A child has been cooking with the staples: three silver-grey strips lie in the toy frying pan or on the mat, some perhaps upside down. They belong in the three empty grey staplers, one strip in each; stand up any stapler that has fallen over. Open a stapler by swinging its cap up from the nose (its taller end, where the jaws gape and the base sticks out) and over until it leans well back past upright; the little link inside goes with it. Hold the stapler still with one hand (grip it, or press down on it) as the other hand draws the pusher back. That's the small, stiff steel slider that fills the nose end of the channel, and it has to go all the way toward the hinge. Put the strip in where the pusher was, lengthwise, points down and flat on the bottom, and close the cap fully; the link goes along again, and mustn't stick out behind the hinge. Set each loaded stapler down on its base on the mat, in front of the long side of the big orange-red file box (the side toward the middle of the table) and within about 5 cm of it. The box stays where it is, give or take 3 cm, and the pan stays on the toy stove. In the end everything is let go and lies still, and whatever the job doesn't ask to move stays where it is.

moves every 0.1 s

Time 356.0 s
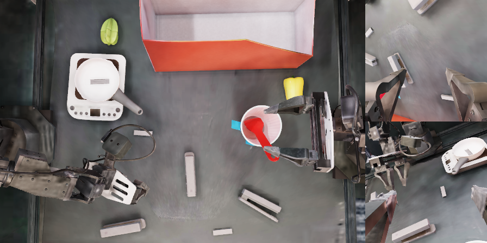C586 R536651258401514504509532594068 L465698225545589491417545533069

R483483509500505494500
R467466518500510487500
R458448518498512482500
R458440514497513480500
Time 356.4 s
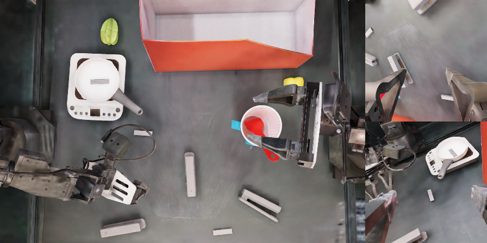C586 R526640264406531516526531592068 L465698225545589491417545533069

R469434502494512476500
R479430493492512473500
R499430477490508471500
R514433467489505470500
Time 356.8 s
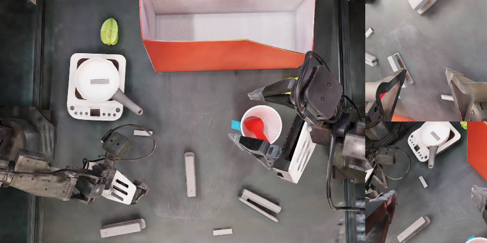C586 R519621263422559523547528584068 L465698225545589491417545533069

R531441460489501471500
R541447458490499473500
R551454460491496475500
R557459461492494475500
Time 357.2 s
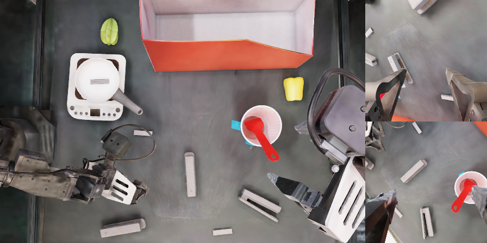C586 R532602247452587513556519580068 L465698225545589491417545533069

R540473476495495485500
R521486489498496494500
R507493498
R503494500
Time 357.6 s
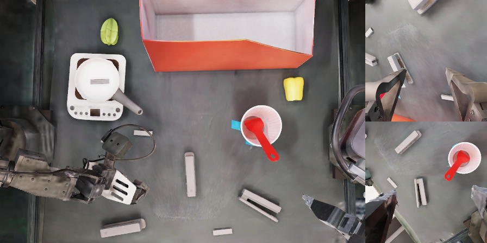C586 R539598243461592509556515582068 L465698225545589491417545533069

R502495500
R502494501
R502495501
R502497501
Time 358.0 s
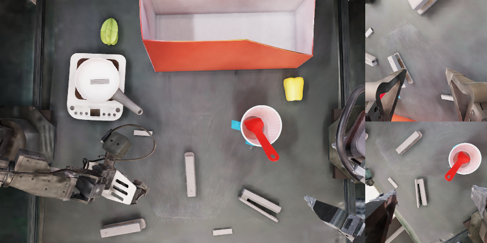C586 R540597243460591509555516582068 L465698225545589491417545533069

R502498501
hold
hold
hold
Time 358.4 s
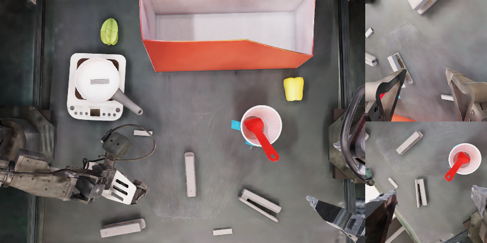C586 R540597243460591509554516582068 L465698225545589491417545533069

R489524497500507495475 L498502498497506490481
R478547493499514490475 L495504495494513481481
R469565490500518487486 L495501495498516474488
R468571489501518486500 L497500499502512471500
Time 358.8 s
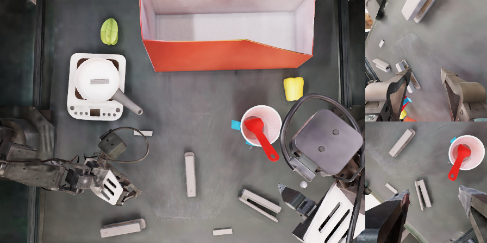C586 R533611241471595514569510572044 L463700223560577480435562544051

R468572489502518488500 L496499496508513473500
R480548492502511493500 L497498498510508480500
R480548493503512493500 L496500498514507480500
R477555492503515494500 L494503499523509479500
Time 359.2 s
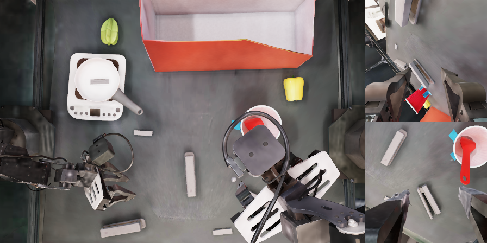C586 R524630239483597520581502559044 L462700222576561481461568562050

R472567490504517493500 L493503498532513476500
R471570490505517494500 L492503498540514477500
R471570490505518495500 L492503500545513478500
R471569490505518498500 L493502501548511480500
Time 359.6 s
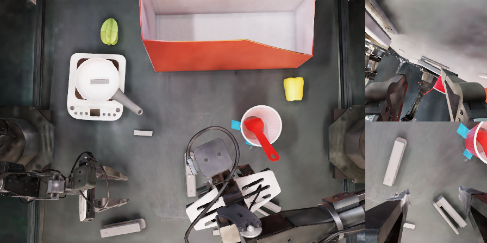C586 R514651236494596526591495542044 L460702220587547490488541590050

R471568490505517499500 L493501501549510481500
R472568490505516501500 L495500502531505488500
R472567490505516502500 L499498501513501493500
R470565489504516505500 L502497501502499497500
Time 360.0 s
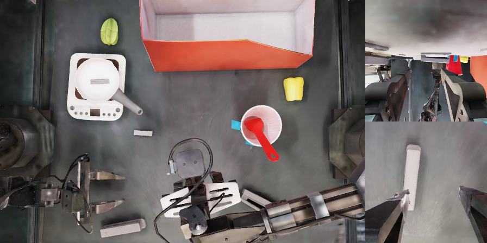C586 R503679232501594533598493518044 L457703221593536499501501600050

R469563489503516507500 L502497501
R479538492502510505500 L502497500
R490513496501504503500 L502498500
R496497498501502502500 L501498500
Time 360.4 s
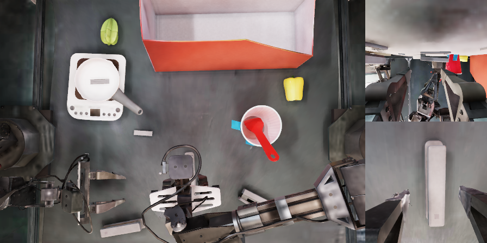C586 R497693231501593535600496508044 L457703221594535499501501600050

R498495498 L501498500
R499495498
R500495498
R500495499
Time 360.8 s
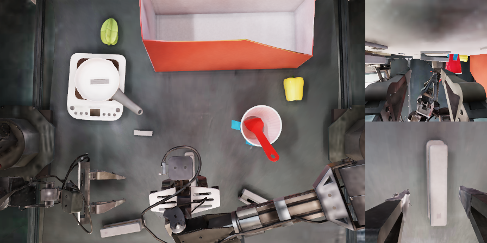C586 R496693230501593536600496507044 L458702221594535499501501600050

R500495499
R499495500
R500496500
R500497500
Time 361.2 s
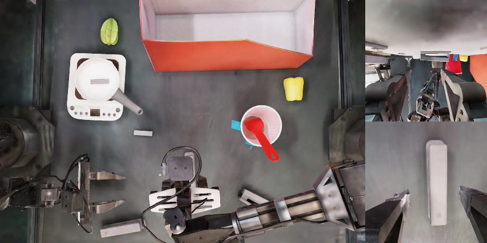C586 R496692230501593536600497507044 L458702221594534499500501600050

R500497500
R500498500
hold
hold
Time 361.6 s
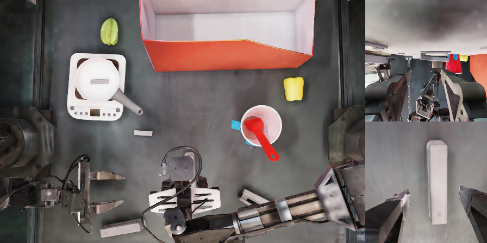C586 R496692230500593536600497507044 L458702221594534499501501600050

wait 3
R502515500
R504530501
R505535501
R506536502
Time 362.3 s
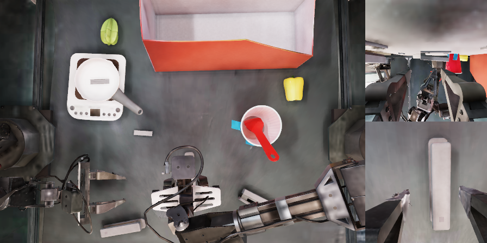C586 R496697230498593535600500506044 L458702221594534499501501600050

R506535502
R506532502
R506529502
R506525502
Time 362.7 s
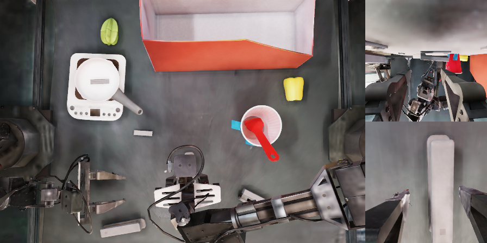C586 R497705230498593535600500507044 L458702221594534499501501600050

R506522502
R505518502
R505517502
R505518501
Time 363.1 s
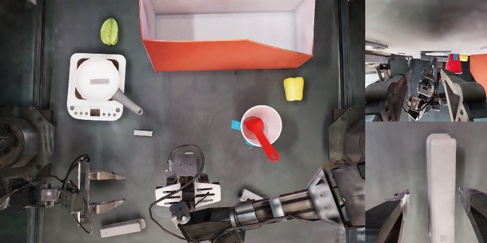C586 R497707230498593535600500507044 L458702221594534499501501600050

R505520502
R505519501
R505516502
R506514502
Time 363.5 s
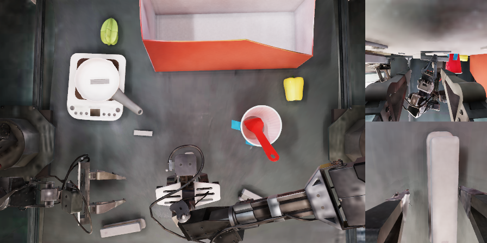C586 R497710230498593535600500507044 L458702221594534499501501600050

R505512502
R505511502
R505511501
R505510501
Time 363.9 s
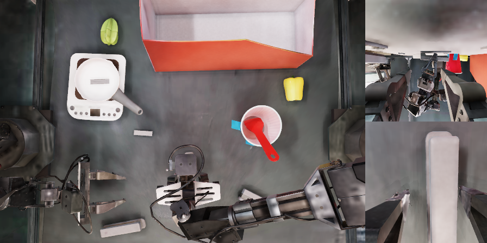C586 R498711231499593536600499507044 L458702221594534499501501600050

R504508501500500498489
R502505501500500499489
R501503500500500500493
hold
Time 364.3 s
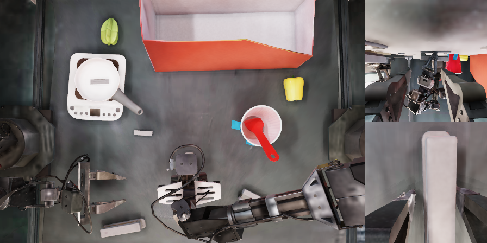C586 R498713231500593536600498507033 L458702221594534499501501600050

hold
hold
R501500500500500500481
R501500500500500500481
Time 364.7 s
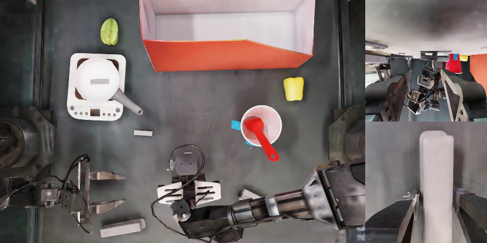C586 R498713231499593536600498507026 L458702221594534499501501600050

R501500500500500500488
R501500500500500499488
R501499499500500500489
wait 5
R497488499496489498490
R494476499493479496490
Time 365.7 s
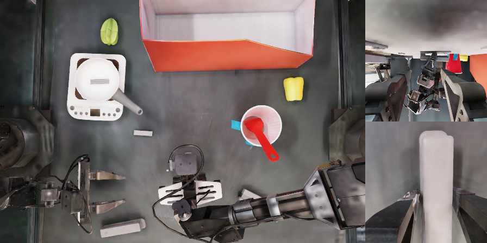C586 R499712230500594534599495515026 L458702221594534499501501600050

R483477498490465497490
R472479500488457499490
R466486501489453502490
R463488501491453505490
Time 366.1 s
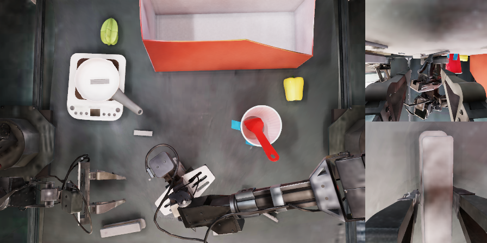C586 R493710229492598519575493565026 L458702221594534499501501600050

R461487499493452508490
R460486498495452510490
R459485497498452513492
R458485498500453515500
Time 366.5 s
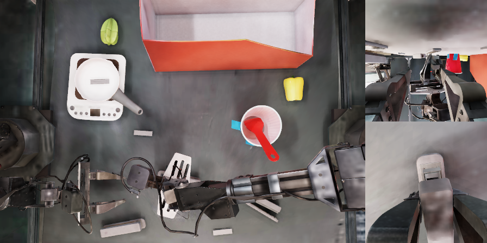C586 R483709227479598504521501598016 L458702221594534499501501600050

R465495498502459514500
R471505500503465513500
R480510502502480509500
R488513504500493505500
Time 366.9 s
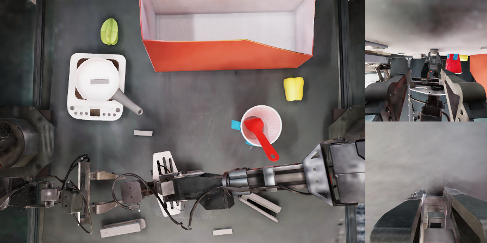C586 R476711226469595496484499599014 L458702221594534499501501600050

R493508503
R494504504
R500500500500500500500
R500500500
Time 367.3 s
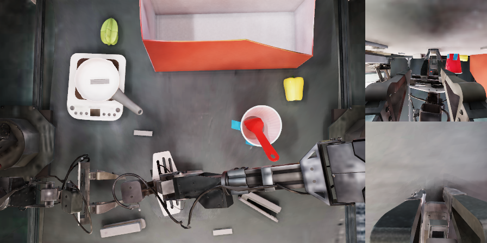C586 R476713226468595495483499599014 L458702221594534499501501600050

hold
R499499501
hold
R498499501500500501526
R498499501500500501526
R499500500499500500515
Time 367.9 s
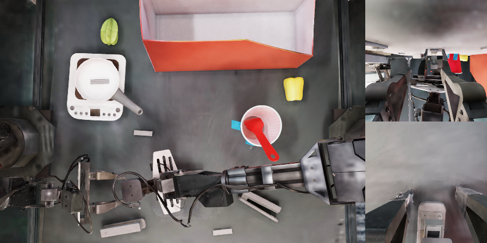C586 R476713227468595496483499599038 L458702221594534499501501600050

R499499498
R498499497
R498499499
R498499500
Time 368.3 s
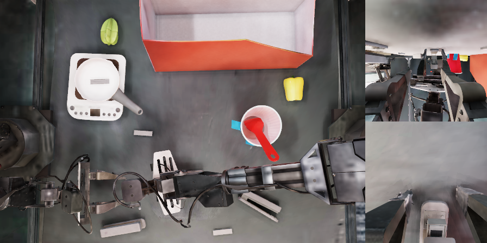C586 R476713226468595495483500599039 L458702221594534499501501600050

R505495501
R511492502
R523492504500500501500
R528493504500501502500
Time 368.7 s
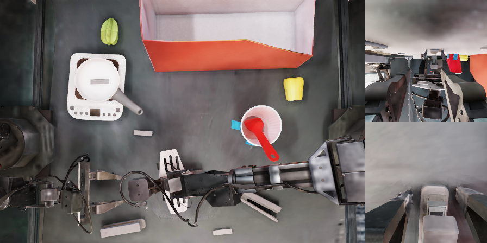C586 R482713227469595495483500599039 L458702221594534499501501600050

R523493503
R519492503
R516492503
R515493503
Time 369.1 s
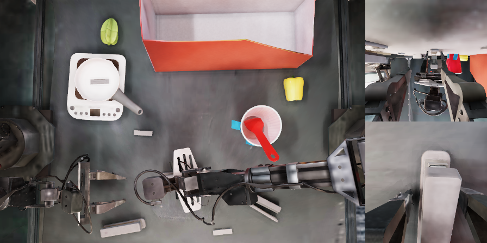C586 R488712228468595495483500599039 L458702221594534499501501600050

R513494503500501502500
R510494502
R508495502
R504498501
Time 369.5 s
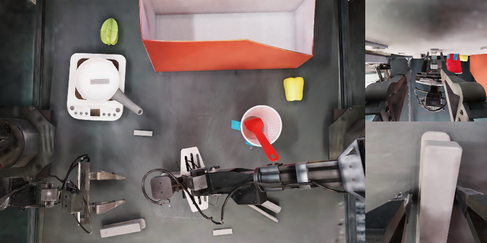C586 R492712229467594495483499599039 L458702221594534499501501600050

R501501501
R500503501
R500504501
R501503501
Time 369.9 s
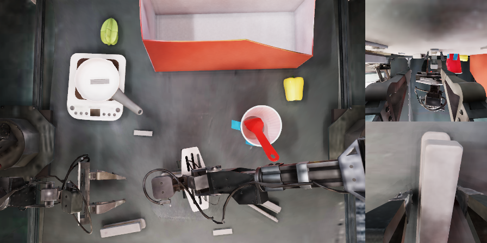C586 R492712229466594495483499599039 L458702221594534499501501600050

R501503502
R501503501
R501503501
R501503501
R501502501
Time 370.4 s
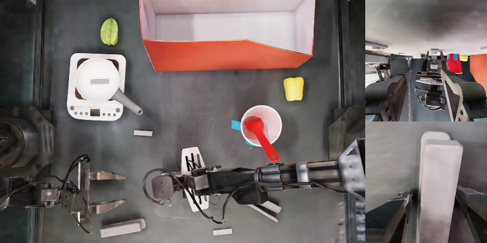C586 R492713229466594495484499599039 L458702221594534499501501600050

R501502501500501500494
R501502501500501500494
R501502501
R501502503
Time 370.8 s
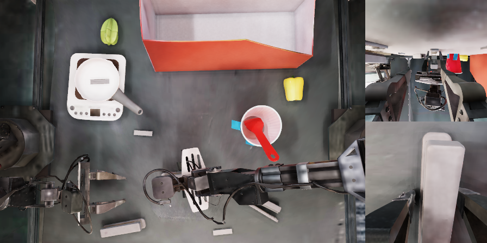C586 R492713228465594495484499599034 L458702221594534499501501600050

R501502503
R501502503
R502502503500500499480
R502502503500500499480
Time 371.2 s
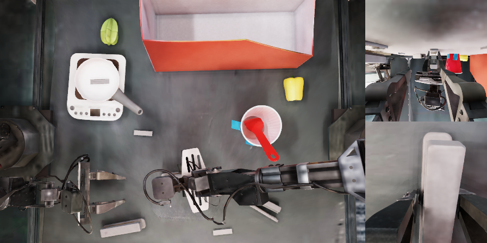C586 R492713228465594495484500599027 L458702221594534499501501600050

R501502503501500499488
R501502503501500499488
R502502503501500499488
R501502503
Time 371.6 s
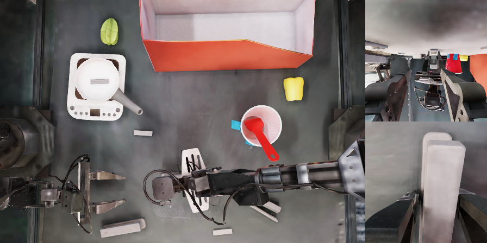C586 R492713228465594495484499599027 L458702221594534499501501600050

R501502502
R501502503
R501502503
R501502503
R501502503
R501502503
R501502503
R495489503
R489476502
R467475501500499501490
R446478499499499504490
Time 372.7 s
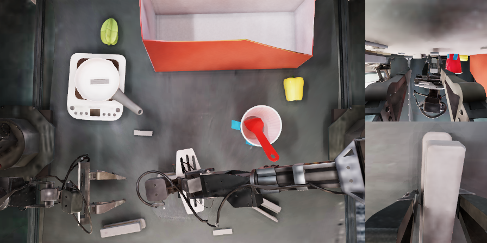C586 R488709228468595496483499599027 L458702221594534499501501600050

R447494499499500503490
R457504499
R473507499
R483505499
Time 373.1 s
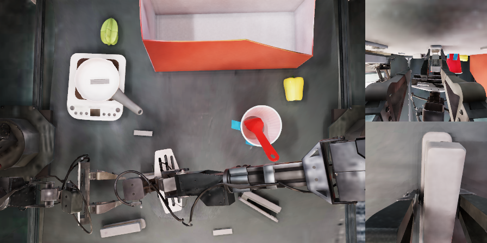C586 R476713227468595496484499599027 L458702221594534499501501600050

R490500499
R493499500
R495499501
R495499501
R495499501
R496499501
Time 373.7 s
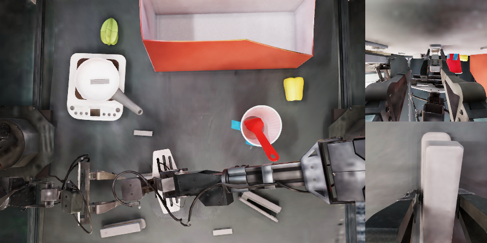C586 R475713227467594495484499599026 L458702221594534499501501600050

R496499501500499501514
R496499501500499501510
R496499500500499501507
R496499499
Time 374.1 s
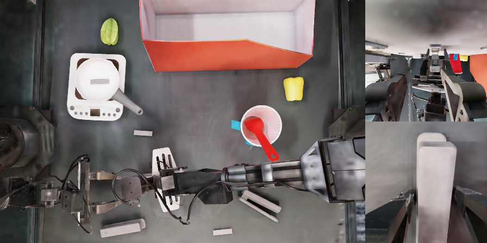C586 R475713228466594495484499599036 L458702221594534499501501600050

R497499499
R497499499
R495485498
R494471498499500502500
R485460497499499508500 L499514505500491500500
R475450495498499514500 L497528510501482500500
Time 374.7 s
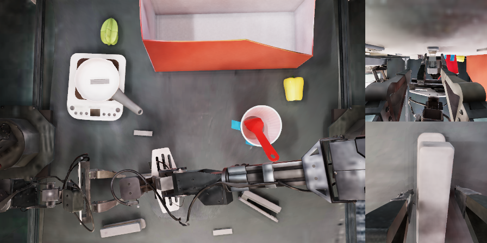C586 R474709228466594495484499599036 L458705222594534506494501600050

R477456496498500513500 L496524506501486500500
R484468497499500509500 L497512502500493500500
R490477498499499506500 L499504501
R491479497499499505500 L500502500
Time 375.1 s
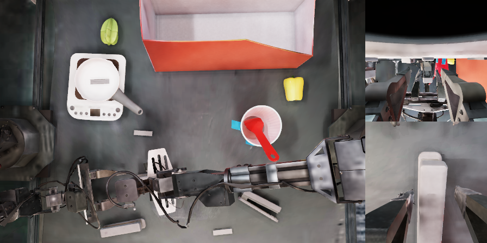C586 R472705228461592494483499599036 L457709223593534514485500599050

R491479497499500505500
R491478498499500505500
R493483498499500504500
R496490499
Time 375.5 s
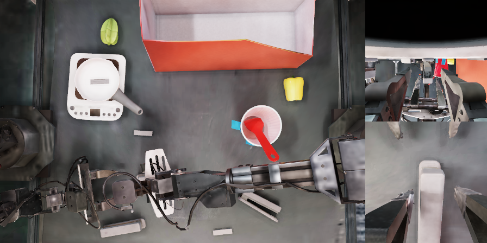C586 R470701227458590494483499599036 L457709223593534514485501599050

R498496499
R499498500
hold
hold
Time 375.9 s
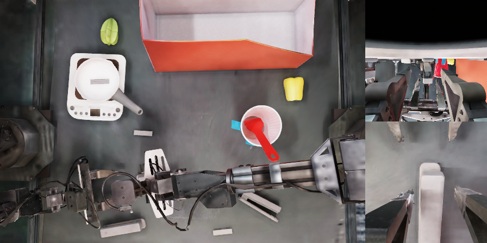C586 R469700227457590494484499599036 L457709223593534514485501599050

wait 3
L502500501500500500494
L505500501500500500494
L508501503
L510501504
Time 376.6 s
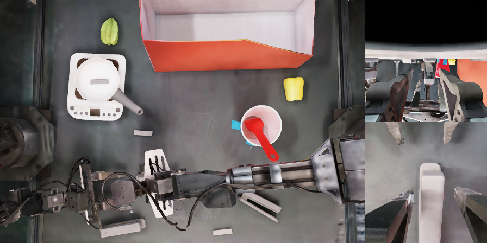C586 R469700227457590493484499599036 L458709223593534513486501599045

L510501505
L510501505
L510501506
L510501505
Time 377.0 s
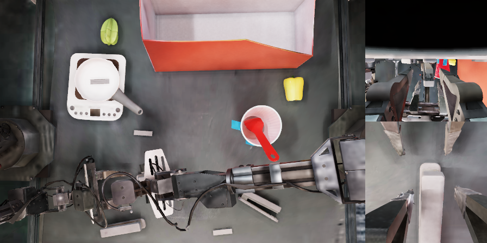C586 R469700227457590493484499599036 L461710224593534513485502599045

L510501505
L508501504
L508500504
L509500505
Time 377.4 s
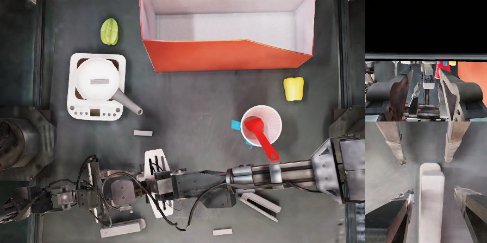C586 R469700227457590493484499599036 L464710224593535513485502599045

L510501505
L510501506
L510501505
L510500505
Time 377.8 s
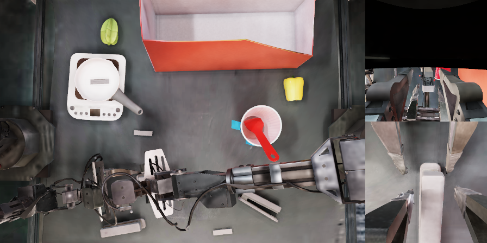C586 R469700227457590493484499599036 L467710225593535513485502599045

L511500505
L510501505
L510500505
L508500504
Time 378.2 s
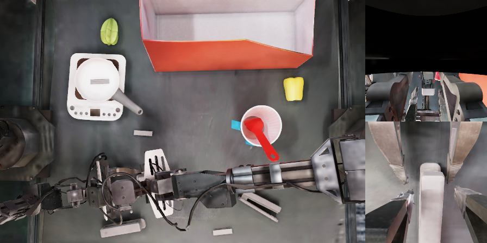C586 R469700227457590493484499599036 L469711225593535513485501599045

L506502504
L503504503
L502504503
L502503503
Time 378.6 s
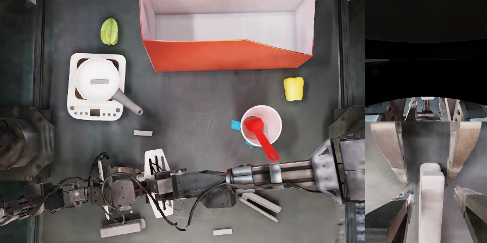C586 R469700227457590493484499599036 L470712226593535513485500599045

L503503503
L503503503
L503503503
L502503504
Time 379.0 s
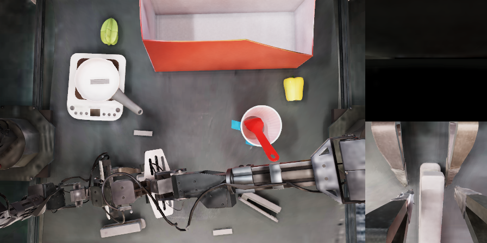C586 R469700227457590493484499599036 L470713225593534513486501599045

L502505503
L501506504
L500500500500500500500
L500500500
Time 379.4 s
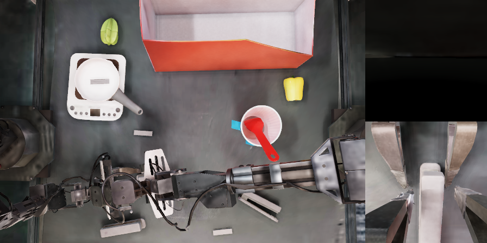C586 R469700227457590493484499599036 L471713225594533513485502599045

hold
hold
L500500501500500500487
L500500501500500500487
L500501502500499500492
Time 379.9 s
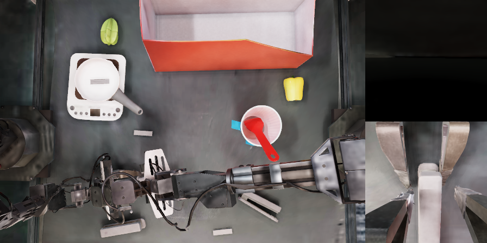C586 R469700227457590493484499599036 L471713225594533512486502599034

L500501502
hold
hold
L500501501501500500480
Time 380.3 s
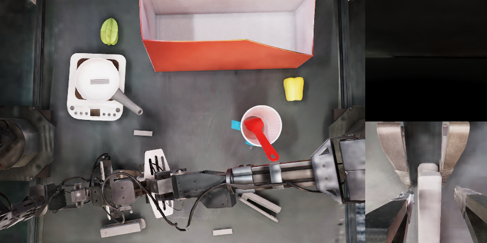C586 R469700227457590493484499599036 L471713225594533513486502599033

L500501501501500500480
L500500501500500500488
L500501501500500501489
L500501501500500501489
L500500501500500500489
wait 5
R501503499501499497500
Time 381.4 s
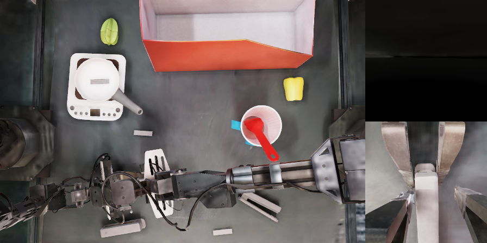C586 R469700227457590493484499599036 L471713225594533513486502599025

R502506500501500494500
R504512500502500492500
R505517500502499491500
R506519499502499490500
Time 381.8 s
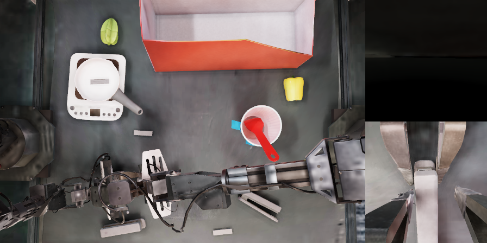C586 R470700227463593495483499599036 L471713225594533513486502599025

R505516499501500491500
R504513499501500494500
R503510499501500496500
R503509499
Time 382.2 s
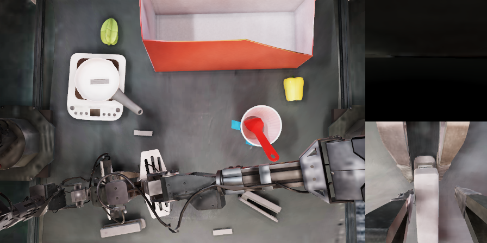C586 R470701227468594495483499599036 L471713225594533513486502599025

R503510499
R502509498
R502507498
R501504499500500499492
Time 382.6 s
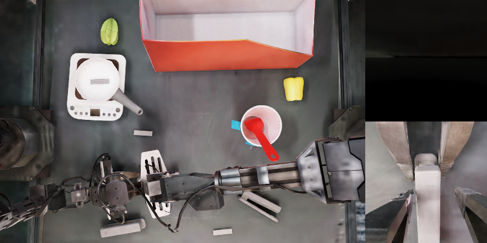C586 R470703227469595496483499599035 L471713225594533513486502599025

R501502499500500500492
R501501501500500500495
R500501502
R501502502
R501502502
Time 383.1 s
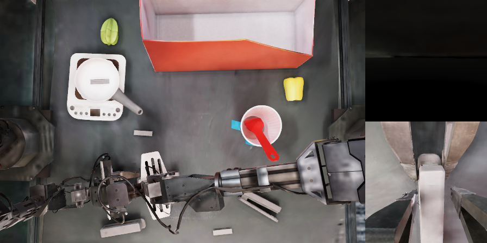C586 R470703226469595496483499598029 L471713225594533513486502599025

R500501501500500500485
R501501502500500499485
R501501504500500499491
R501500504500500500492
R500501504500500500492
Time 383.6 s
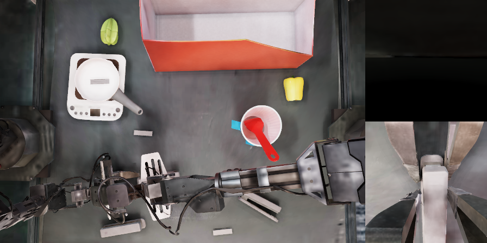C586 R470704225469595495482499598022 L471713225594533513485502599025

R500501504
R501501503
R501501504
R501501503
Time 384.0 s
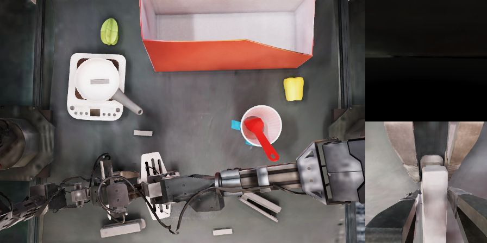C586 R470704226469595495483500598022 L471713225594533513485502599025

R501500503
R501500503
R501500503
R500499502
R500499502
R504489503500500502490
R507479504500500505490
R513473503499500507490
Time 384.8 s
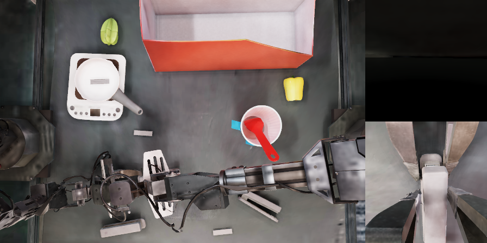C586 R472701227466594495482499598022 L471713226593533514484502599025

R518472501498501508490 L498500496
R522475501498501508490 L498500496
R524479501498501508490 L499500495
R526485502498501508490 L499500496
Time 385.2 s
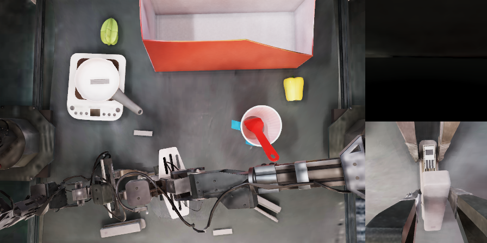C586 R479693229456590494482498598022 L471713227593533515484502599025

R528489502498501508490 L498500496
R530495501498500507490 L498500496
R530499501498500507490 L499500496
R530505500498500507490 L499500496
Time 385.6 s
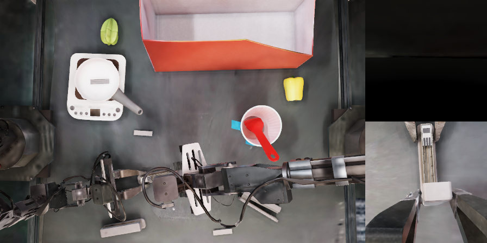C586 R489690231448585492483498599022 L471713227593533515484502599025

R529509500498500507490 L499500496
R527513499498500507490 L499500496
R526518499498499506490 L499500496
R523524498498499506490 L499500496
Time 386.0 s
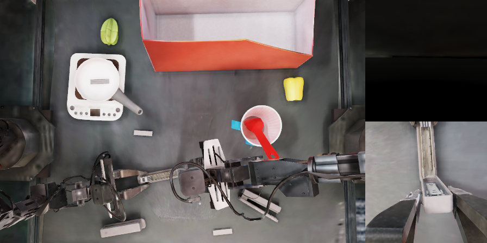C586 R498693232439578491483498599022 L471713227593533515483502599025

R521529498498499506490 L499500496
R514525496 L499500496
R510521496 L500500497
R507519495499499496490 L500501497
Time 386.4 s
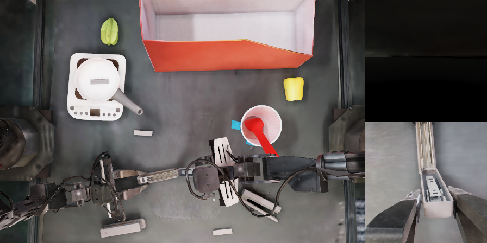C586 R501695233433573490484498599021 L471713226593533515483502599025

R506518494499499496490 L500501497
R506518494499499495490 L500500497
R506518494499499495490 L500500497
R506518494499499496514 L500500497
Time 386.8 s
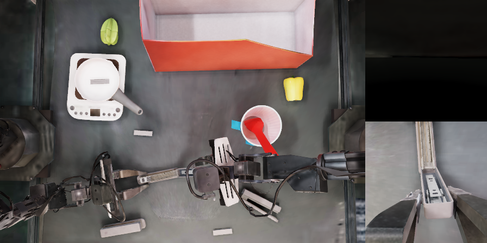C586 R501696233434574490483498599023 L471713226593532515484502599025

R505517494499499496513 L500500497
R504513494499499497509 L500500497
R500503494
R499500495
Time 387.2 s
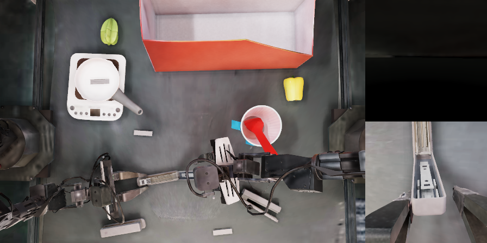C586 R503700233437577490484499599033 L471713225594532513486502599025

R499499495
R490484495501499495500
R482469495502500489500
R471463497504499487500
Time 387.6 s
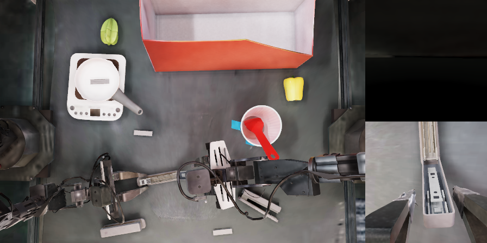C586 R501698231442581489484502599033 L471713225594532513486502599025

R468466499505498488500
R466486497503499491500
R467500496501500494500
R470506496
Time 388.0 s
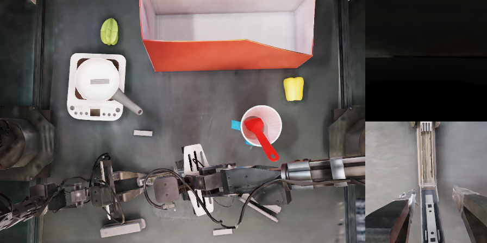C586 R489693230454589493482499598033 L471713225594532513486502599025

R480502498
R482499498500501500500 L500500502
R483499498
R483500498499500500500
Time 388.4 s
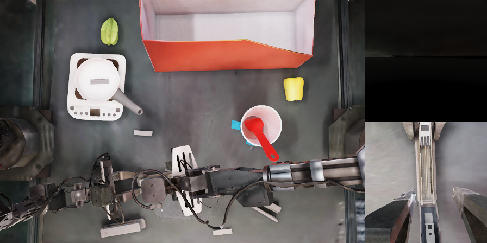C586 R484696229456590494483498599033 L471713225594532513486502599025

R485498497
R487497498499500500500
R488496499
R488496499
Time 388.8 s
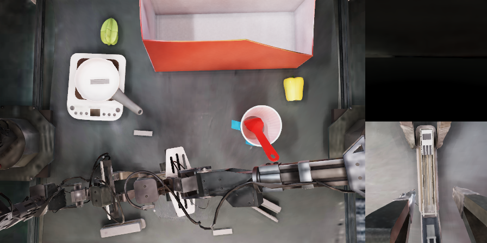C586 R481698228457590494483499599033 L471713225594532513486502599025

R487495499
R488495499
R491494500
R493491500
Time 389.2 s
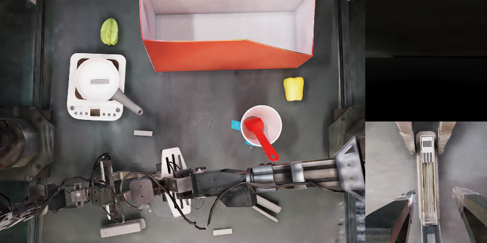C586 R479699228458590494483499599033 L471713225594532513486502599025

R495491500
R495491500
R495491500
R495491500
R497492501
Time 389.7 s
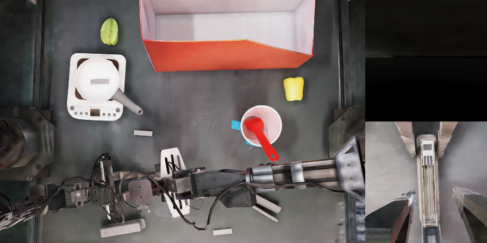C586 R478699228457590493483499599033 L471713225594532513486502599025

R498494501
R498494501
R498495501
R499496501
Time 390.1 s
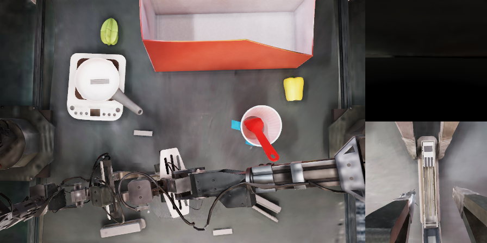C586 R478698228457590493483499598033 L471713225594532513486502599025

R500497501
R500497501
R500498501
hold
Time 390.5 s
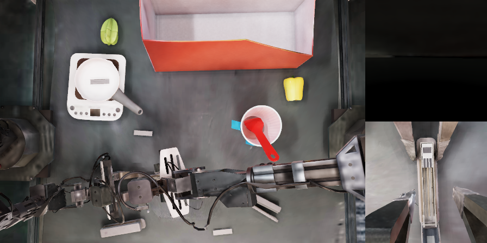C586 R478697228456590493483499599033 L471713225594532513486502599025

hold
hold
hold
R487505497500500500467
R474509494500500501467
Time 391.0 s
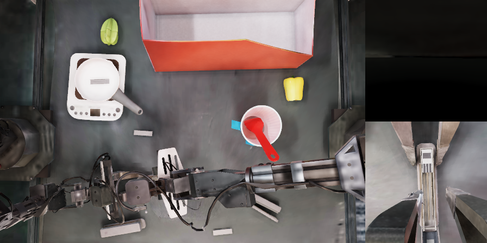C586 R475696227455589493483499599010 L471713225594532513486502599025

R466516493500500501480
R465520492
R476522494
R488524495500500500500
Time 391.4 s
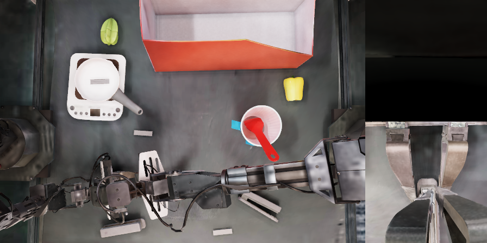C586 R465700226453588492483499598000 L471713225594532513486502599025

R496526498
R498526498
R501522498
R503517498
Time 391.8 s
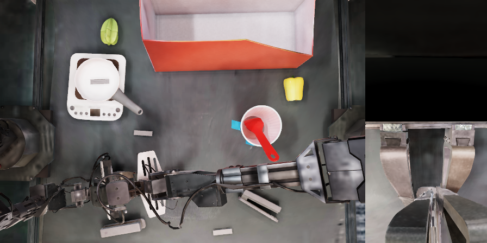C586 R463705226451587492483499598000 L471713225594532513486502599025

R505514499
R505513499
R513514500501500497500
R522514502501500497500
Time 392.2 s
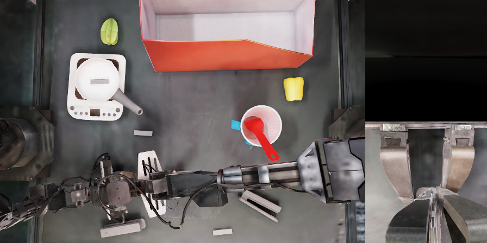C586 R464705226451587492483499598000 L471713225594532513486502599025

R528513503500500497500
R530514503500500496500
R530513503500500496500
R531513503501500497500
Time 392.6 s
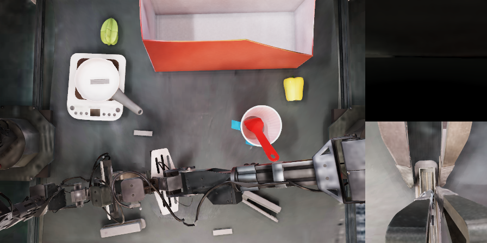C586 R470706227451587492483499599000 L471713225594532513486502599025

R531513504501500497500
R531513503501499497500
R531513503500500496500
R532513503500500496500
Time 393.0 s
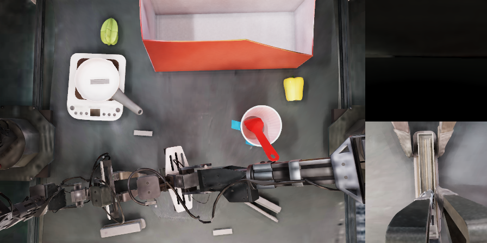C586 R480706229451587492483499599000 L471713225594532513486502599025

R523513502501499497500
R515511501501499497500
R512512499501499496500
R510512499501499496500
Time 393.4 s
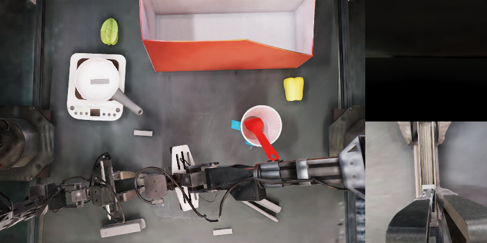C586 R482706229450586492483499599000 L471713225594532513486502599025

R509510499501499496500
R509509499501499496500
R508502499500499496500
R507497499500500497500
R506491499
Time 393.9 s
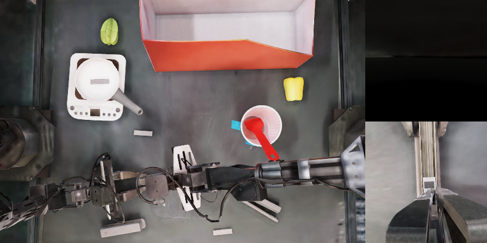C586 R484706229453588493483499598000 L471713225594532513485502599025

R504485499
R496474496500500498534
R489468494501499496534
R487473494500500499524
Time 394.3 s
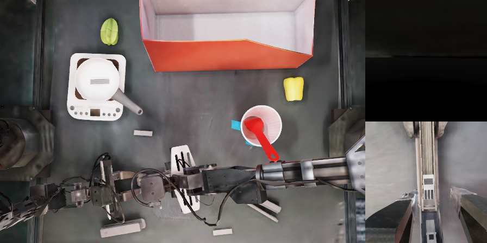C586 R484700229457590493482499598030 L471713225594532513485502599025

R491483495500500501505
R496492496
R496493496
R496493496
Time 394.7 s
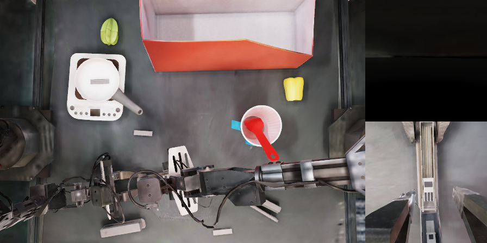C586 R483699229458590494482499598033 L471713225594532513485502599025

R496493496
R497494497
R497495498
R498496499
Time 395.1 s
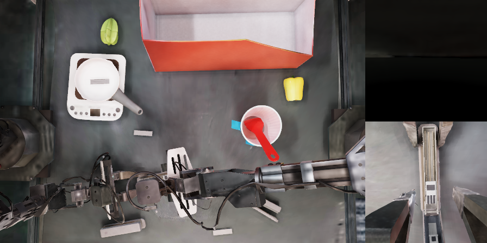C586 R482698228457590493482499598033 L471713225594532513485502599025

R499498499
hold
hold
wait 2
R499482503499500501500 L501500500500500500516
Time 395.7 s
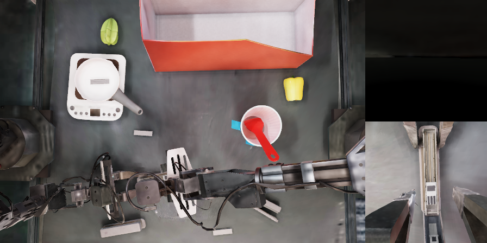C586 R482697228456590493482499598033 L471713225594532513485502599026

R499464506499501503500 L501500500500500500516
R493460525499505508500 L491495498501499501512
R488466544498509512500 L482488495
R484476563499512513500 L475483492501500501500
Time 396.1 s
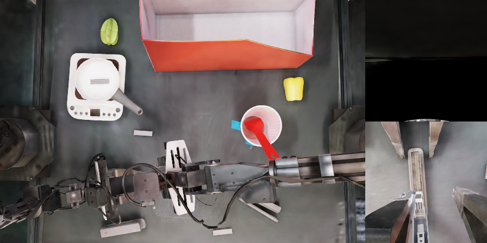C586 R479683235446584494488499599033 L466712225593534515484500599039

R486482571499514513500 L475479492500499501500
R487484570500514513500 L484485495
R487485568501513513500 L494491497
R487485567501513513500 L500495500
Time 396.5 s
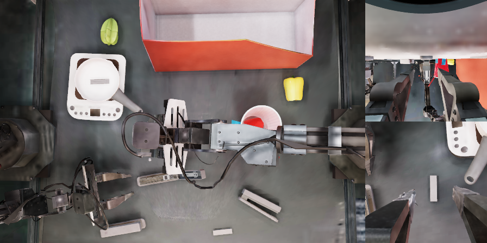C586 R473675258432573504505499600033 L461708224592536516483500599039

R486485568502513514500 L502497500
R486484569502512514500 L502497499
R486485569503512514500 L502496499
R491494547502508508500 L502497499
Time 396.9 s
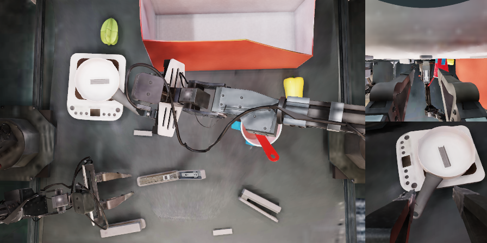C586 R468667280421560516519499598033 L461708224592536516483500599039

R496503524501504503500 L501497499
R498508506
R498510503
R498510503
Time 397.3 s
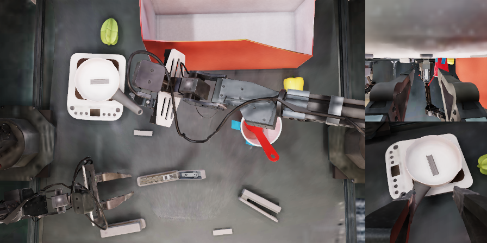C586 R467666283420558517521500598033 L461707224592535516483500599039

R499510503
R500508502
R500504502
R500503501 L500482502497502501500
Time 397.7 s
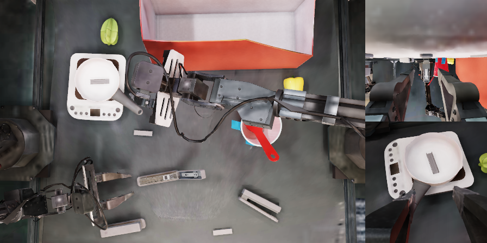C586 R467668283421558517521499598033 L461706223592535515484500599039

R500502501 L499464505494503503500
L494457521489505506500
L490459536485505508500
L487464548488504505483
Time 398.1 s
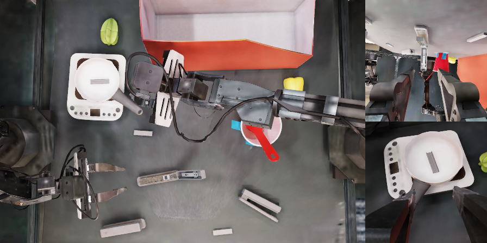C586 R467668283421559517521499598033 L460693229591541506489511599039

L485468550492504502483
L484477551500503502489
L483483553505500502500
L482494557511497507500
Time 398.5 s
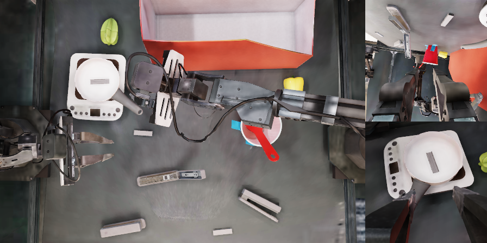C586 R467668283421559517521499598033 L454682248591542502491515598023

L481500559514495512500
L480507559512495520500
L481508559510496525500
L481514558506500531500
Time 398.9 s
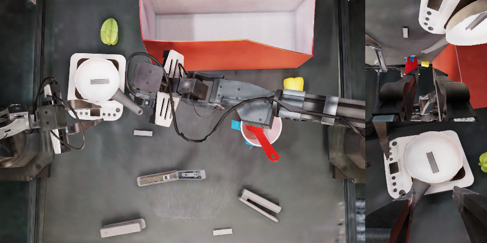C586 R467668283421559517521499598033 L446684271578560516485494599023

L481519557500504535500
L482522553491508535500
L483522550486511533500
L489515532488508521500
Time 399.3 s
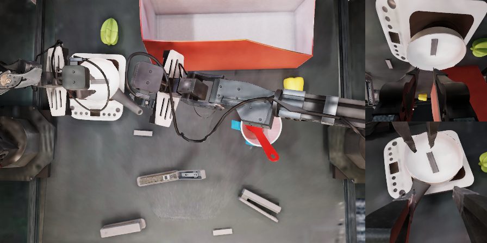C586 R467668283421559517521499598033 L438692288549587505496497600023

L497506516494504509500
L503500505498502502500
L504498504
L504498503
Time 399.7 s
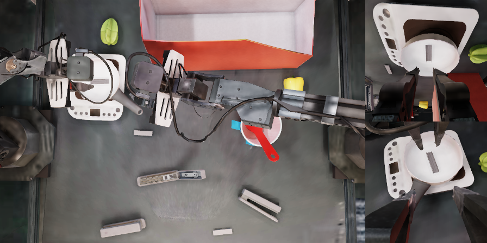C586 R467668283421559517521499598033 L437693290545589501499500600023

L504498503
L503499502
L502499502
hold
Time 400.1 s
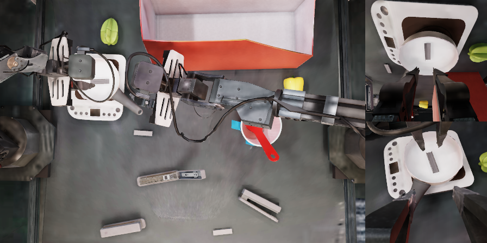C586 R467668283421559517521499598033 L438693291545589500499500600023

hold
hold
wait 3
R513492497 L501505500500499507500
R525483495 L503510501499499514500
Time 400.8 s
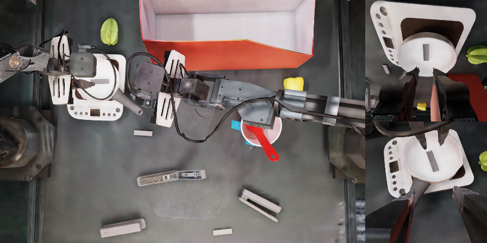C586 R469668283421559517521499598033 L438694292541591501496501600023

R532476493 L506513499499501517500
R531477494 L506511499500502516500
R527483495 L504509499501502513500
R518492497 L504509500501501514500
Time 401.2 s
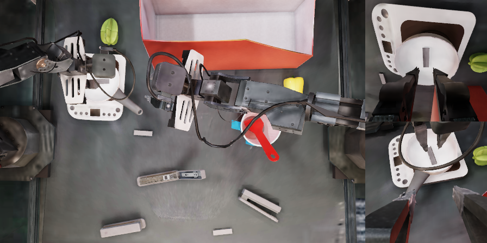C586 R477660281420558517521499598033 L439698292523597500496501600023

R509497499 L505511500500501517500
R505501500 L505512500500501518500
R505501500 L505510499501501516500
R504501500 L504508500501501512500
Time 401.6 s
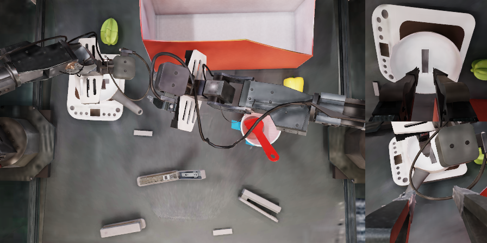C586 R478660280421558517521499598033 L440702292504600499494501600023

R504501500 L503503499501502507500
R503501501 L502500499501501503500
R502500501 L501498499
L501499499
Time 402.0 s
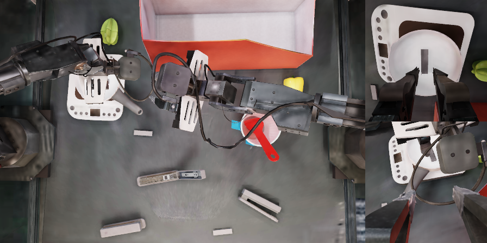C586 R479660280421559517521499598033 L440702293499600499495501600023

L501502498
L501505498
L501504498
L500505498
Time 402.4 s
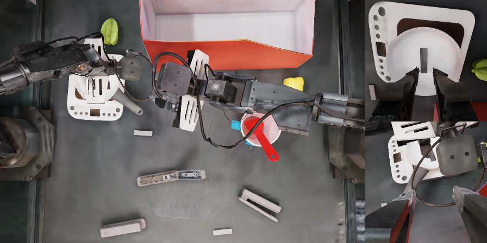C586 R479660281421559517521499598033 L441703293500600500495500600023

L498507497
L498507497
L497505496
L497503496
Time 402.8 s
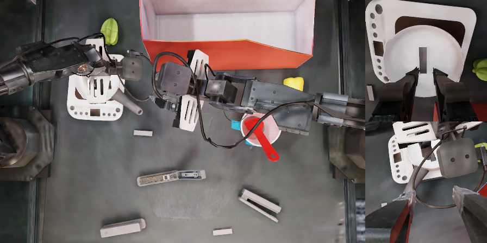C586 R479660281421559517521499598033 L442704293500600500495500600023

L497502496
L497502496
L497502496
L497502497
L498501498
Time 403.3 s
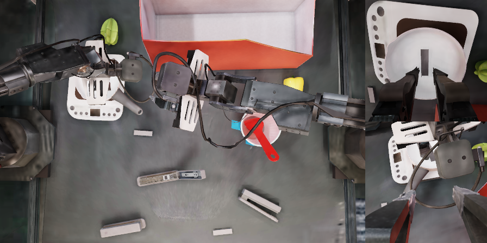C586 R479660281421559517521499598033 L441705292499600500495500600023

hold
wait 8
L500501501
hold
hold
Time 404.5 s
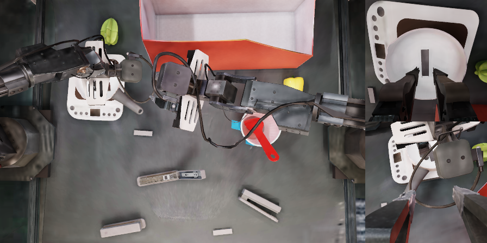C586 R479660281421559517521499598033 L441705292500600500495500600023

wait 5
L500502500
L500503500
L499503500
L499503500
L499503500
L499503500
L499503500
L499503500
L500502500
L499503500
L499502500499500501495
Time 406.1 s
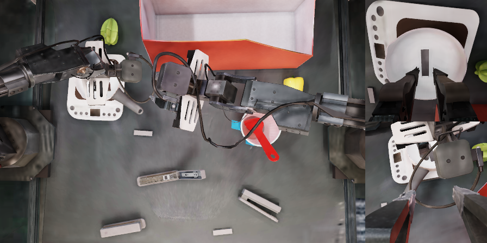C586 R479660281421559517521499598033 L441705292500600500495500600023

L499501500499500501495
L500501500500501500484
L500501501500501500486
L500501502501500500492
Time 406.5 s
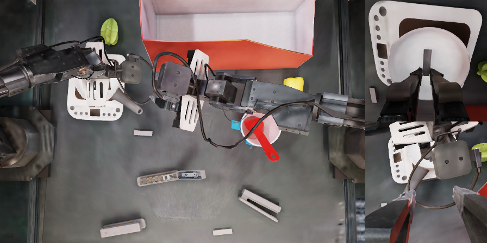C586 R479660281421559517521499598033 L441705291500600499496501600011

L500501503501500500495
L499501503500500500495
L499501503500500500495
L500501502
L500501502
L500501502
L499501503
L499501503
L500501502
L500501502
L499501503
L499501503
R486487481502496508495 L500484501501500499490
R473474462503492517495 L501466501501499497490
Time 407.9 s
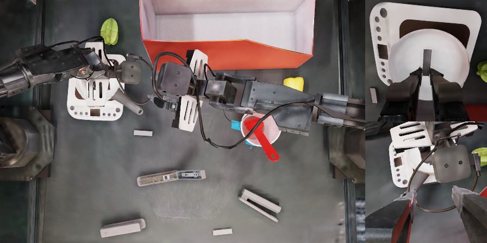C586 R477657279418554517520499598030 L440704291499600499496501600011

R464466446504489523500 L507459493505497483490
R461466439503488524500 L515459487508494469490
R467471438502488523500 L521466472509496461490
R472474437502488522500 L525471461508500459490
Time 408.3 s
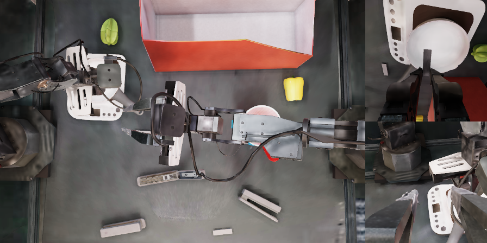C586 R466646260404528507507499600028 L445691285533594508490495599011

R482480432501487521500 L529473451506504459490
R491486428500487519500 L530473447505506459490
R503496427499486516500 L529472445502507461490
R513507427498486513500 L529471443500508464490
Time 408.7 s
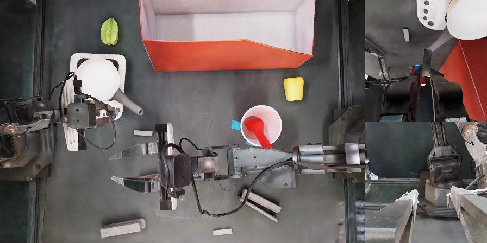C586 R463640240400507494494498600028 L454683269570571509494493600011

R524517433498487511500 L527472443498507468490
R531523438497487509500 L526472443497507471490
R540530447498488507500 L525472443496506476490
R546535452498488505500 L525473444496504479490
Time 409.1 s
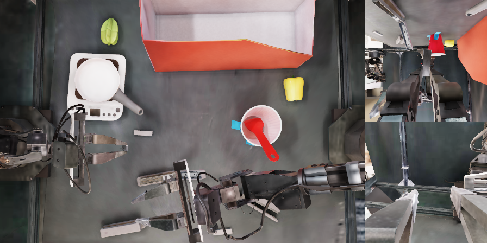C586 R475647218403493478478498598028 L465672246593537498503498600011

R551539455498488503500 L525475446496501482490
R553539455498487503500 L526473445497499483490
R535528469498491501500 L527468444498495482490
R517518483499495499500 L527468443499492482490
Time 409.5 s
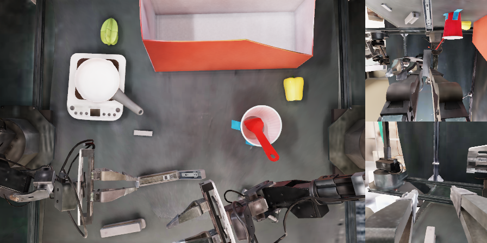C586 R490655205407488467467498594028 L473664227598519499501500600011

R505511495 L526468443500487481490
R502510498 L525468444499483481490
R502510498 L524468444497477480490
R501509498 L523469444494473479490
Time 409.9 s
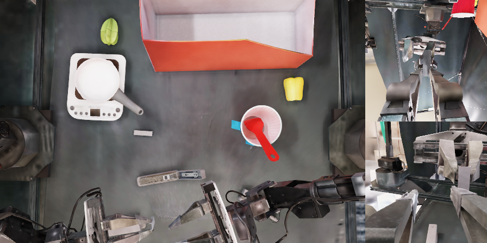C586 R491656205407488466466498594028 L482654208598497522478504598011

R501506499 L514478463495481485490
R501504499 L505488482497491492490
R500502499 L502492495498498497490
L502494497
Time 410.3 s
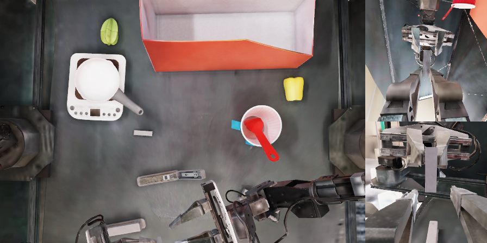C586 R491657205407489466466499594028 L484651202594489533467509594011

L502494497
L502494497
L502495498
L501496499
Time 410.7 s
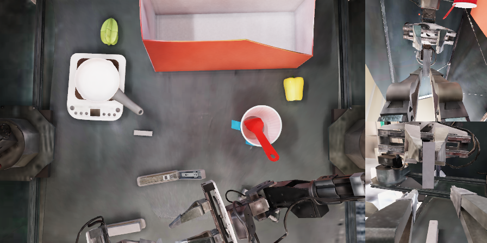C586 R491658205406490466466499594028 L485650202594489534468510594011

L500498499
L500498499
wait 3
R494499495498501502500
R489499493496502503500
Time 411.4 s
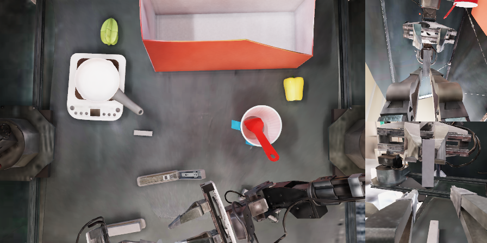C586 R490658205406489466466500594028 L485650201594488533468510594011

R488497491496502504500
R490495495497502503500
R492495497498501502500
R492495497
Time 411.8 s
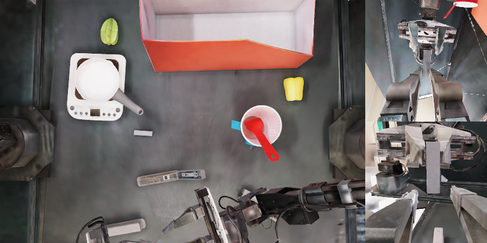C586 R487658202406486468468503595028 L485650201594488533468510594011

R491495497499501502500
R493496497
R494496497
R492495498
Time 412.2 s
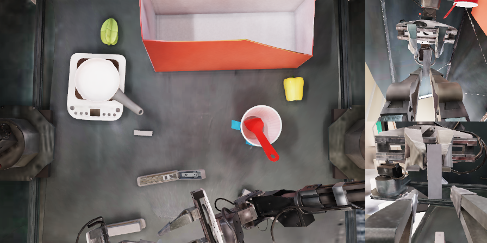C586 R485658201406484469468504595028 L485650201594488533468510594011

R493495499
R495496500
R497497501
R498497501
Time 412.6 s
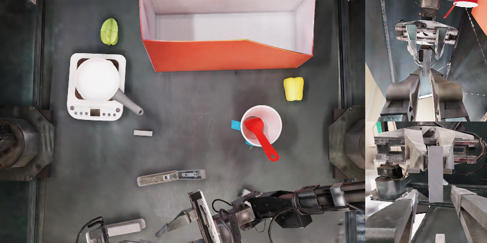C586 R484658201406484469468504595028 L485650201594488533468510594011

R498497501
R498497501
R499498501
R499498501501500501489
R499499501501500500489
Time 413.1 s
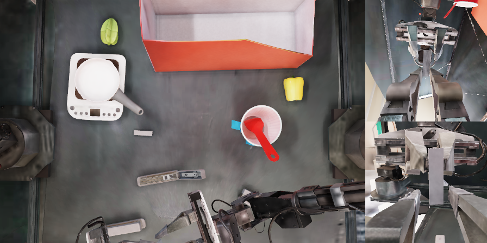C586 R483657201406484469468504595021 L485650201594488533468510594011

R499499501501500500494
hold
R500498501
R500498501
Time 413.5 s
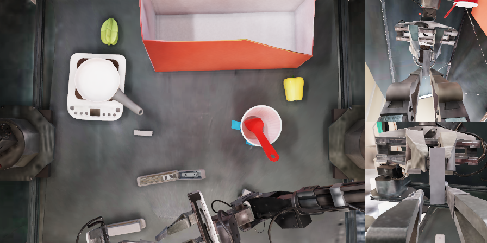C586 R483657200406485469468503595018 L485650201594488533468510594011

R500498501500501501487
R500498501500501501487
R500498500499500500495
R500498500499500501495
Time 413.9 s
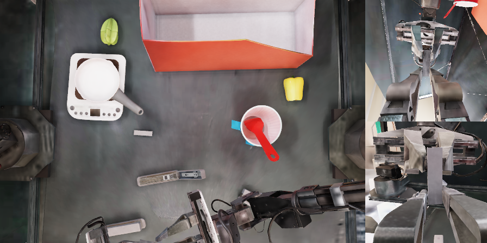C586 R483657201406484469468503595011 L485650201594488533468510594011

R501498499499500501495
hold
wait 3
L500502500
L500502500500500501514
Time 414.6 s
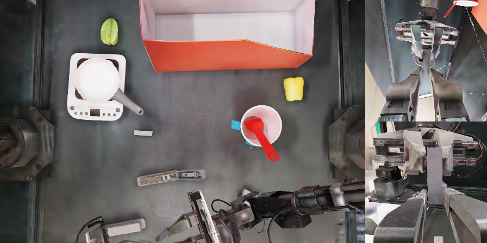C586 R483657201406484470469503595010 L485649202594488533468510594011

L500502500500500501514
L500502500500500501511
R500503499
R500503499
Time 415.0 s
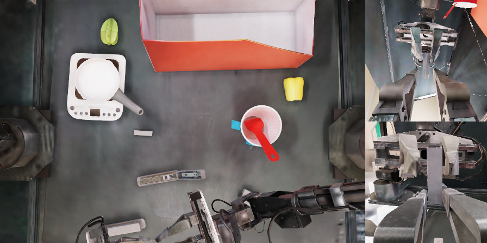C586 R483656201406483470469503595010 L485650202594489534467510594023

R500503499
hold
L484502493
L468504488
R496514510505501487490 L460525497500505504526
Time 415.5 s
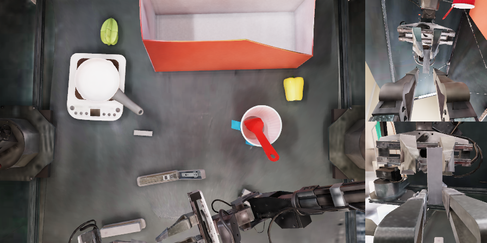C586 R483657201406485469469503595010 L479652199594489533469510594028

R493528520510503475490 L463545513499509509526
R492533529512504468490 L467558526499509513516
R492535535512505467490 L469562530499508515500
R491532534511505468490 L467563528500508516500
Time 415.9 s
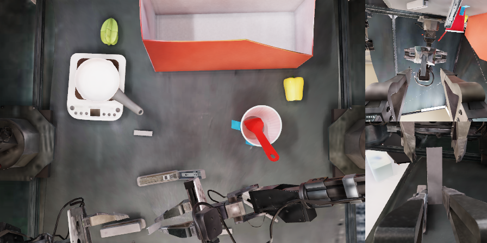C586 R481670209407526474473502596010 L467671206597504522477509597049

R491531532511504469490 L466563528500508516500
R492530531510504469490 L466563529501506517500
R492530533509504468490 L466564530502504517500
R492533533508504467490 L466566531504502518500
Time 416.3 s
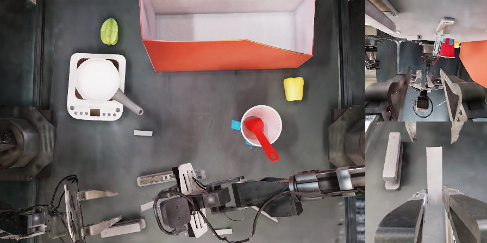C586 R478682218424562482477499597010 L456692214596523515483508598049

R493535533507504467490 L466566532506501518500
R493535532507504467490 L477543524506500512500
R493535533507504466490 L488521516505500506500
R494535528506503470490 L495507510503499502500
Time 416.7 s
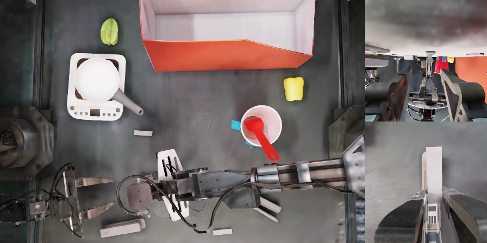C586 R476695227455589491479499598010 L450705219593534514484503599049

R496535524505503474490 L496504509503499501500
R497521515503502485490 L497503508503499501500
R498507509501501494490 L497503508
R497497505 L498502506
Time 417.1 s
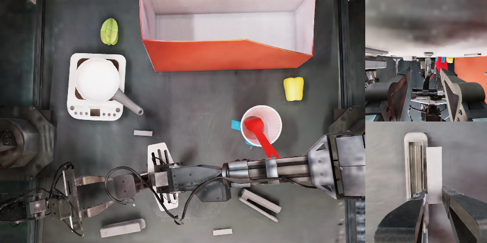C586 R475703231472596495480499598010 L449705220593535515483501599049

R497495505 L498501504
R497496505 L499501502
R497496505 L500500501
R498496504
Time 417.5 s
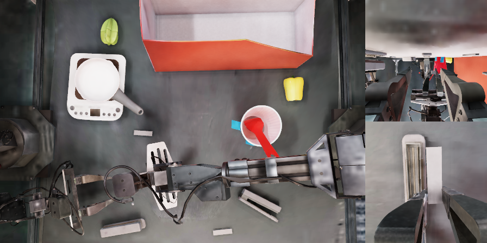C586 R475702232472596495481499598010 L449706221592535516483500599049

R499498503
R499498501
hold
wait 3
R501500496495501496490
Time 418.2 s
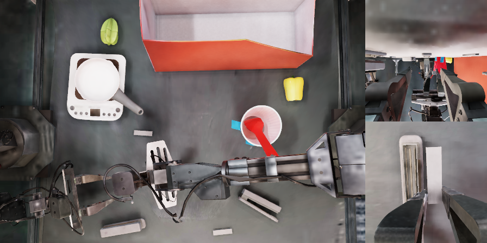C586 R475702232472596495481499598010 L449706221592535516483500599049

R503500493489502491490
R504502492485502488490
R504504492484502487490
R503503494489502491490
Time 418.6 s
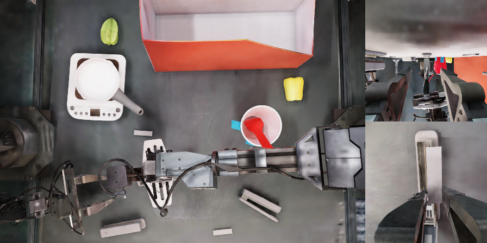C586 R475701230483597480485518597010 L449706221592535516483500599049

R503503493490502491490
R503502491488501490490
R503503493490501492490
R503503495489501491490
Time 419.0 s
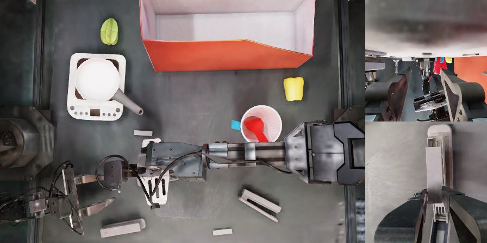C586 R476701227493595468489531595010 L449706221592535516483501599049

R503502492487501490490
R504502493490501491490
R502501497495501495490
R501501498
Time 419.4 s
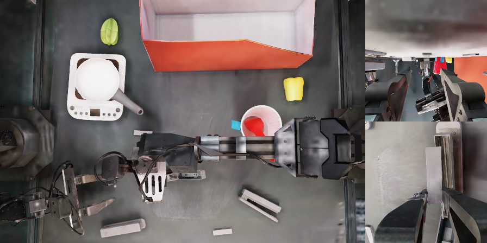C586 R477702226500592460492540591010 L449706221592535516483501599049

R501502498
R501502498
R501502498
hold
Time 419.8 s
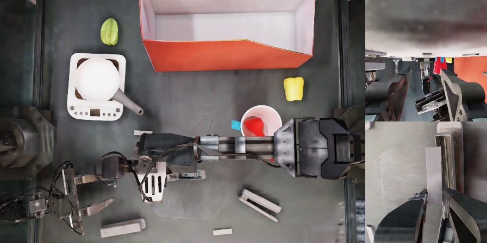C586 R477702226500591459493541591010 L449706221592535516483500599049

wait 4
R499503500
R499506500
R499508500
R499508500
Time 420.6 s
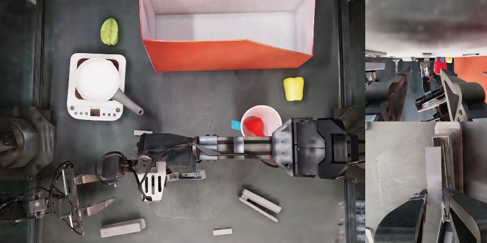C586 R477704226500591459494541591010 L449706221592535516483500599049

R500506500
R500506500
R501505501
R501505502
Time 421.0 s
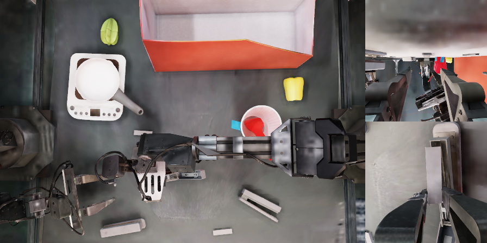C586 R476705226500591459494541591010 L449706221592535516483500599049

R501503502
R501504502
R500503503
R500502504
R500502505502499501490
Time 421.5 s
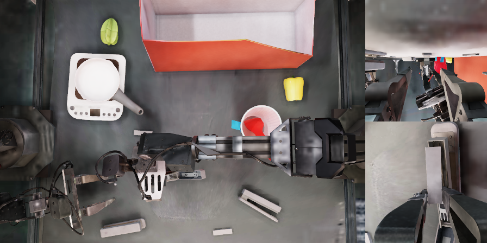C586 R476705226500591459494541591010 L449706221592535516483500599049

R500502505504498501490
R500502503509497502490
R500501502513496503490
R500501502518496504490
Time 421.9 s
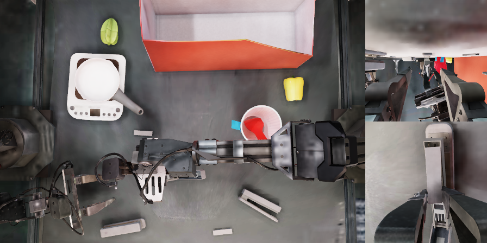C586 R476706227499595469491531595010 L449706221592535516483500599049

R500500502520496504490
R500500501519496504490
R500500501518496503490
R500499500515496503490
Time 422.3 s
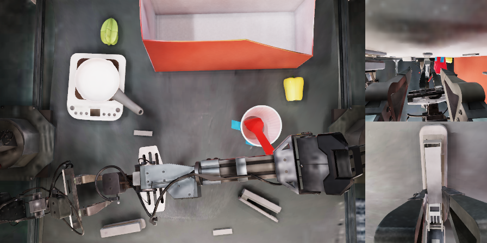C586 R476707227497599490486510599010 L449706221592535516483500599049

R500499500512497502490
R499498500507498502490
R499498500504499501490
R499497499
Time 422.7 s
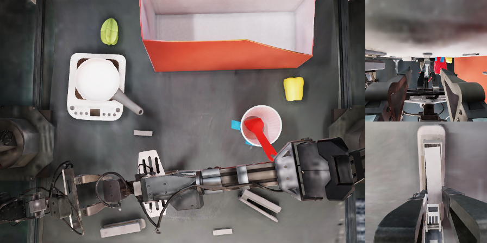C586 R476706227496600497484502599010 L449706221592535516483500599049

R499498500
hold
hold
hold
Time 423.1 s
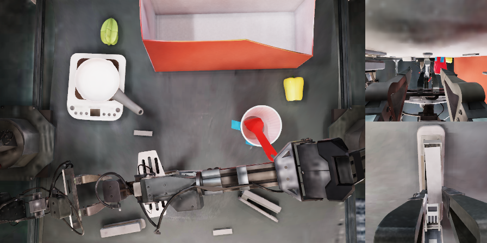C586 R476706227495600498484501599010 L449706221592535516483500599049

hold
hold
hold
R500499499499500500514
R500499499499500500512
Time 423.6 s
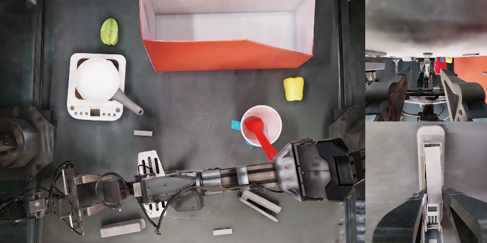C586 R476706227495600498484501599016 L449706221592535516483500599049

R500499499500500500509
hold
hold
hold
R500492500
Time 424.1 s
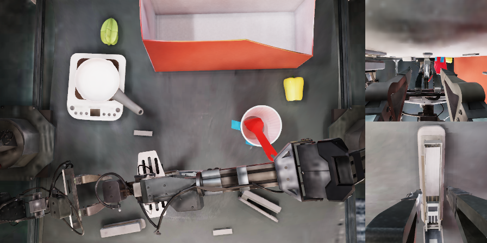C586 R475706227495600498484501599021 L449706221592535516483500599049

R500484500
R503470500499500505500
R505460501498499509500
R517460503497499516500
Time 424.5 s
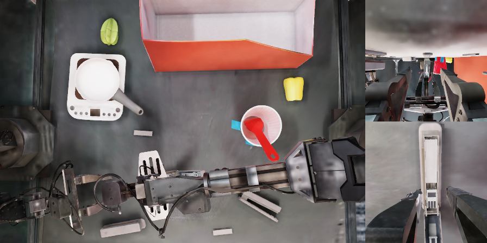C586 R477697227489599497484501599021 L449706221592535516483500599049

R529469505496499520500
R536476507496499524518
R540479508497500525518
R542482509497500526511 L511505503
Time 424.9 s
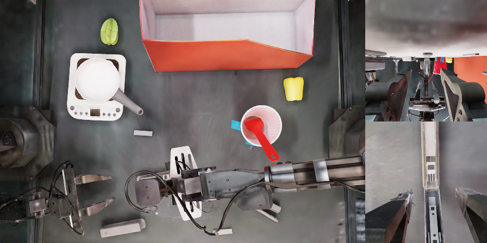C586 R489687229461592492483501599038 L449706221592535515484500599049

R543485509497500527500 L523509504
R544486508497499528500 L532512508
R544487508498499528500 L534513507
R530495505499500517500 L523508502
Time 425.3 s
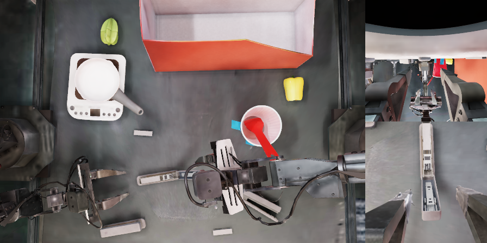C586 R502680232432573489483500599039 L459709225592535517482499598049

R516503502500500507500 L512504498
R508510501 L504502495
R505511501 L502501495
R504511501 L502501496
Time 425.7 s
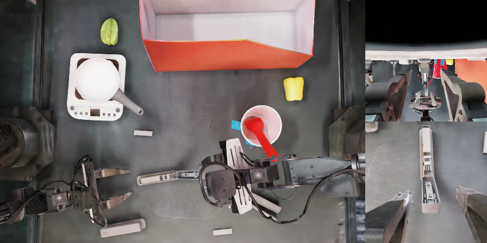C586 R504679232429569489483499599039 L460710225592535516483499599049

R504511501 L502501496
R503509500 L501501498
R502507500 L501501498
R501505500
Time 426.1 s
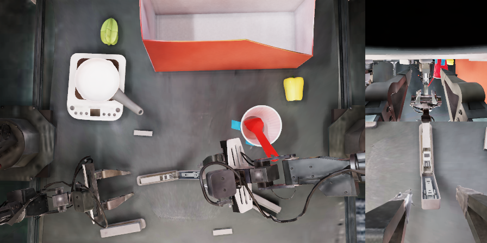C586 R505680232430570489483499599039 L460710224592535516483500599049

R500503500
R501502500
hold
hold
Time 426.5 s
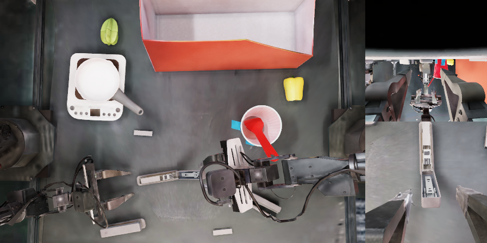C586 R505681232430571489483499599039 L461710224592535516483500599049

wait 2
R495513499500499498494 L508501502500501500495
R491524498500499496494 L515503504500501500495
R490524498500501496500 L517503506
R488517499500501498500 L514503505
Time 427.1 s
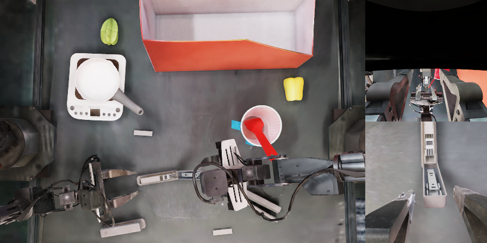C586 R504690232434574489483499598034 L465711225593535515484500599045

R489513499501500499500 L511503503
R489511498501500499500 L510503502500501500500
R490508498 L508503503
R491505499500500500500 L507502502
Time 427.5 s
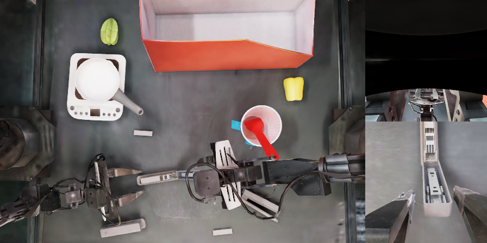C586 R502695231436576490483499598034 L468712225593535514485500599045

R492503499 L506501502
R492502499500500500500 L505501502
R493499500 L504503502
R494496500 L502506502
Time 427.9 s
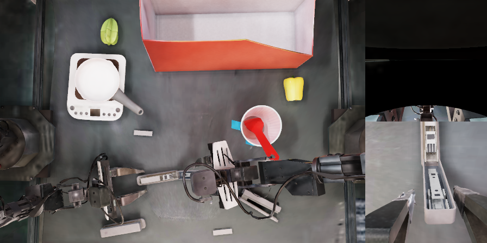C586 R501697231437577490483499598034 L469713225593535514485500599045

R495496500 L501506501
R495495500 L502502501
R495495500 L501502501
R497496501 L500502502
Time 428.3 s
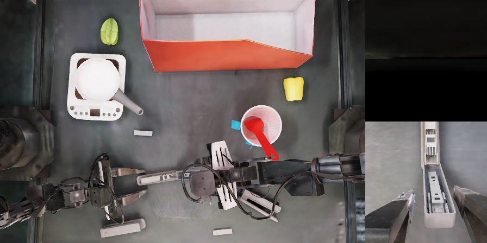C586 R501697231437577490482499598034 L470713225593534514485501599045

R498498501 L500502502
R498498500500500501494 L500502502501500501487
R499499500500500500494 L500502502501500501487
L499502503501500501492
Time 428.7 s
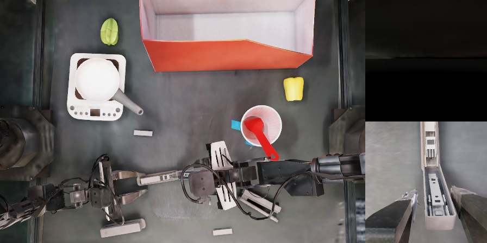C586 R500696231437577489482499598028 L470713224593534512486501599033

L499502504
L499502504
L499502504
R500500501500500500485 L499502504501499501480
R500500501500500500485 L499502504501499501480
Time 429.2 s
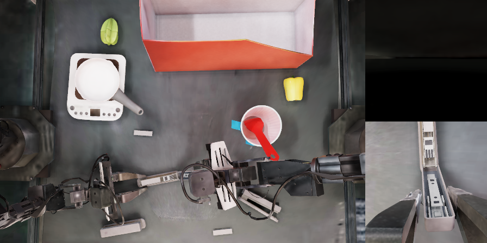C586 R500696231437577489482499598022 L470713224593534512486501599025

R500500501500500500492 L499502504501499501488
R500500500500500500492 L499502504501499501489
R500500500500500500492 L499502504501499501489
L499502504
L499502504
L499502504
L499502504
L499502504
L499502504
L499502504
L499502504
R492492499500500498490 L499502504
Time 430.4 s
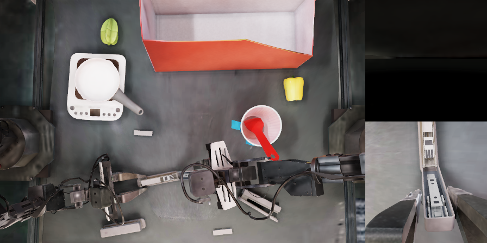C586 R500696231437577489482499598022 L470713224593534512486501599025

R485485498501500495490 L499502504
R476482496501500494490 L499502504
R469482496501500495490 L499502504
R466486496501500496490 L499502504
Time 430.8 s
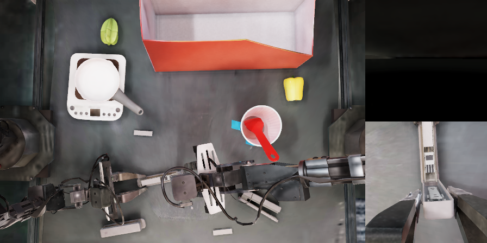C586 R493692229444582490482500598022 L470713224593534513486501599025

R466491495501500495490 L499502504
R467497495501500495490 L499502504
R467500495502500495490 L499502504
R469505496502500495490 L499502504
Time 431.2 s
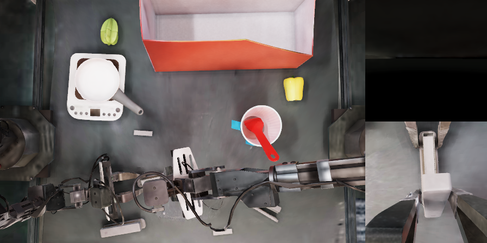C586 R483693227451587492482500598022 L470713224593534513486501599025

R470509497502500494490 L499502504
R472512497501500495490 L499502504
R474514498501501495490 L499502504
R483509499 L499502504
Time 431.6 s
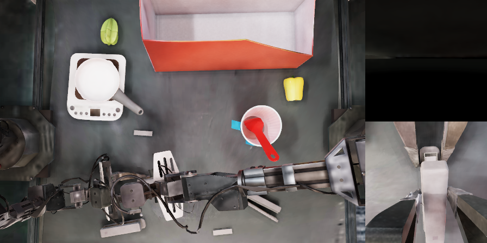C586 R474699226459591493482500598022 L470713224593534513486501599025

R487508500501501498490 L499502504
R487508500501500498490 L499502504
R487509501501500498490 L499502504
R490505501 L499502504
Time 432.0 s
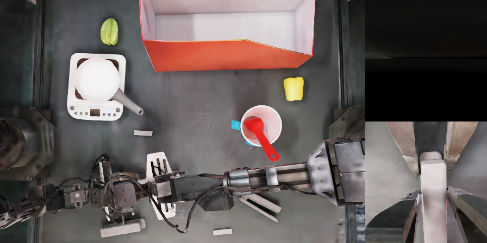C586 R472704225464593494482500598022 L470713224593534513486501599025

R492502502500500500490 L499502504
R494502502 L499502504
R494501501500500501490 L499502504
R494503502501500500490 L499502504
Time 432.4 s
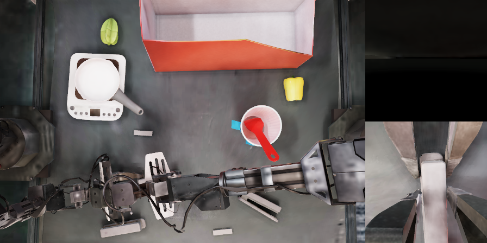C586 R471706225466594494483500598022 L470713224593534513486501599025

R494506502 L499502504
R494508501501500500490 L499502504
R494508502 L499502504
R493507502 L499502504
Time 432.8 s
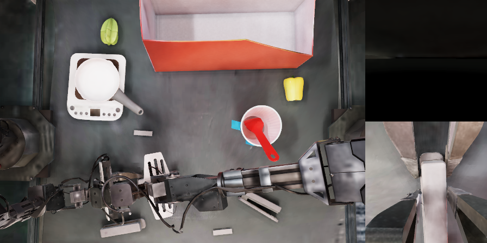C586 R471706225467594494482500598022 L470713224593534513486501599025

R494508502 L499502504
R493507502 L499502504
R494508502 L499502503
R494507502 L499502503
R493507502 L499502503
R493507502 L499502504
R493507502 L499502504
R494507502 L499502503
R496503502500500501517 L499502503501499501520
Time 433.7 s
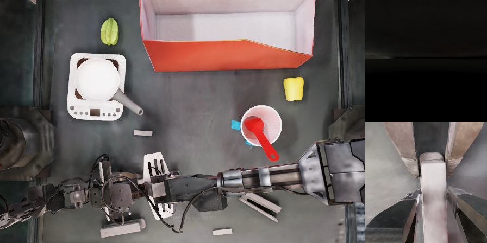C586 R471706225467594495482499598024 L470713225593534513486501599027

R498498501500500501517 L499502503501499501520
R500496502500500501511 L486494501501500501520
R499492501 L473487494501502501509
R499492501 L470484492500502501505
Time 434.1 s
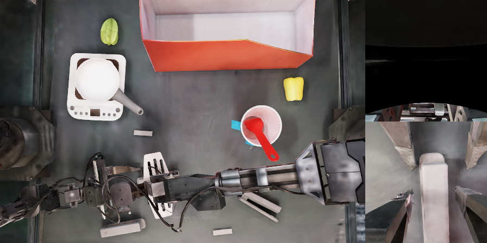C586 R471708225468594495482499598037 L465712226592535515484500599049

R501495502500500498500 L470480490
R502496502501501496500 L471480493
R502497502501501495500 L473482494
R501497502501501496500 L477485495
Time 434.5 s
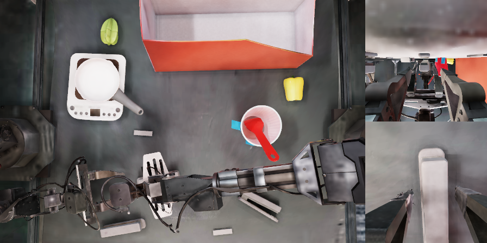C586 R472708226473596496482499598037 L456706223592536515484501599050

R502499502501501493500 L486490497
R503501502501501490500 L493494498
R504501503502502489500 L497496500
R505501503502502488500 L498497499
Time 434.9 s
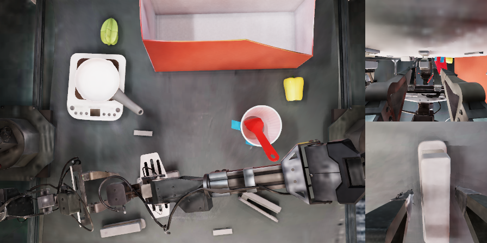C586 R474710226485599498482499598037 L454705223592536515483501599050

R503501503501502493500 L498498499
R501502502500501497500 L498497498
R498500502 L498498498
R498500502 L499498498
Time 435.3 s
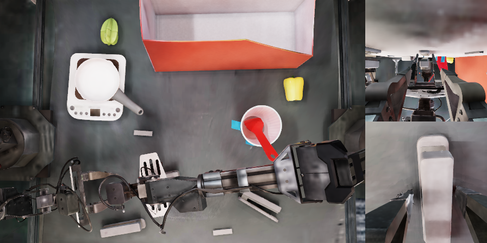C586 R474713226491600499482499598037 L454704223592536514484501599050

R497501502
R497501502
R497499502
R498499502
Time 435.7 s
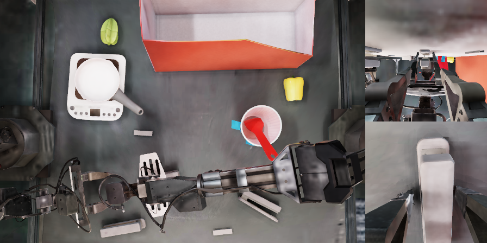C586 R474713226490599499482499598037 L454704223593535514485501599050

R499499502
R499499502
R499499502
R499499502
R499499502
R499499502
R499499502
R499499502
R499499502
R499499502500501501477
R499499502500501500477
R500499503500501500486
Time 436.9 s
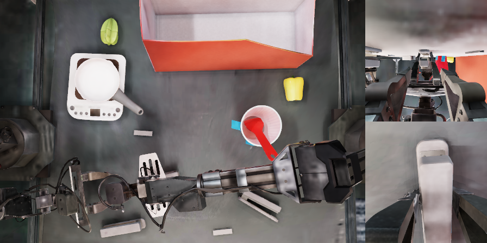C586 R474713226489599498482500598025 L454704223593535514485501599050

R500498502500501500489
R500498502500501500489
R500498502500501500489
R500498502
R500498502
R500498502
R501499502
R501499502
R501499502
R501499502
R500499502
R500499502
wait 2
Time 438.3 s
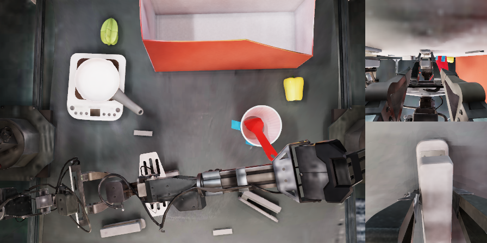C586 R474713226490599498483500599025 L454704223593535514485501599050

hold
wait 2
R500483505501492500490
R501466510502485500490
R502465533501474499490
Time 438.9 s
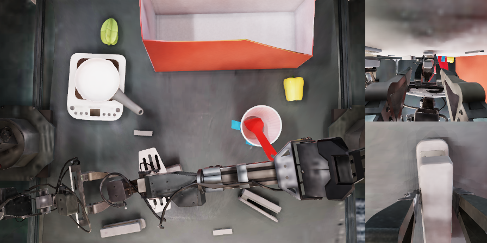C586 R476711230494600499471499596025 L454704223593535514485501599050

R499469550501465500490
R500479564500463499490
R501483569499463500490
R502484567497462501490
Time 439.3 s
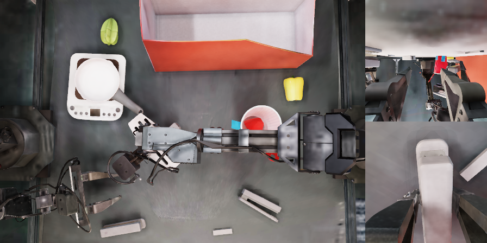C586 R478706254499600497430501571025 L454704223593535514485501599050

R502484564496462502490
R501487561496461504490
R501493559495461505490
R500514538496469503490
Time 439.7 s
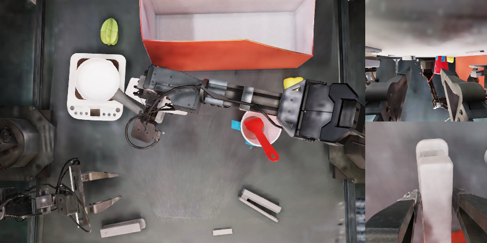C586 R480703279498600492405501531025 L454704223593535514485501599050

R499531518496477502490
R495531499497487501490
R494524489498493501490
R495513489498497500490
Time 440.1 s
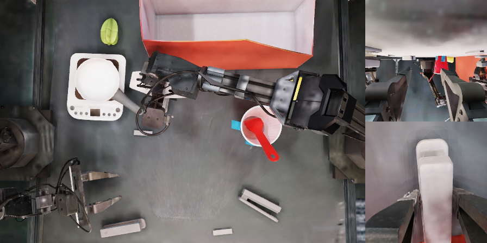C586 R480711284499599490402500518025 L454704223593535514485501599050

R495507489
R496504489
R496502489
R495501489
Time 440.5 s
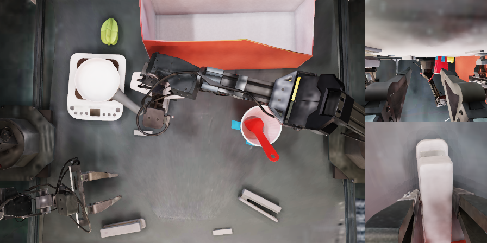C586 R481713283499599489402501517025 L454704223593535514485501599050

R495501489
R495500490500498501514
R497500493500499501514
R499500498500500501510
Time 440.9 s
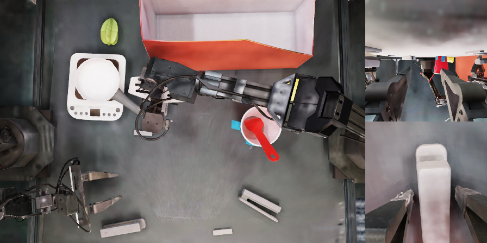C586 R479713281499599488401501515037 L454704223593535514485501599050

hold
hold
R502500501
R499490502
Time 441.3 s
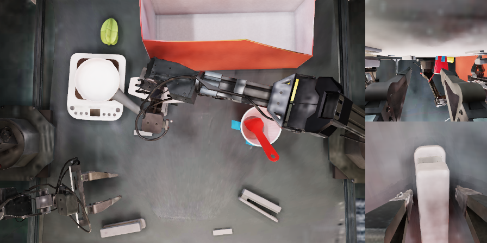C586 R479713280499599488401500516038 L454704223593535514485501599050

R497479502
R496469502
R496465502
R497461502
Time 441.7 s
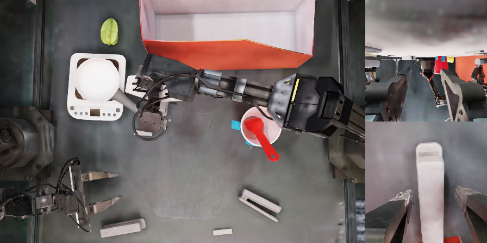C586 R479706280500599487401502515038 L454704223593535514485501599050

R498457502
R499468502
R499481502
R498490502
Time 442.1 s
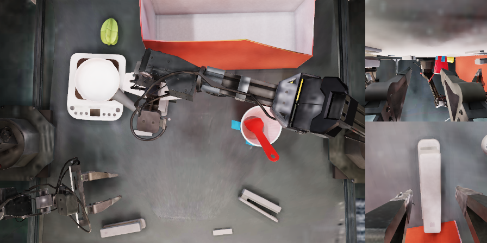C586 R479699280500599487401502514038 L454704223593535514485501599050

R497492502
R497492502
R498493502
R499495502
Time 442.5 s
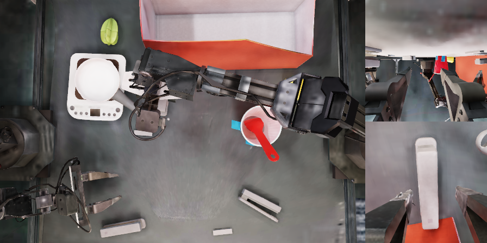C586 R479697280499599488401501515038 L454704223593535514485501599050

R499497501
hold
hold
hold
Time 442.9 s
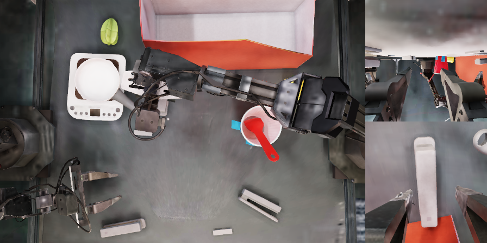C586 R478696281498599488401500515038 L454704223593535514485501599050

hold
R509493477498491499514
R517487452497482498514
R523484433496476499508
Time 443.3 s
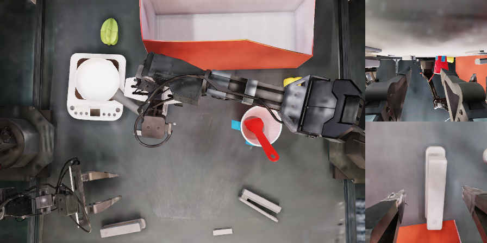C586 R482693274500599487400501505051 L454704223593535514485501599050

R525485423496473499500
R531490426496473499500
R536493432496474498500
R543499438495475497500
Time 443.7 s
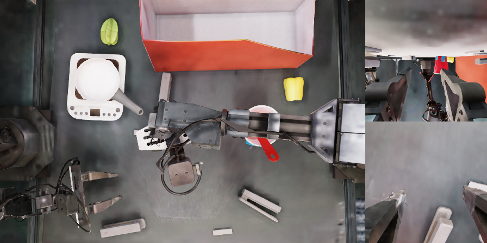C586 R492687250504598483404500473051 L454704223593535514485501599050

R548503440495475496500
R552506441495475495500
R554508443496475495500
R559511447496475495500
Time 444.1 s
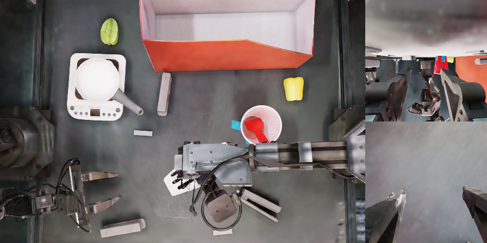C586 R508686230512597480416500446051 L454704223593535514485501599050

R562512451495475494500
R565513457495475493500
R569515462496475493500
R572517465496475493500
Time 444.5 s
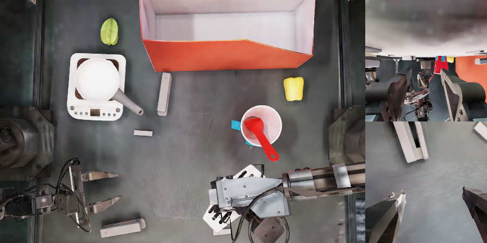C586 R529687216522596480435499424051 L454704223593535514485501599050

R573518467496474493500
R550516480498483494500
R527513491500492495500
R512511500501498495500
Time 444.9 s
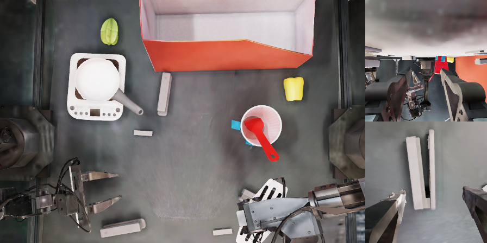C586 R543688209527594481449498414051 L454704223593535514485501599050

R508511501501498496500
R508511501501498496500
R508511501501498496500
R506509501501499496500
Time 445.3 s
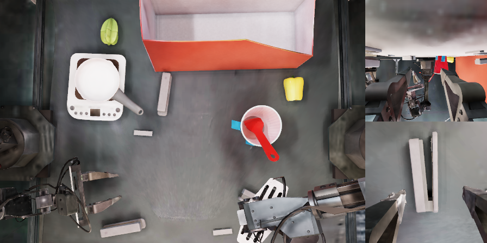C586 R544689209528594482450498413051 L454704223593535514485501599050

R504507500
R503505500
R501502500
hold
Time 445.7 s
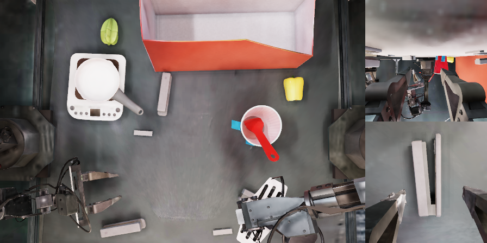C586 R544691210531593482450500413051 L454704223593535514485501599050

hold
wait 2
R502515500498500501500
R503527500497500502500
R502529500497501503500
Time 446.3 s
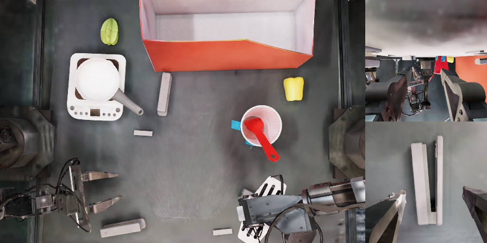C586 R546696209530593481451498413051 L454704223593535514485501599050

R501526501497502502500
R501522501497502502500
R500519502
R500516502
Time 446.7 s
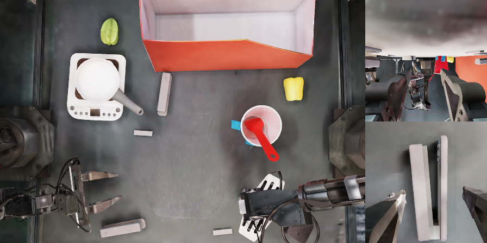C586 R547704209529593478451494413051 L454704223593535514485501599050

R500513502499501501500
R500511502
R499507502
R498506503
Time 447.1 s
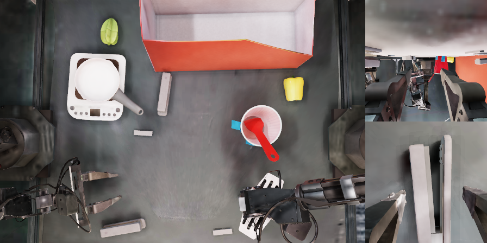C586 R547707209528593477451493413051 L454704223593535514485501599050

R498507503
R498509503
R498508503
R499505502
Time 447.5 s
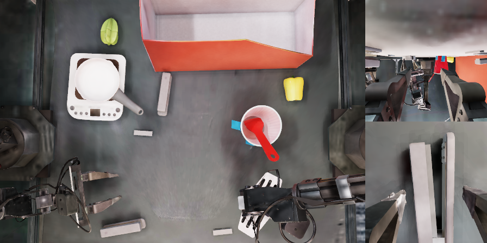C586 R547710209528593477451493413051 L454704223593535514485501599050

R499502502
R499501502
R498500502
R498500502
R499500502
R499500501500501500492
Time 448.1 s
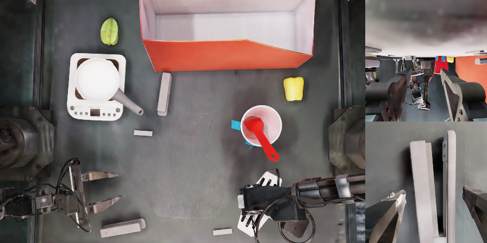C586 R547710209528593477450493413051 L454704223593535514485501599050

R499500501500501500492
R500500500500500500495
hold
hold
hold
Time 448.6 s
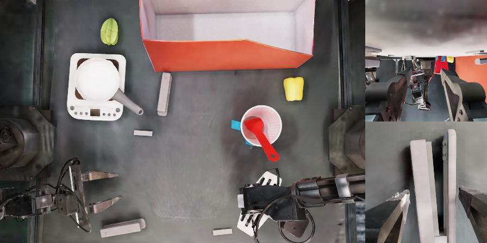C586 R547710209528593476450493414044 L454704223593535514485501599050

R500500500500500500481
R500500500500500500481
R500500500500500500489
R500500500500500500489
R500500500500500500489
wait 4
R495490501500510498490
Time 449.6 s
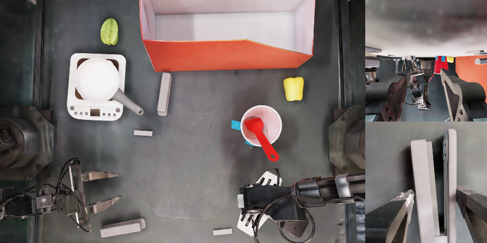C586 R547710209528593476450493414036 L454704223593535514485501599050

R489480502499520497490
R476480504498532494490
R462484505497540494490
R456490505497543491490
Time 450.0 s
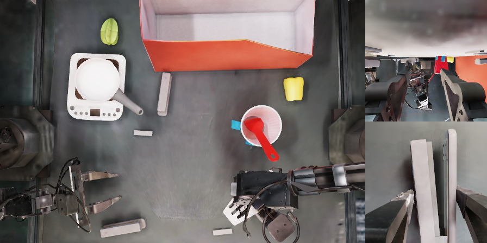C586 R540706211525590465420500441036 L454704223593535514485501599050

R454493506496543490490
R453493505495542489490
R452493505494542488490
R451492506493541487490
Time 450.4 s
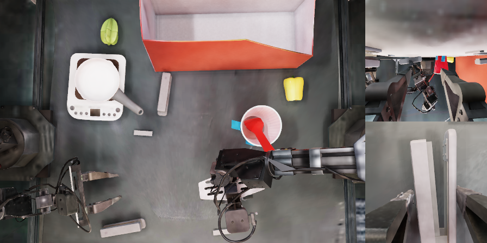C586 R525706214517585451402514489036 L454704223593535514485501599050

R450492506493540487490
R450491507491540486490
R449490507490539485490
R447490508489539485490
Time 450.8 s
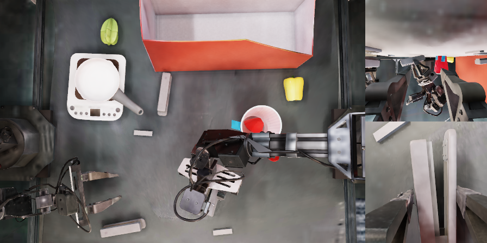C586 R510706217507578438413535535036 L454704223593535514485501599050

R446489508488538484490
R445489508487537483490
R444487508486536484490
R444486509484535483490
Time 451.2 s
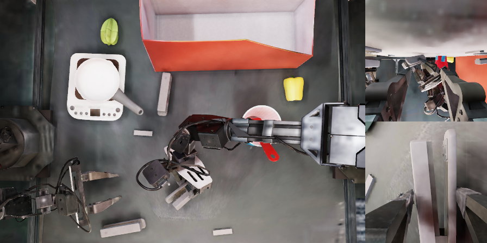C586 R493706220494569427449561561036 L454704223593535514485501599050

R443485510482534483490
R451492509483529484490
R459500508485524486490
R474501504491514493490
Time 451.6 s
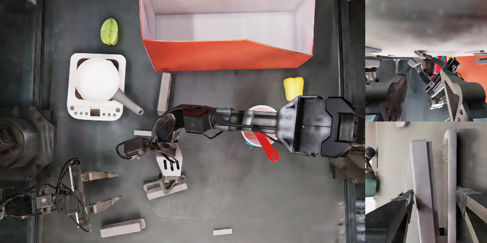C586 R480709222483558420487579560036 L454704223593535514485501599050

R484499502496506500490
R491498502499502502490
R493497502
R494497502
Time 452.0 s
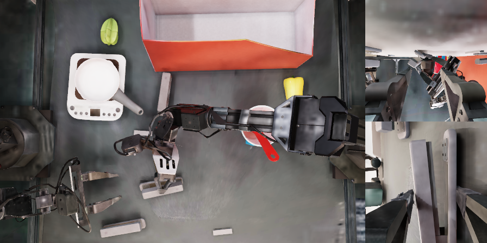C586 R478709222481555418490582557036 L454704223593535514485501599050

R494497502
R495497502
R495497502
R495497503501500502514
R495496505
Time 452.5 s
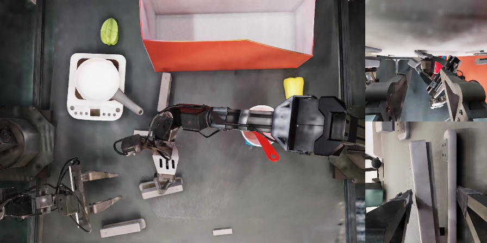C586 R478708222481554418490582556042 L454704223593535514485501599050

R494495508502500503500
R495498513503501502493
R493497517503501502492
R493495520502501502500
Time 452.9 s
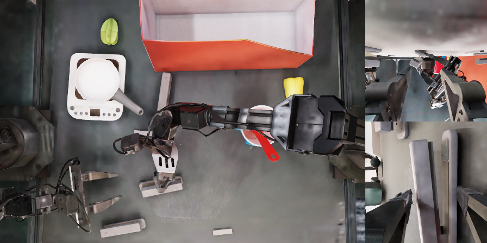C586 R478709223482555418490582557039 L454704223593535514485501599050

R492491521501501503500
R492490522501501503500
R491485522501501503500
R491480520501501503500
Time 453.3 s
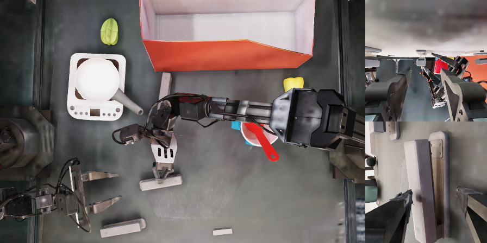C586 R477708230482556419491581558039 L454704223593535514485501599050

R492469513506501503500
R492459505512501503500
R490459499524501506500
R489465494534500509500
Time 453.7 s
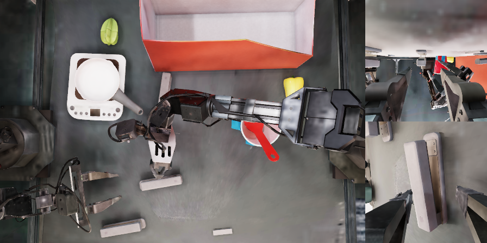C586 R476703233481570431495569572039 L454704223593535514485501599050

R490475489538500511495
R491482486538499512495
R490485486536498515500
R488486487534498517500
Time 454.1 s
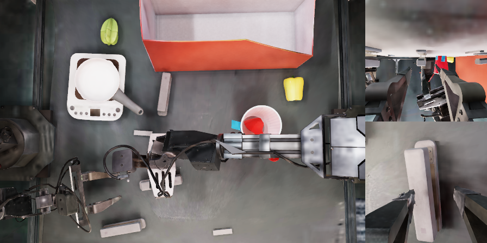C586 R475703229474591467489531595034 L454704223593535514485501599050

R487487486531496520500 L517511499500499500500
R487487486528494521500 L535522496500497500500
R489484490517495516500 L530519499500497500500
R491484494508497510500 L516509499
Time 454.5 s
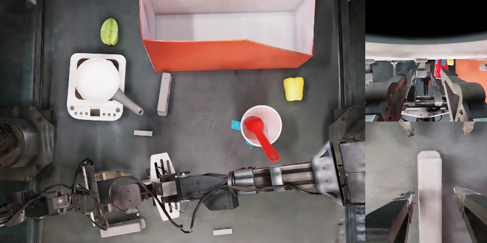C586 R474704224461592492481501598034 L461710223592536517483499598050

R493482500502499506500 L505502497
R493481501500500505500 L503499497
R493482501500500505500 L502499498
R493481500500500505500 L502499498
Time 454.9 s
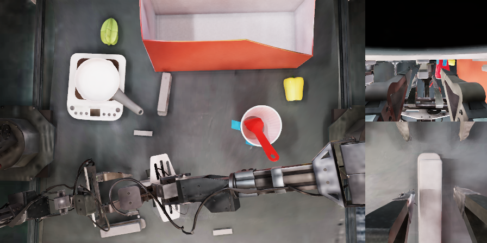C586 R473703224459591493481499598034 L462710222592536516483499599050

R494484500500500504500 L502499499
R497490500
R497494500
R498497500
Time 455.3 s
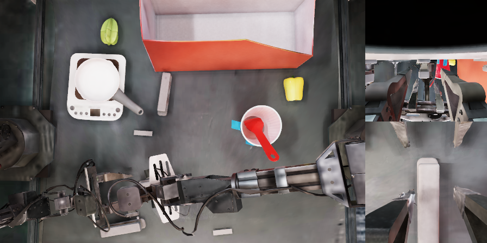C586 R472701224457590493480499598034 L462710222592535516483500599050

R498498500
R498498500
R498498500
R499498500
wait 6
R500508499500500495500 L510502500500500499494
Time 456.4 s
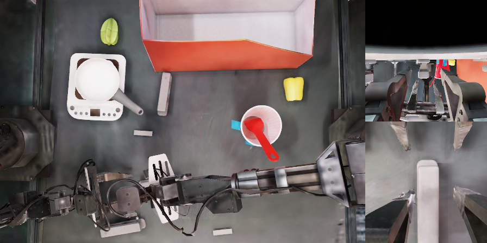C586 R472699224457590493481499598034 L462710222592535516483500599049

R500514498501500492500 L517503500500500500494
R501520498502500491500 L518504502
R503523498502499490500 L515504501
R503522497502499491500 L513505499501502500500
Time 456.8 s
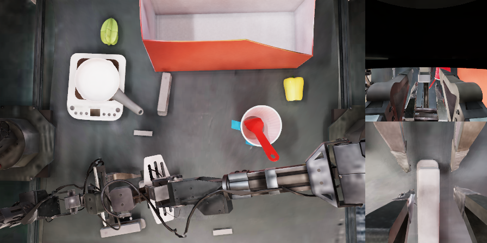C586 R471701224463593494481499598034 L468710223592535516482501598045

R503521498502499491500 L511504499
R503519498501499492500 L510504500
R503516498501499495500 L506502500
R503513498501499497500 L503501499
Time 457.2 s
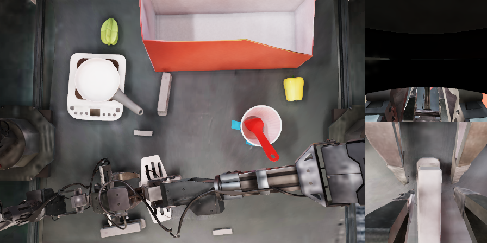C586 R471704224469595495481499598034 L471711223593534515484501599045

R503511497 L500501498
R503511498 L500501499
R504510498 L500501499
R504510498
R503509498
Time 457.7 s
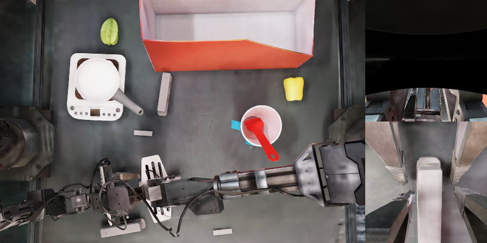C586 R471706224470595495481499598034 L471711222593534515484500599045

R503507497
R502503498
R502501498
hold
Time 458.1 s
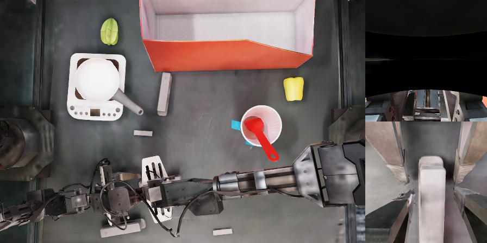C586 R471707223471596495480499598034 L471711222593535515484500599045

hold
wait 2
R502502500 L499503499
R503504500 L499506498
R503504499 L499507498
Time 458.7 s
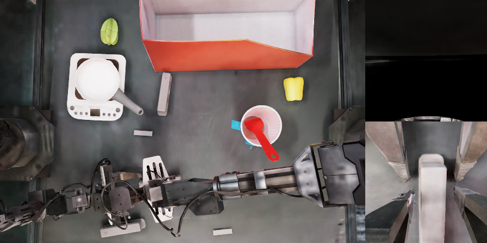C586 R472708223471596495480499598034 L471713223593535515484499599045

R502502499 L499504498
L499502497
L498502498
L498502498
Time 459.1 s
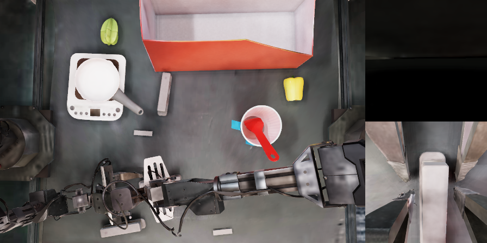C586 R472709223472596495480499598034 L472713222593534516483500599044

R499498500 L498502498499501501488
L498502498499501501488
L498502499499501501492
L498501501
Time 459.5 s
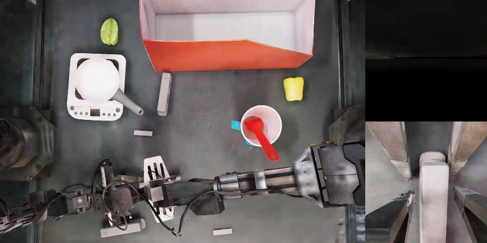C586 R472709223471596495480499598034 L472713221593534514485501599033

L498501502
L498501501
L499501501
R499498500499500501493 L499501501500500500480
R500499500499500501493 L499501501500500500480
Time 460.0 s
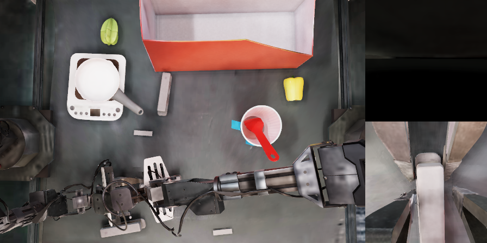C586 R472709223471596495480499598030 L472713221593534514485502599025

L499501502501500500488
R500498502 L499501502501500500488
R500498501 L499501502501500500489
R500498501
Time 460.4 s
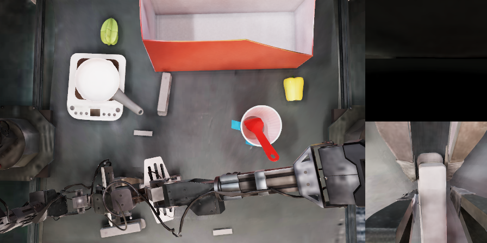C586 R472709223471595494480500598028 L472713221593534514485502599025

R500498501500500500486
R500499500500500500486
R500500502501500500492
R500500502501501500492
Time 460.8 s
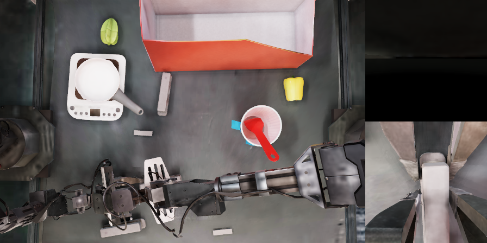C586 R472708222471595494480500598022 L471713221593534514485502599025

R500500502500501500492
hold
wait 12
R501490501500500502490
R502480501499500505490
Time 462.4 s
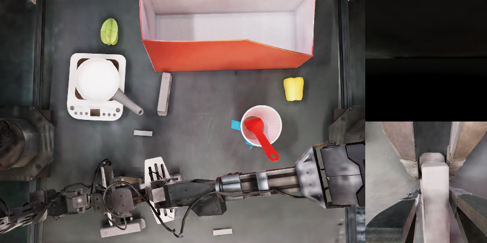C586 R473707223469595494480499598022 L471713222593533514484501599025

R506473501499500507490
R510470500499499507490 L499501498
R515473500499498507490 L499501498
R519476500499498507490 L499501498
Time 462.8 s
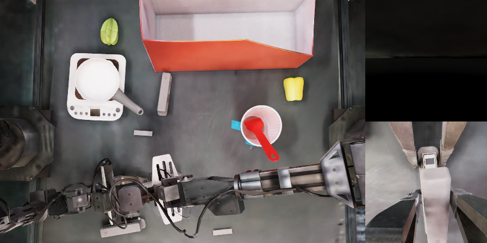C586 R476698224461592493482500598022 L472713222593533515484501599025

R522480500499498507490 L499501497
R524484499499497507490 L499501497
R526489500499497507490 L499501497
R528493499500497507490 L499501498
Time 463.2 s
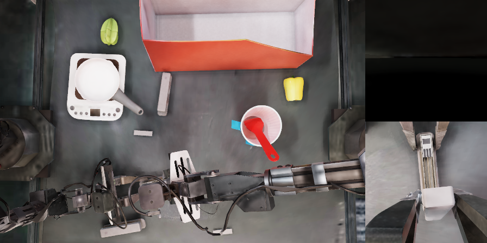C586 R485692226453588492482500598022 L472713222593533515484501599025

R528497498500498507490 L499501497
R529501498499498506490 L499501497
R528505498498498506490 L499501497
R528508497498498506490 L499501498
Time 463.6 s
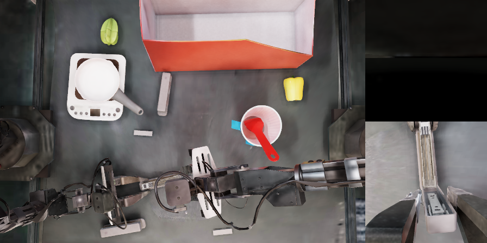C586 R494691228446583491481499598022 L472713222593533515484501599025

R528515497499498506490 L499501498
R527518497499498506490 L499502497
R524524496499498505490 L499502498
R522528496499498504490 L499502498
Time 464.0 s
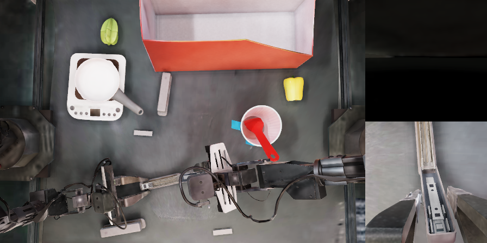C586 R501694230437577489481498598022 L472712222593533515484501599025

R516523495 L499502498
R512519494 L498502497
R509516494500498496490 L499502498
R509515493500498496490 L499502498
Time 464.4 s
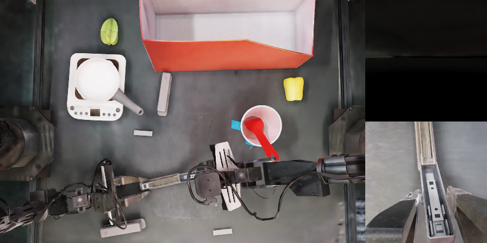C586 R502696230434574489481498598022 L472713222593533515484501599025

R509515493500498496490 L499502498
R509515493500498496490 L499502498
R508514493500498496514 L499502498
R509515493500498495513 L499502498
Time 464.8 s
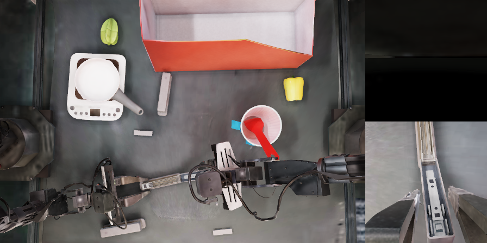C586 R503697230435575489482499598029 L472713222593533514484501599025

R507513493500498496509 L499502498
R503510494501498498500 L499500498
R501507496 L499500498
R500504498 L499500498
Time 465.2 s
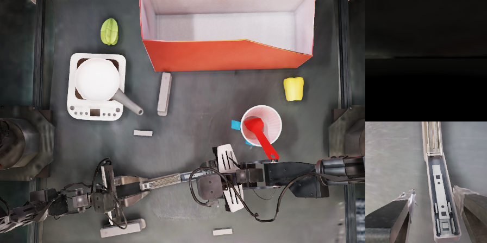C586 R505699229437577488480499598033 L472713222593533514484501599025

R491488498501500494500 L499500498
R482472497502500488500 L499500498
R473466496504499487500 L499500498
R468469497504500488500 L499500498
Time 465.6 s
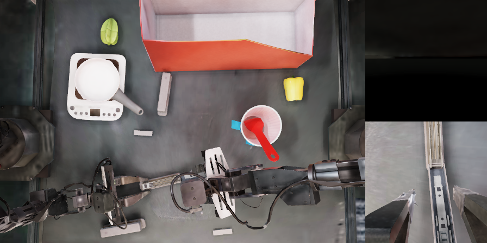C586 R501694227447584489479499598033 L472713222593533514484501599025

R465488497502501492500 L499500498
R466501497501501495500 L499500498
R470507498500501497500 L499500498
R479502500 L499500498
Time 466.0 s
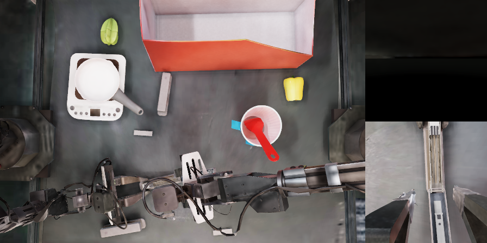C586 R490695225456589491479499598033 L472713222593533514484501599025

R482499500 L499500498
R482499501500501501500 L499500498
R482500501 L499500498
R484498501500501500500 L499500498
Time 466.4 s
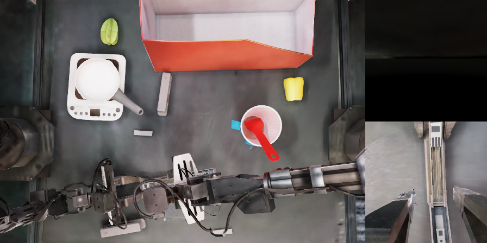C586 R486697224457590491479499598033 L472713222593533514484501599025

R485496501 L499500498
R486496502 L499500498
R487496502 L499500498
R487496502500501501500 L499500498
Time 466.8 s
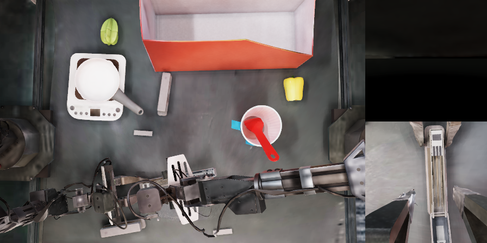C586 R483699223459591492479499598033 L472713222593533514484501599025

R488495503 L499500498
R490493503 L499500498
R492492503 L499500498
R493491503 L499500498
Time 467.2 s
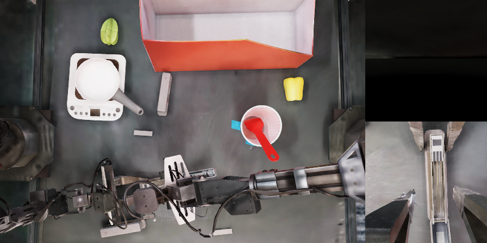C586 R482700223459591492479499598033 L472713222593533514484501599025

R494491504 L499500498
R494492504 L499500498
R494492504 L499500498
R496493503 L499500498
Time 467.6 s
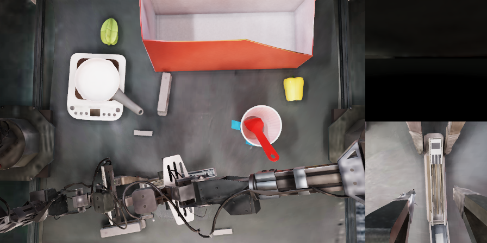C586 R481699223458591492479499598033 L472713222593533514484501599025

R497494502 L499500498
R498495502 L499500498
R499496501 L499500498
R500497500 L499500498
R500497500 L499500498
R499497500 L499500498
R499497500 L499500498
R500498500 L499500498
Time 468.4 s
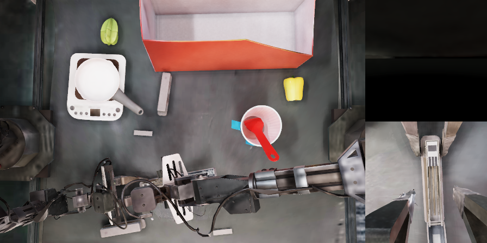C586 R480698224458590492479499598033 L472713222593533514484501599025

L499500498
L499500498
L499500498
L499500498
R487504498500500501466 L499500498
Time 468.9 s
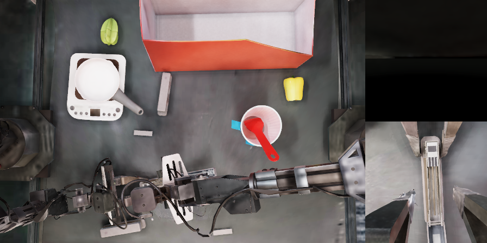C586 R480698224458590492480499598033 L472713222593533514484501599025

R474508497500501502466 L499500498
R466516495500501501480 L499500498
R465521495500500500500 L499500498
R477524497 L499500498
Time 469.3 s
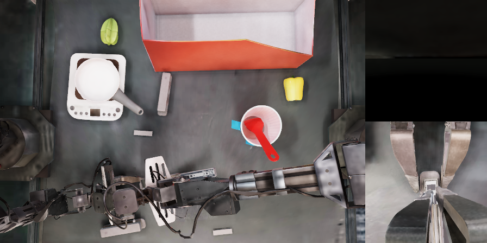C586 R468700222454588492481499598000 L472713222593533514484501599025

R488525498 L499500498
R496527499 L499500498
R499526498 L499500498
R500520499 L499500498
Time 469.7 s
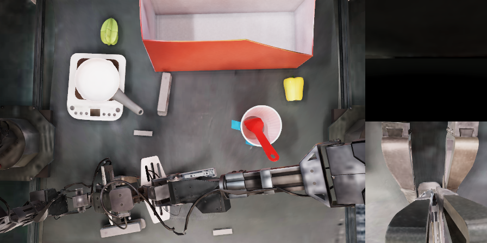C586 R466705222454588492481499598000 L472713222593533514484501599025

R501514499 L499500498
R503514499 L499500498
R504514500 L499500498
R512514501 L499500498
R520515503 L499500498
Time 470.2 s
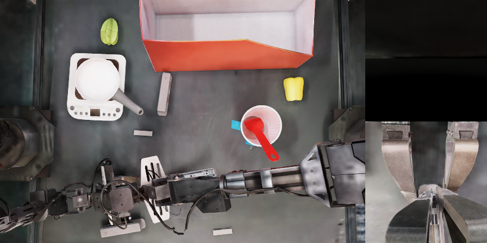C586 R466705222452587491481499598000 L472713222593533514484501599025

R527515505 L499500497
R531515506501500497500 L499500497
R532515506501500497500 L499500498
R532515506501499497500 L499500498
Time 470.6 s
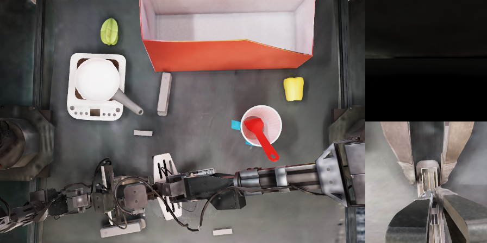C586 R473706224451587491481499598000 L472713222593533514484501599025

R532515506501500496500 L499500498
R533515506501500496500 L499500498
R533514506501499496500 L499500497
R533515506501500496500 L499500497
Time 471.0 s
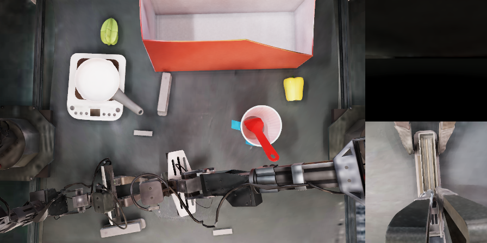C586 R481706226451587492481499598000 L472713222593533514484501599025

R525514504501500496500 L499500498
R516512502501499496500 L499500498
R513514501501499495500 L499500498
R511513501501499496500 L499500498
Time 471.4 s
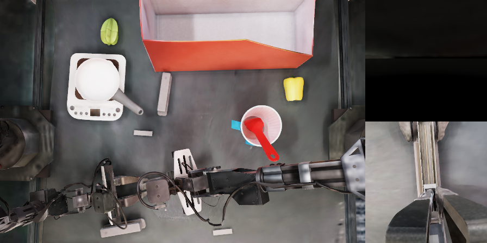C586 R484706227451587492482499598000 L472713222593533514484501599025

R510511501501499496500 L499500498
R511510501501499496500 L499500498
R509503501501500496500 L499500498
R509499501501500496500 L499500498
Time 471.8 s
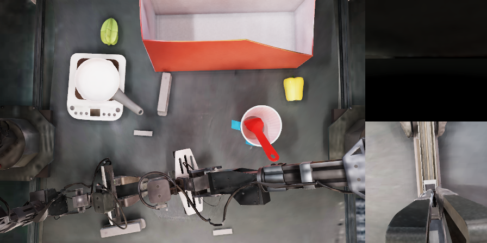C586 R485706227453588492481499598000 L472713222593533514484501599025

R507492500 L499500498
R504486499 L499500498
R496475496500500498534 L499500498
R488468494500499497534 L499500498
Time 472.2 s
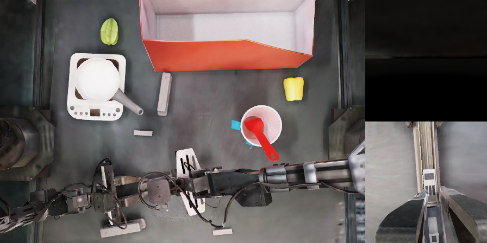C586 R487703227458590493481499598019 L472713222593533514484501599025

R488473494500499499524 L499500498
R492483496500499501505 L499500498
R495491497 L499500497
R496492497 L499500498
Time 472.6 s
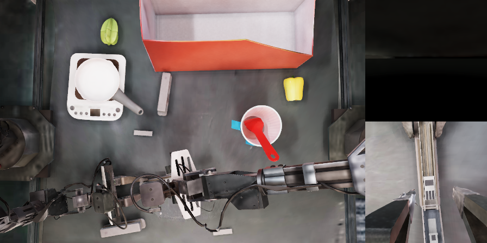C586 R485699227459591493481499598033 L472713222593533514484501599025

R496493497 L499500498
R496493497 L499500498
R497493497 L499500498
R498494497 L499500498
R499497497 L499500498
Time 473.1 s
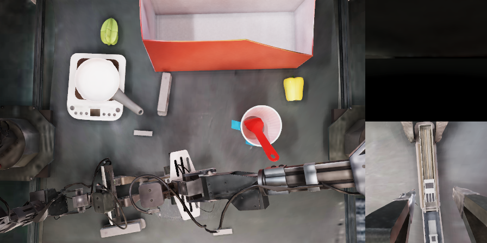C586 R484698226458590493481499598033 L472713222593533514484501599025

R499499498 L499500498
L499500498
L499500498
L499500498
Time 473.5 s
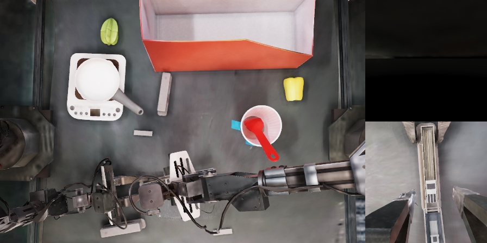C586 R484698226458590492481499598033 L472713222593533514484501599025

R503485496499502500500 L499500498500500501516
R507469493499503499500 L499500498500500501516
R523479478498504496500 L490494495500498501512
R539499464498505492500 L481488490499498500500
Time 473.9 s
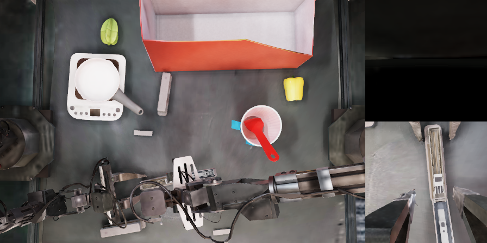C586 R488690221458591492485501599033 L469713222592535517482500598039

R551517454500504489495 L475482488499497500500
R557524451501502487495 L475477489499496498500
R558525453503501488500 L461478489498496497511
R557526456504501489500 L446482487498497498511
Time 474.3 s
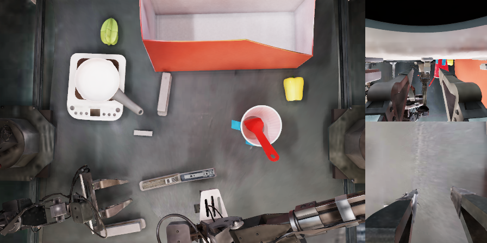C586 R505695203469595494488503599029 L457708218591536519479499598046

R557526457505501490500 L460487490498499498506
R557526458506500491500 L482491496
R539520475505500493500 L499493504499497498500
R521515492504500495500 L502494502498497498500
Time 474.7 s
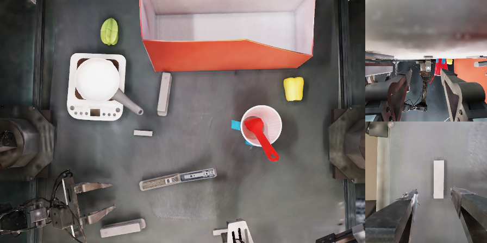C586 R520699188475597496487501599029 L449707216591536519480500598049

R507513507503502497500 L503494501499498498500
R504513510502502497500 L503495500
R504513509502502497500 L502497499
R504512509502502497500 L502498500
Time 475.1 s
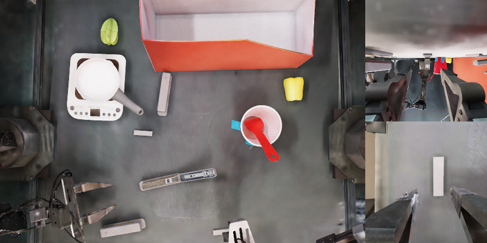C586 R521700189476597497487500599029 L449706217592535519479500598049

R503510507502501498500 L501499500
R502507504
R501503502
hold
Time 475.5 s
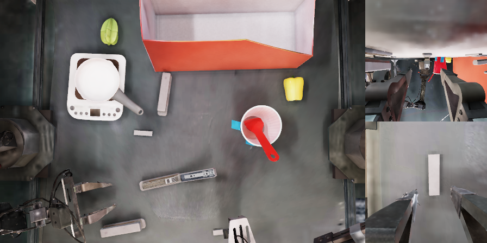C586 R522702190478597499488499599029 L449706217592535520479500598049

hold
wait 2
R501508500
R502515501
R503514502
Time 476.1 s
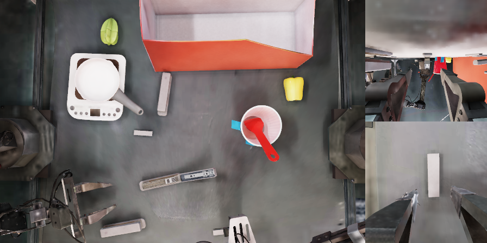C586 R522705191478598499488499599029 L449706217592535520479500598049

R503513502
R502512501
R503512501
R503510501
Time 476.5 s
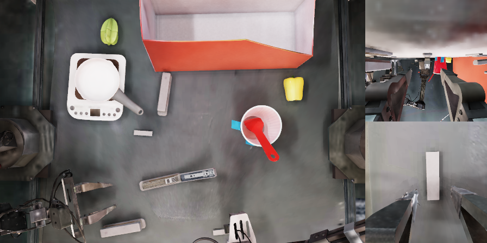C586 R523709191478598499488499599029 L449706217592535520479500598049

R502507500
R501503499
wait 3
R501503499
R501506499
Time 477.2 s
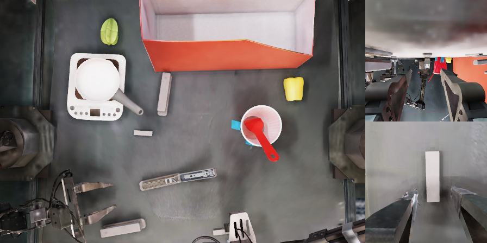C586 R523711191478598499489499599029 L449706217592535520479500598049

R500507499
R500507499
R500505499
R501503500
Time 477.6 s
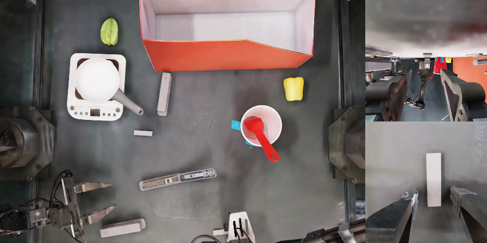C586 R523713191478597499489499599028 L449706217592535520479500598049

hold
hold
R501500500500500500489
R501501500500500500489
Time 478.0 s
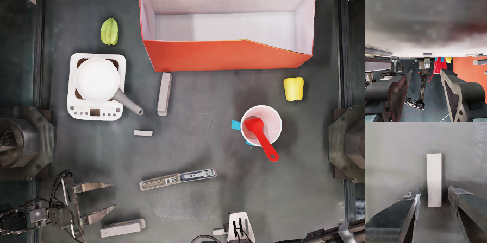C586 R523713191478597499489499599021 L449706217592535520479500598049

R502501500500500499494
hold
hold
hold
R501500500500499500487
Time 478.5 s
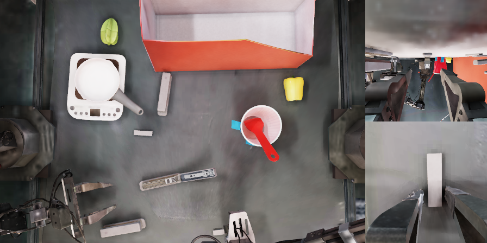C586 R523713191478597499489499599018 L449706217592535520479500598049

R501500500500499500487
R501500501501499500494
hold
hold
hold
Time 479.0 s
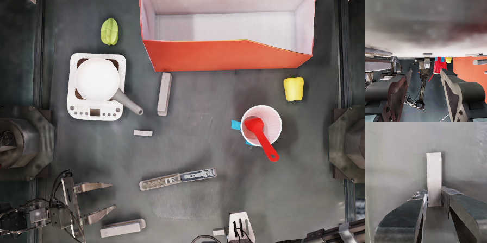C586 R523713191478597499488499599010 L449706217592535520479500598049

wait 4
R497485502
R495470504499499500490
R494470501
R479474507497500503490
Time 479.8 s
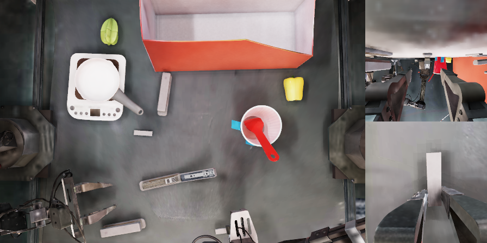C586 R524708194480598500486497599010 L449706217592535520479500598049

R469480514498500503490
R465481517498501503490
R463485520498501503490
R463488520498500502490
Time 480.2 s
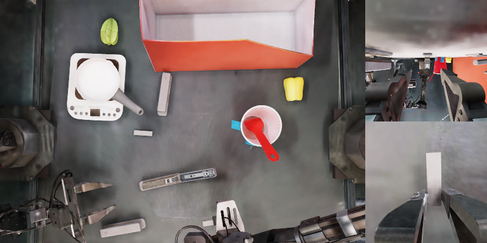C586 R515704201479598500485497599010 L449706217592535520479500598049

R461490522498501502490
R461490523498501502490
R461490523498501503490
R461490523498500503490
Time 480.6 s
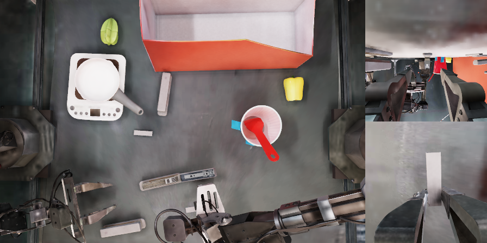C586 R503703210479598499485497599010 L449706217592535520479500598049

R460489523497499504490
R460489524497499504490
R460489524498499504490
R461489523498499504490
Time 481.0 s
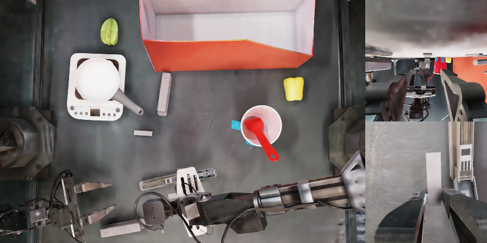C586 R493702218478597498483498598010 L449706217592535520479500598049

R464489520498499505490
R467489518498499505490
R471489514498499505490
R478489508498499504490
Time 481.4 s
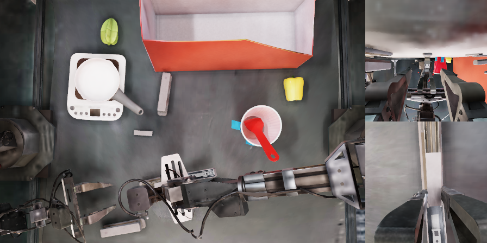C586 R484700226476597497480499598010 L449706217592535520479500598049

R482493506498499504490
R484496504499499503490
R484497504499499503490
R484496505499499503490
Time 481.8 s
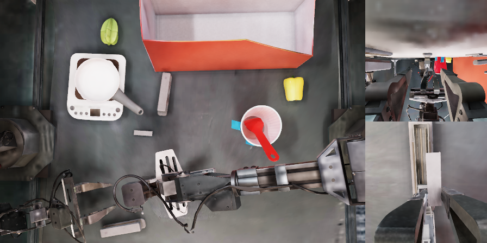C586 R481702228475597496478499598010 L449706217592535520479500598049

R485495504498499504490
R486495505498499504490
R485495504498500504490
R486494503499500504490
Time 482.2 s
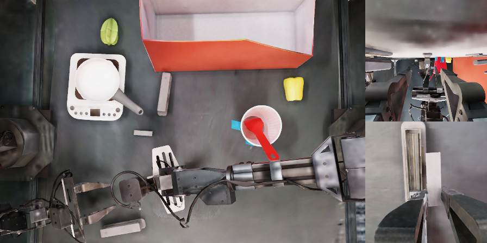C586 R479703230475597495477499597010 L449706217592535520479500598049

R487492500499500504490
R489491499499500504490
R490490499499500503490
R491491499499500503490
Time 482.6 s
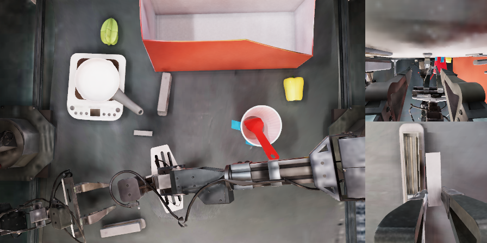C586 R479704230475597495477499597010 L449706217592535520479500598049

R491492499499500503490
R491491499499501503490
R493492500499501503490
R496496500
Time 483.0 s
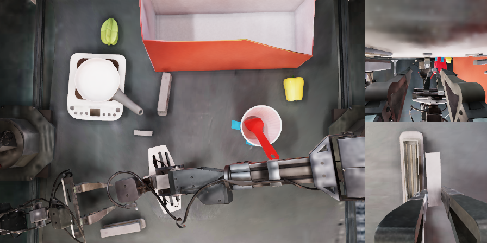C586 R477702230473596495477499597010 L449706217592535520479500598049

R498497499
R499497499
R500498499
R500498499
hold
R499498500
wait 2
R501499496494500496490
R501499493488501492490
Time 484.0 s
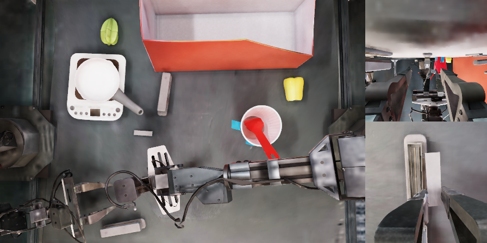C586 R476701229473596492477501597010 L449706217592535520479500598049

R501502493485502490490
R502506494484502488490
R503507493484502488490
R503506491483501488490
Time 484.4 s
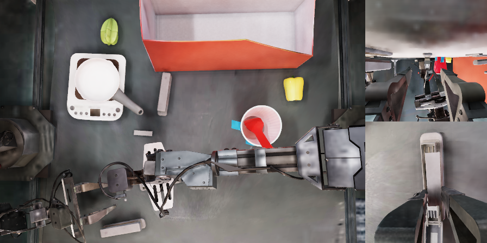C586 R476700226486595473482525595010 L449706217592535520479500598049

R503506491483501488490
R502505492483501488490
R502505495489500492490
R502504497495499496490
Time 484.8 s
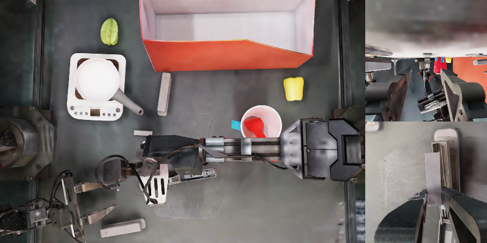C586 R476701224495591458489541590010 L449706217592535520479500598049

R501503497
R501504498
R502505498
R502505498
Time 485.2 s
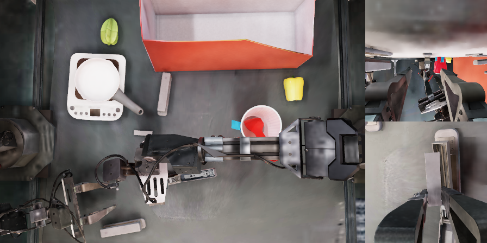C586 R476701224496590457489542590010 L449706217592535520479500598049

R501503499
R501502499
hold
hold
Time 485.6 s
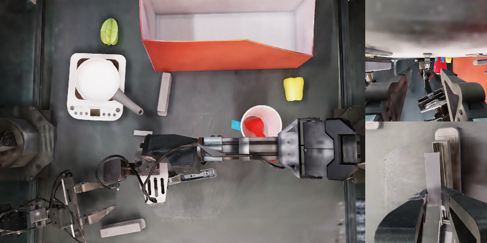C586 R477702224497590457488542590010 L449706217592535520479500598049

hold
R500503500
R500506500
R500508499
R501510499
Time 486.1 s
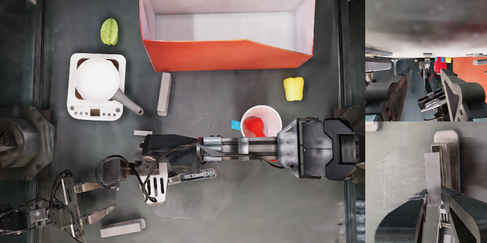C586 R476703224496590457488542590010 L449706217592535520479500598049

R501509499
R502508499
R502507500
R502506501
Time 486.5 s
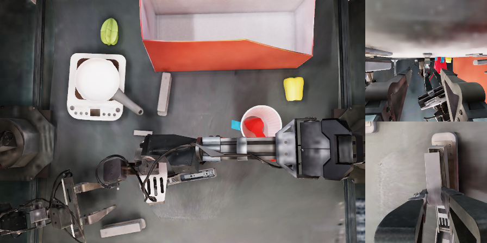C586 R476704224496590457487542590010 L449706217592535520479500598049

R502504502
R502504503
R501504503
R501504503
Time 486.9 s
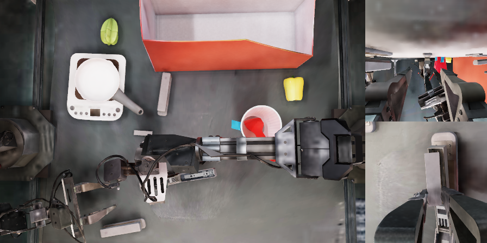C586 R476705224496590457487542590010 L449706217592535520479500598049

R501503504502501500490
R501502505504501500490
R501502504509500501490
R502501502513499502490
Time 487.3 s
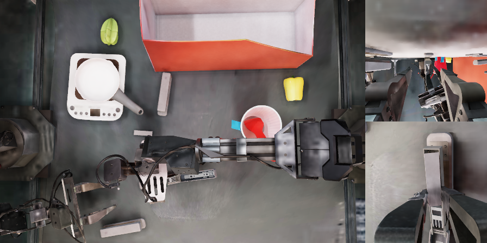C586 R476706225495593462486537592010 L449706217592535520479500598049

R502500500517498503491
R502499500519498504490
R502499499519499504490
R501499499519499504490
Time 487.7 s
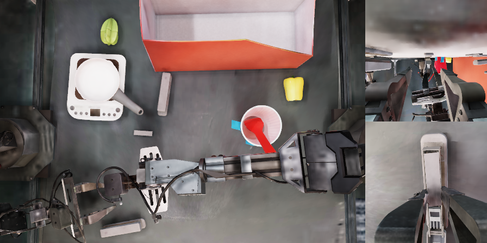C586 R475706225492598483483515597010 L449706217592535520479500598049

R501499499515499503490
R501498499512499503491
R501497499507500502491
R501497499503500501491
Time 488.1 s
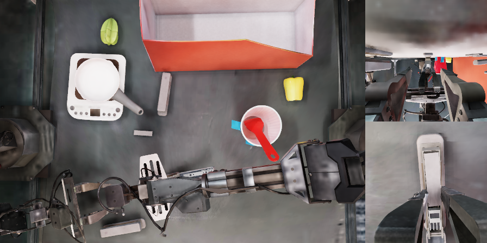C586 R475707225490599495481503598010 L449706217592535520479500598049

R501497500
R501497500
R501497500
R501497500
R501498500
R501497500
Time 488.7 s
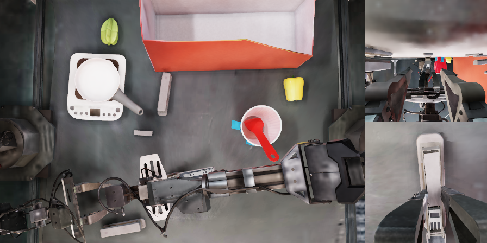C586 R475707225490599495481503598010 L449706217592535520479500598049

R501497499
R501497500
R500497500
hold
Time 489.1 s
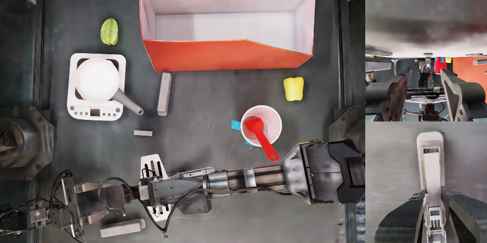C586 R476706225490599495481503598010 L449706217592535520479500598049

hold
hold
R500500500501500500514
R500500500501500500513
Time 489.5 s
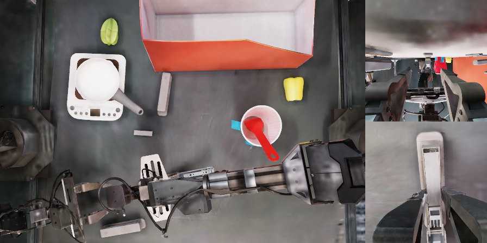C586 R476706224489599496481502598016 L449706217592535520479500598049

R499500500500500500510
hold
hold
hold
R499492501
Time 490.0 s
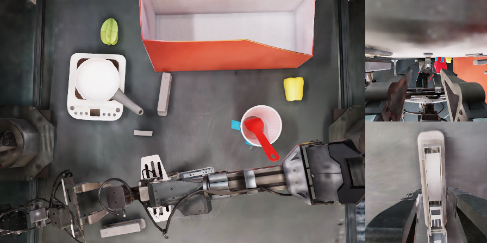C586 R476706224490599496481502598021 L449706217592535520479500598049

R499484501
R501470502499500504500
R502460502498500508500
R516464504498500514500
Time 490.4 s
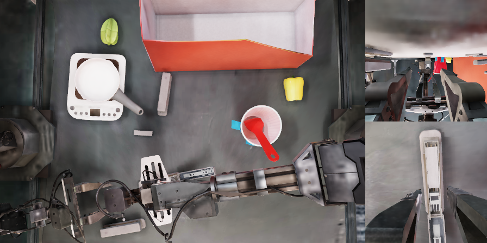C586 R477696224484599495481502598021 L449706217592535520479500598049

R529474507497500518500
R537481509497500521518
R541484510497500522518
R544487510497500523510 L511504503
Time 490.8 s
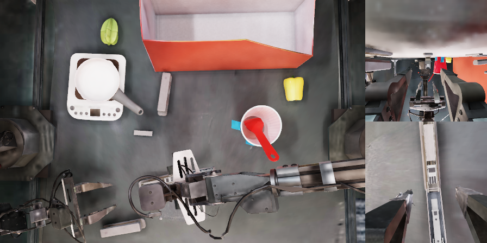C586 R488688226462592491481501598038 L449706217592535520479500598049

R544488510497500524500 L523508505
R544489510497500525500 L532511509
R544490510497500525500 L534512508499501499500
R530498506499500515500 L522507503
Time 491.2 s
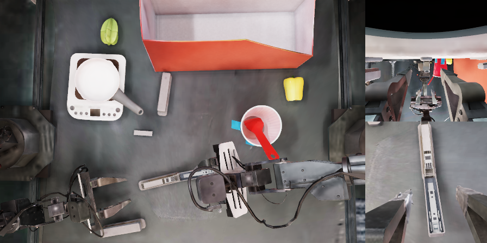C586 R503680230435575488481500598039 L458709220592535520479500598049

R515506503500501506500 L510503499
R506513500 L503500496
R504514499 L502500496
R503513499501499497500 L501500497
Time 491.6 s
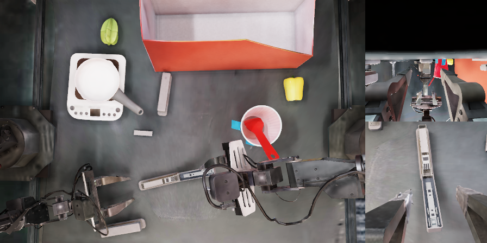C586 R506678231429569488482499598039 L461710220592535519480500598049

R503513499501499497500 L501499497
R502512500501499497500 L501499498
R501509500
R501505500
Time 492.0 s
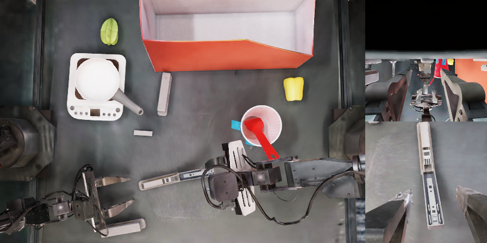C586 R506681231431571488482499598039 L461710220592534519480500598049

R501503500
hold
hold
hold
hold
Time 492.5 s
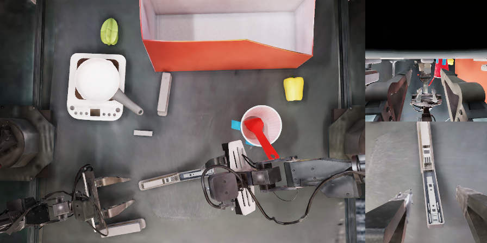C586 R507681231431571488481499598039 L461710220592534519480501598049

hold
R500515500500500496495 L510502503500499501495
R499528501501501492495 L521504505500498501495
R499534502501501490500 L526505508
R498529502502501491500 L524505507
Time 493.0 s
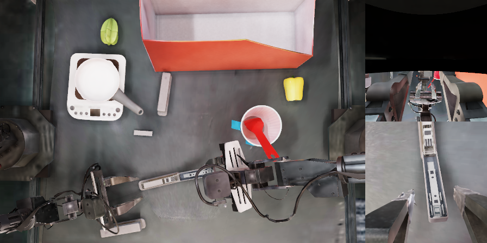C586 R508692231439578489481499598035 L467711221592535520478501598045

R496521502501501493500 L519504504
R495511502500501496500 L511502502
R495507501500501497500 L505502501
R495507502500501498500 L502503500
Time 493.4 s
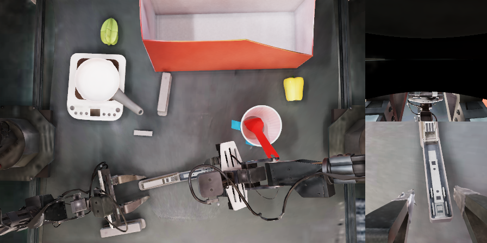C586 R508698231444582490481499598035 L471712221592535520478501598045

R496507502500501498500 L502504500
R495505503500501498500 L502503501
R495503502 L502502502
R495503502501501499500 L502501502
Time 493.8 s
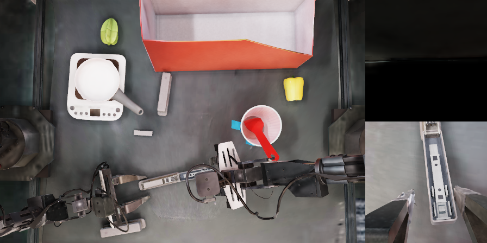C586 R508702231447584490481499598035 L471713221592535520479500598045

R495504502501501499500 L501501502
R494503502500501499500 L501502501
R495500502 L501502501
R495497502 L501502502
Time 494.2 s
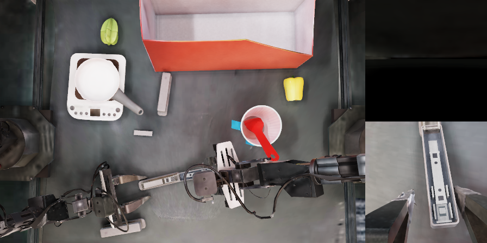C586 R508704231449586491481499598035 L471713221592534520479501598045

R495495502 L500502502
R495495501 L500502502
R495495502 L500502502500499500487
R495495502 L500502502500499500487
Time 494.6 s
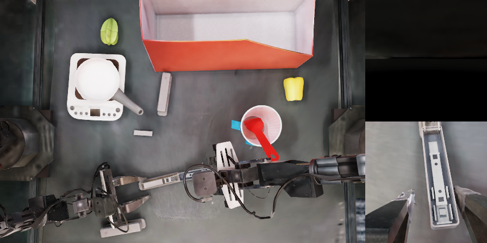C586 R508704231449586491481499598035 L472713221592534519479501598037

R496496502 L499502503500499501492
R498497502 L499501503
R498497501 L499501502
R499498501 L499501502
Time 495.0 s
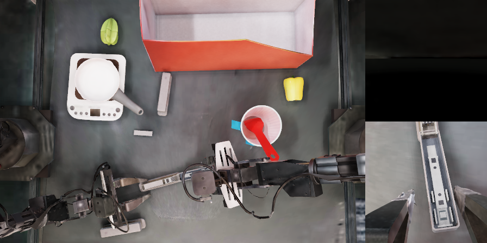C586 R507703231449585491482499598035 L472713221592534519479501598033

R499498500500500500493 L499501502500499501480
R500499500500500500493 L499501502500499501480
L499501503501499500487
L499501502501499501488
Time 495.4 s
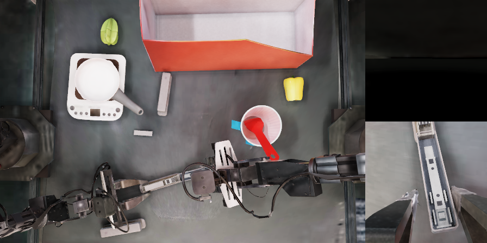C586 R507703232449585491482499598028 L472713221592534520479501598025

L499501502500499501488
L499501503500499501489
R500499499500500500485 L499501503
R500499499500500500485 L499501502
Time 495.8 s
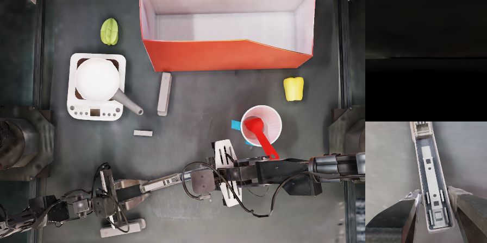C586 R507703232449586492482499598022 L472713221592534520479501598025

R500499497500500500492 L499501503
R500499497500500500493 L499501502
R500500497500500500492 L499501502
R500499498 L499501502
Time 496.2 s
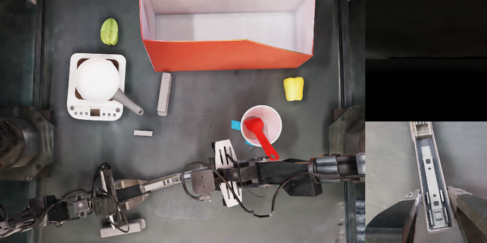C586 R507703232449586492483499598022 L472713221592534520479501598025

L499501502
R500499498 L499501502
R500499498 L499501502
L499501502
L499501502
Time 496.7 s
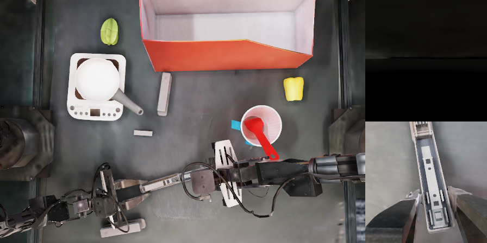C586 R507703232449586492483499598022 L472713221592534520479501598025

L499501502
L499501502
L499501502
R496491498 L499501502
R492481497500499498490 L499501502
R485476496500499497490 L499501502
R479473495 L499501502
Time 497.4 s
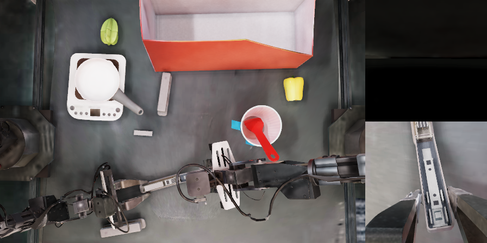C586 R505699231454588492482499598022 L472713221592534520479501598025

R473474494500499500490 L499502503
R469477493501499500490 L499502503
R468486494501499498490 L499502503
R469492495 L499501503
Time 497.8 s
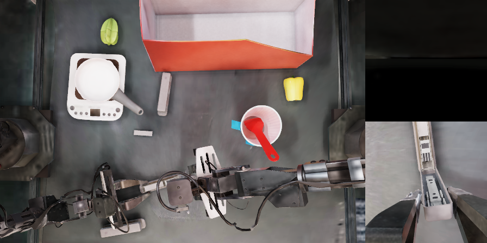C586 R496691228455589492481499598022 L472713221592534520479501598025

R469498496501500497490 L499501503
R469501496501500497490 L499501503
R470507497501500496490 L499501503
R470511497501500496490 L499501503
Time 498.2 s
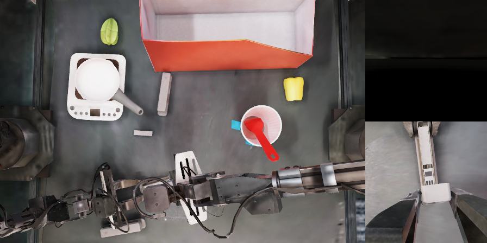C586 R486691226458590493480499598022 L472713221592534520478502598025

R472515498501500496490 L499501503
R474519499501500496490 L499501503
R477523500501501496490 L499501503
R479527501501501496490 L499501503
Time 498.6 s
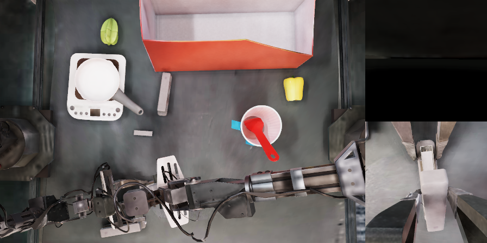C586 R478695223461592493480499598022 L472713221592534520478502598025

R487521503501501497490 L499501503
R491521504500501497490 L499501503
R493522505500501497490 L499501503
R493523506501501497490 L499501503
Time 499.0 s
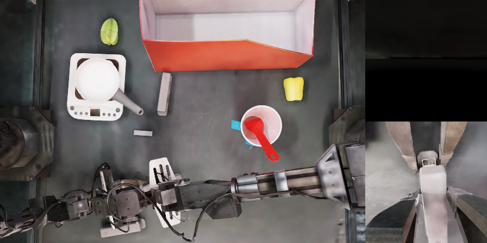C586 R474700222463593493480499598022 L472713221592534520478502598025

R496519506501501497490 L500501502
R499519507501501497490 L500501502
R500518507500501497490 L499501503
R501519508501501496490 L499501503
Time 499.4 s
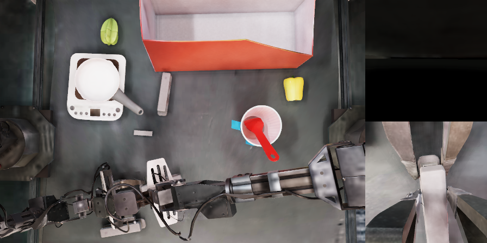C586 R473702222463593493480499598022 L472713221592534520478502598025

R502520507501501496490 L499501503
R502520508501501496490 L500501502
R502520508501501496490 L500501502
R503518508501501496490 L499501503
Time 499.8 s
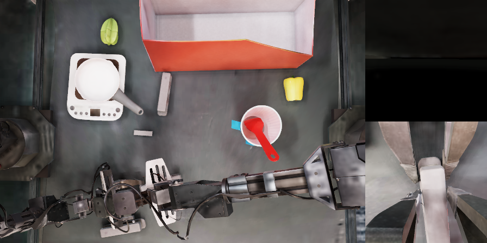C586 R472705222464593494480499598022 L472713221592534520478502598025

R504515508501501497490 L499501503
R504513508500501497490 L499501503
R504513508501501497490 L500501502
R504513508501501497490 L500501502
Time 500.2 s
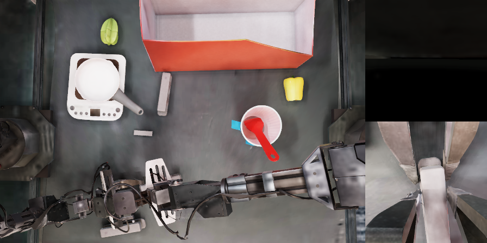C586 R472705222464593494480499598022 L472713221592534520478502598025

R505513509501501497490 L500501502
R504511508501500497490 L499501503
R504511509501500497490 L499501503
R504511509501501497490 L499501503
R502506505500501497517 L500501502501499500520
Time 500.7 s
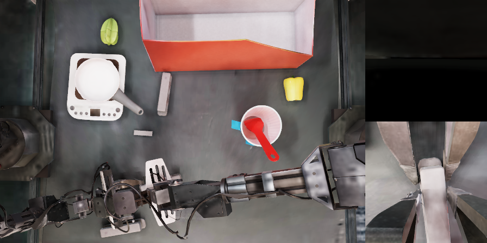C586 R472706221465593494480499598023 L472713221592534520478502598027

R501500501500501497517 L500501502501499500520
R500499501501501498512 L487493499501500500520
R496496503 L474486492501502500509
R496498506 L471483489
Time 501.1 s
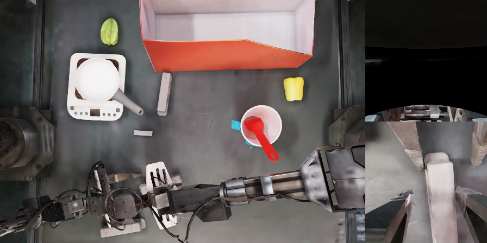C586 R473706220468594494479499598037 L467712222591535523476500597049

R499500510501501497500 L469479486
R501502511501500494500 L470479489
R502503511501500493500 L472480490
R500502512501500495500 L480484493
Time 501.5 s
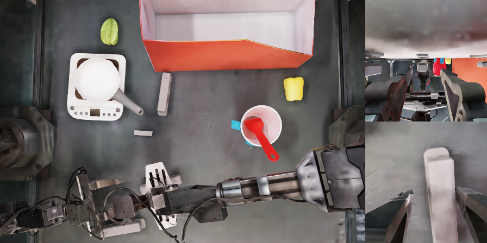C586 R474707220474596495478499598037 L458706219591536522477501597049

R502504514502500493500 L489490496
R504506516503499490500 L495493497
R506507517503499488500 L498495497
R505506517503499489500 L498495497
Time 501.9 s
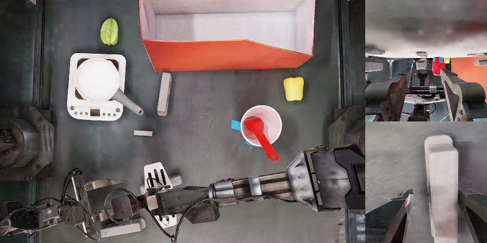C586 R477710220486599497475499597037 L456705219591536522476501597049

R502503516502500493500 L498495497
R498504515501501497500 L498495497
R496505515 L499496497
R496504514 L500498497
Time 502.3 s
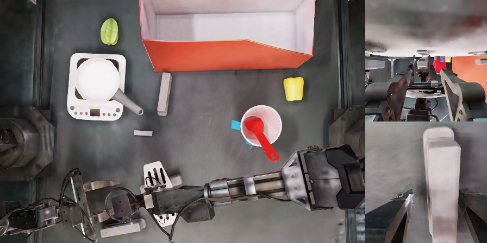C586 R478711221491600498474499597037 L456704218591535521477501597049

R495504513
R496507513
R497507513
R497505513
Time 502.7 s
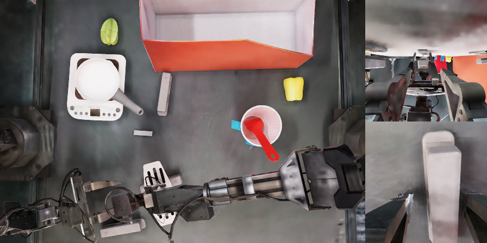C586 R478713221490599498474499597037 L456704218592534521478501597049

R498503513
R498502513
R498501513
R498501513
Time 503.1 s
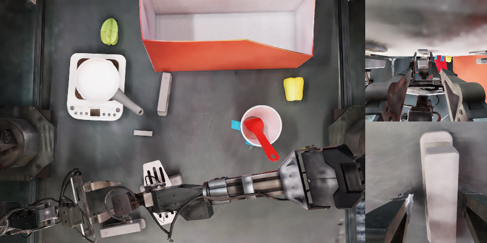C586 R477713222490599498475499597037 L456704218592534521478501597049

R499501511
R500502507500501499495
R501501503500500499495
hold
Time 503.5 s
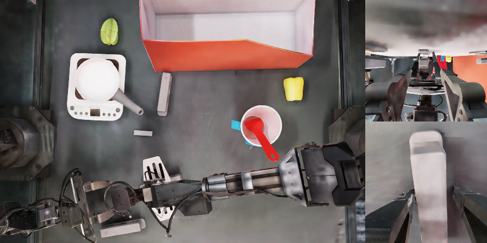C586 R477713224490600498476500597033 L456704218592534521478501597049

hold
hold
hold
R500501502500500500481
R499500502500500500481
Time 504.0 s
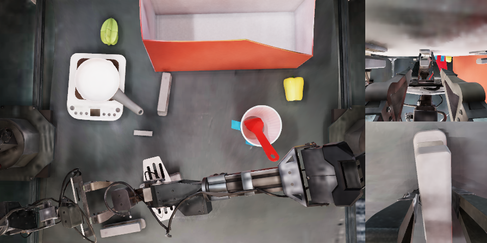C586 R477713223491600498475500597026 L456704218592534521478501597049

R500501502500500500488
R500501501500500500489
R499500501500501500489
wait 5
R501484505500495501490
R502468509501489501490
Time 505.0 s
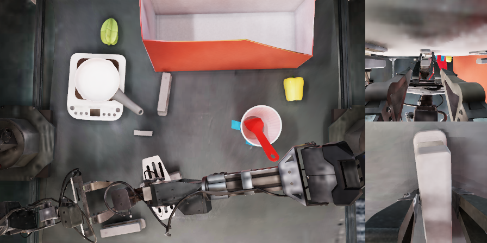C586 R478713225492600498472499596026 L456704218592534521478501597049

R509467530501479499490
R513468544501472499490
R517475555500470499490
R519480558499470499490
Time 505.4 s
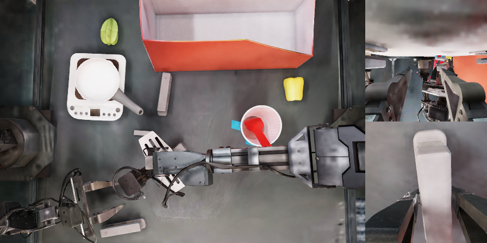C586 R483708243497600498441500581026 L456704218592534521478501597049

R520481558498470500490
R520482555497470501490
R520483555497471502490
R520484555496471503490
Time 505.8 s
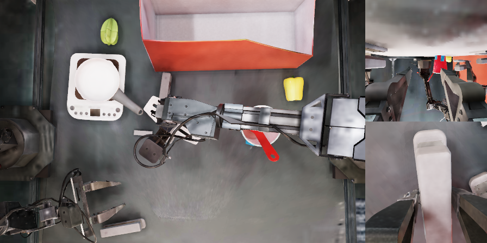C586 R489707263500600495417503556026 L456704218592534521478501597049

R518486553496471504490
R517488550496471504490
R512504530496477503490
R506519512497483503490
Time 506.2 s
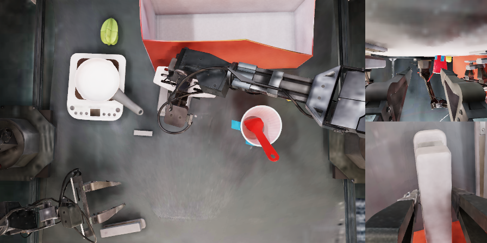C586 R496707285500600491403502524026 L456704218592534521478501597049

R501523495497491502490
R499521488498495500490
R499511489
R499504489
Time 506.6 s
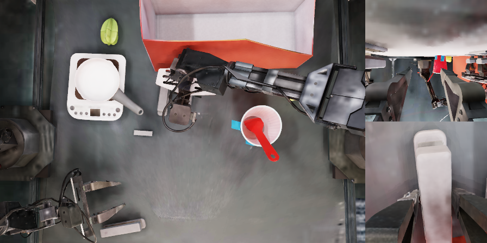C586 R496713286500599489402502519026 L456704218592534521478501597050

R499499490
R499499490
R499499490
R499499490
R499499490499498501514
R499499490499499501514
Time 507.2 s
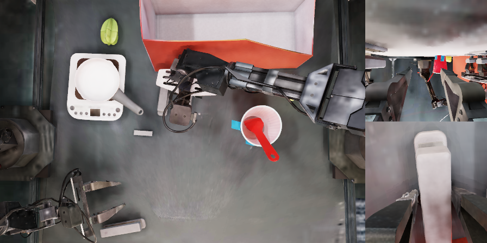C586 R497713285499599489402502518032 L456704218592534521478501597050

R499499492499499500510
R498499496
hold
R499499502
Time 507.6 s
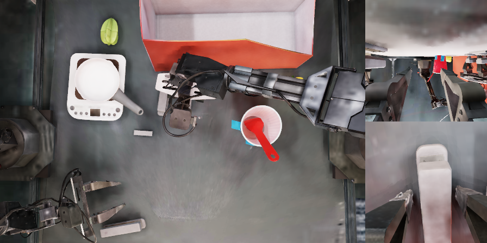C586 R496713283500599488401502517038 L456704218592534521478501597050

R499499502
R497489503
R495479504
R495470504
R496464504
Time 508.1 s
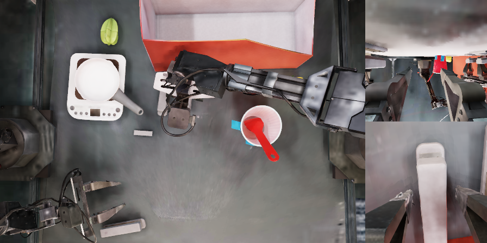C586 R496709283501599487401503516038 L456704218592534521478501597050

R497460503
R498458503
R498470503
R498482503
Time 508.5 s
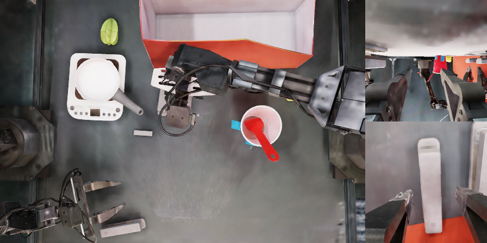C586 R496699282501599487401503516038 L456704218592534521478501597050

R498490503
R498491503
R497491503
R498493503
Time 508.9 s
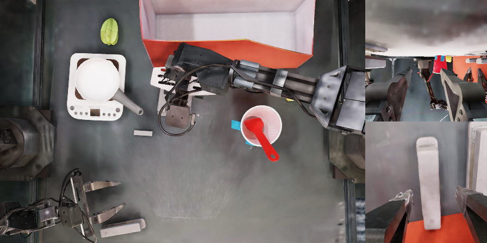C586 R495698283500599488401502517038 L456704218592534521478501597050

R499496502
hold
hold
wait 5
R503482497497502502500 L500489498500505505500
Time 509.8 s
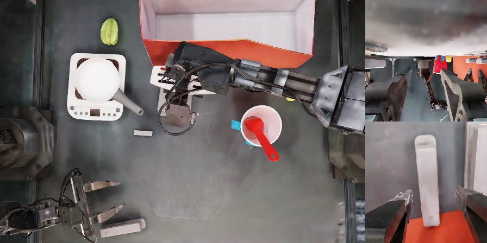C586 R495697283500599488402502517038 L456704218592534521478501597050

R506462495495504504500 L500478497500511510500
R519451487489507506500 L500479495502522515500
R529450480485509507500 L501488494504529519500
R537452475483511508496 L500496489510536518500
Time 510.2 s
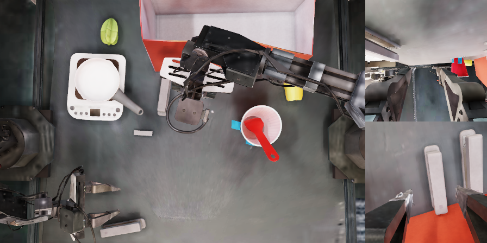C586 R501678279489597476404495526037 L455698214586551496509493599050

R539455472482511508500 L499499484514539515500
R539456471482511509500 L498501482517542512500
R538457471482512510500 L497502481519543510500
R535461469482511511500 L499500480520545507500
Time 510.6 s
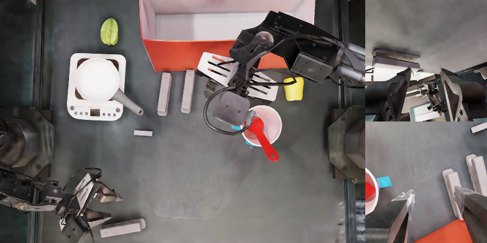C586 R515660270472588461409488540035 L453700208567568469560476576050

R531464466482510511500 L501497479519545506500
R513479456480504507500 L502497481519546505500
R498492448478499504500 L503497483519546504500
R473504455477498502500 L503498484518545504500
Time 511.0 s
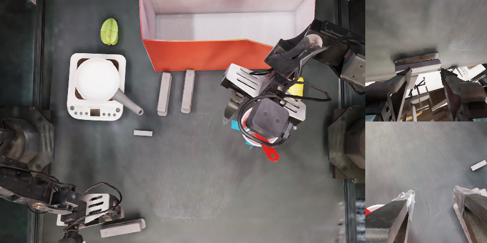C586 R519649257460573445413487547035 L451700202540581456592467522050

R456507464477498501500 L502498486517545504500
R441509479478500501500 L502498487516546504500
R433508488478502502500 L503498488515546505500
R430508492479503504500 L503497488515546505500
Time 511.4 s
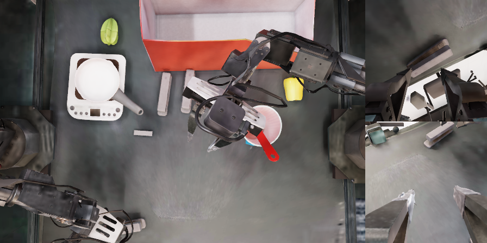C586 R503649250457558431413495549035 L450700198513590458590471467050

R429508492479503505500 L503497489515546505500
R453507493486502503500 L503497489514547505500
R477507494492500500500 L501496486514548506500
R492506496497500499500 L500496487514547507500
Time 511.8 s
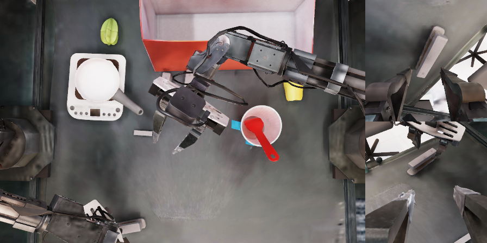C586 R486649250452544424415498553035 L450700195485597479550489414050

R496507496 L499496487514547508500
R497508496 L501496491509529505500
R497508496 L501495495504512503500
R498507497 L503495497
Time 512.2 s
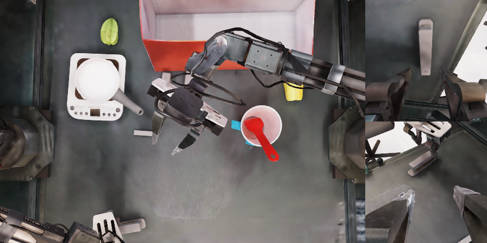C586 R485650249453544424415499552035 L450701193476597496520501402050

R498505498 L503495498
R499502499 L503495498
L503495498
L502497498
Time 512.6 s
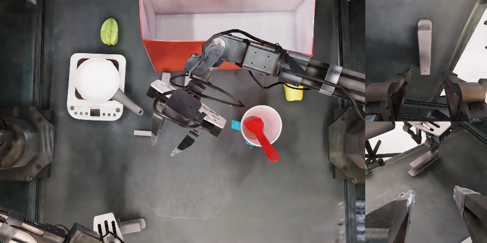C586 R485651249453544423415500552035 L450700192475597496519501402050

L501498498
hold
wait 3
L502502502
L504504503
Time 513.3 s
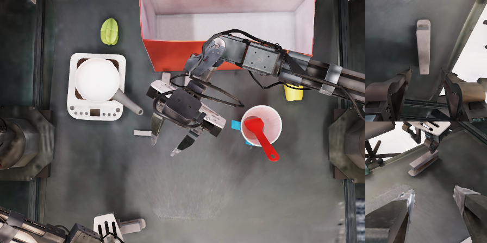C586 R485651249453544423415500552035 L450700192475597496519501402050

L506504504
L507505505
L508505506500500499500
L507506506
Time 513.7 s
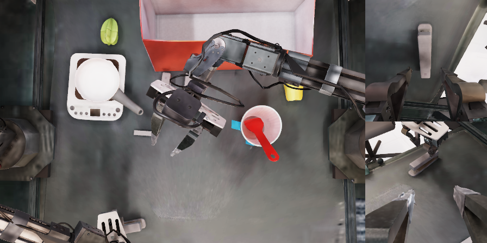C586 R485651249453544423415500552035 L452702193475597496519501402050

L506504505
L504505503
L503507503
L503508503
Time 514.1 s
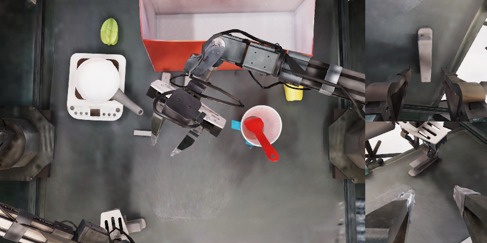C586 R485651249453544423415500552035 L453703193475597496518500402050

L502509503
L501510504
L500511505
L499508505
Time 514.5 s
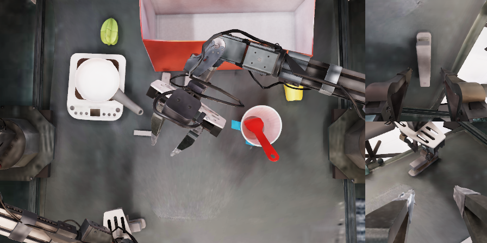C586 R485651249453544423415500552035 L454706193476597495518500402050

L498508505
L498509504
L497511505
L497512505
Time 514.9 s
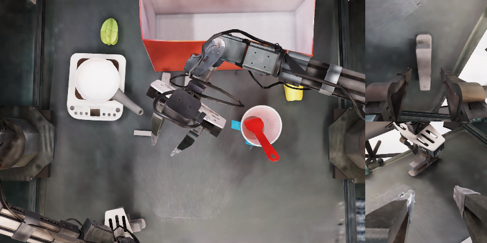C586 R485651249453544423415500552035 L454708193476597496518500402050

L497512505
L497511504
L497510504
L497508504
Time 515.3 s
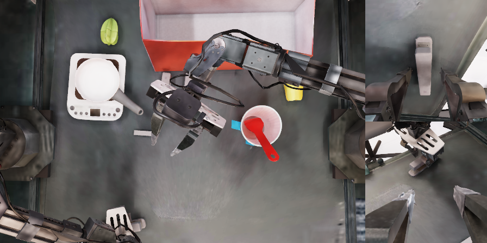C586 R485651249453544423415500552035 L454711193476597496518500402050

L497508504
L497508505
L496508505
L497507504
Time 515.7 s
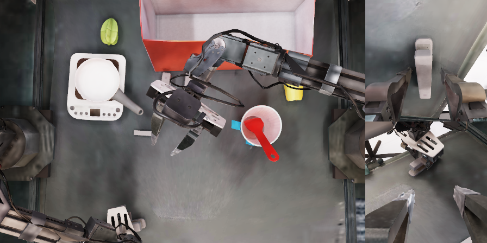C586 R485651249453544423415500552035 L454712193476597496518500402050

L497507504
L497507505
L497507505
L497507504
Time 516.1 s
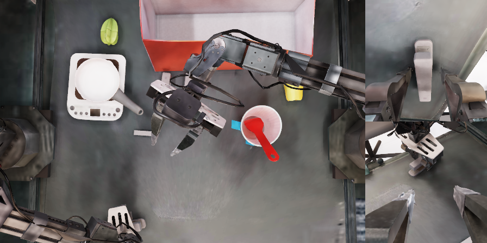C586 R485651249453544423415500552035 L454714193476597496518500402050

L497507504
L496507505
L496507505
L496507505
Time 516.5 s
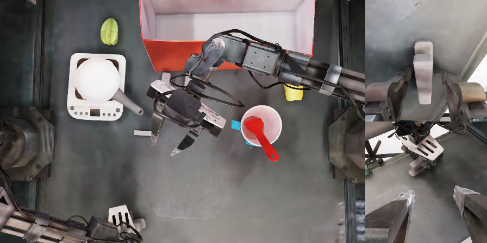C586 R485651249453544423415500552035 L454715193476597496518500402050

L500500500500500500500
L500500500
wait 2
L499501500500500500482
L500501501500500500482
L499501501500500500489
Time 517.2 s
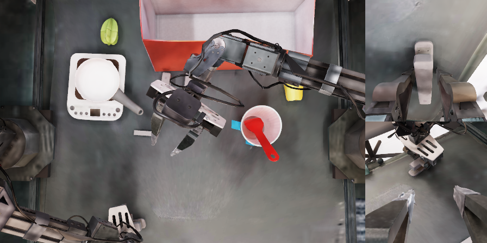C586 R485651249453544423415500552035 L454715193476597496518500402034

hold
hold
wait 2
L499501501500500500480
L499501501500500500480
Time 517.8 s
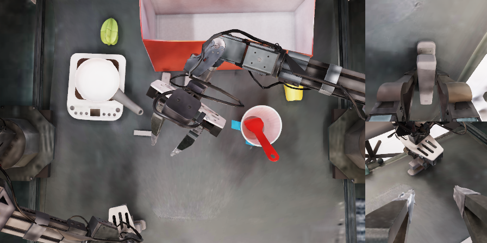C586 R485651249453544423415500552035 L454715193477597495519500402027

L499501501500500500487
L498501501500500501487
L499500501500500500487
L498501501
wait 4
L501488502502491499490
L502475503504482497490
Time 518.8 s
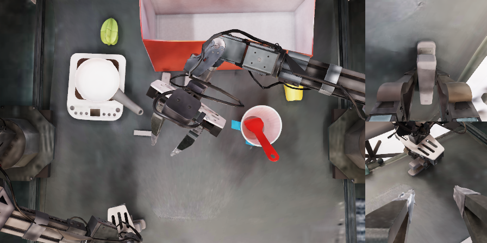C586 R485651249453544423415500552035 L454714193477597495525501403027

L506475509507467494490
L510479513509456492490
L513487517509450492490
L516491520508448492490
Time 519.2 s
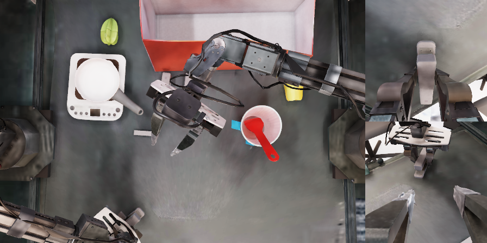C586 R485651249453544423415500552035 L457710198486599497572508432027

L518493522506447492490
L520493524505446491490
L519493524504447491490
L519493523503447491490
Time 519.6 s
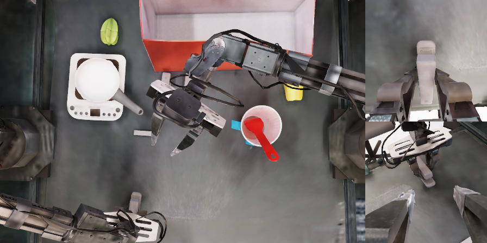C586 R485651249453544423415500552035 L462710206496600499600504494027

L519493523501447490490
L519493524500447490490
L520492524498446489490
L520492524497446489490
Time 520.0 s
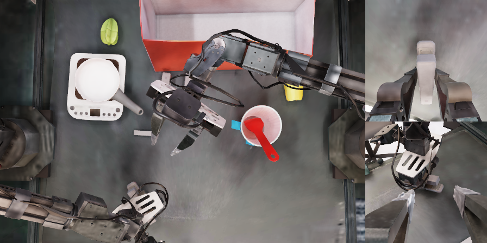C586 R485651249453544423415500552035 L467710213506600501581495559027

L520492523496447489490
L520492523496447489490
L520493523494447489490
L520494523494448488490
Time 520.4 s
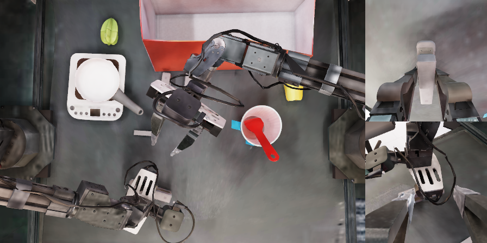C586 R485651249453544423415500552035 L472710220515599503524493597027

L517502519494455490490
L513509513494462491490
L508510507497479494490
L505510505499492497490
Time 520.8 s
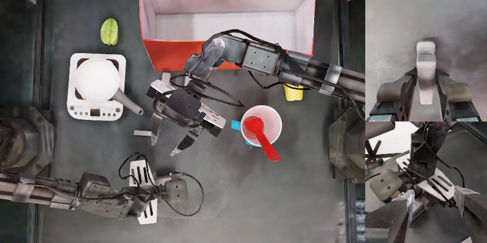C586 R485651249453544423415500552035 L475713224522598505484499599027

L503507503
L503507502
L503504502
L503501502
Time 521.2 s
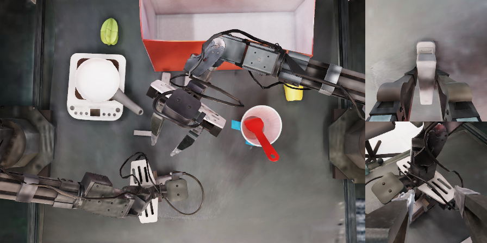C586 R485651249453544423415500552035 L475715224522597504483500599027

L502501503
L502501503
L502501503
L502501503
L502500503
L501500502
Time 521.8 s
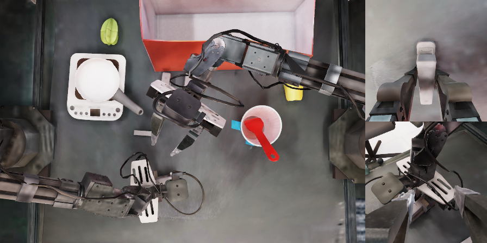C586 R485651249453544423415500552035 L476715224523597504483500599027

L501500502
L501500502501499500520
L501500502501499500520
L501500501500500500515
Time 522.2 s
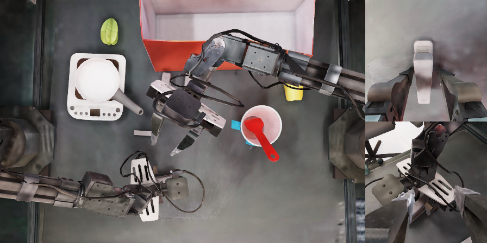C586 R485651249453544423415500552035 L476715225523597506482499598043

L500500498
L500500497
L500500497
L500500497
L490494495500501498505
L480488494501501495505
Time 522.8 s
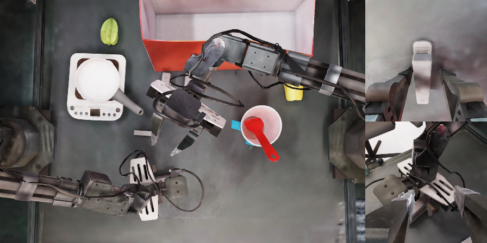C586 R485651249453544423415500552035 L474715226524597506480499598047

L470484491502502489500
L466481487502503485500
L465480485502504483500
L464482487502505483500
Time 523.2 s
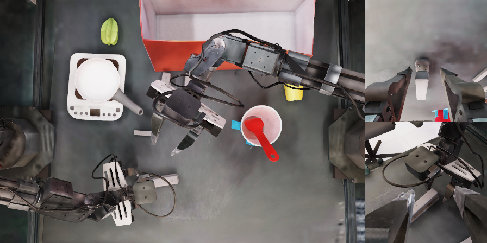C586 R485651249453544423415500552035 L463710224539592509478500597049

L476484490489501487500
L488486491475497491500
R495516492505505488500 L498486495468492490500
R489531483511510476500 L501486498468489488500
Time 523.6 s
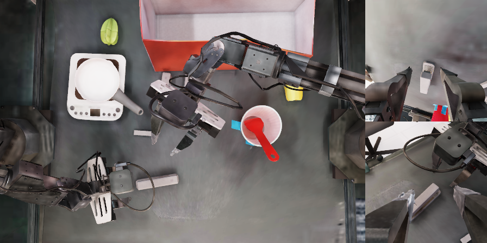C586 R484655248454550427418508557035 L458706221550585487476529593049

R484541473516515471500 L500487496474490485500
R483544467518516473500 L499488496478491483500
R481545469519519478500 L497495497486493483500
R480544472520521482500 L498499497492493483500
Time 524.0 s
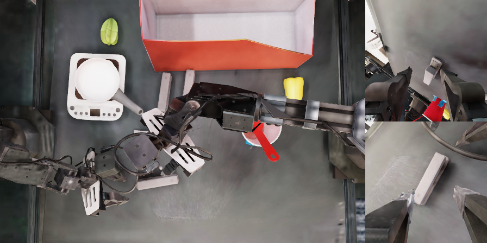C586 R479672237463578449439522577035 L458702220568569473476555580049

R479543474520522487500 L498505499500493485500
R479542474519522492500 L498509499506494486500
R478541474518522498500 L497512500514496486500
R478540474516521502500 L497512500520497486500
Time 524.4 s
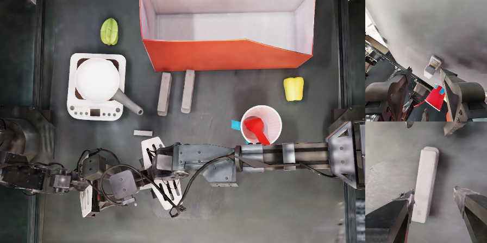C586 R473689228464591478469511594035 L459705220581557483481552583049

R482538481513516504500 L496512501528498486500
R486537489510511505500 L496511502533498486500
R491521497506505505500 L498509501538496484500
R495508502503501503500 L500507500542495483500
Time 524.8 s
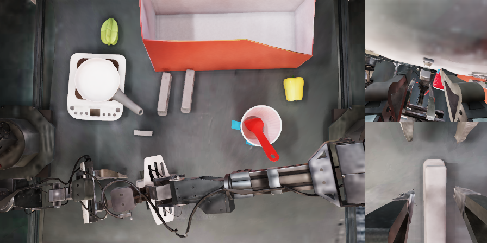C586 R470701223459591491481501598035 L458709221590544507484516597049

R498499502 L499503499528497488500
R498497502 L498500499512498494500
R498497502 L499500500503499498500
R498497502
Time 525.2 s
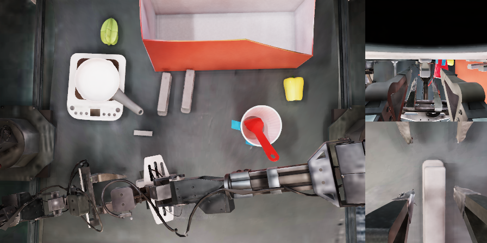C586 R470701223459591492481500598035 L458710222592535516482501598049

R498497501 L499500497
R499497501 L499499497
R499497500 L499499497
R499497500 L500500498
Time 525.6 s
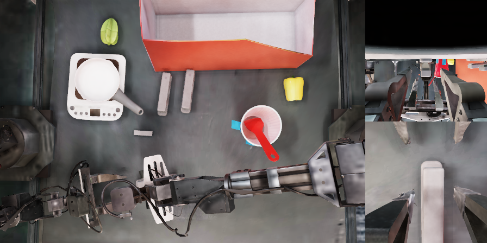C586 R469701223458591492481500598035 L458710221593534516483501599049

R500498500
R500498500
R500498500
R500498500
R500498500
hold
hold
R500498501
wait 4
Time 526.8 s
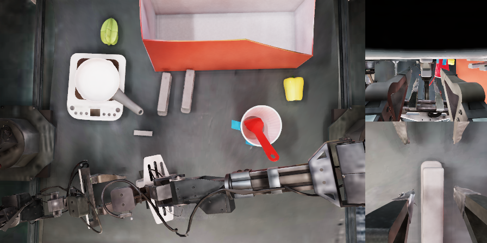C586 R469700223458590492481500598035 L458710221593534516483501599049

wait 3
L511501502500500500495
L521503504500501500495
L519503506
R501508500501500496500 L515503506
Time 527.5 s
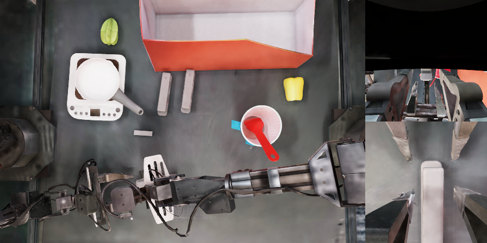C586 R470700224459591492481500598035 L463710222593534515484501599045

R501514500502500493500 L512502502
R501519499502500492500 L512502503
R501521499502500492500 L511502504
R500519499501500493500 L509502504
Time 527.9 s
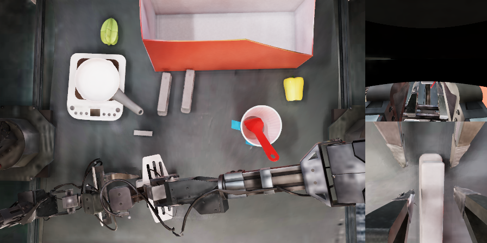C586 R470704224466594494481499598035 L466711222593534514485501599045

R500516499501500494500 L508501502
R500515499500500495500 L506501503
R499512499 L505503503
R499508498 L504506503500500500500
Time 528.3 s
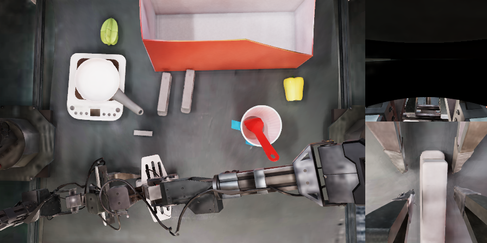C586 R471707224470595495481499598035 L468712222593535514485500599045

R498506499 L503507503
R498506499 L502503503
R499506499 L501502502
R498506499 L501502503
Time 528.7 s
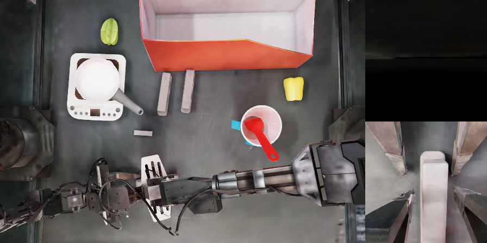C586 R471707224470595495481500598035 L468713222593534513486501599045

R499504499 L501502503
R499502499500500500493 L501501503500499501487
R500501499501500500493 L501501502500499501487
L500501503500499501492
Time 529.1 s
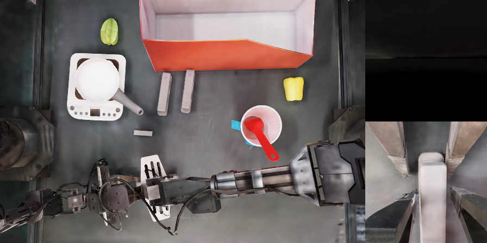C586 R470708224471595495481499598028 L469713221593534513486501599033

L500502505
L500502505
L500501505
R500500500500500500486 L499501504501499501480
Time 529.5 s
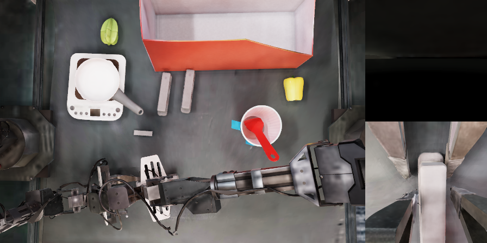C586 R470708223471595495481499598025 L469713222593534513486501599029

R500500499500500500486 L499501504501499501480
R500500502500500500491 L499501503500500501488
R500500501500500500492 L499501502500500500488
R500500501500500500492 L500501502500500500488
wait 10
R501490501499500503490
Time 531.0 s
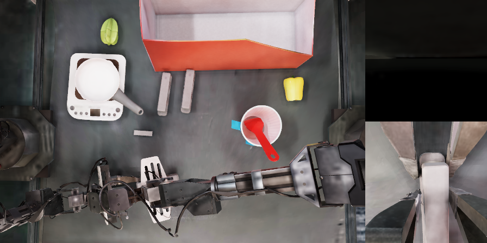C586 R470708223471595495481499598022 L469713222593534513486501599025

R502480502499500505490
R506472503499500507490
R510465502498500508490
R515463501498500509490 L498501499
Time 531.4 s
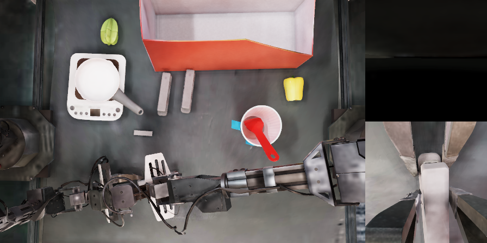C586 R472702225464593494482499598022 L470713224593533515484502599025

R521467499499499508490 L497501496
R525473498499498507490 L497501496
R528478499499498507490 L497501497
R531484498499498506490 L497501496
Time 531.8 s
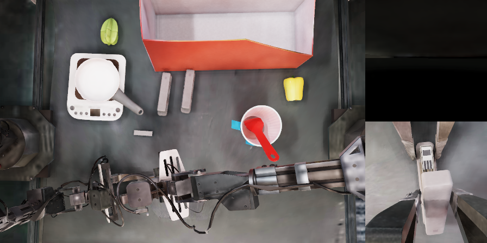C586 R479694227454589493483500599022 L470713224593533515483502599025

R532488498499498506490 L498501496
R534495497499497506490 L497501496
R534498496500497506490 L497501496
R534504496500497505490 L497501496
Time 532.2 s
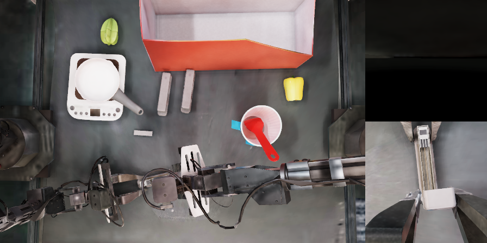C586 R488691229447584491484500599022 L470713224593533515484501599025

R534509495500497505490 L497501496
R533514494500497505490 L497501496
R532518494499496505490 L497501496
R529524492499496505490 L497501496
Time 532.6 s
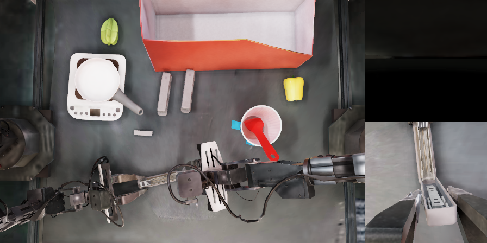C586 R496694231439578490483500599022 L470713223593534515484501599025

R526527493500497505490 L497501496
R520522492500497501490 L497501497
R516517491501497498490 L497501497
R513515490501496496490 L498501497
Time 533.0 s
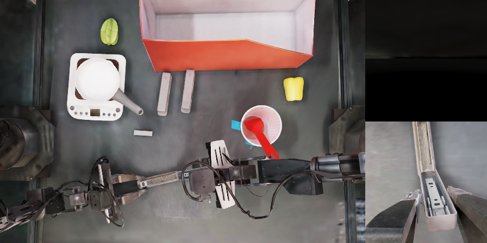C586 R499696231434574490484500599022 L470713223593534515484501599025

R512515490501496496490 L498501497
R512514491501496496490 L498501498
R512514491501496496490 L498500497
R511513490501497496514 L498500497
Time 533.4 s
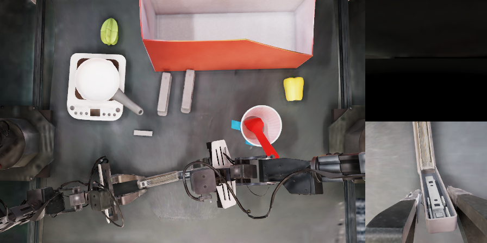C586 R501698231435575489483499599023 L470713223593534514485501599025

R510512490501497496513 L498500497
R505506493500498498509
hold
R498499501
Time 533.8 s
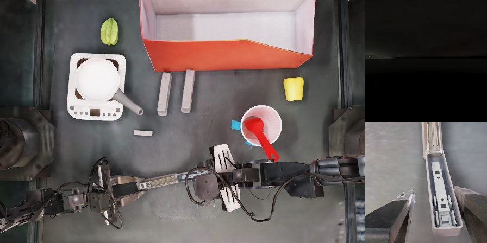C586 R503700229438577488480499598034 L469713222593534513486501599025

R498499501
R489484500501500495500
R481469499502500489500
R472465498504500488500 L500501502
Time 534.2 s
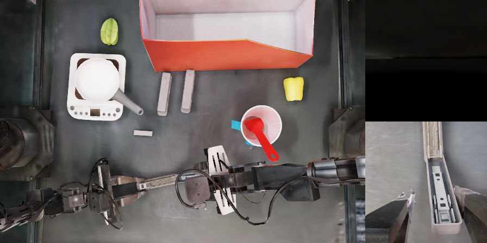C586 R501698228444582488480500598034 L469713222593534513486501599025

R467468498504500489500 L500501502
R464487498503501492500 L500500502
R465499498501501495500 L500500502
R469505498500501497500 L500501502
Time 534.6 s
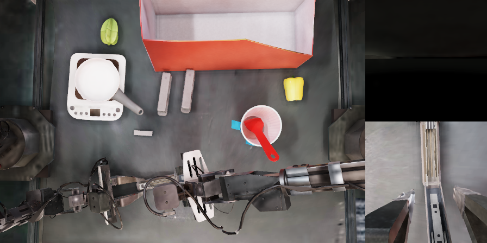C586 R490694226455589492480499598034 L469713222593534513486501599025

R479500500 L500501502
R482499501 L500500502
R481498501
R481498501500501501500
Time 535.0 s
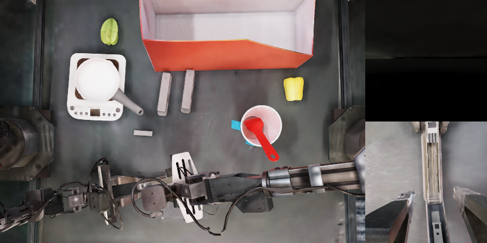C586 R485697225457590492480499598034 L469713222593534513486501599025

R483497502
R485496502
R486496502
R486495502499501501500
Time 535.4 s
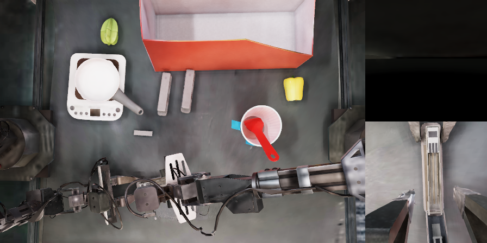C586 R482699224458591492480499598034 L469713222593534513486501599025

R486494502
R487493503
R490493504
R491491505
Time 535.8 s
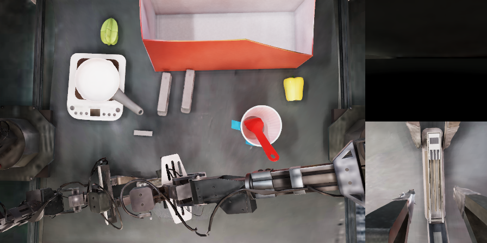C586 R480700224459591492480499598034 L469713222593534513486501599025

R492490505
R493490505
R494490504
R494490504
R494491504
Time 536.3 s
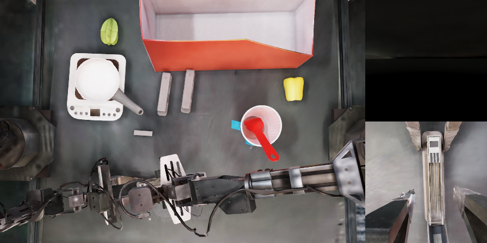C586 R479699224458591492480499598034 L469713222593534513486501599025

R496492504
R498494503
R498495501
R499495500
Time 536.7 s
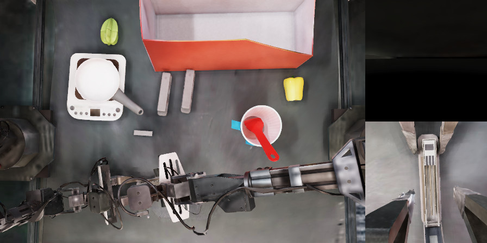C586 R478699225458590492481500598034 L469713222593534513486501599025

R499496500
R500497500
hold
hold
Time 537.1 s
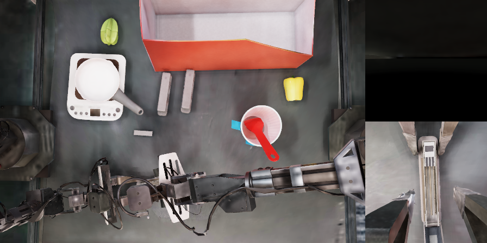C586 R478698225457590492480499598034 L469713222593534513486501599025

hold
hold
hold
R487505497500501500466
R474509495500501501466
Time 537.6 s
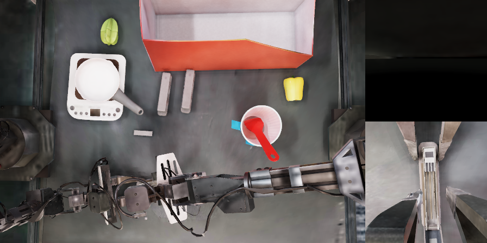C586 R475697224456589492481499598010 L469713222593534513486501599025

R467517493500500501480
R465521493500500501500
R476524494
R487525496
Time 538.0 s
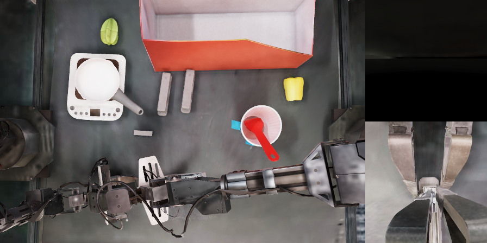C586 R465701222454588492481499598000 L469713222593534513486501599025

R495526498
R498527498
R500521499
R501515499
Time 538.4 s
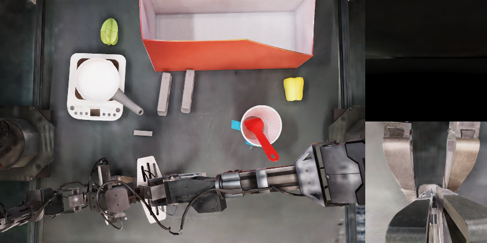C586 R463705222453588491481499598000 L469713222593534513486501599025

R503514499
R504515499
R512516501
R521516503
R527515504
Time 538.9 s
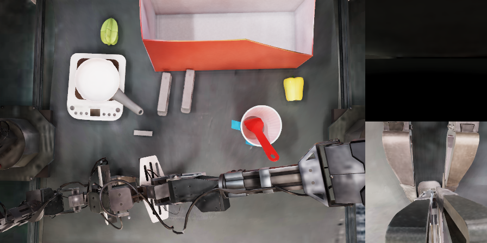C586 R465705223452587491481499598000 L469713222593534513486501599025

R531515505501500497500
R531515505501500497500
R532515505500500496500
R532515505501500496500
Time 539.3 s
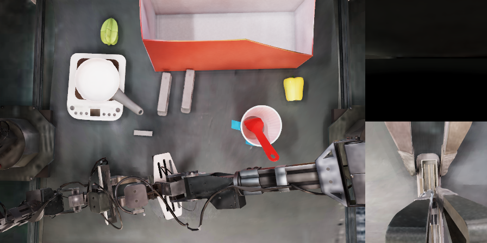C586 R473706224451587491481499598000 L469713222593534513486501599025

R532515506501500496500
R533515505501500496500
R533515506501500496500
R525515503501500496500
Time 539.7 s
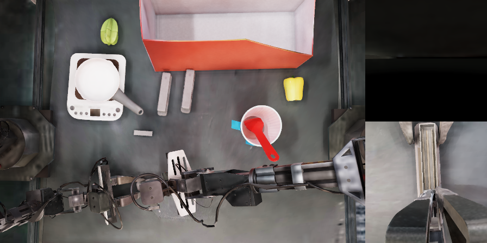C586 R481706226451587492481499598000 L469713222593534513486501599025

R516513502500500496500
R512513501500500496500
R511513501501500496500
R510512500501500496500
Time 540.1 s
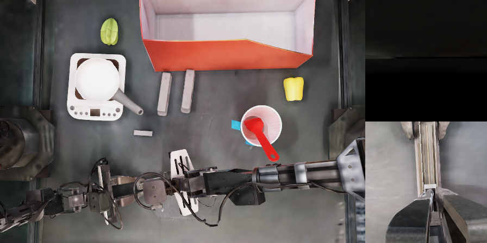C586 R482706226451587491481499598000 L469713222593534513486501599025

R510511501501500496500
R510505501501500496500
R509499501501500496500
R508493501500500497500
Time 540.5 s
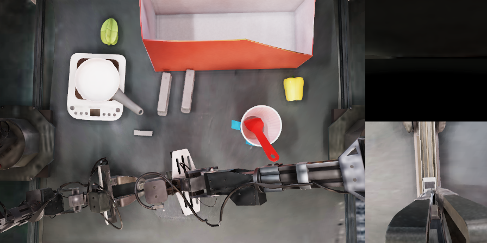C586 R484706227454588492481499598000 L469713222593534513486501599025

R505486500
R496476497500500498534
R489468494501499497534
R488473495501499498524
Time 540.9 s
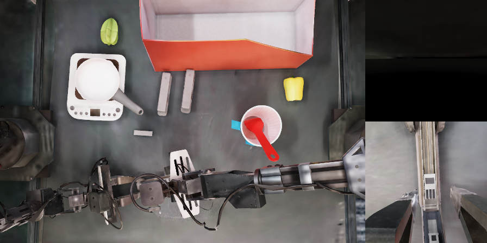C586 R484701226458591493481499598030 L469713222593534513486501599025

R492483496500500500505
R495492497
R496494497
R496494497
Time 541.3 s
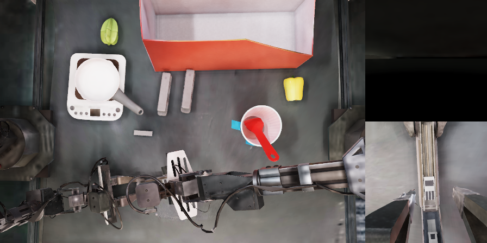C586 R483699226459591493481499598033 L469713222593534513486501599025

R496494497
R497495497
R498497497
R499498498
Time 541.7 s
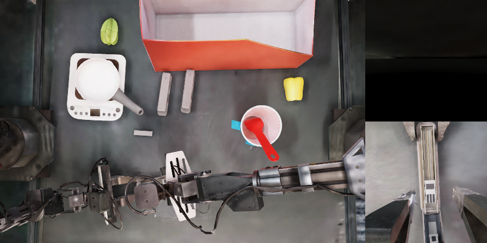C586 R482698226458591493481499598033 L469713222593534513486501599025

hold
hold
hold
R498485503 L499501502500499501516
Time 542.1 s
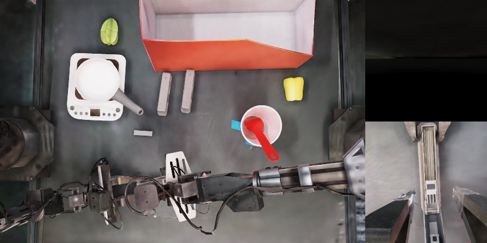C586 R482698226458591493481499598033 L469713222593534513486501599026

R496470507500501499500 L499501502500499501516
R486480526501506494500 L490494498500498500512
R478499545502510490500 L482488491501499500500
R473520561502513487495 L475482487501499500500
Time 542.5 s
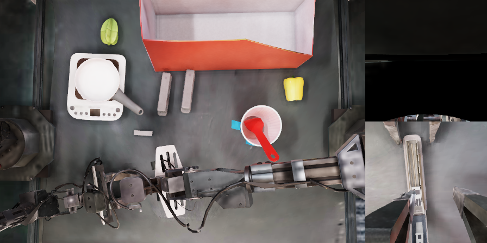C586 R477692233464593496487499599032 L465712222592536517482500598039

R472529567501514487495 L474477486500498499500
R472531566500514488500 L459479486499498498511
R473531564500514489500 L444483485499499498511
R484521542500509493500 L460488488500501498506
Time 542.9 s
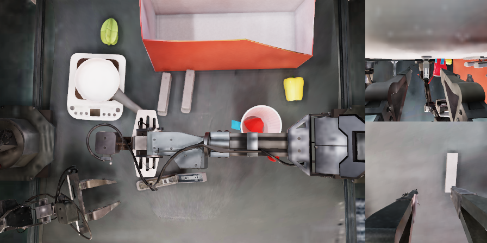C586 R467701254476597501503499600028 L449707217592536518481500598049

R494511522500504496500 L482492494
R498504505 L498494501
R499503500 L501495500
R501504500 L502494499
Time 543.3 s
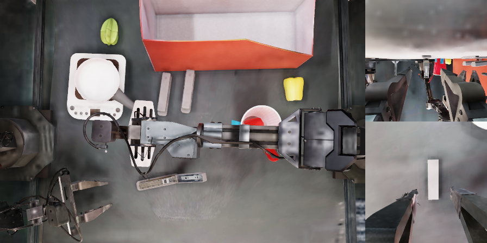C586 R465702257478597502505499600028 L447707217591536518480500598049

R501504500 L502494498
R501504500 L502496499
R501503500 L501498499
L501499498
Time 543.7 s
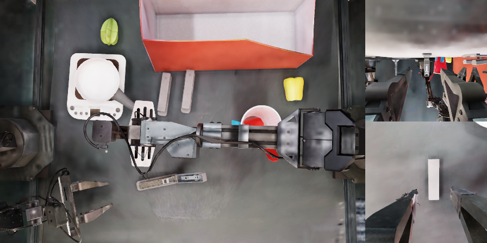C586 R466703257478598502505499600028 L447706217592535518481500598049

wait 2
R503508500
R506515501
R507515501
R507513501
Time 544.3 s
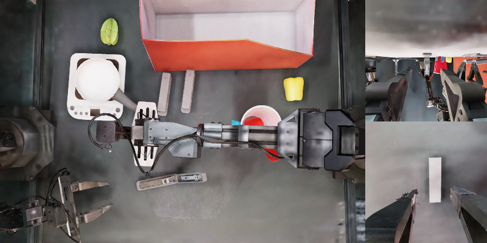C586 R467707257479598502505499600028 L447706217592535518481500598049

R507511501
R506509501
R505506502
R504502502
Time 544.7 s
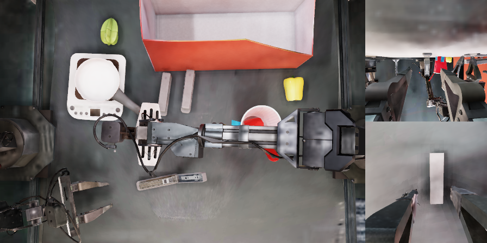C586 R468712257479598502505499600028 L447706217592535518481500598049

R503499502
R502497502
R502495502
R501495502
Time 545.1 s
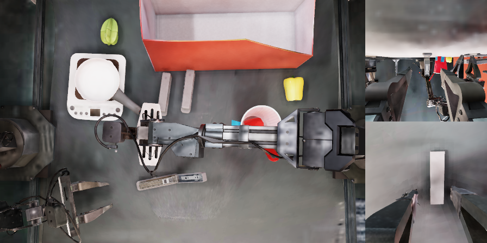C586 R469712257479598502505499600028 L447706217592535518481500598049

R501497502
R501500502
R500502501
R500504501
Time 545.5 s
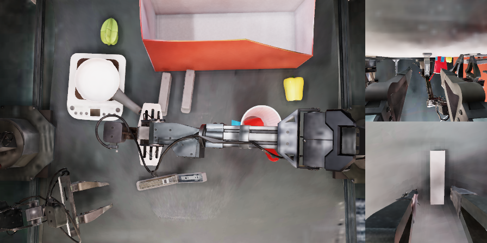C586 R469713257479598502505499600028 L447706217592535518481500598049

R500503501
R501503501
R501502501
R501502501
R501502501
R502502500
R502502501
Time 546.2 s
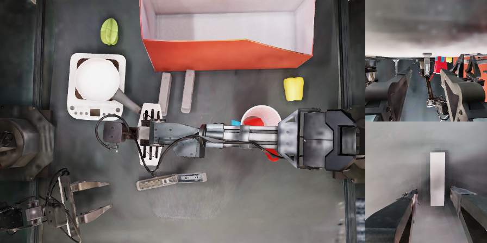C586 R469713257478598502505499600028 L447706217592535518481500598049

R501502500
R502502500
R502502500500501499489
R501501500500501499489
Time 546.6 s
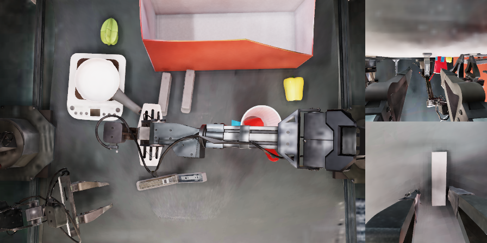C586 R469713257478598501505500600021 L447706217592535518481500598049

R501501501500501500481
R500501502501501500487
R500501503501501500495
R500501503
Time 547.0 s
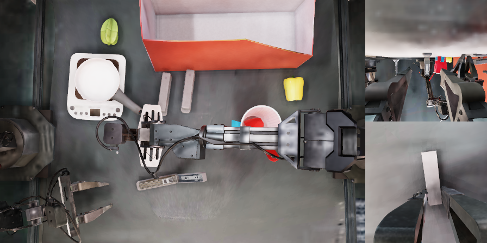C586 R469713256478598502505499600010 L447706217592535518481500598049

R500501503
R500501503
R500501503
R500501503
R500501503
R500501503
R500501503
R500501503
R500501503
R500501503
R500486500500500501490
R500472497500499502490
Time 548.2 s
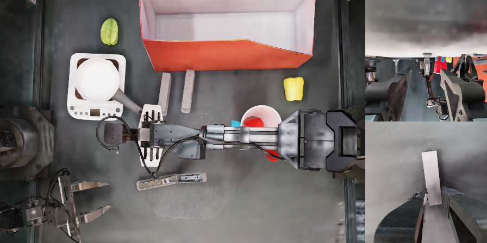C586 R469713256479598502505499600010 L447706217592535518481500598049

R500470496
R500469483500495504490
R502474469500492504490
R502476461500490504490
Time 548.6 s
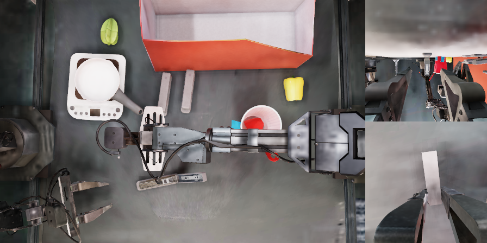C586 R471706253478598501500499600010 L447706217592535518481500598049

R502478454499488505490
R503479457499489505490
R502481464499491505490
R501483470499493504490
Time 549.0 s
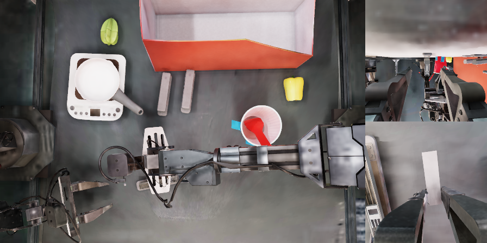C586 R473703241476597499490499599010 L447706217592535518481500598049

R499485476499494504490
R499489480499495504490
R499491483499496504490
R499493484499496503490
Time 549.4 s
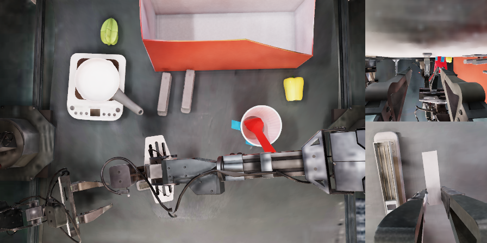C586 R474703235475597497484499599010 L447706217592535518481500598049

R499493485499496503490
R499494485499496503490
R498493485499497503490
R498492485499497503490
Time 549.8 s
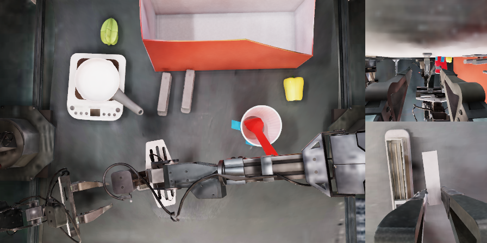C586 R475704233474597496481499598010 L447706217592535518481500598049

R498492487499497503490
R498491490499498503490
R497490493499499503490
R496490494
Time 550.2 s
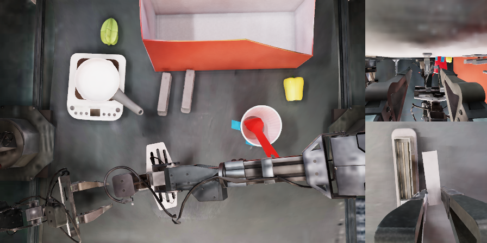C586 R475704231474597495480499598010 L447706217592535518481500598049

R497490494
R497490494
R497492494
R498495496
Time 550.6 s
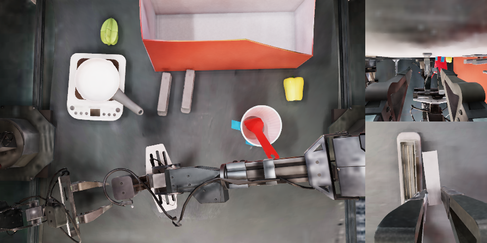C586 R475702230473596495480500598010 L447706217592535518481500598049

R498497498
R498497499
R498498500
R498498500
R498498500
hold
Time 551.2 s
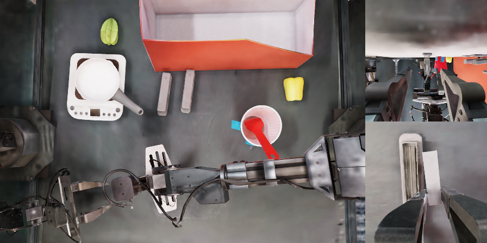C586 R474702230472596495479500598010 L447706217592535518481500598049

hold
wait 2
R501501497495501496490
R502501494490503492490
R502504494487504489490
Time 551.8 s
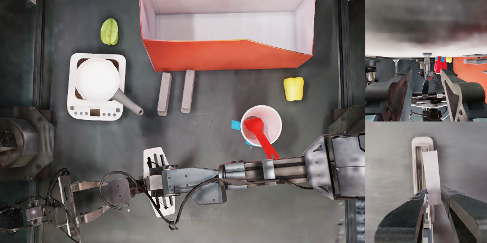C586 R474699227476596488480508598010 L447706217592535518481500598049

R503510496486505487490
R504512496486505487490
R504511495486505487490
R504511494485504487490
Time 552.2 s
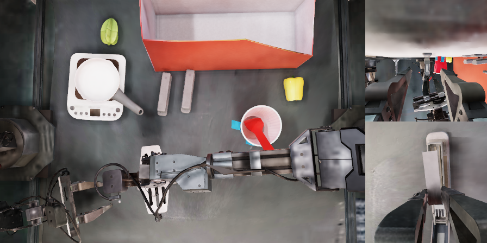C586 R475700224487595472487526596010 L447706217592535518481500598049

R504510494485504487490
R503509498490504491490
R502509501495503495490
R502508501498501497490
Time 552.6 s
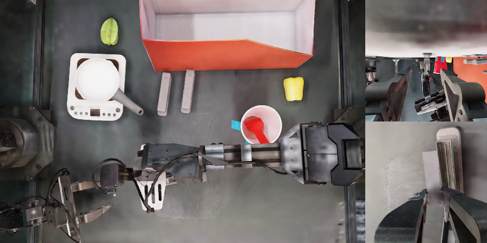C586 R475700223493593463492536593010 L447706217592535518481500598049

R502510502499501497490
R502509502
R502510503
R501507503
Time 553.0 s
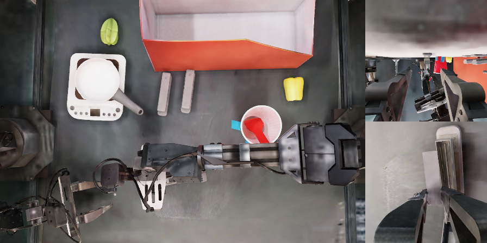C586 R475701223494593463493537593010 L447706217592535518481500598049

R500504502
R501502502
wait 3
R500503499
R500506499
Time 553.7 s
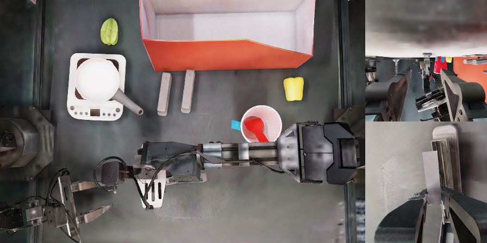C586 R475702223495593462494537593010 L447706217592535518481500598049

R500508499
R500509499
R501510499
R502509499
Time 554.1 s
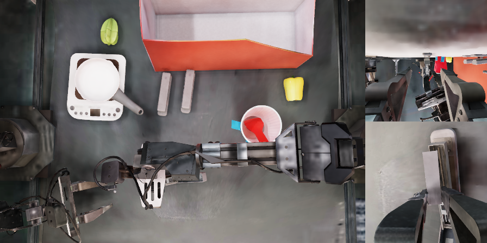C586 R475704223494592462494537593010 L447706217592535518481500598049

R502507500
R502506501
R502506502
R502505502
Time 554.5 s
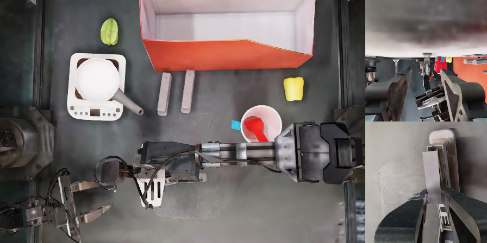C586 R475705224494592462495537593010 L447706217592535518481500598049

R501504503
R501505503
R502504503502499500490
R502503502504499501490
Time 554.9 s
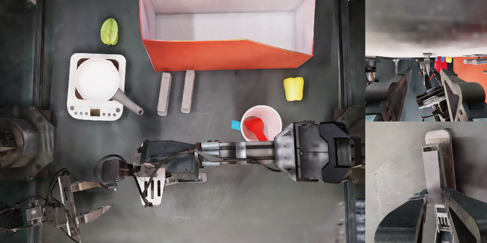C586 R474705225494593463495536593010 L447706217592535518481500598049

R501503502510498502490
R501501501514498503490
R502500498518497503490
R502499498519496504490
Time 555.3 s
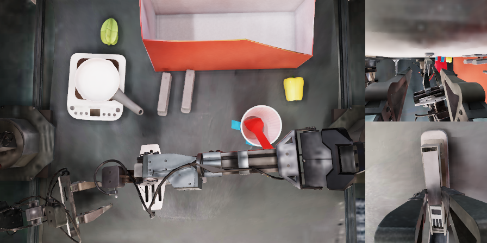C586 R474706225492597478492521597010 L447706217592535518481500598049

R502500497519496504490
R501499497518496504490
R501498497515497503490
R501498496512497502490
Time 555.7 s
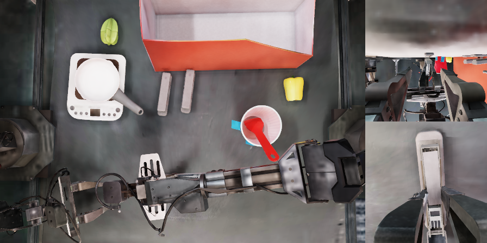C586 R474707225489599497489502599010 L447706217592535518481500598049

R501498497507498501490
R500498497504498501490
R500498498
R499498497
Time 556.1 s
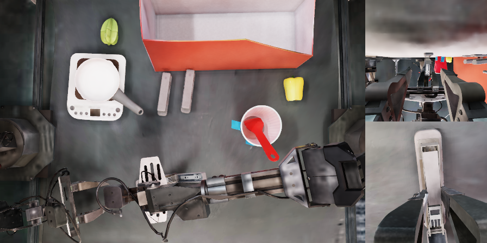C586 R474707225489599501488497599010 L447706217592535518481500598049

R499498497
R499498497
R499498498
R499498497
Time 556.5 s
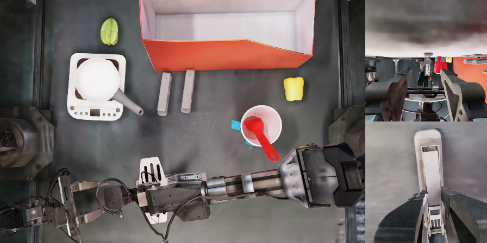C586 R474706225488599502488497599010 L447706217592535518481500598049

R500498498
R500498498
hold
hold
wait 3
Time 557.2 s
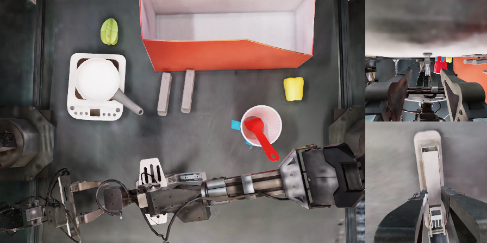C586 R474706224488599502487496599010 L447706217592535518481500598049

R500499501500500500514
R500499500500500500512
R500499500500500500510
hold
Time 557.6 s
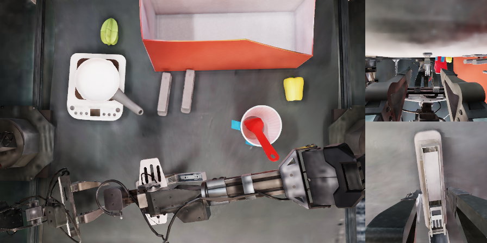C586 R474706224488599502487496599021 L447706217592535518481500598049

hold
hold
R500491501
R500483501
R501469501499500504500
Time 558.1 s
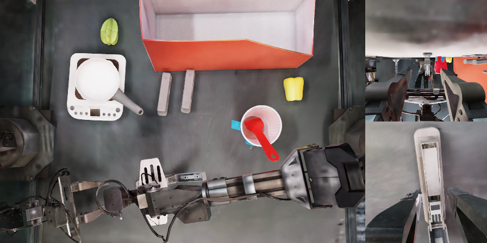C586 R475703224488599502487496599021 L447706217592535518481500598049

R503460501497499508500
R516464504496498513500
R529474507495496517500
R537482509495496520518
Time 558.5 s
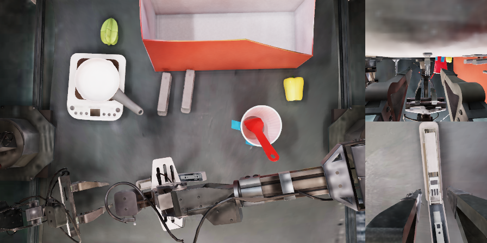C586 R481691224471596496484499599025 L447706217592535518481500598049

R541486510495497521518
R542488512495498522510 L511504503
R542489513496498523500 L524508505
R543490513497499524500 L532511508
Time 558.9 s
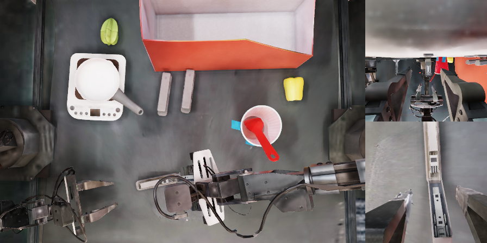C586 R496683227445582489481500598039 L452707218592534518481500598049

R543491513497500525500 L534512509
R529499508498500515500 L522508504
R514507505500500506500 L511505501
R505514503 L502502498
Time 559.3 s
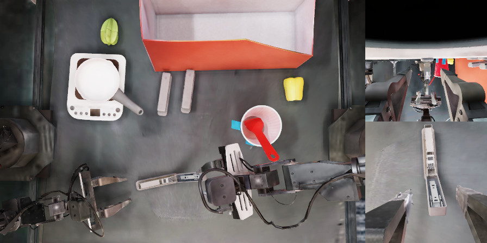C586 R504678229429569487481499598039 L459709220592534518481499598049

R502514503501500497500 L501501499
R502514502501500497500
R502514503501500497500
R502513502501500497500
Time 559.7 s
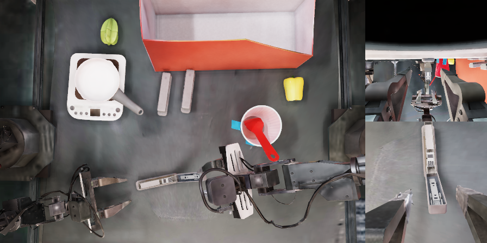C586 R505680229430570487481499598039 L459709219592535518481500598049

R501510501
R500505501
R500503501
hold
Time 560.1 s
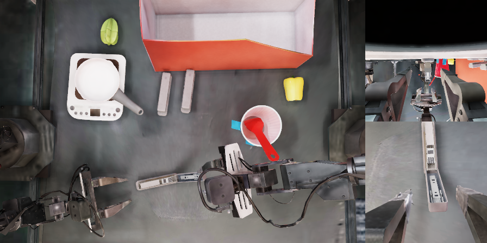C586 R505681229431571487481499598039 L459709219592535518481500598049

hold
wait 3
R497514501500500498494 L509502502499500500495
R494525500501500496495 L516503504500500500495
R493525501500501496500 L517503506
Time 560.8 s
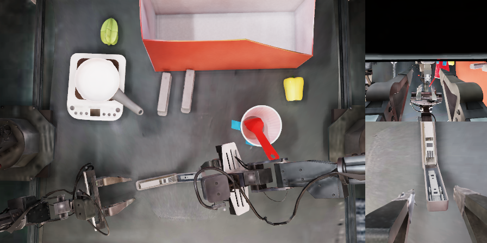C586 R505688229434574488480499598034 L462710220592535518481500598045

R493521500500501497500 L515503504
R492515500500501498500 L512503502
R491512500 L510502502
R492509499500501499500 L508501501
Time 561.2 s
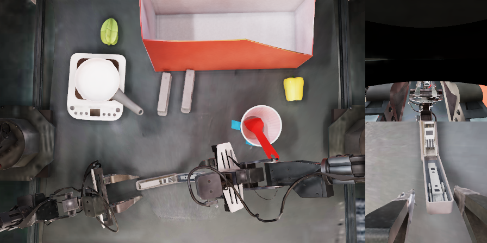C586 R504695230437577488481499598034 L466711222592535518480500598045

R492506499 L507501501
R493504499 L506501500
R493503499500500501500 L505501501
R494499499 L503503500
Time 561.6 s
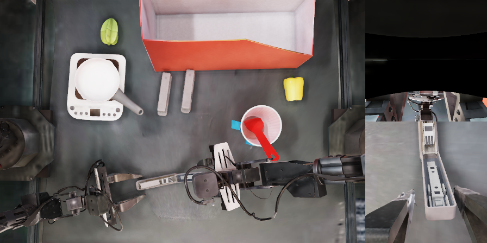C586 R503699230438578489481499598034 L468712222592535518481500598045

R495496499 L502505500
R496495499 L502506500
R496495499 L502503500
R496495499
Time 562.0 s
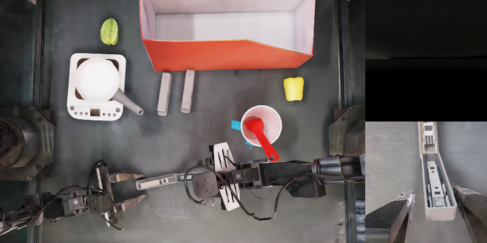C586 R503699230438578489481499598034 L469713222592534518481500598045

R496495499
R496496499
R497497500500500500493 L499502500500500501487
R499498500500500500493 L499501500500500501487
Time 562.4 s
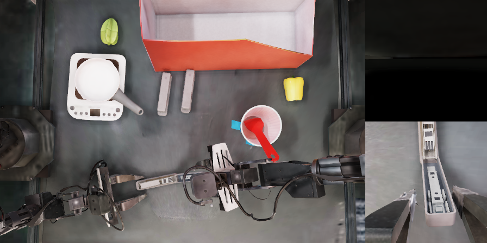C586 R501698230437577489481499598030 L469713222592534517481501598037

L499501501500500501492
L499501502
L499501502
L499501502
R500500500500500500486 L499500502501500500480
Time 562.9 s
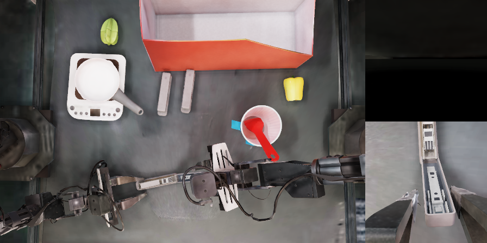C586 R501698230437577489481499598025 L469713221592534517482501598029

R500500499500500500486 L499500502501500500480
R500500499500500500492 L499501502500499500487
R500500499500500500493 L499501502500499501489
R500500500500500500493 L499501502501499501489
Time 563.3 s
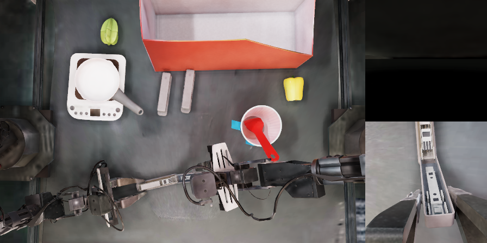C586 R501698230437577489481499598021 L469713221592534517482501598025

R500500500500500500493 L499501502501500500489
L499501502
L499501502
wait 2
R493493499500500498490
R487485497500500496490
R479482495501500495490
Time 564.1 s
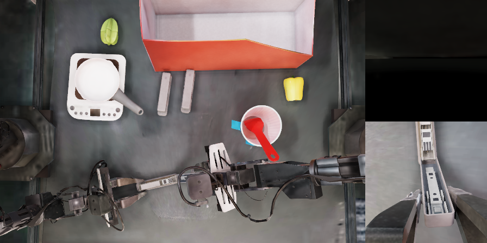C586 R500696229442580490481499598021 L469713222593534517481501598025

R473481494501500496490
R468484494500500496490
R468488494500500496490
R469495493501500495490
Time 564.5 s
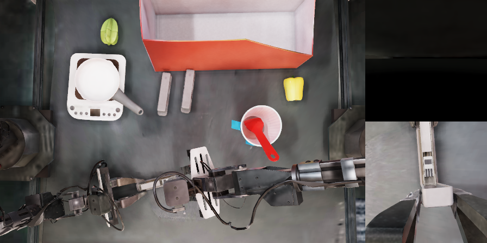C586 R492692228446584490481499598021 L469713222593534517481501598025

R470499493501500495490
R470503494501500495490
R471507494501500494490
R474511495501500494490
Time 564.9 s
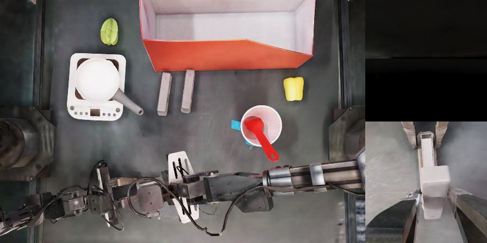C586 R481693225453588491480499598022 L469713222593534517481501598025

R475513495501500495490
R478517495501500494490
R480519497501501494490
R487512498501501497490
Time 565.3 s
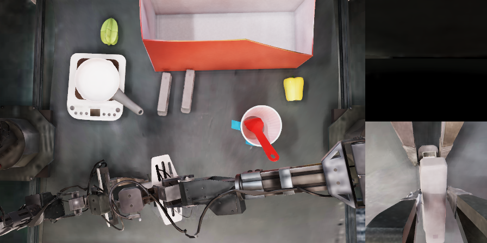C586 R474699224460591493480499598021 L469713222592534517481501598025

R491513499501500497490
R492513500500500497490
R492514499500500497490
R494509500
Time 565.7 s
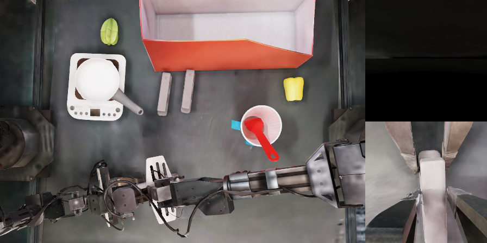C586 R472704223463593493481499598021 L469713222592534517481501598025

R496507501501500498490
R498506501
R498507501501500498490
R498509501
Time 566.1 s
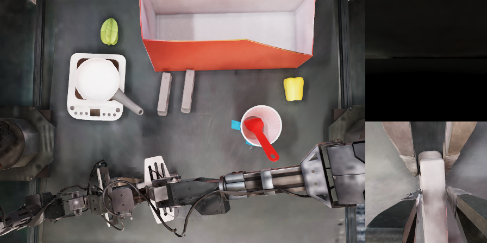C586 R471705223465594494481499598021 L469713222592534517481501598025

R498511500
R497513501501500498490
R497512501
R497511501
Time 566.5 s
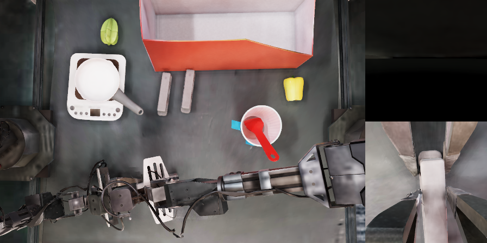C586 R471705223467594494481499598021 L469713222592534518481501598025

R498512501
R498511501
R498511501
R498511501
R498511501
R498511501
R499506501500500500517 L500501501500500501520
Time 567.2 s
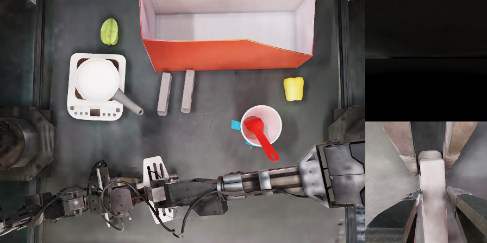C586 R471706223467594494481499598023 L469713222592534518481501598027

R500500501500500500517 L500501501500500501520
R501498501500500500512 L487493497500500500521
R501495501 L473485492501501500509
R500494501 L470483489
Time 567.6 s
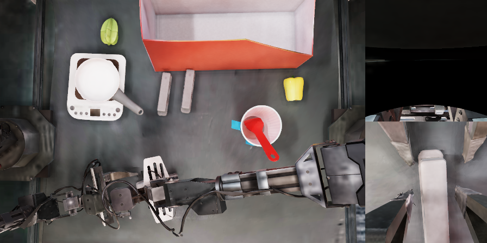C586 R471707223468594494481499598037 L464712222591535520479500598049

R502496501501500498500 L470479487
R504498501501500495500 L472480491
R502499501501499494500 L474481491
R501499501501499495500 L479484492
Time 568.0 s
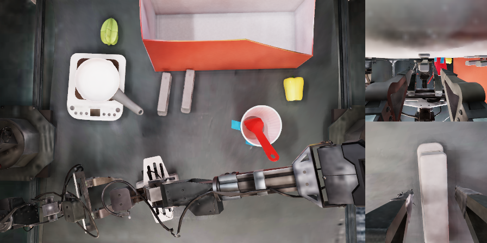C586 R473708223474596496480499598037 L455706220592535519479500598049

R503501502501499493500 L488489495
R504502502502499490500 L494493497
R505503503502499489500 L498495498
R505503503502499488500 L499495497
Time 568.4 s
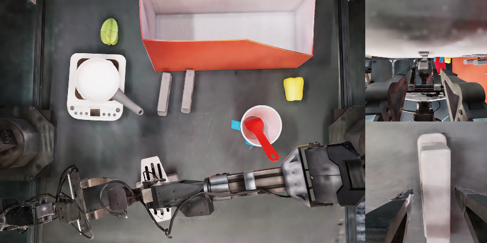C586 R474711224486599498480499598037 L453705220591536520479500598049

R502503503502499493500 L499495497
R500503501501499497500 L498495496
R499502501 L499496497
R498501501 L500498498
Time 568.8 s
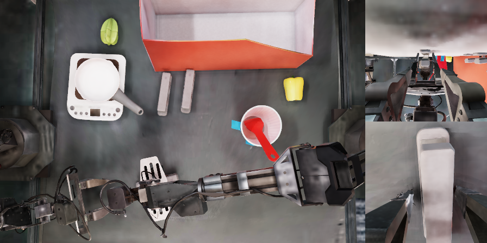C586 R475713224491600499480500598037 L453704219592535519480500598049

R498503500
R499503501
hold
hold
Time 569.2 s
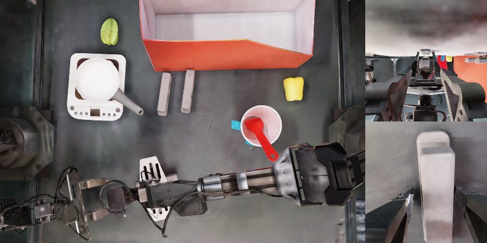C586 R475713224490600499479499598037 L453704219592534518480500598049

hold
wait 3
R501502501500499500496
hold
hold
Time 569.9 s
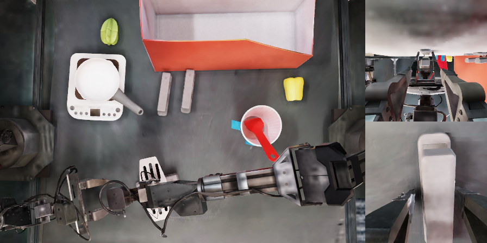C586 R474713223490599498479500598034 L453704219592534518480500598049

R501501502
R501501502
R501501502
R501501502500500499480
R501501502500500499480
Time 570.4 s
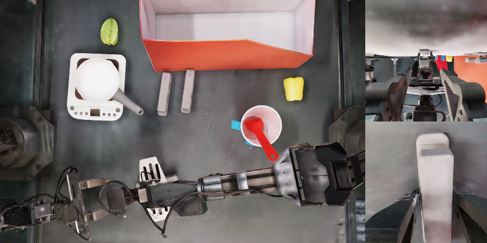C586 R474713223490599498479500598026 L453704219592534518480500598049

R501501503501500499488
R501501503501500499489
R501501503501500500489
R501501503
R501501503
R501501503
R501501503
R501501503
R501501503
R501501503
R501501503
R504484508501493500490
R507468513501487500490
R519468534501478498490
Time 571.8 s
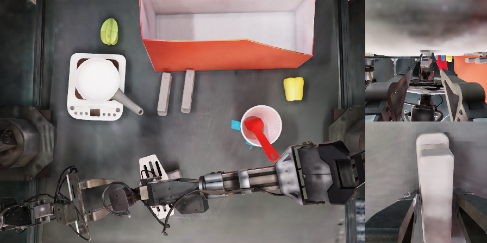C586 R477712226493600499466499594026 L453704219592534518480500598049

R527468550501472498490
R533475561500470498490
R536479563499470498490
R537482562497471499490
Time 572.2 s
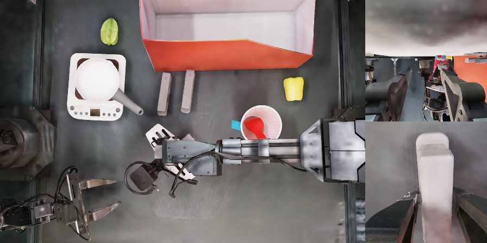C586 R490707248500600497432502573025 L453704219592534518480500598049

R538484560497471500490
R537484560496473502490
R537485560496474503490
R537487558496474504490
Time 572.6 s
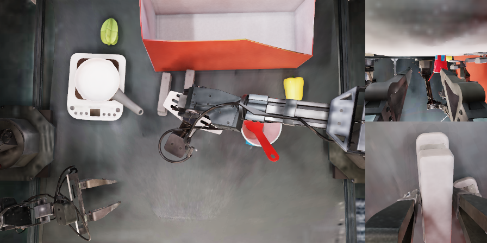C586 R503705270502600493409505542025 L453704219592534518480500598049

R536489556496474506490
R525507538496480505490
R514523520497485503490
R504525503498492501490
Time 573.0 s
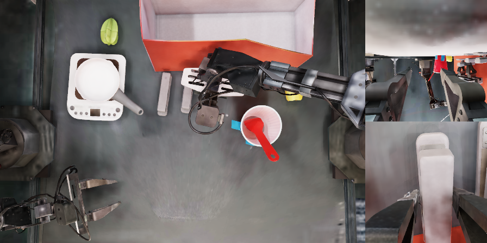C586 R512709285499599490402501519026 L453704219592534518480500598049

R501522495498497500490
R500511495
R500505495
R500501495
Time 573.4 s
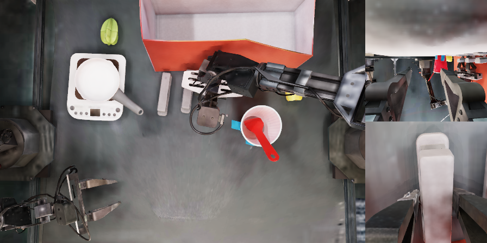C586 R512713284499599490401501517026 L453704219592534518480500598049

R501501495
R500500496
R500500496
R500501496499500499514
R500500497499499500514
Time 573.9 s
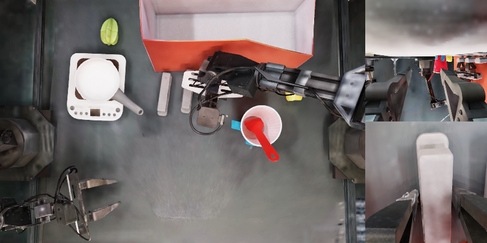C586 R512713284499599489402501518028 L453704219592534518480500598049

R500500497499499500510
hold
hold
hold
R498487501
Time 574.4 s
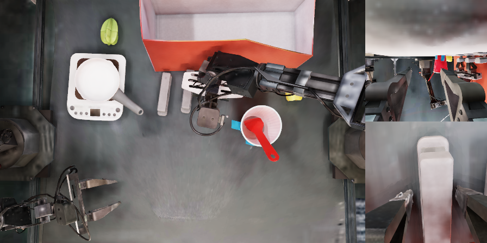C586 R512713283499599488401501517038 L453704219592534518480500598049

R495474502
R494460503
R494450503
R488447502502501502522
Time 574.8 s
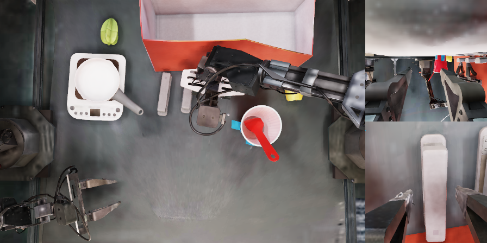C586 R512703283501599487401504516043 L453704219592534518480500598049

R481446501502501502522
R472446498501501502512
R467445498
R465448497
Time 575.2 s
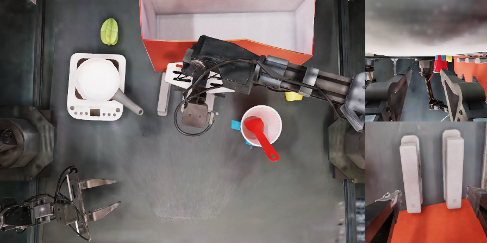C586 R503685282501599487401503516059 L453704219592534518480500598049

R466451497
R477466498
R489482500
R495492502
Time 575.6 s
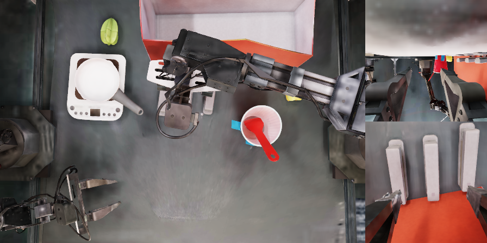C586 R496676281501599487401503516059 L453704219592534518480500598049

R498495503
R497495502
R497496502
R498497502
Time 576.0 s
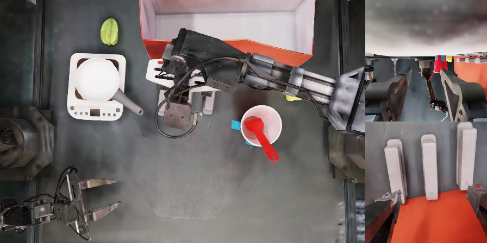C586 R496676281500599488401502516059 L453704219592534518480500598049

R499498502
R500498502
R500499502
hold
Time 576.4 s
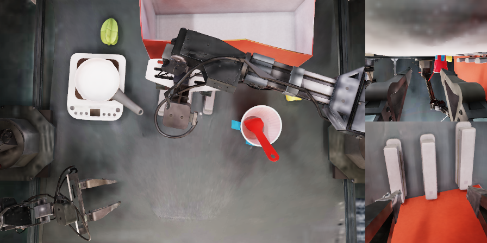C586 R496675281500599488401502517059 L453704219592534518480500598049

hold
hold
hold
hold
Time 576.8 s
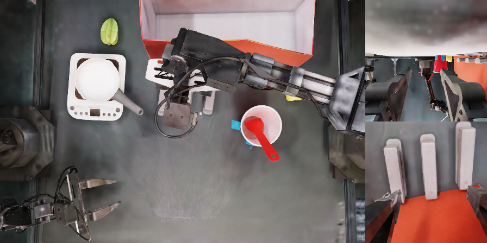C586 R496675281500599488401502517059 L453704219592534518480500598049

hold
hold
hold
hold
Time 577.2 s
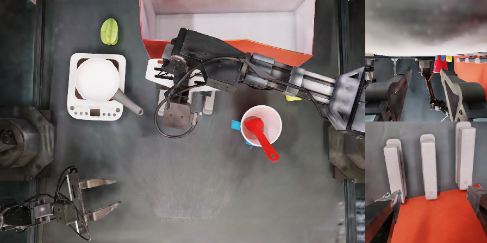C586 R496675281500599488401502517059 L453704219592534518480500598049

done
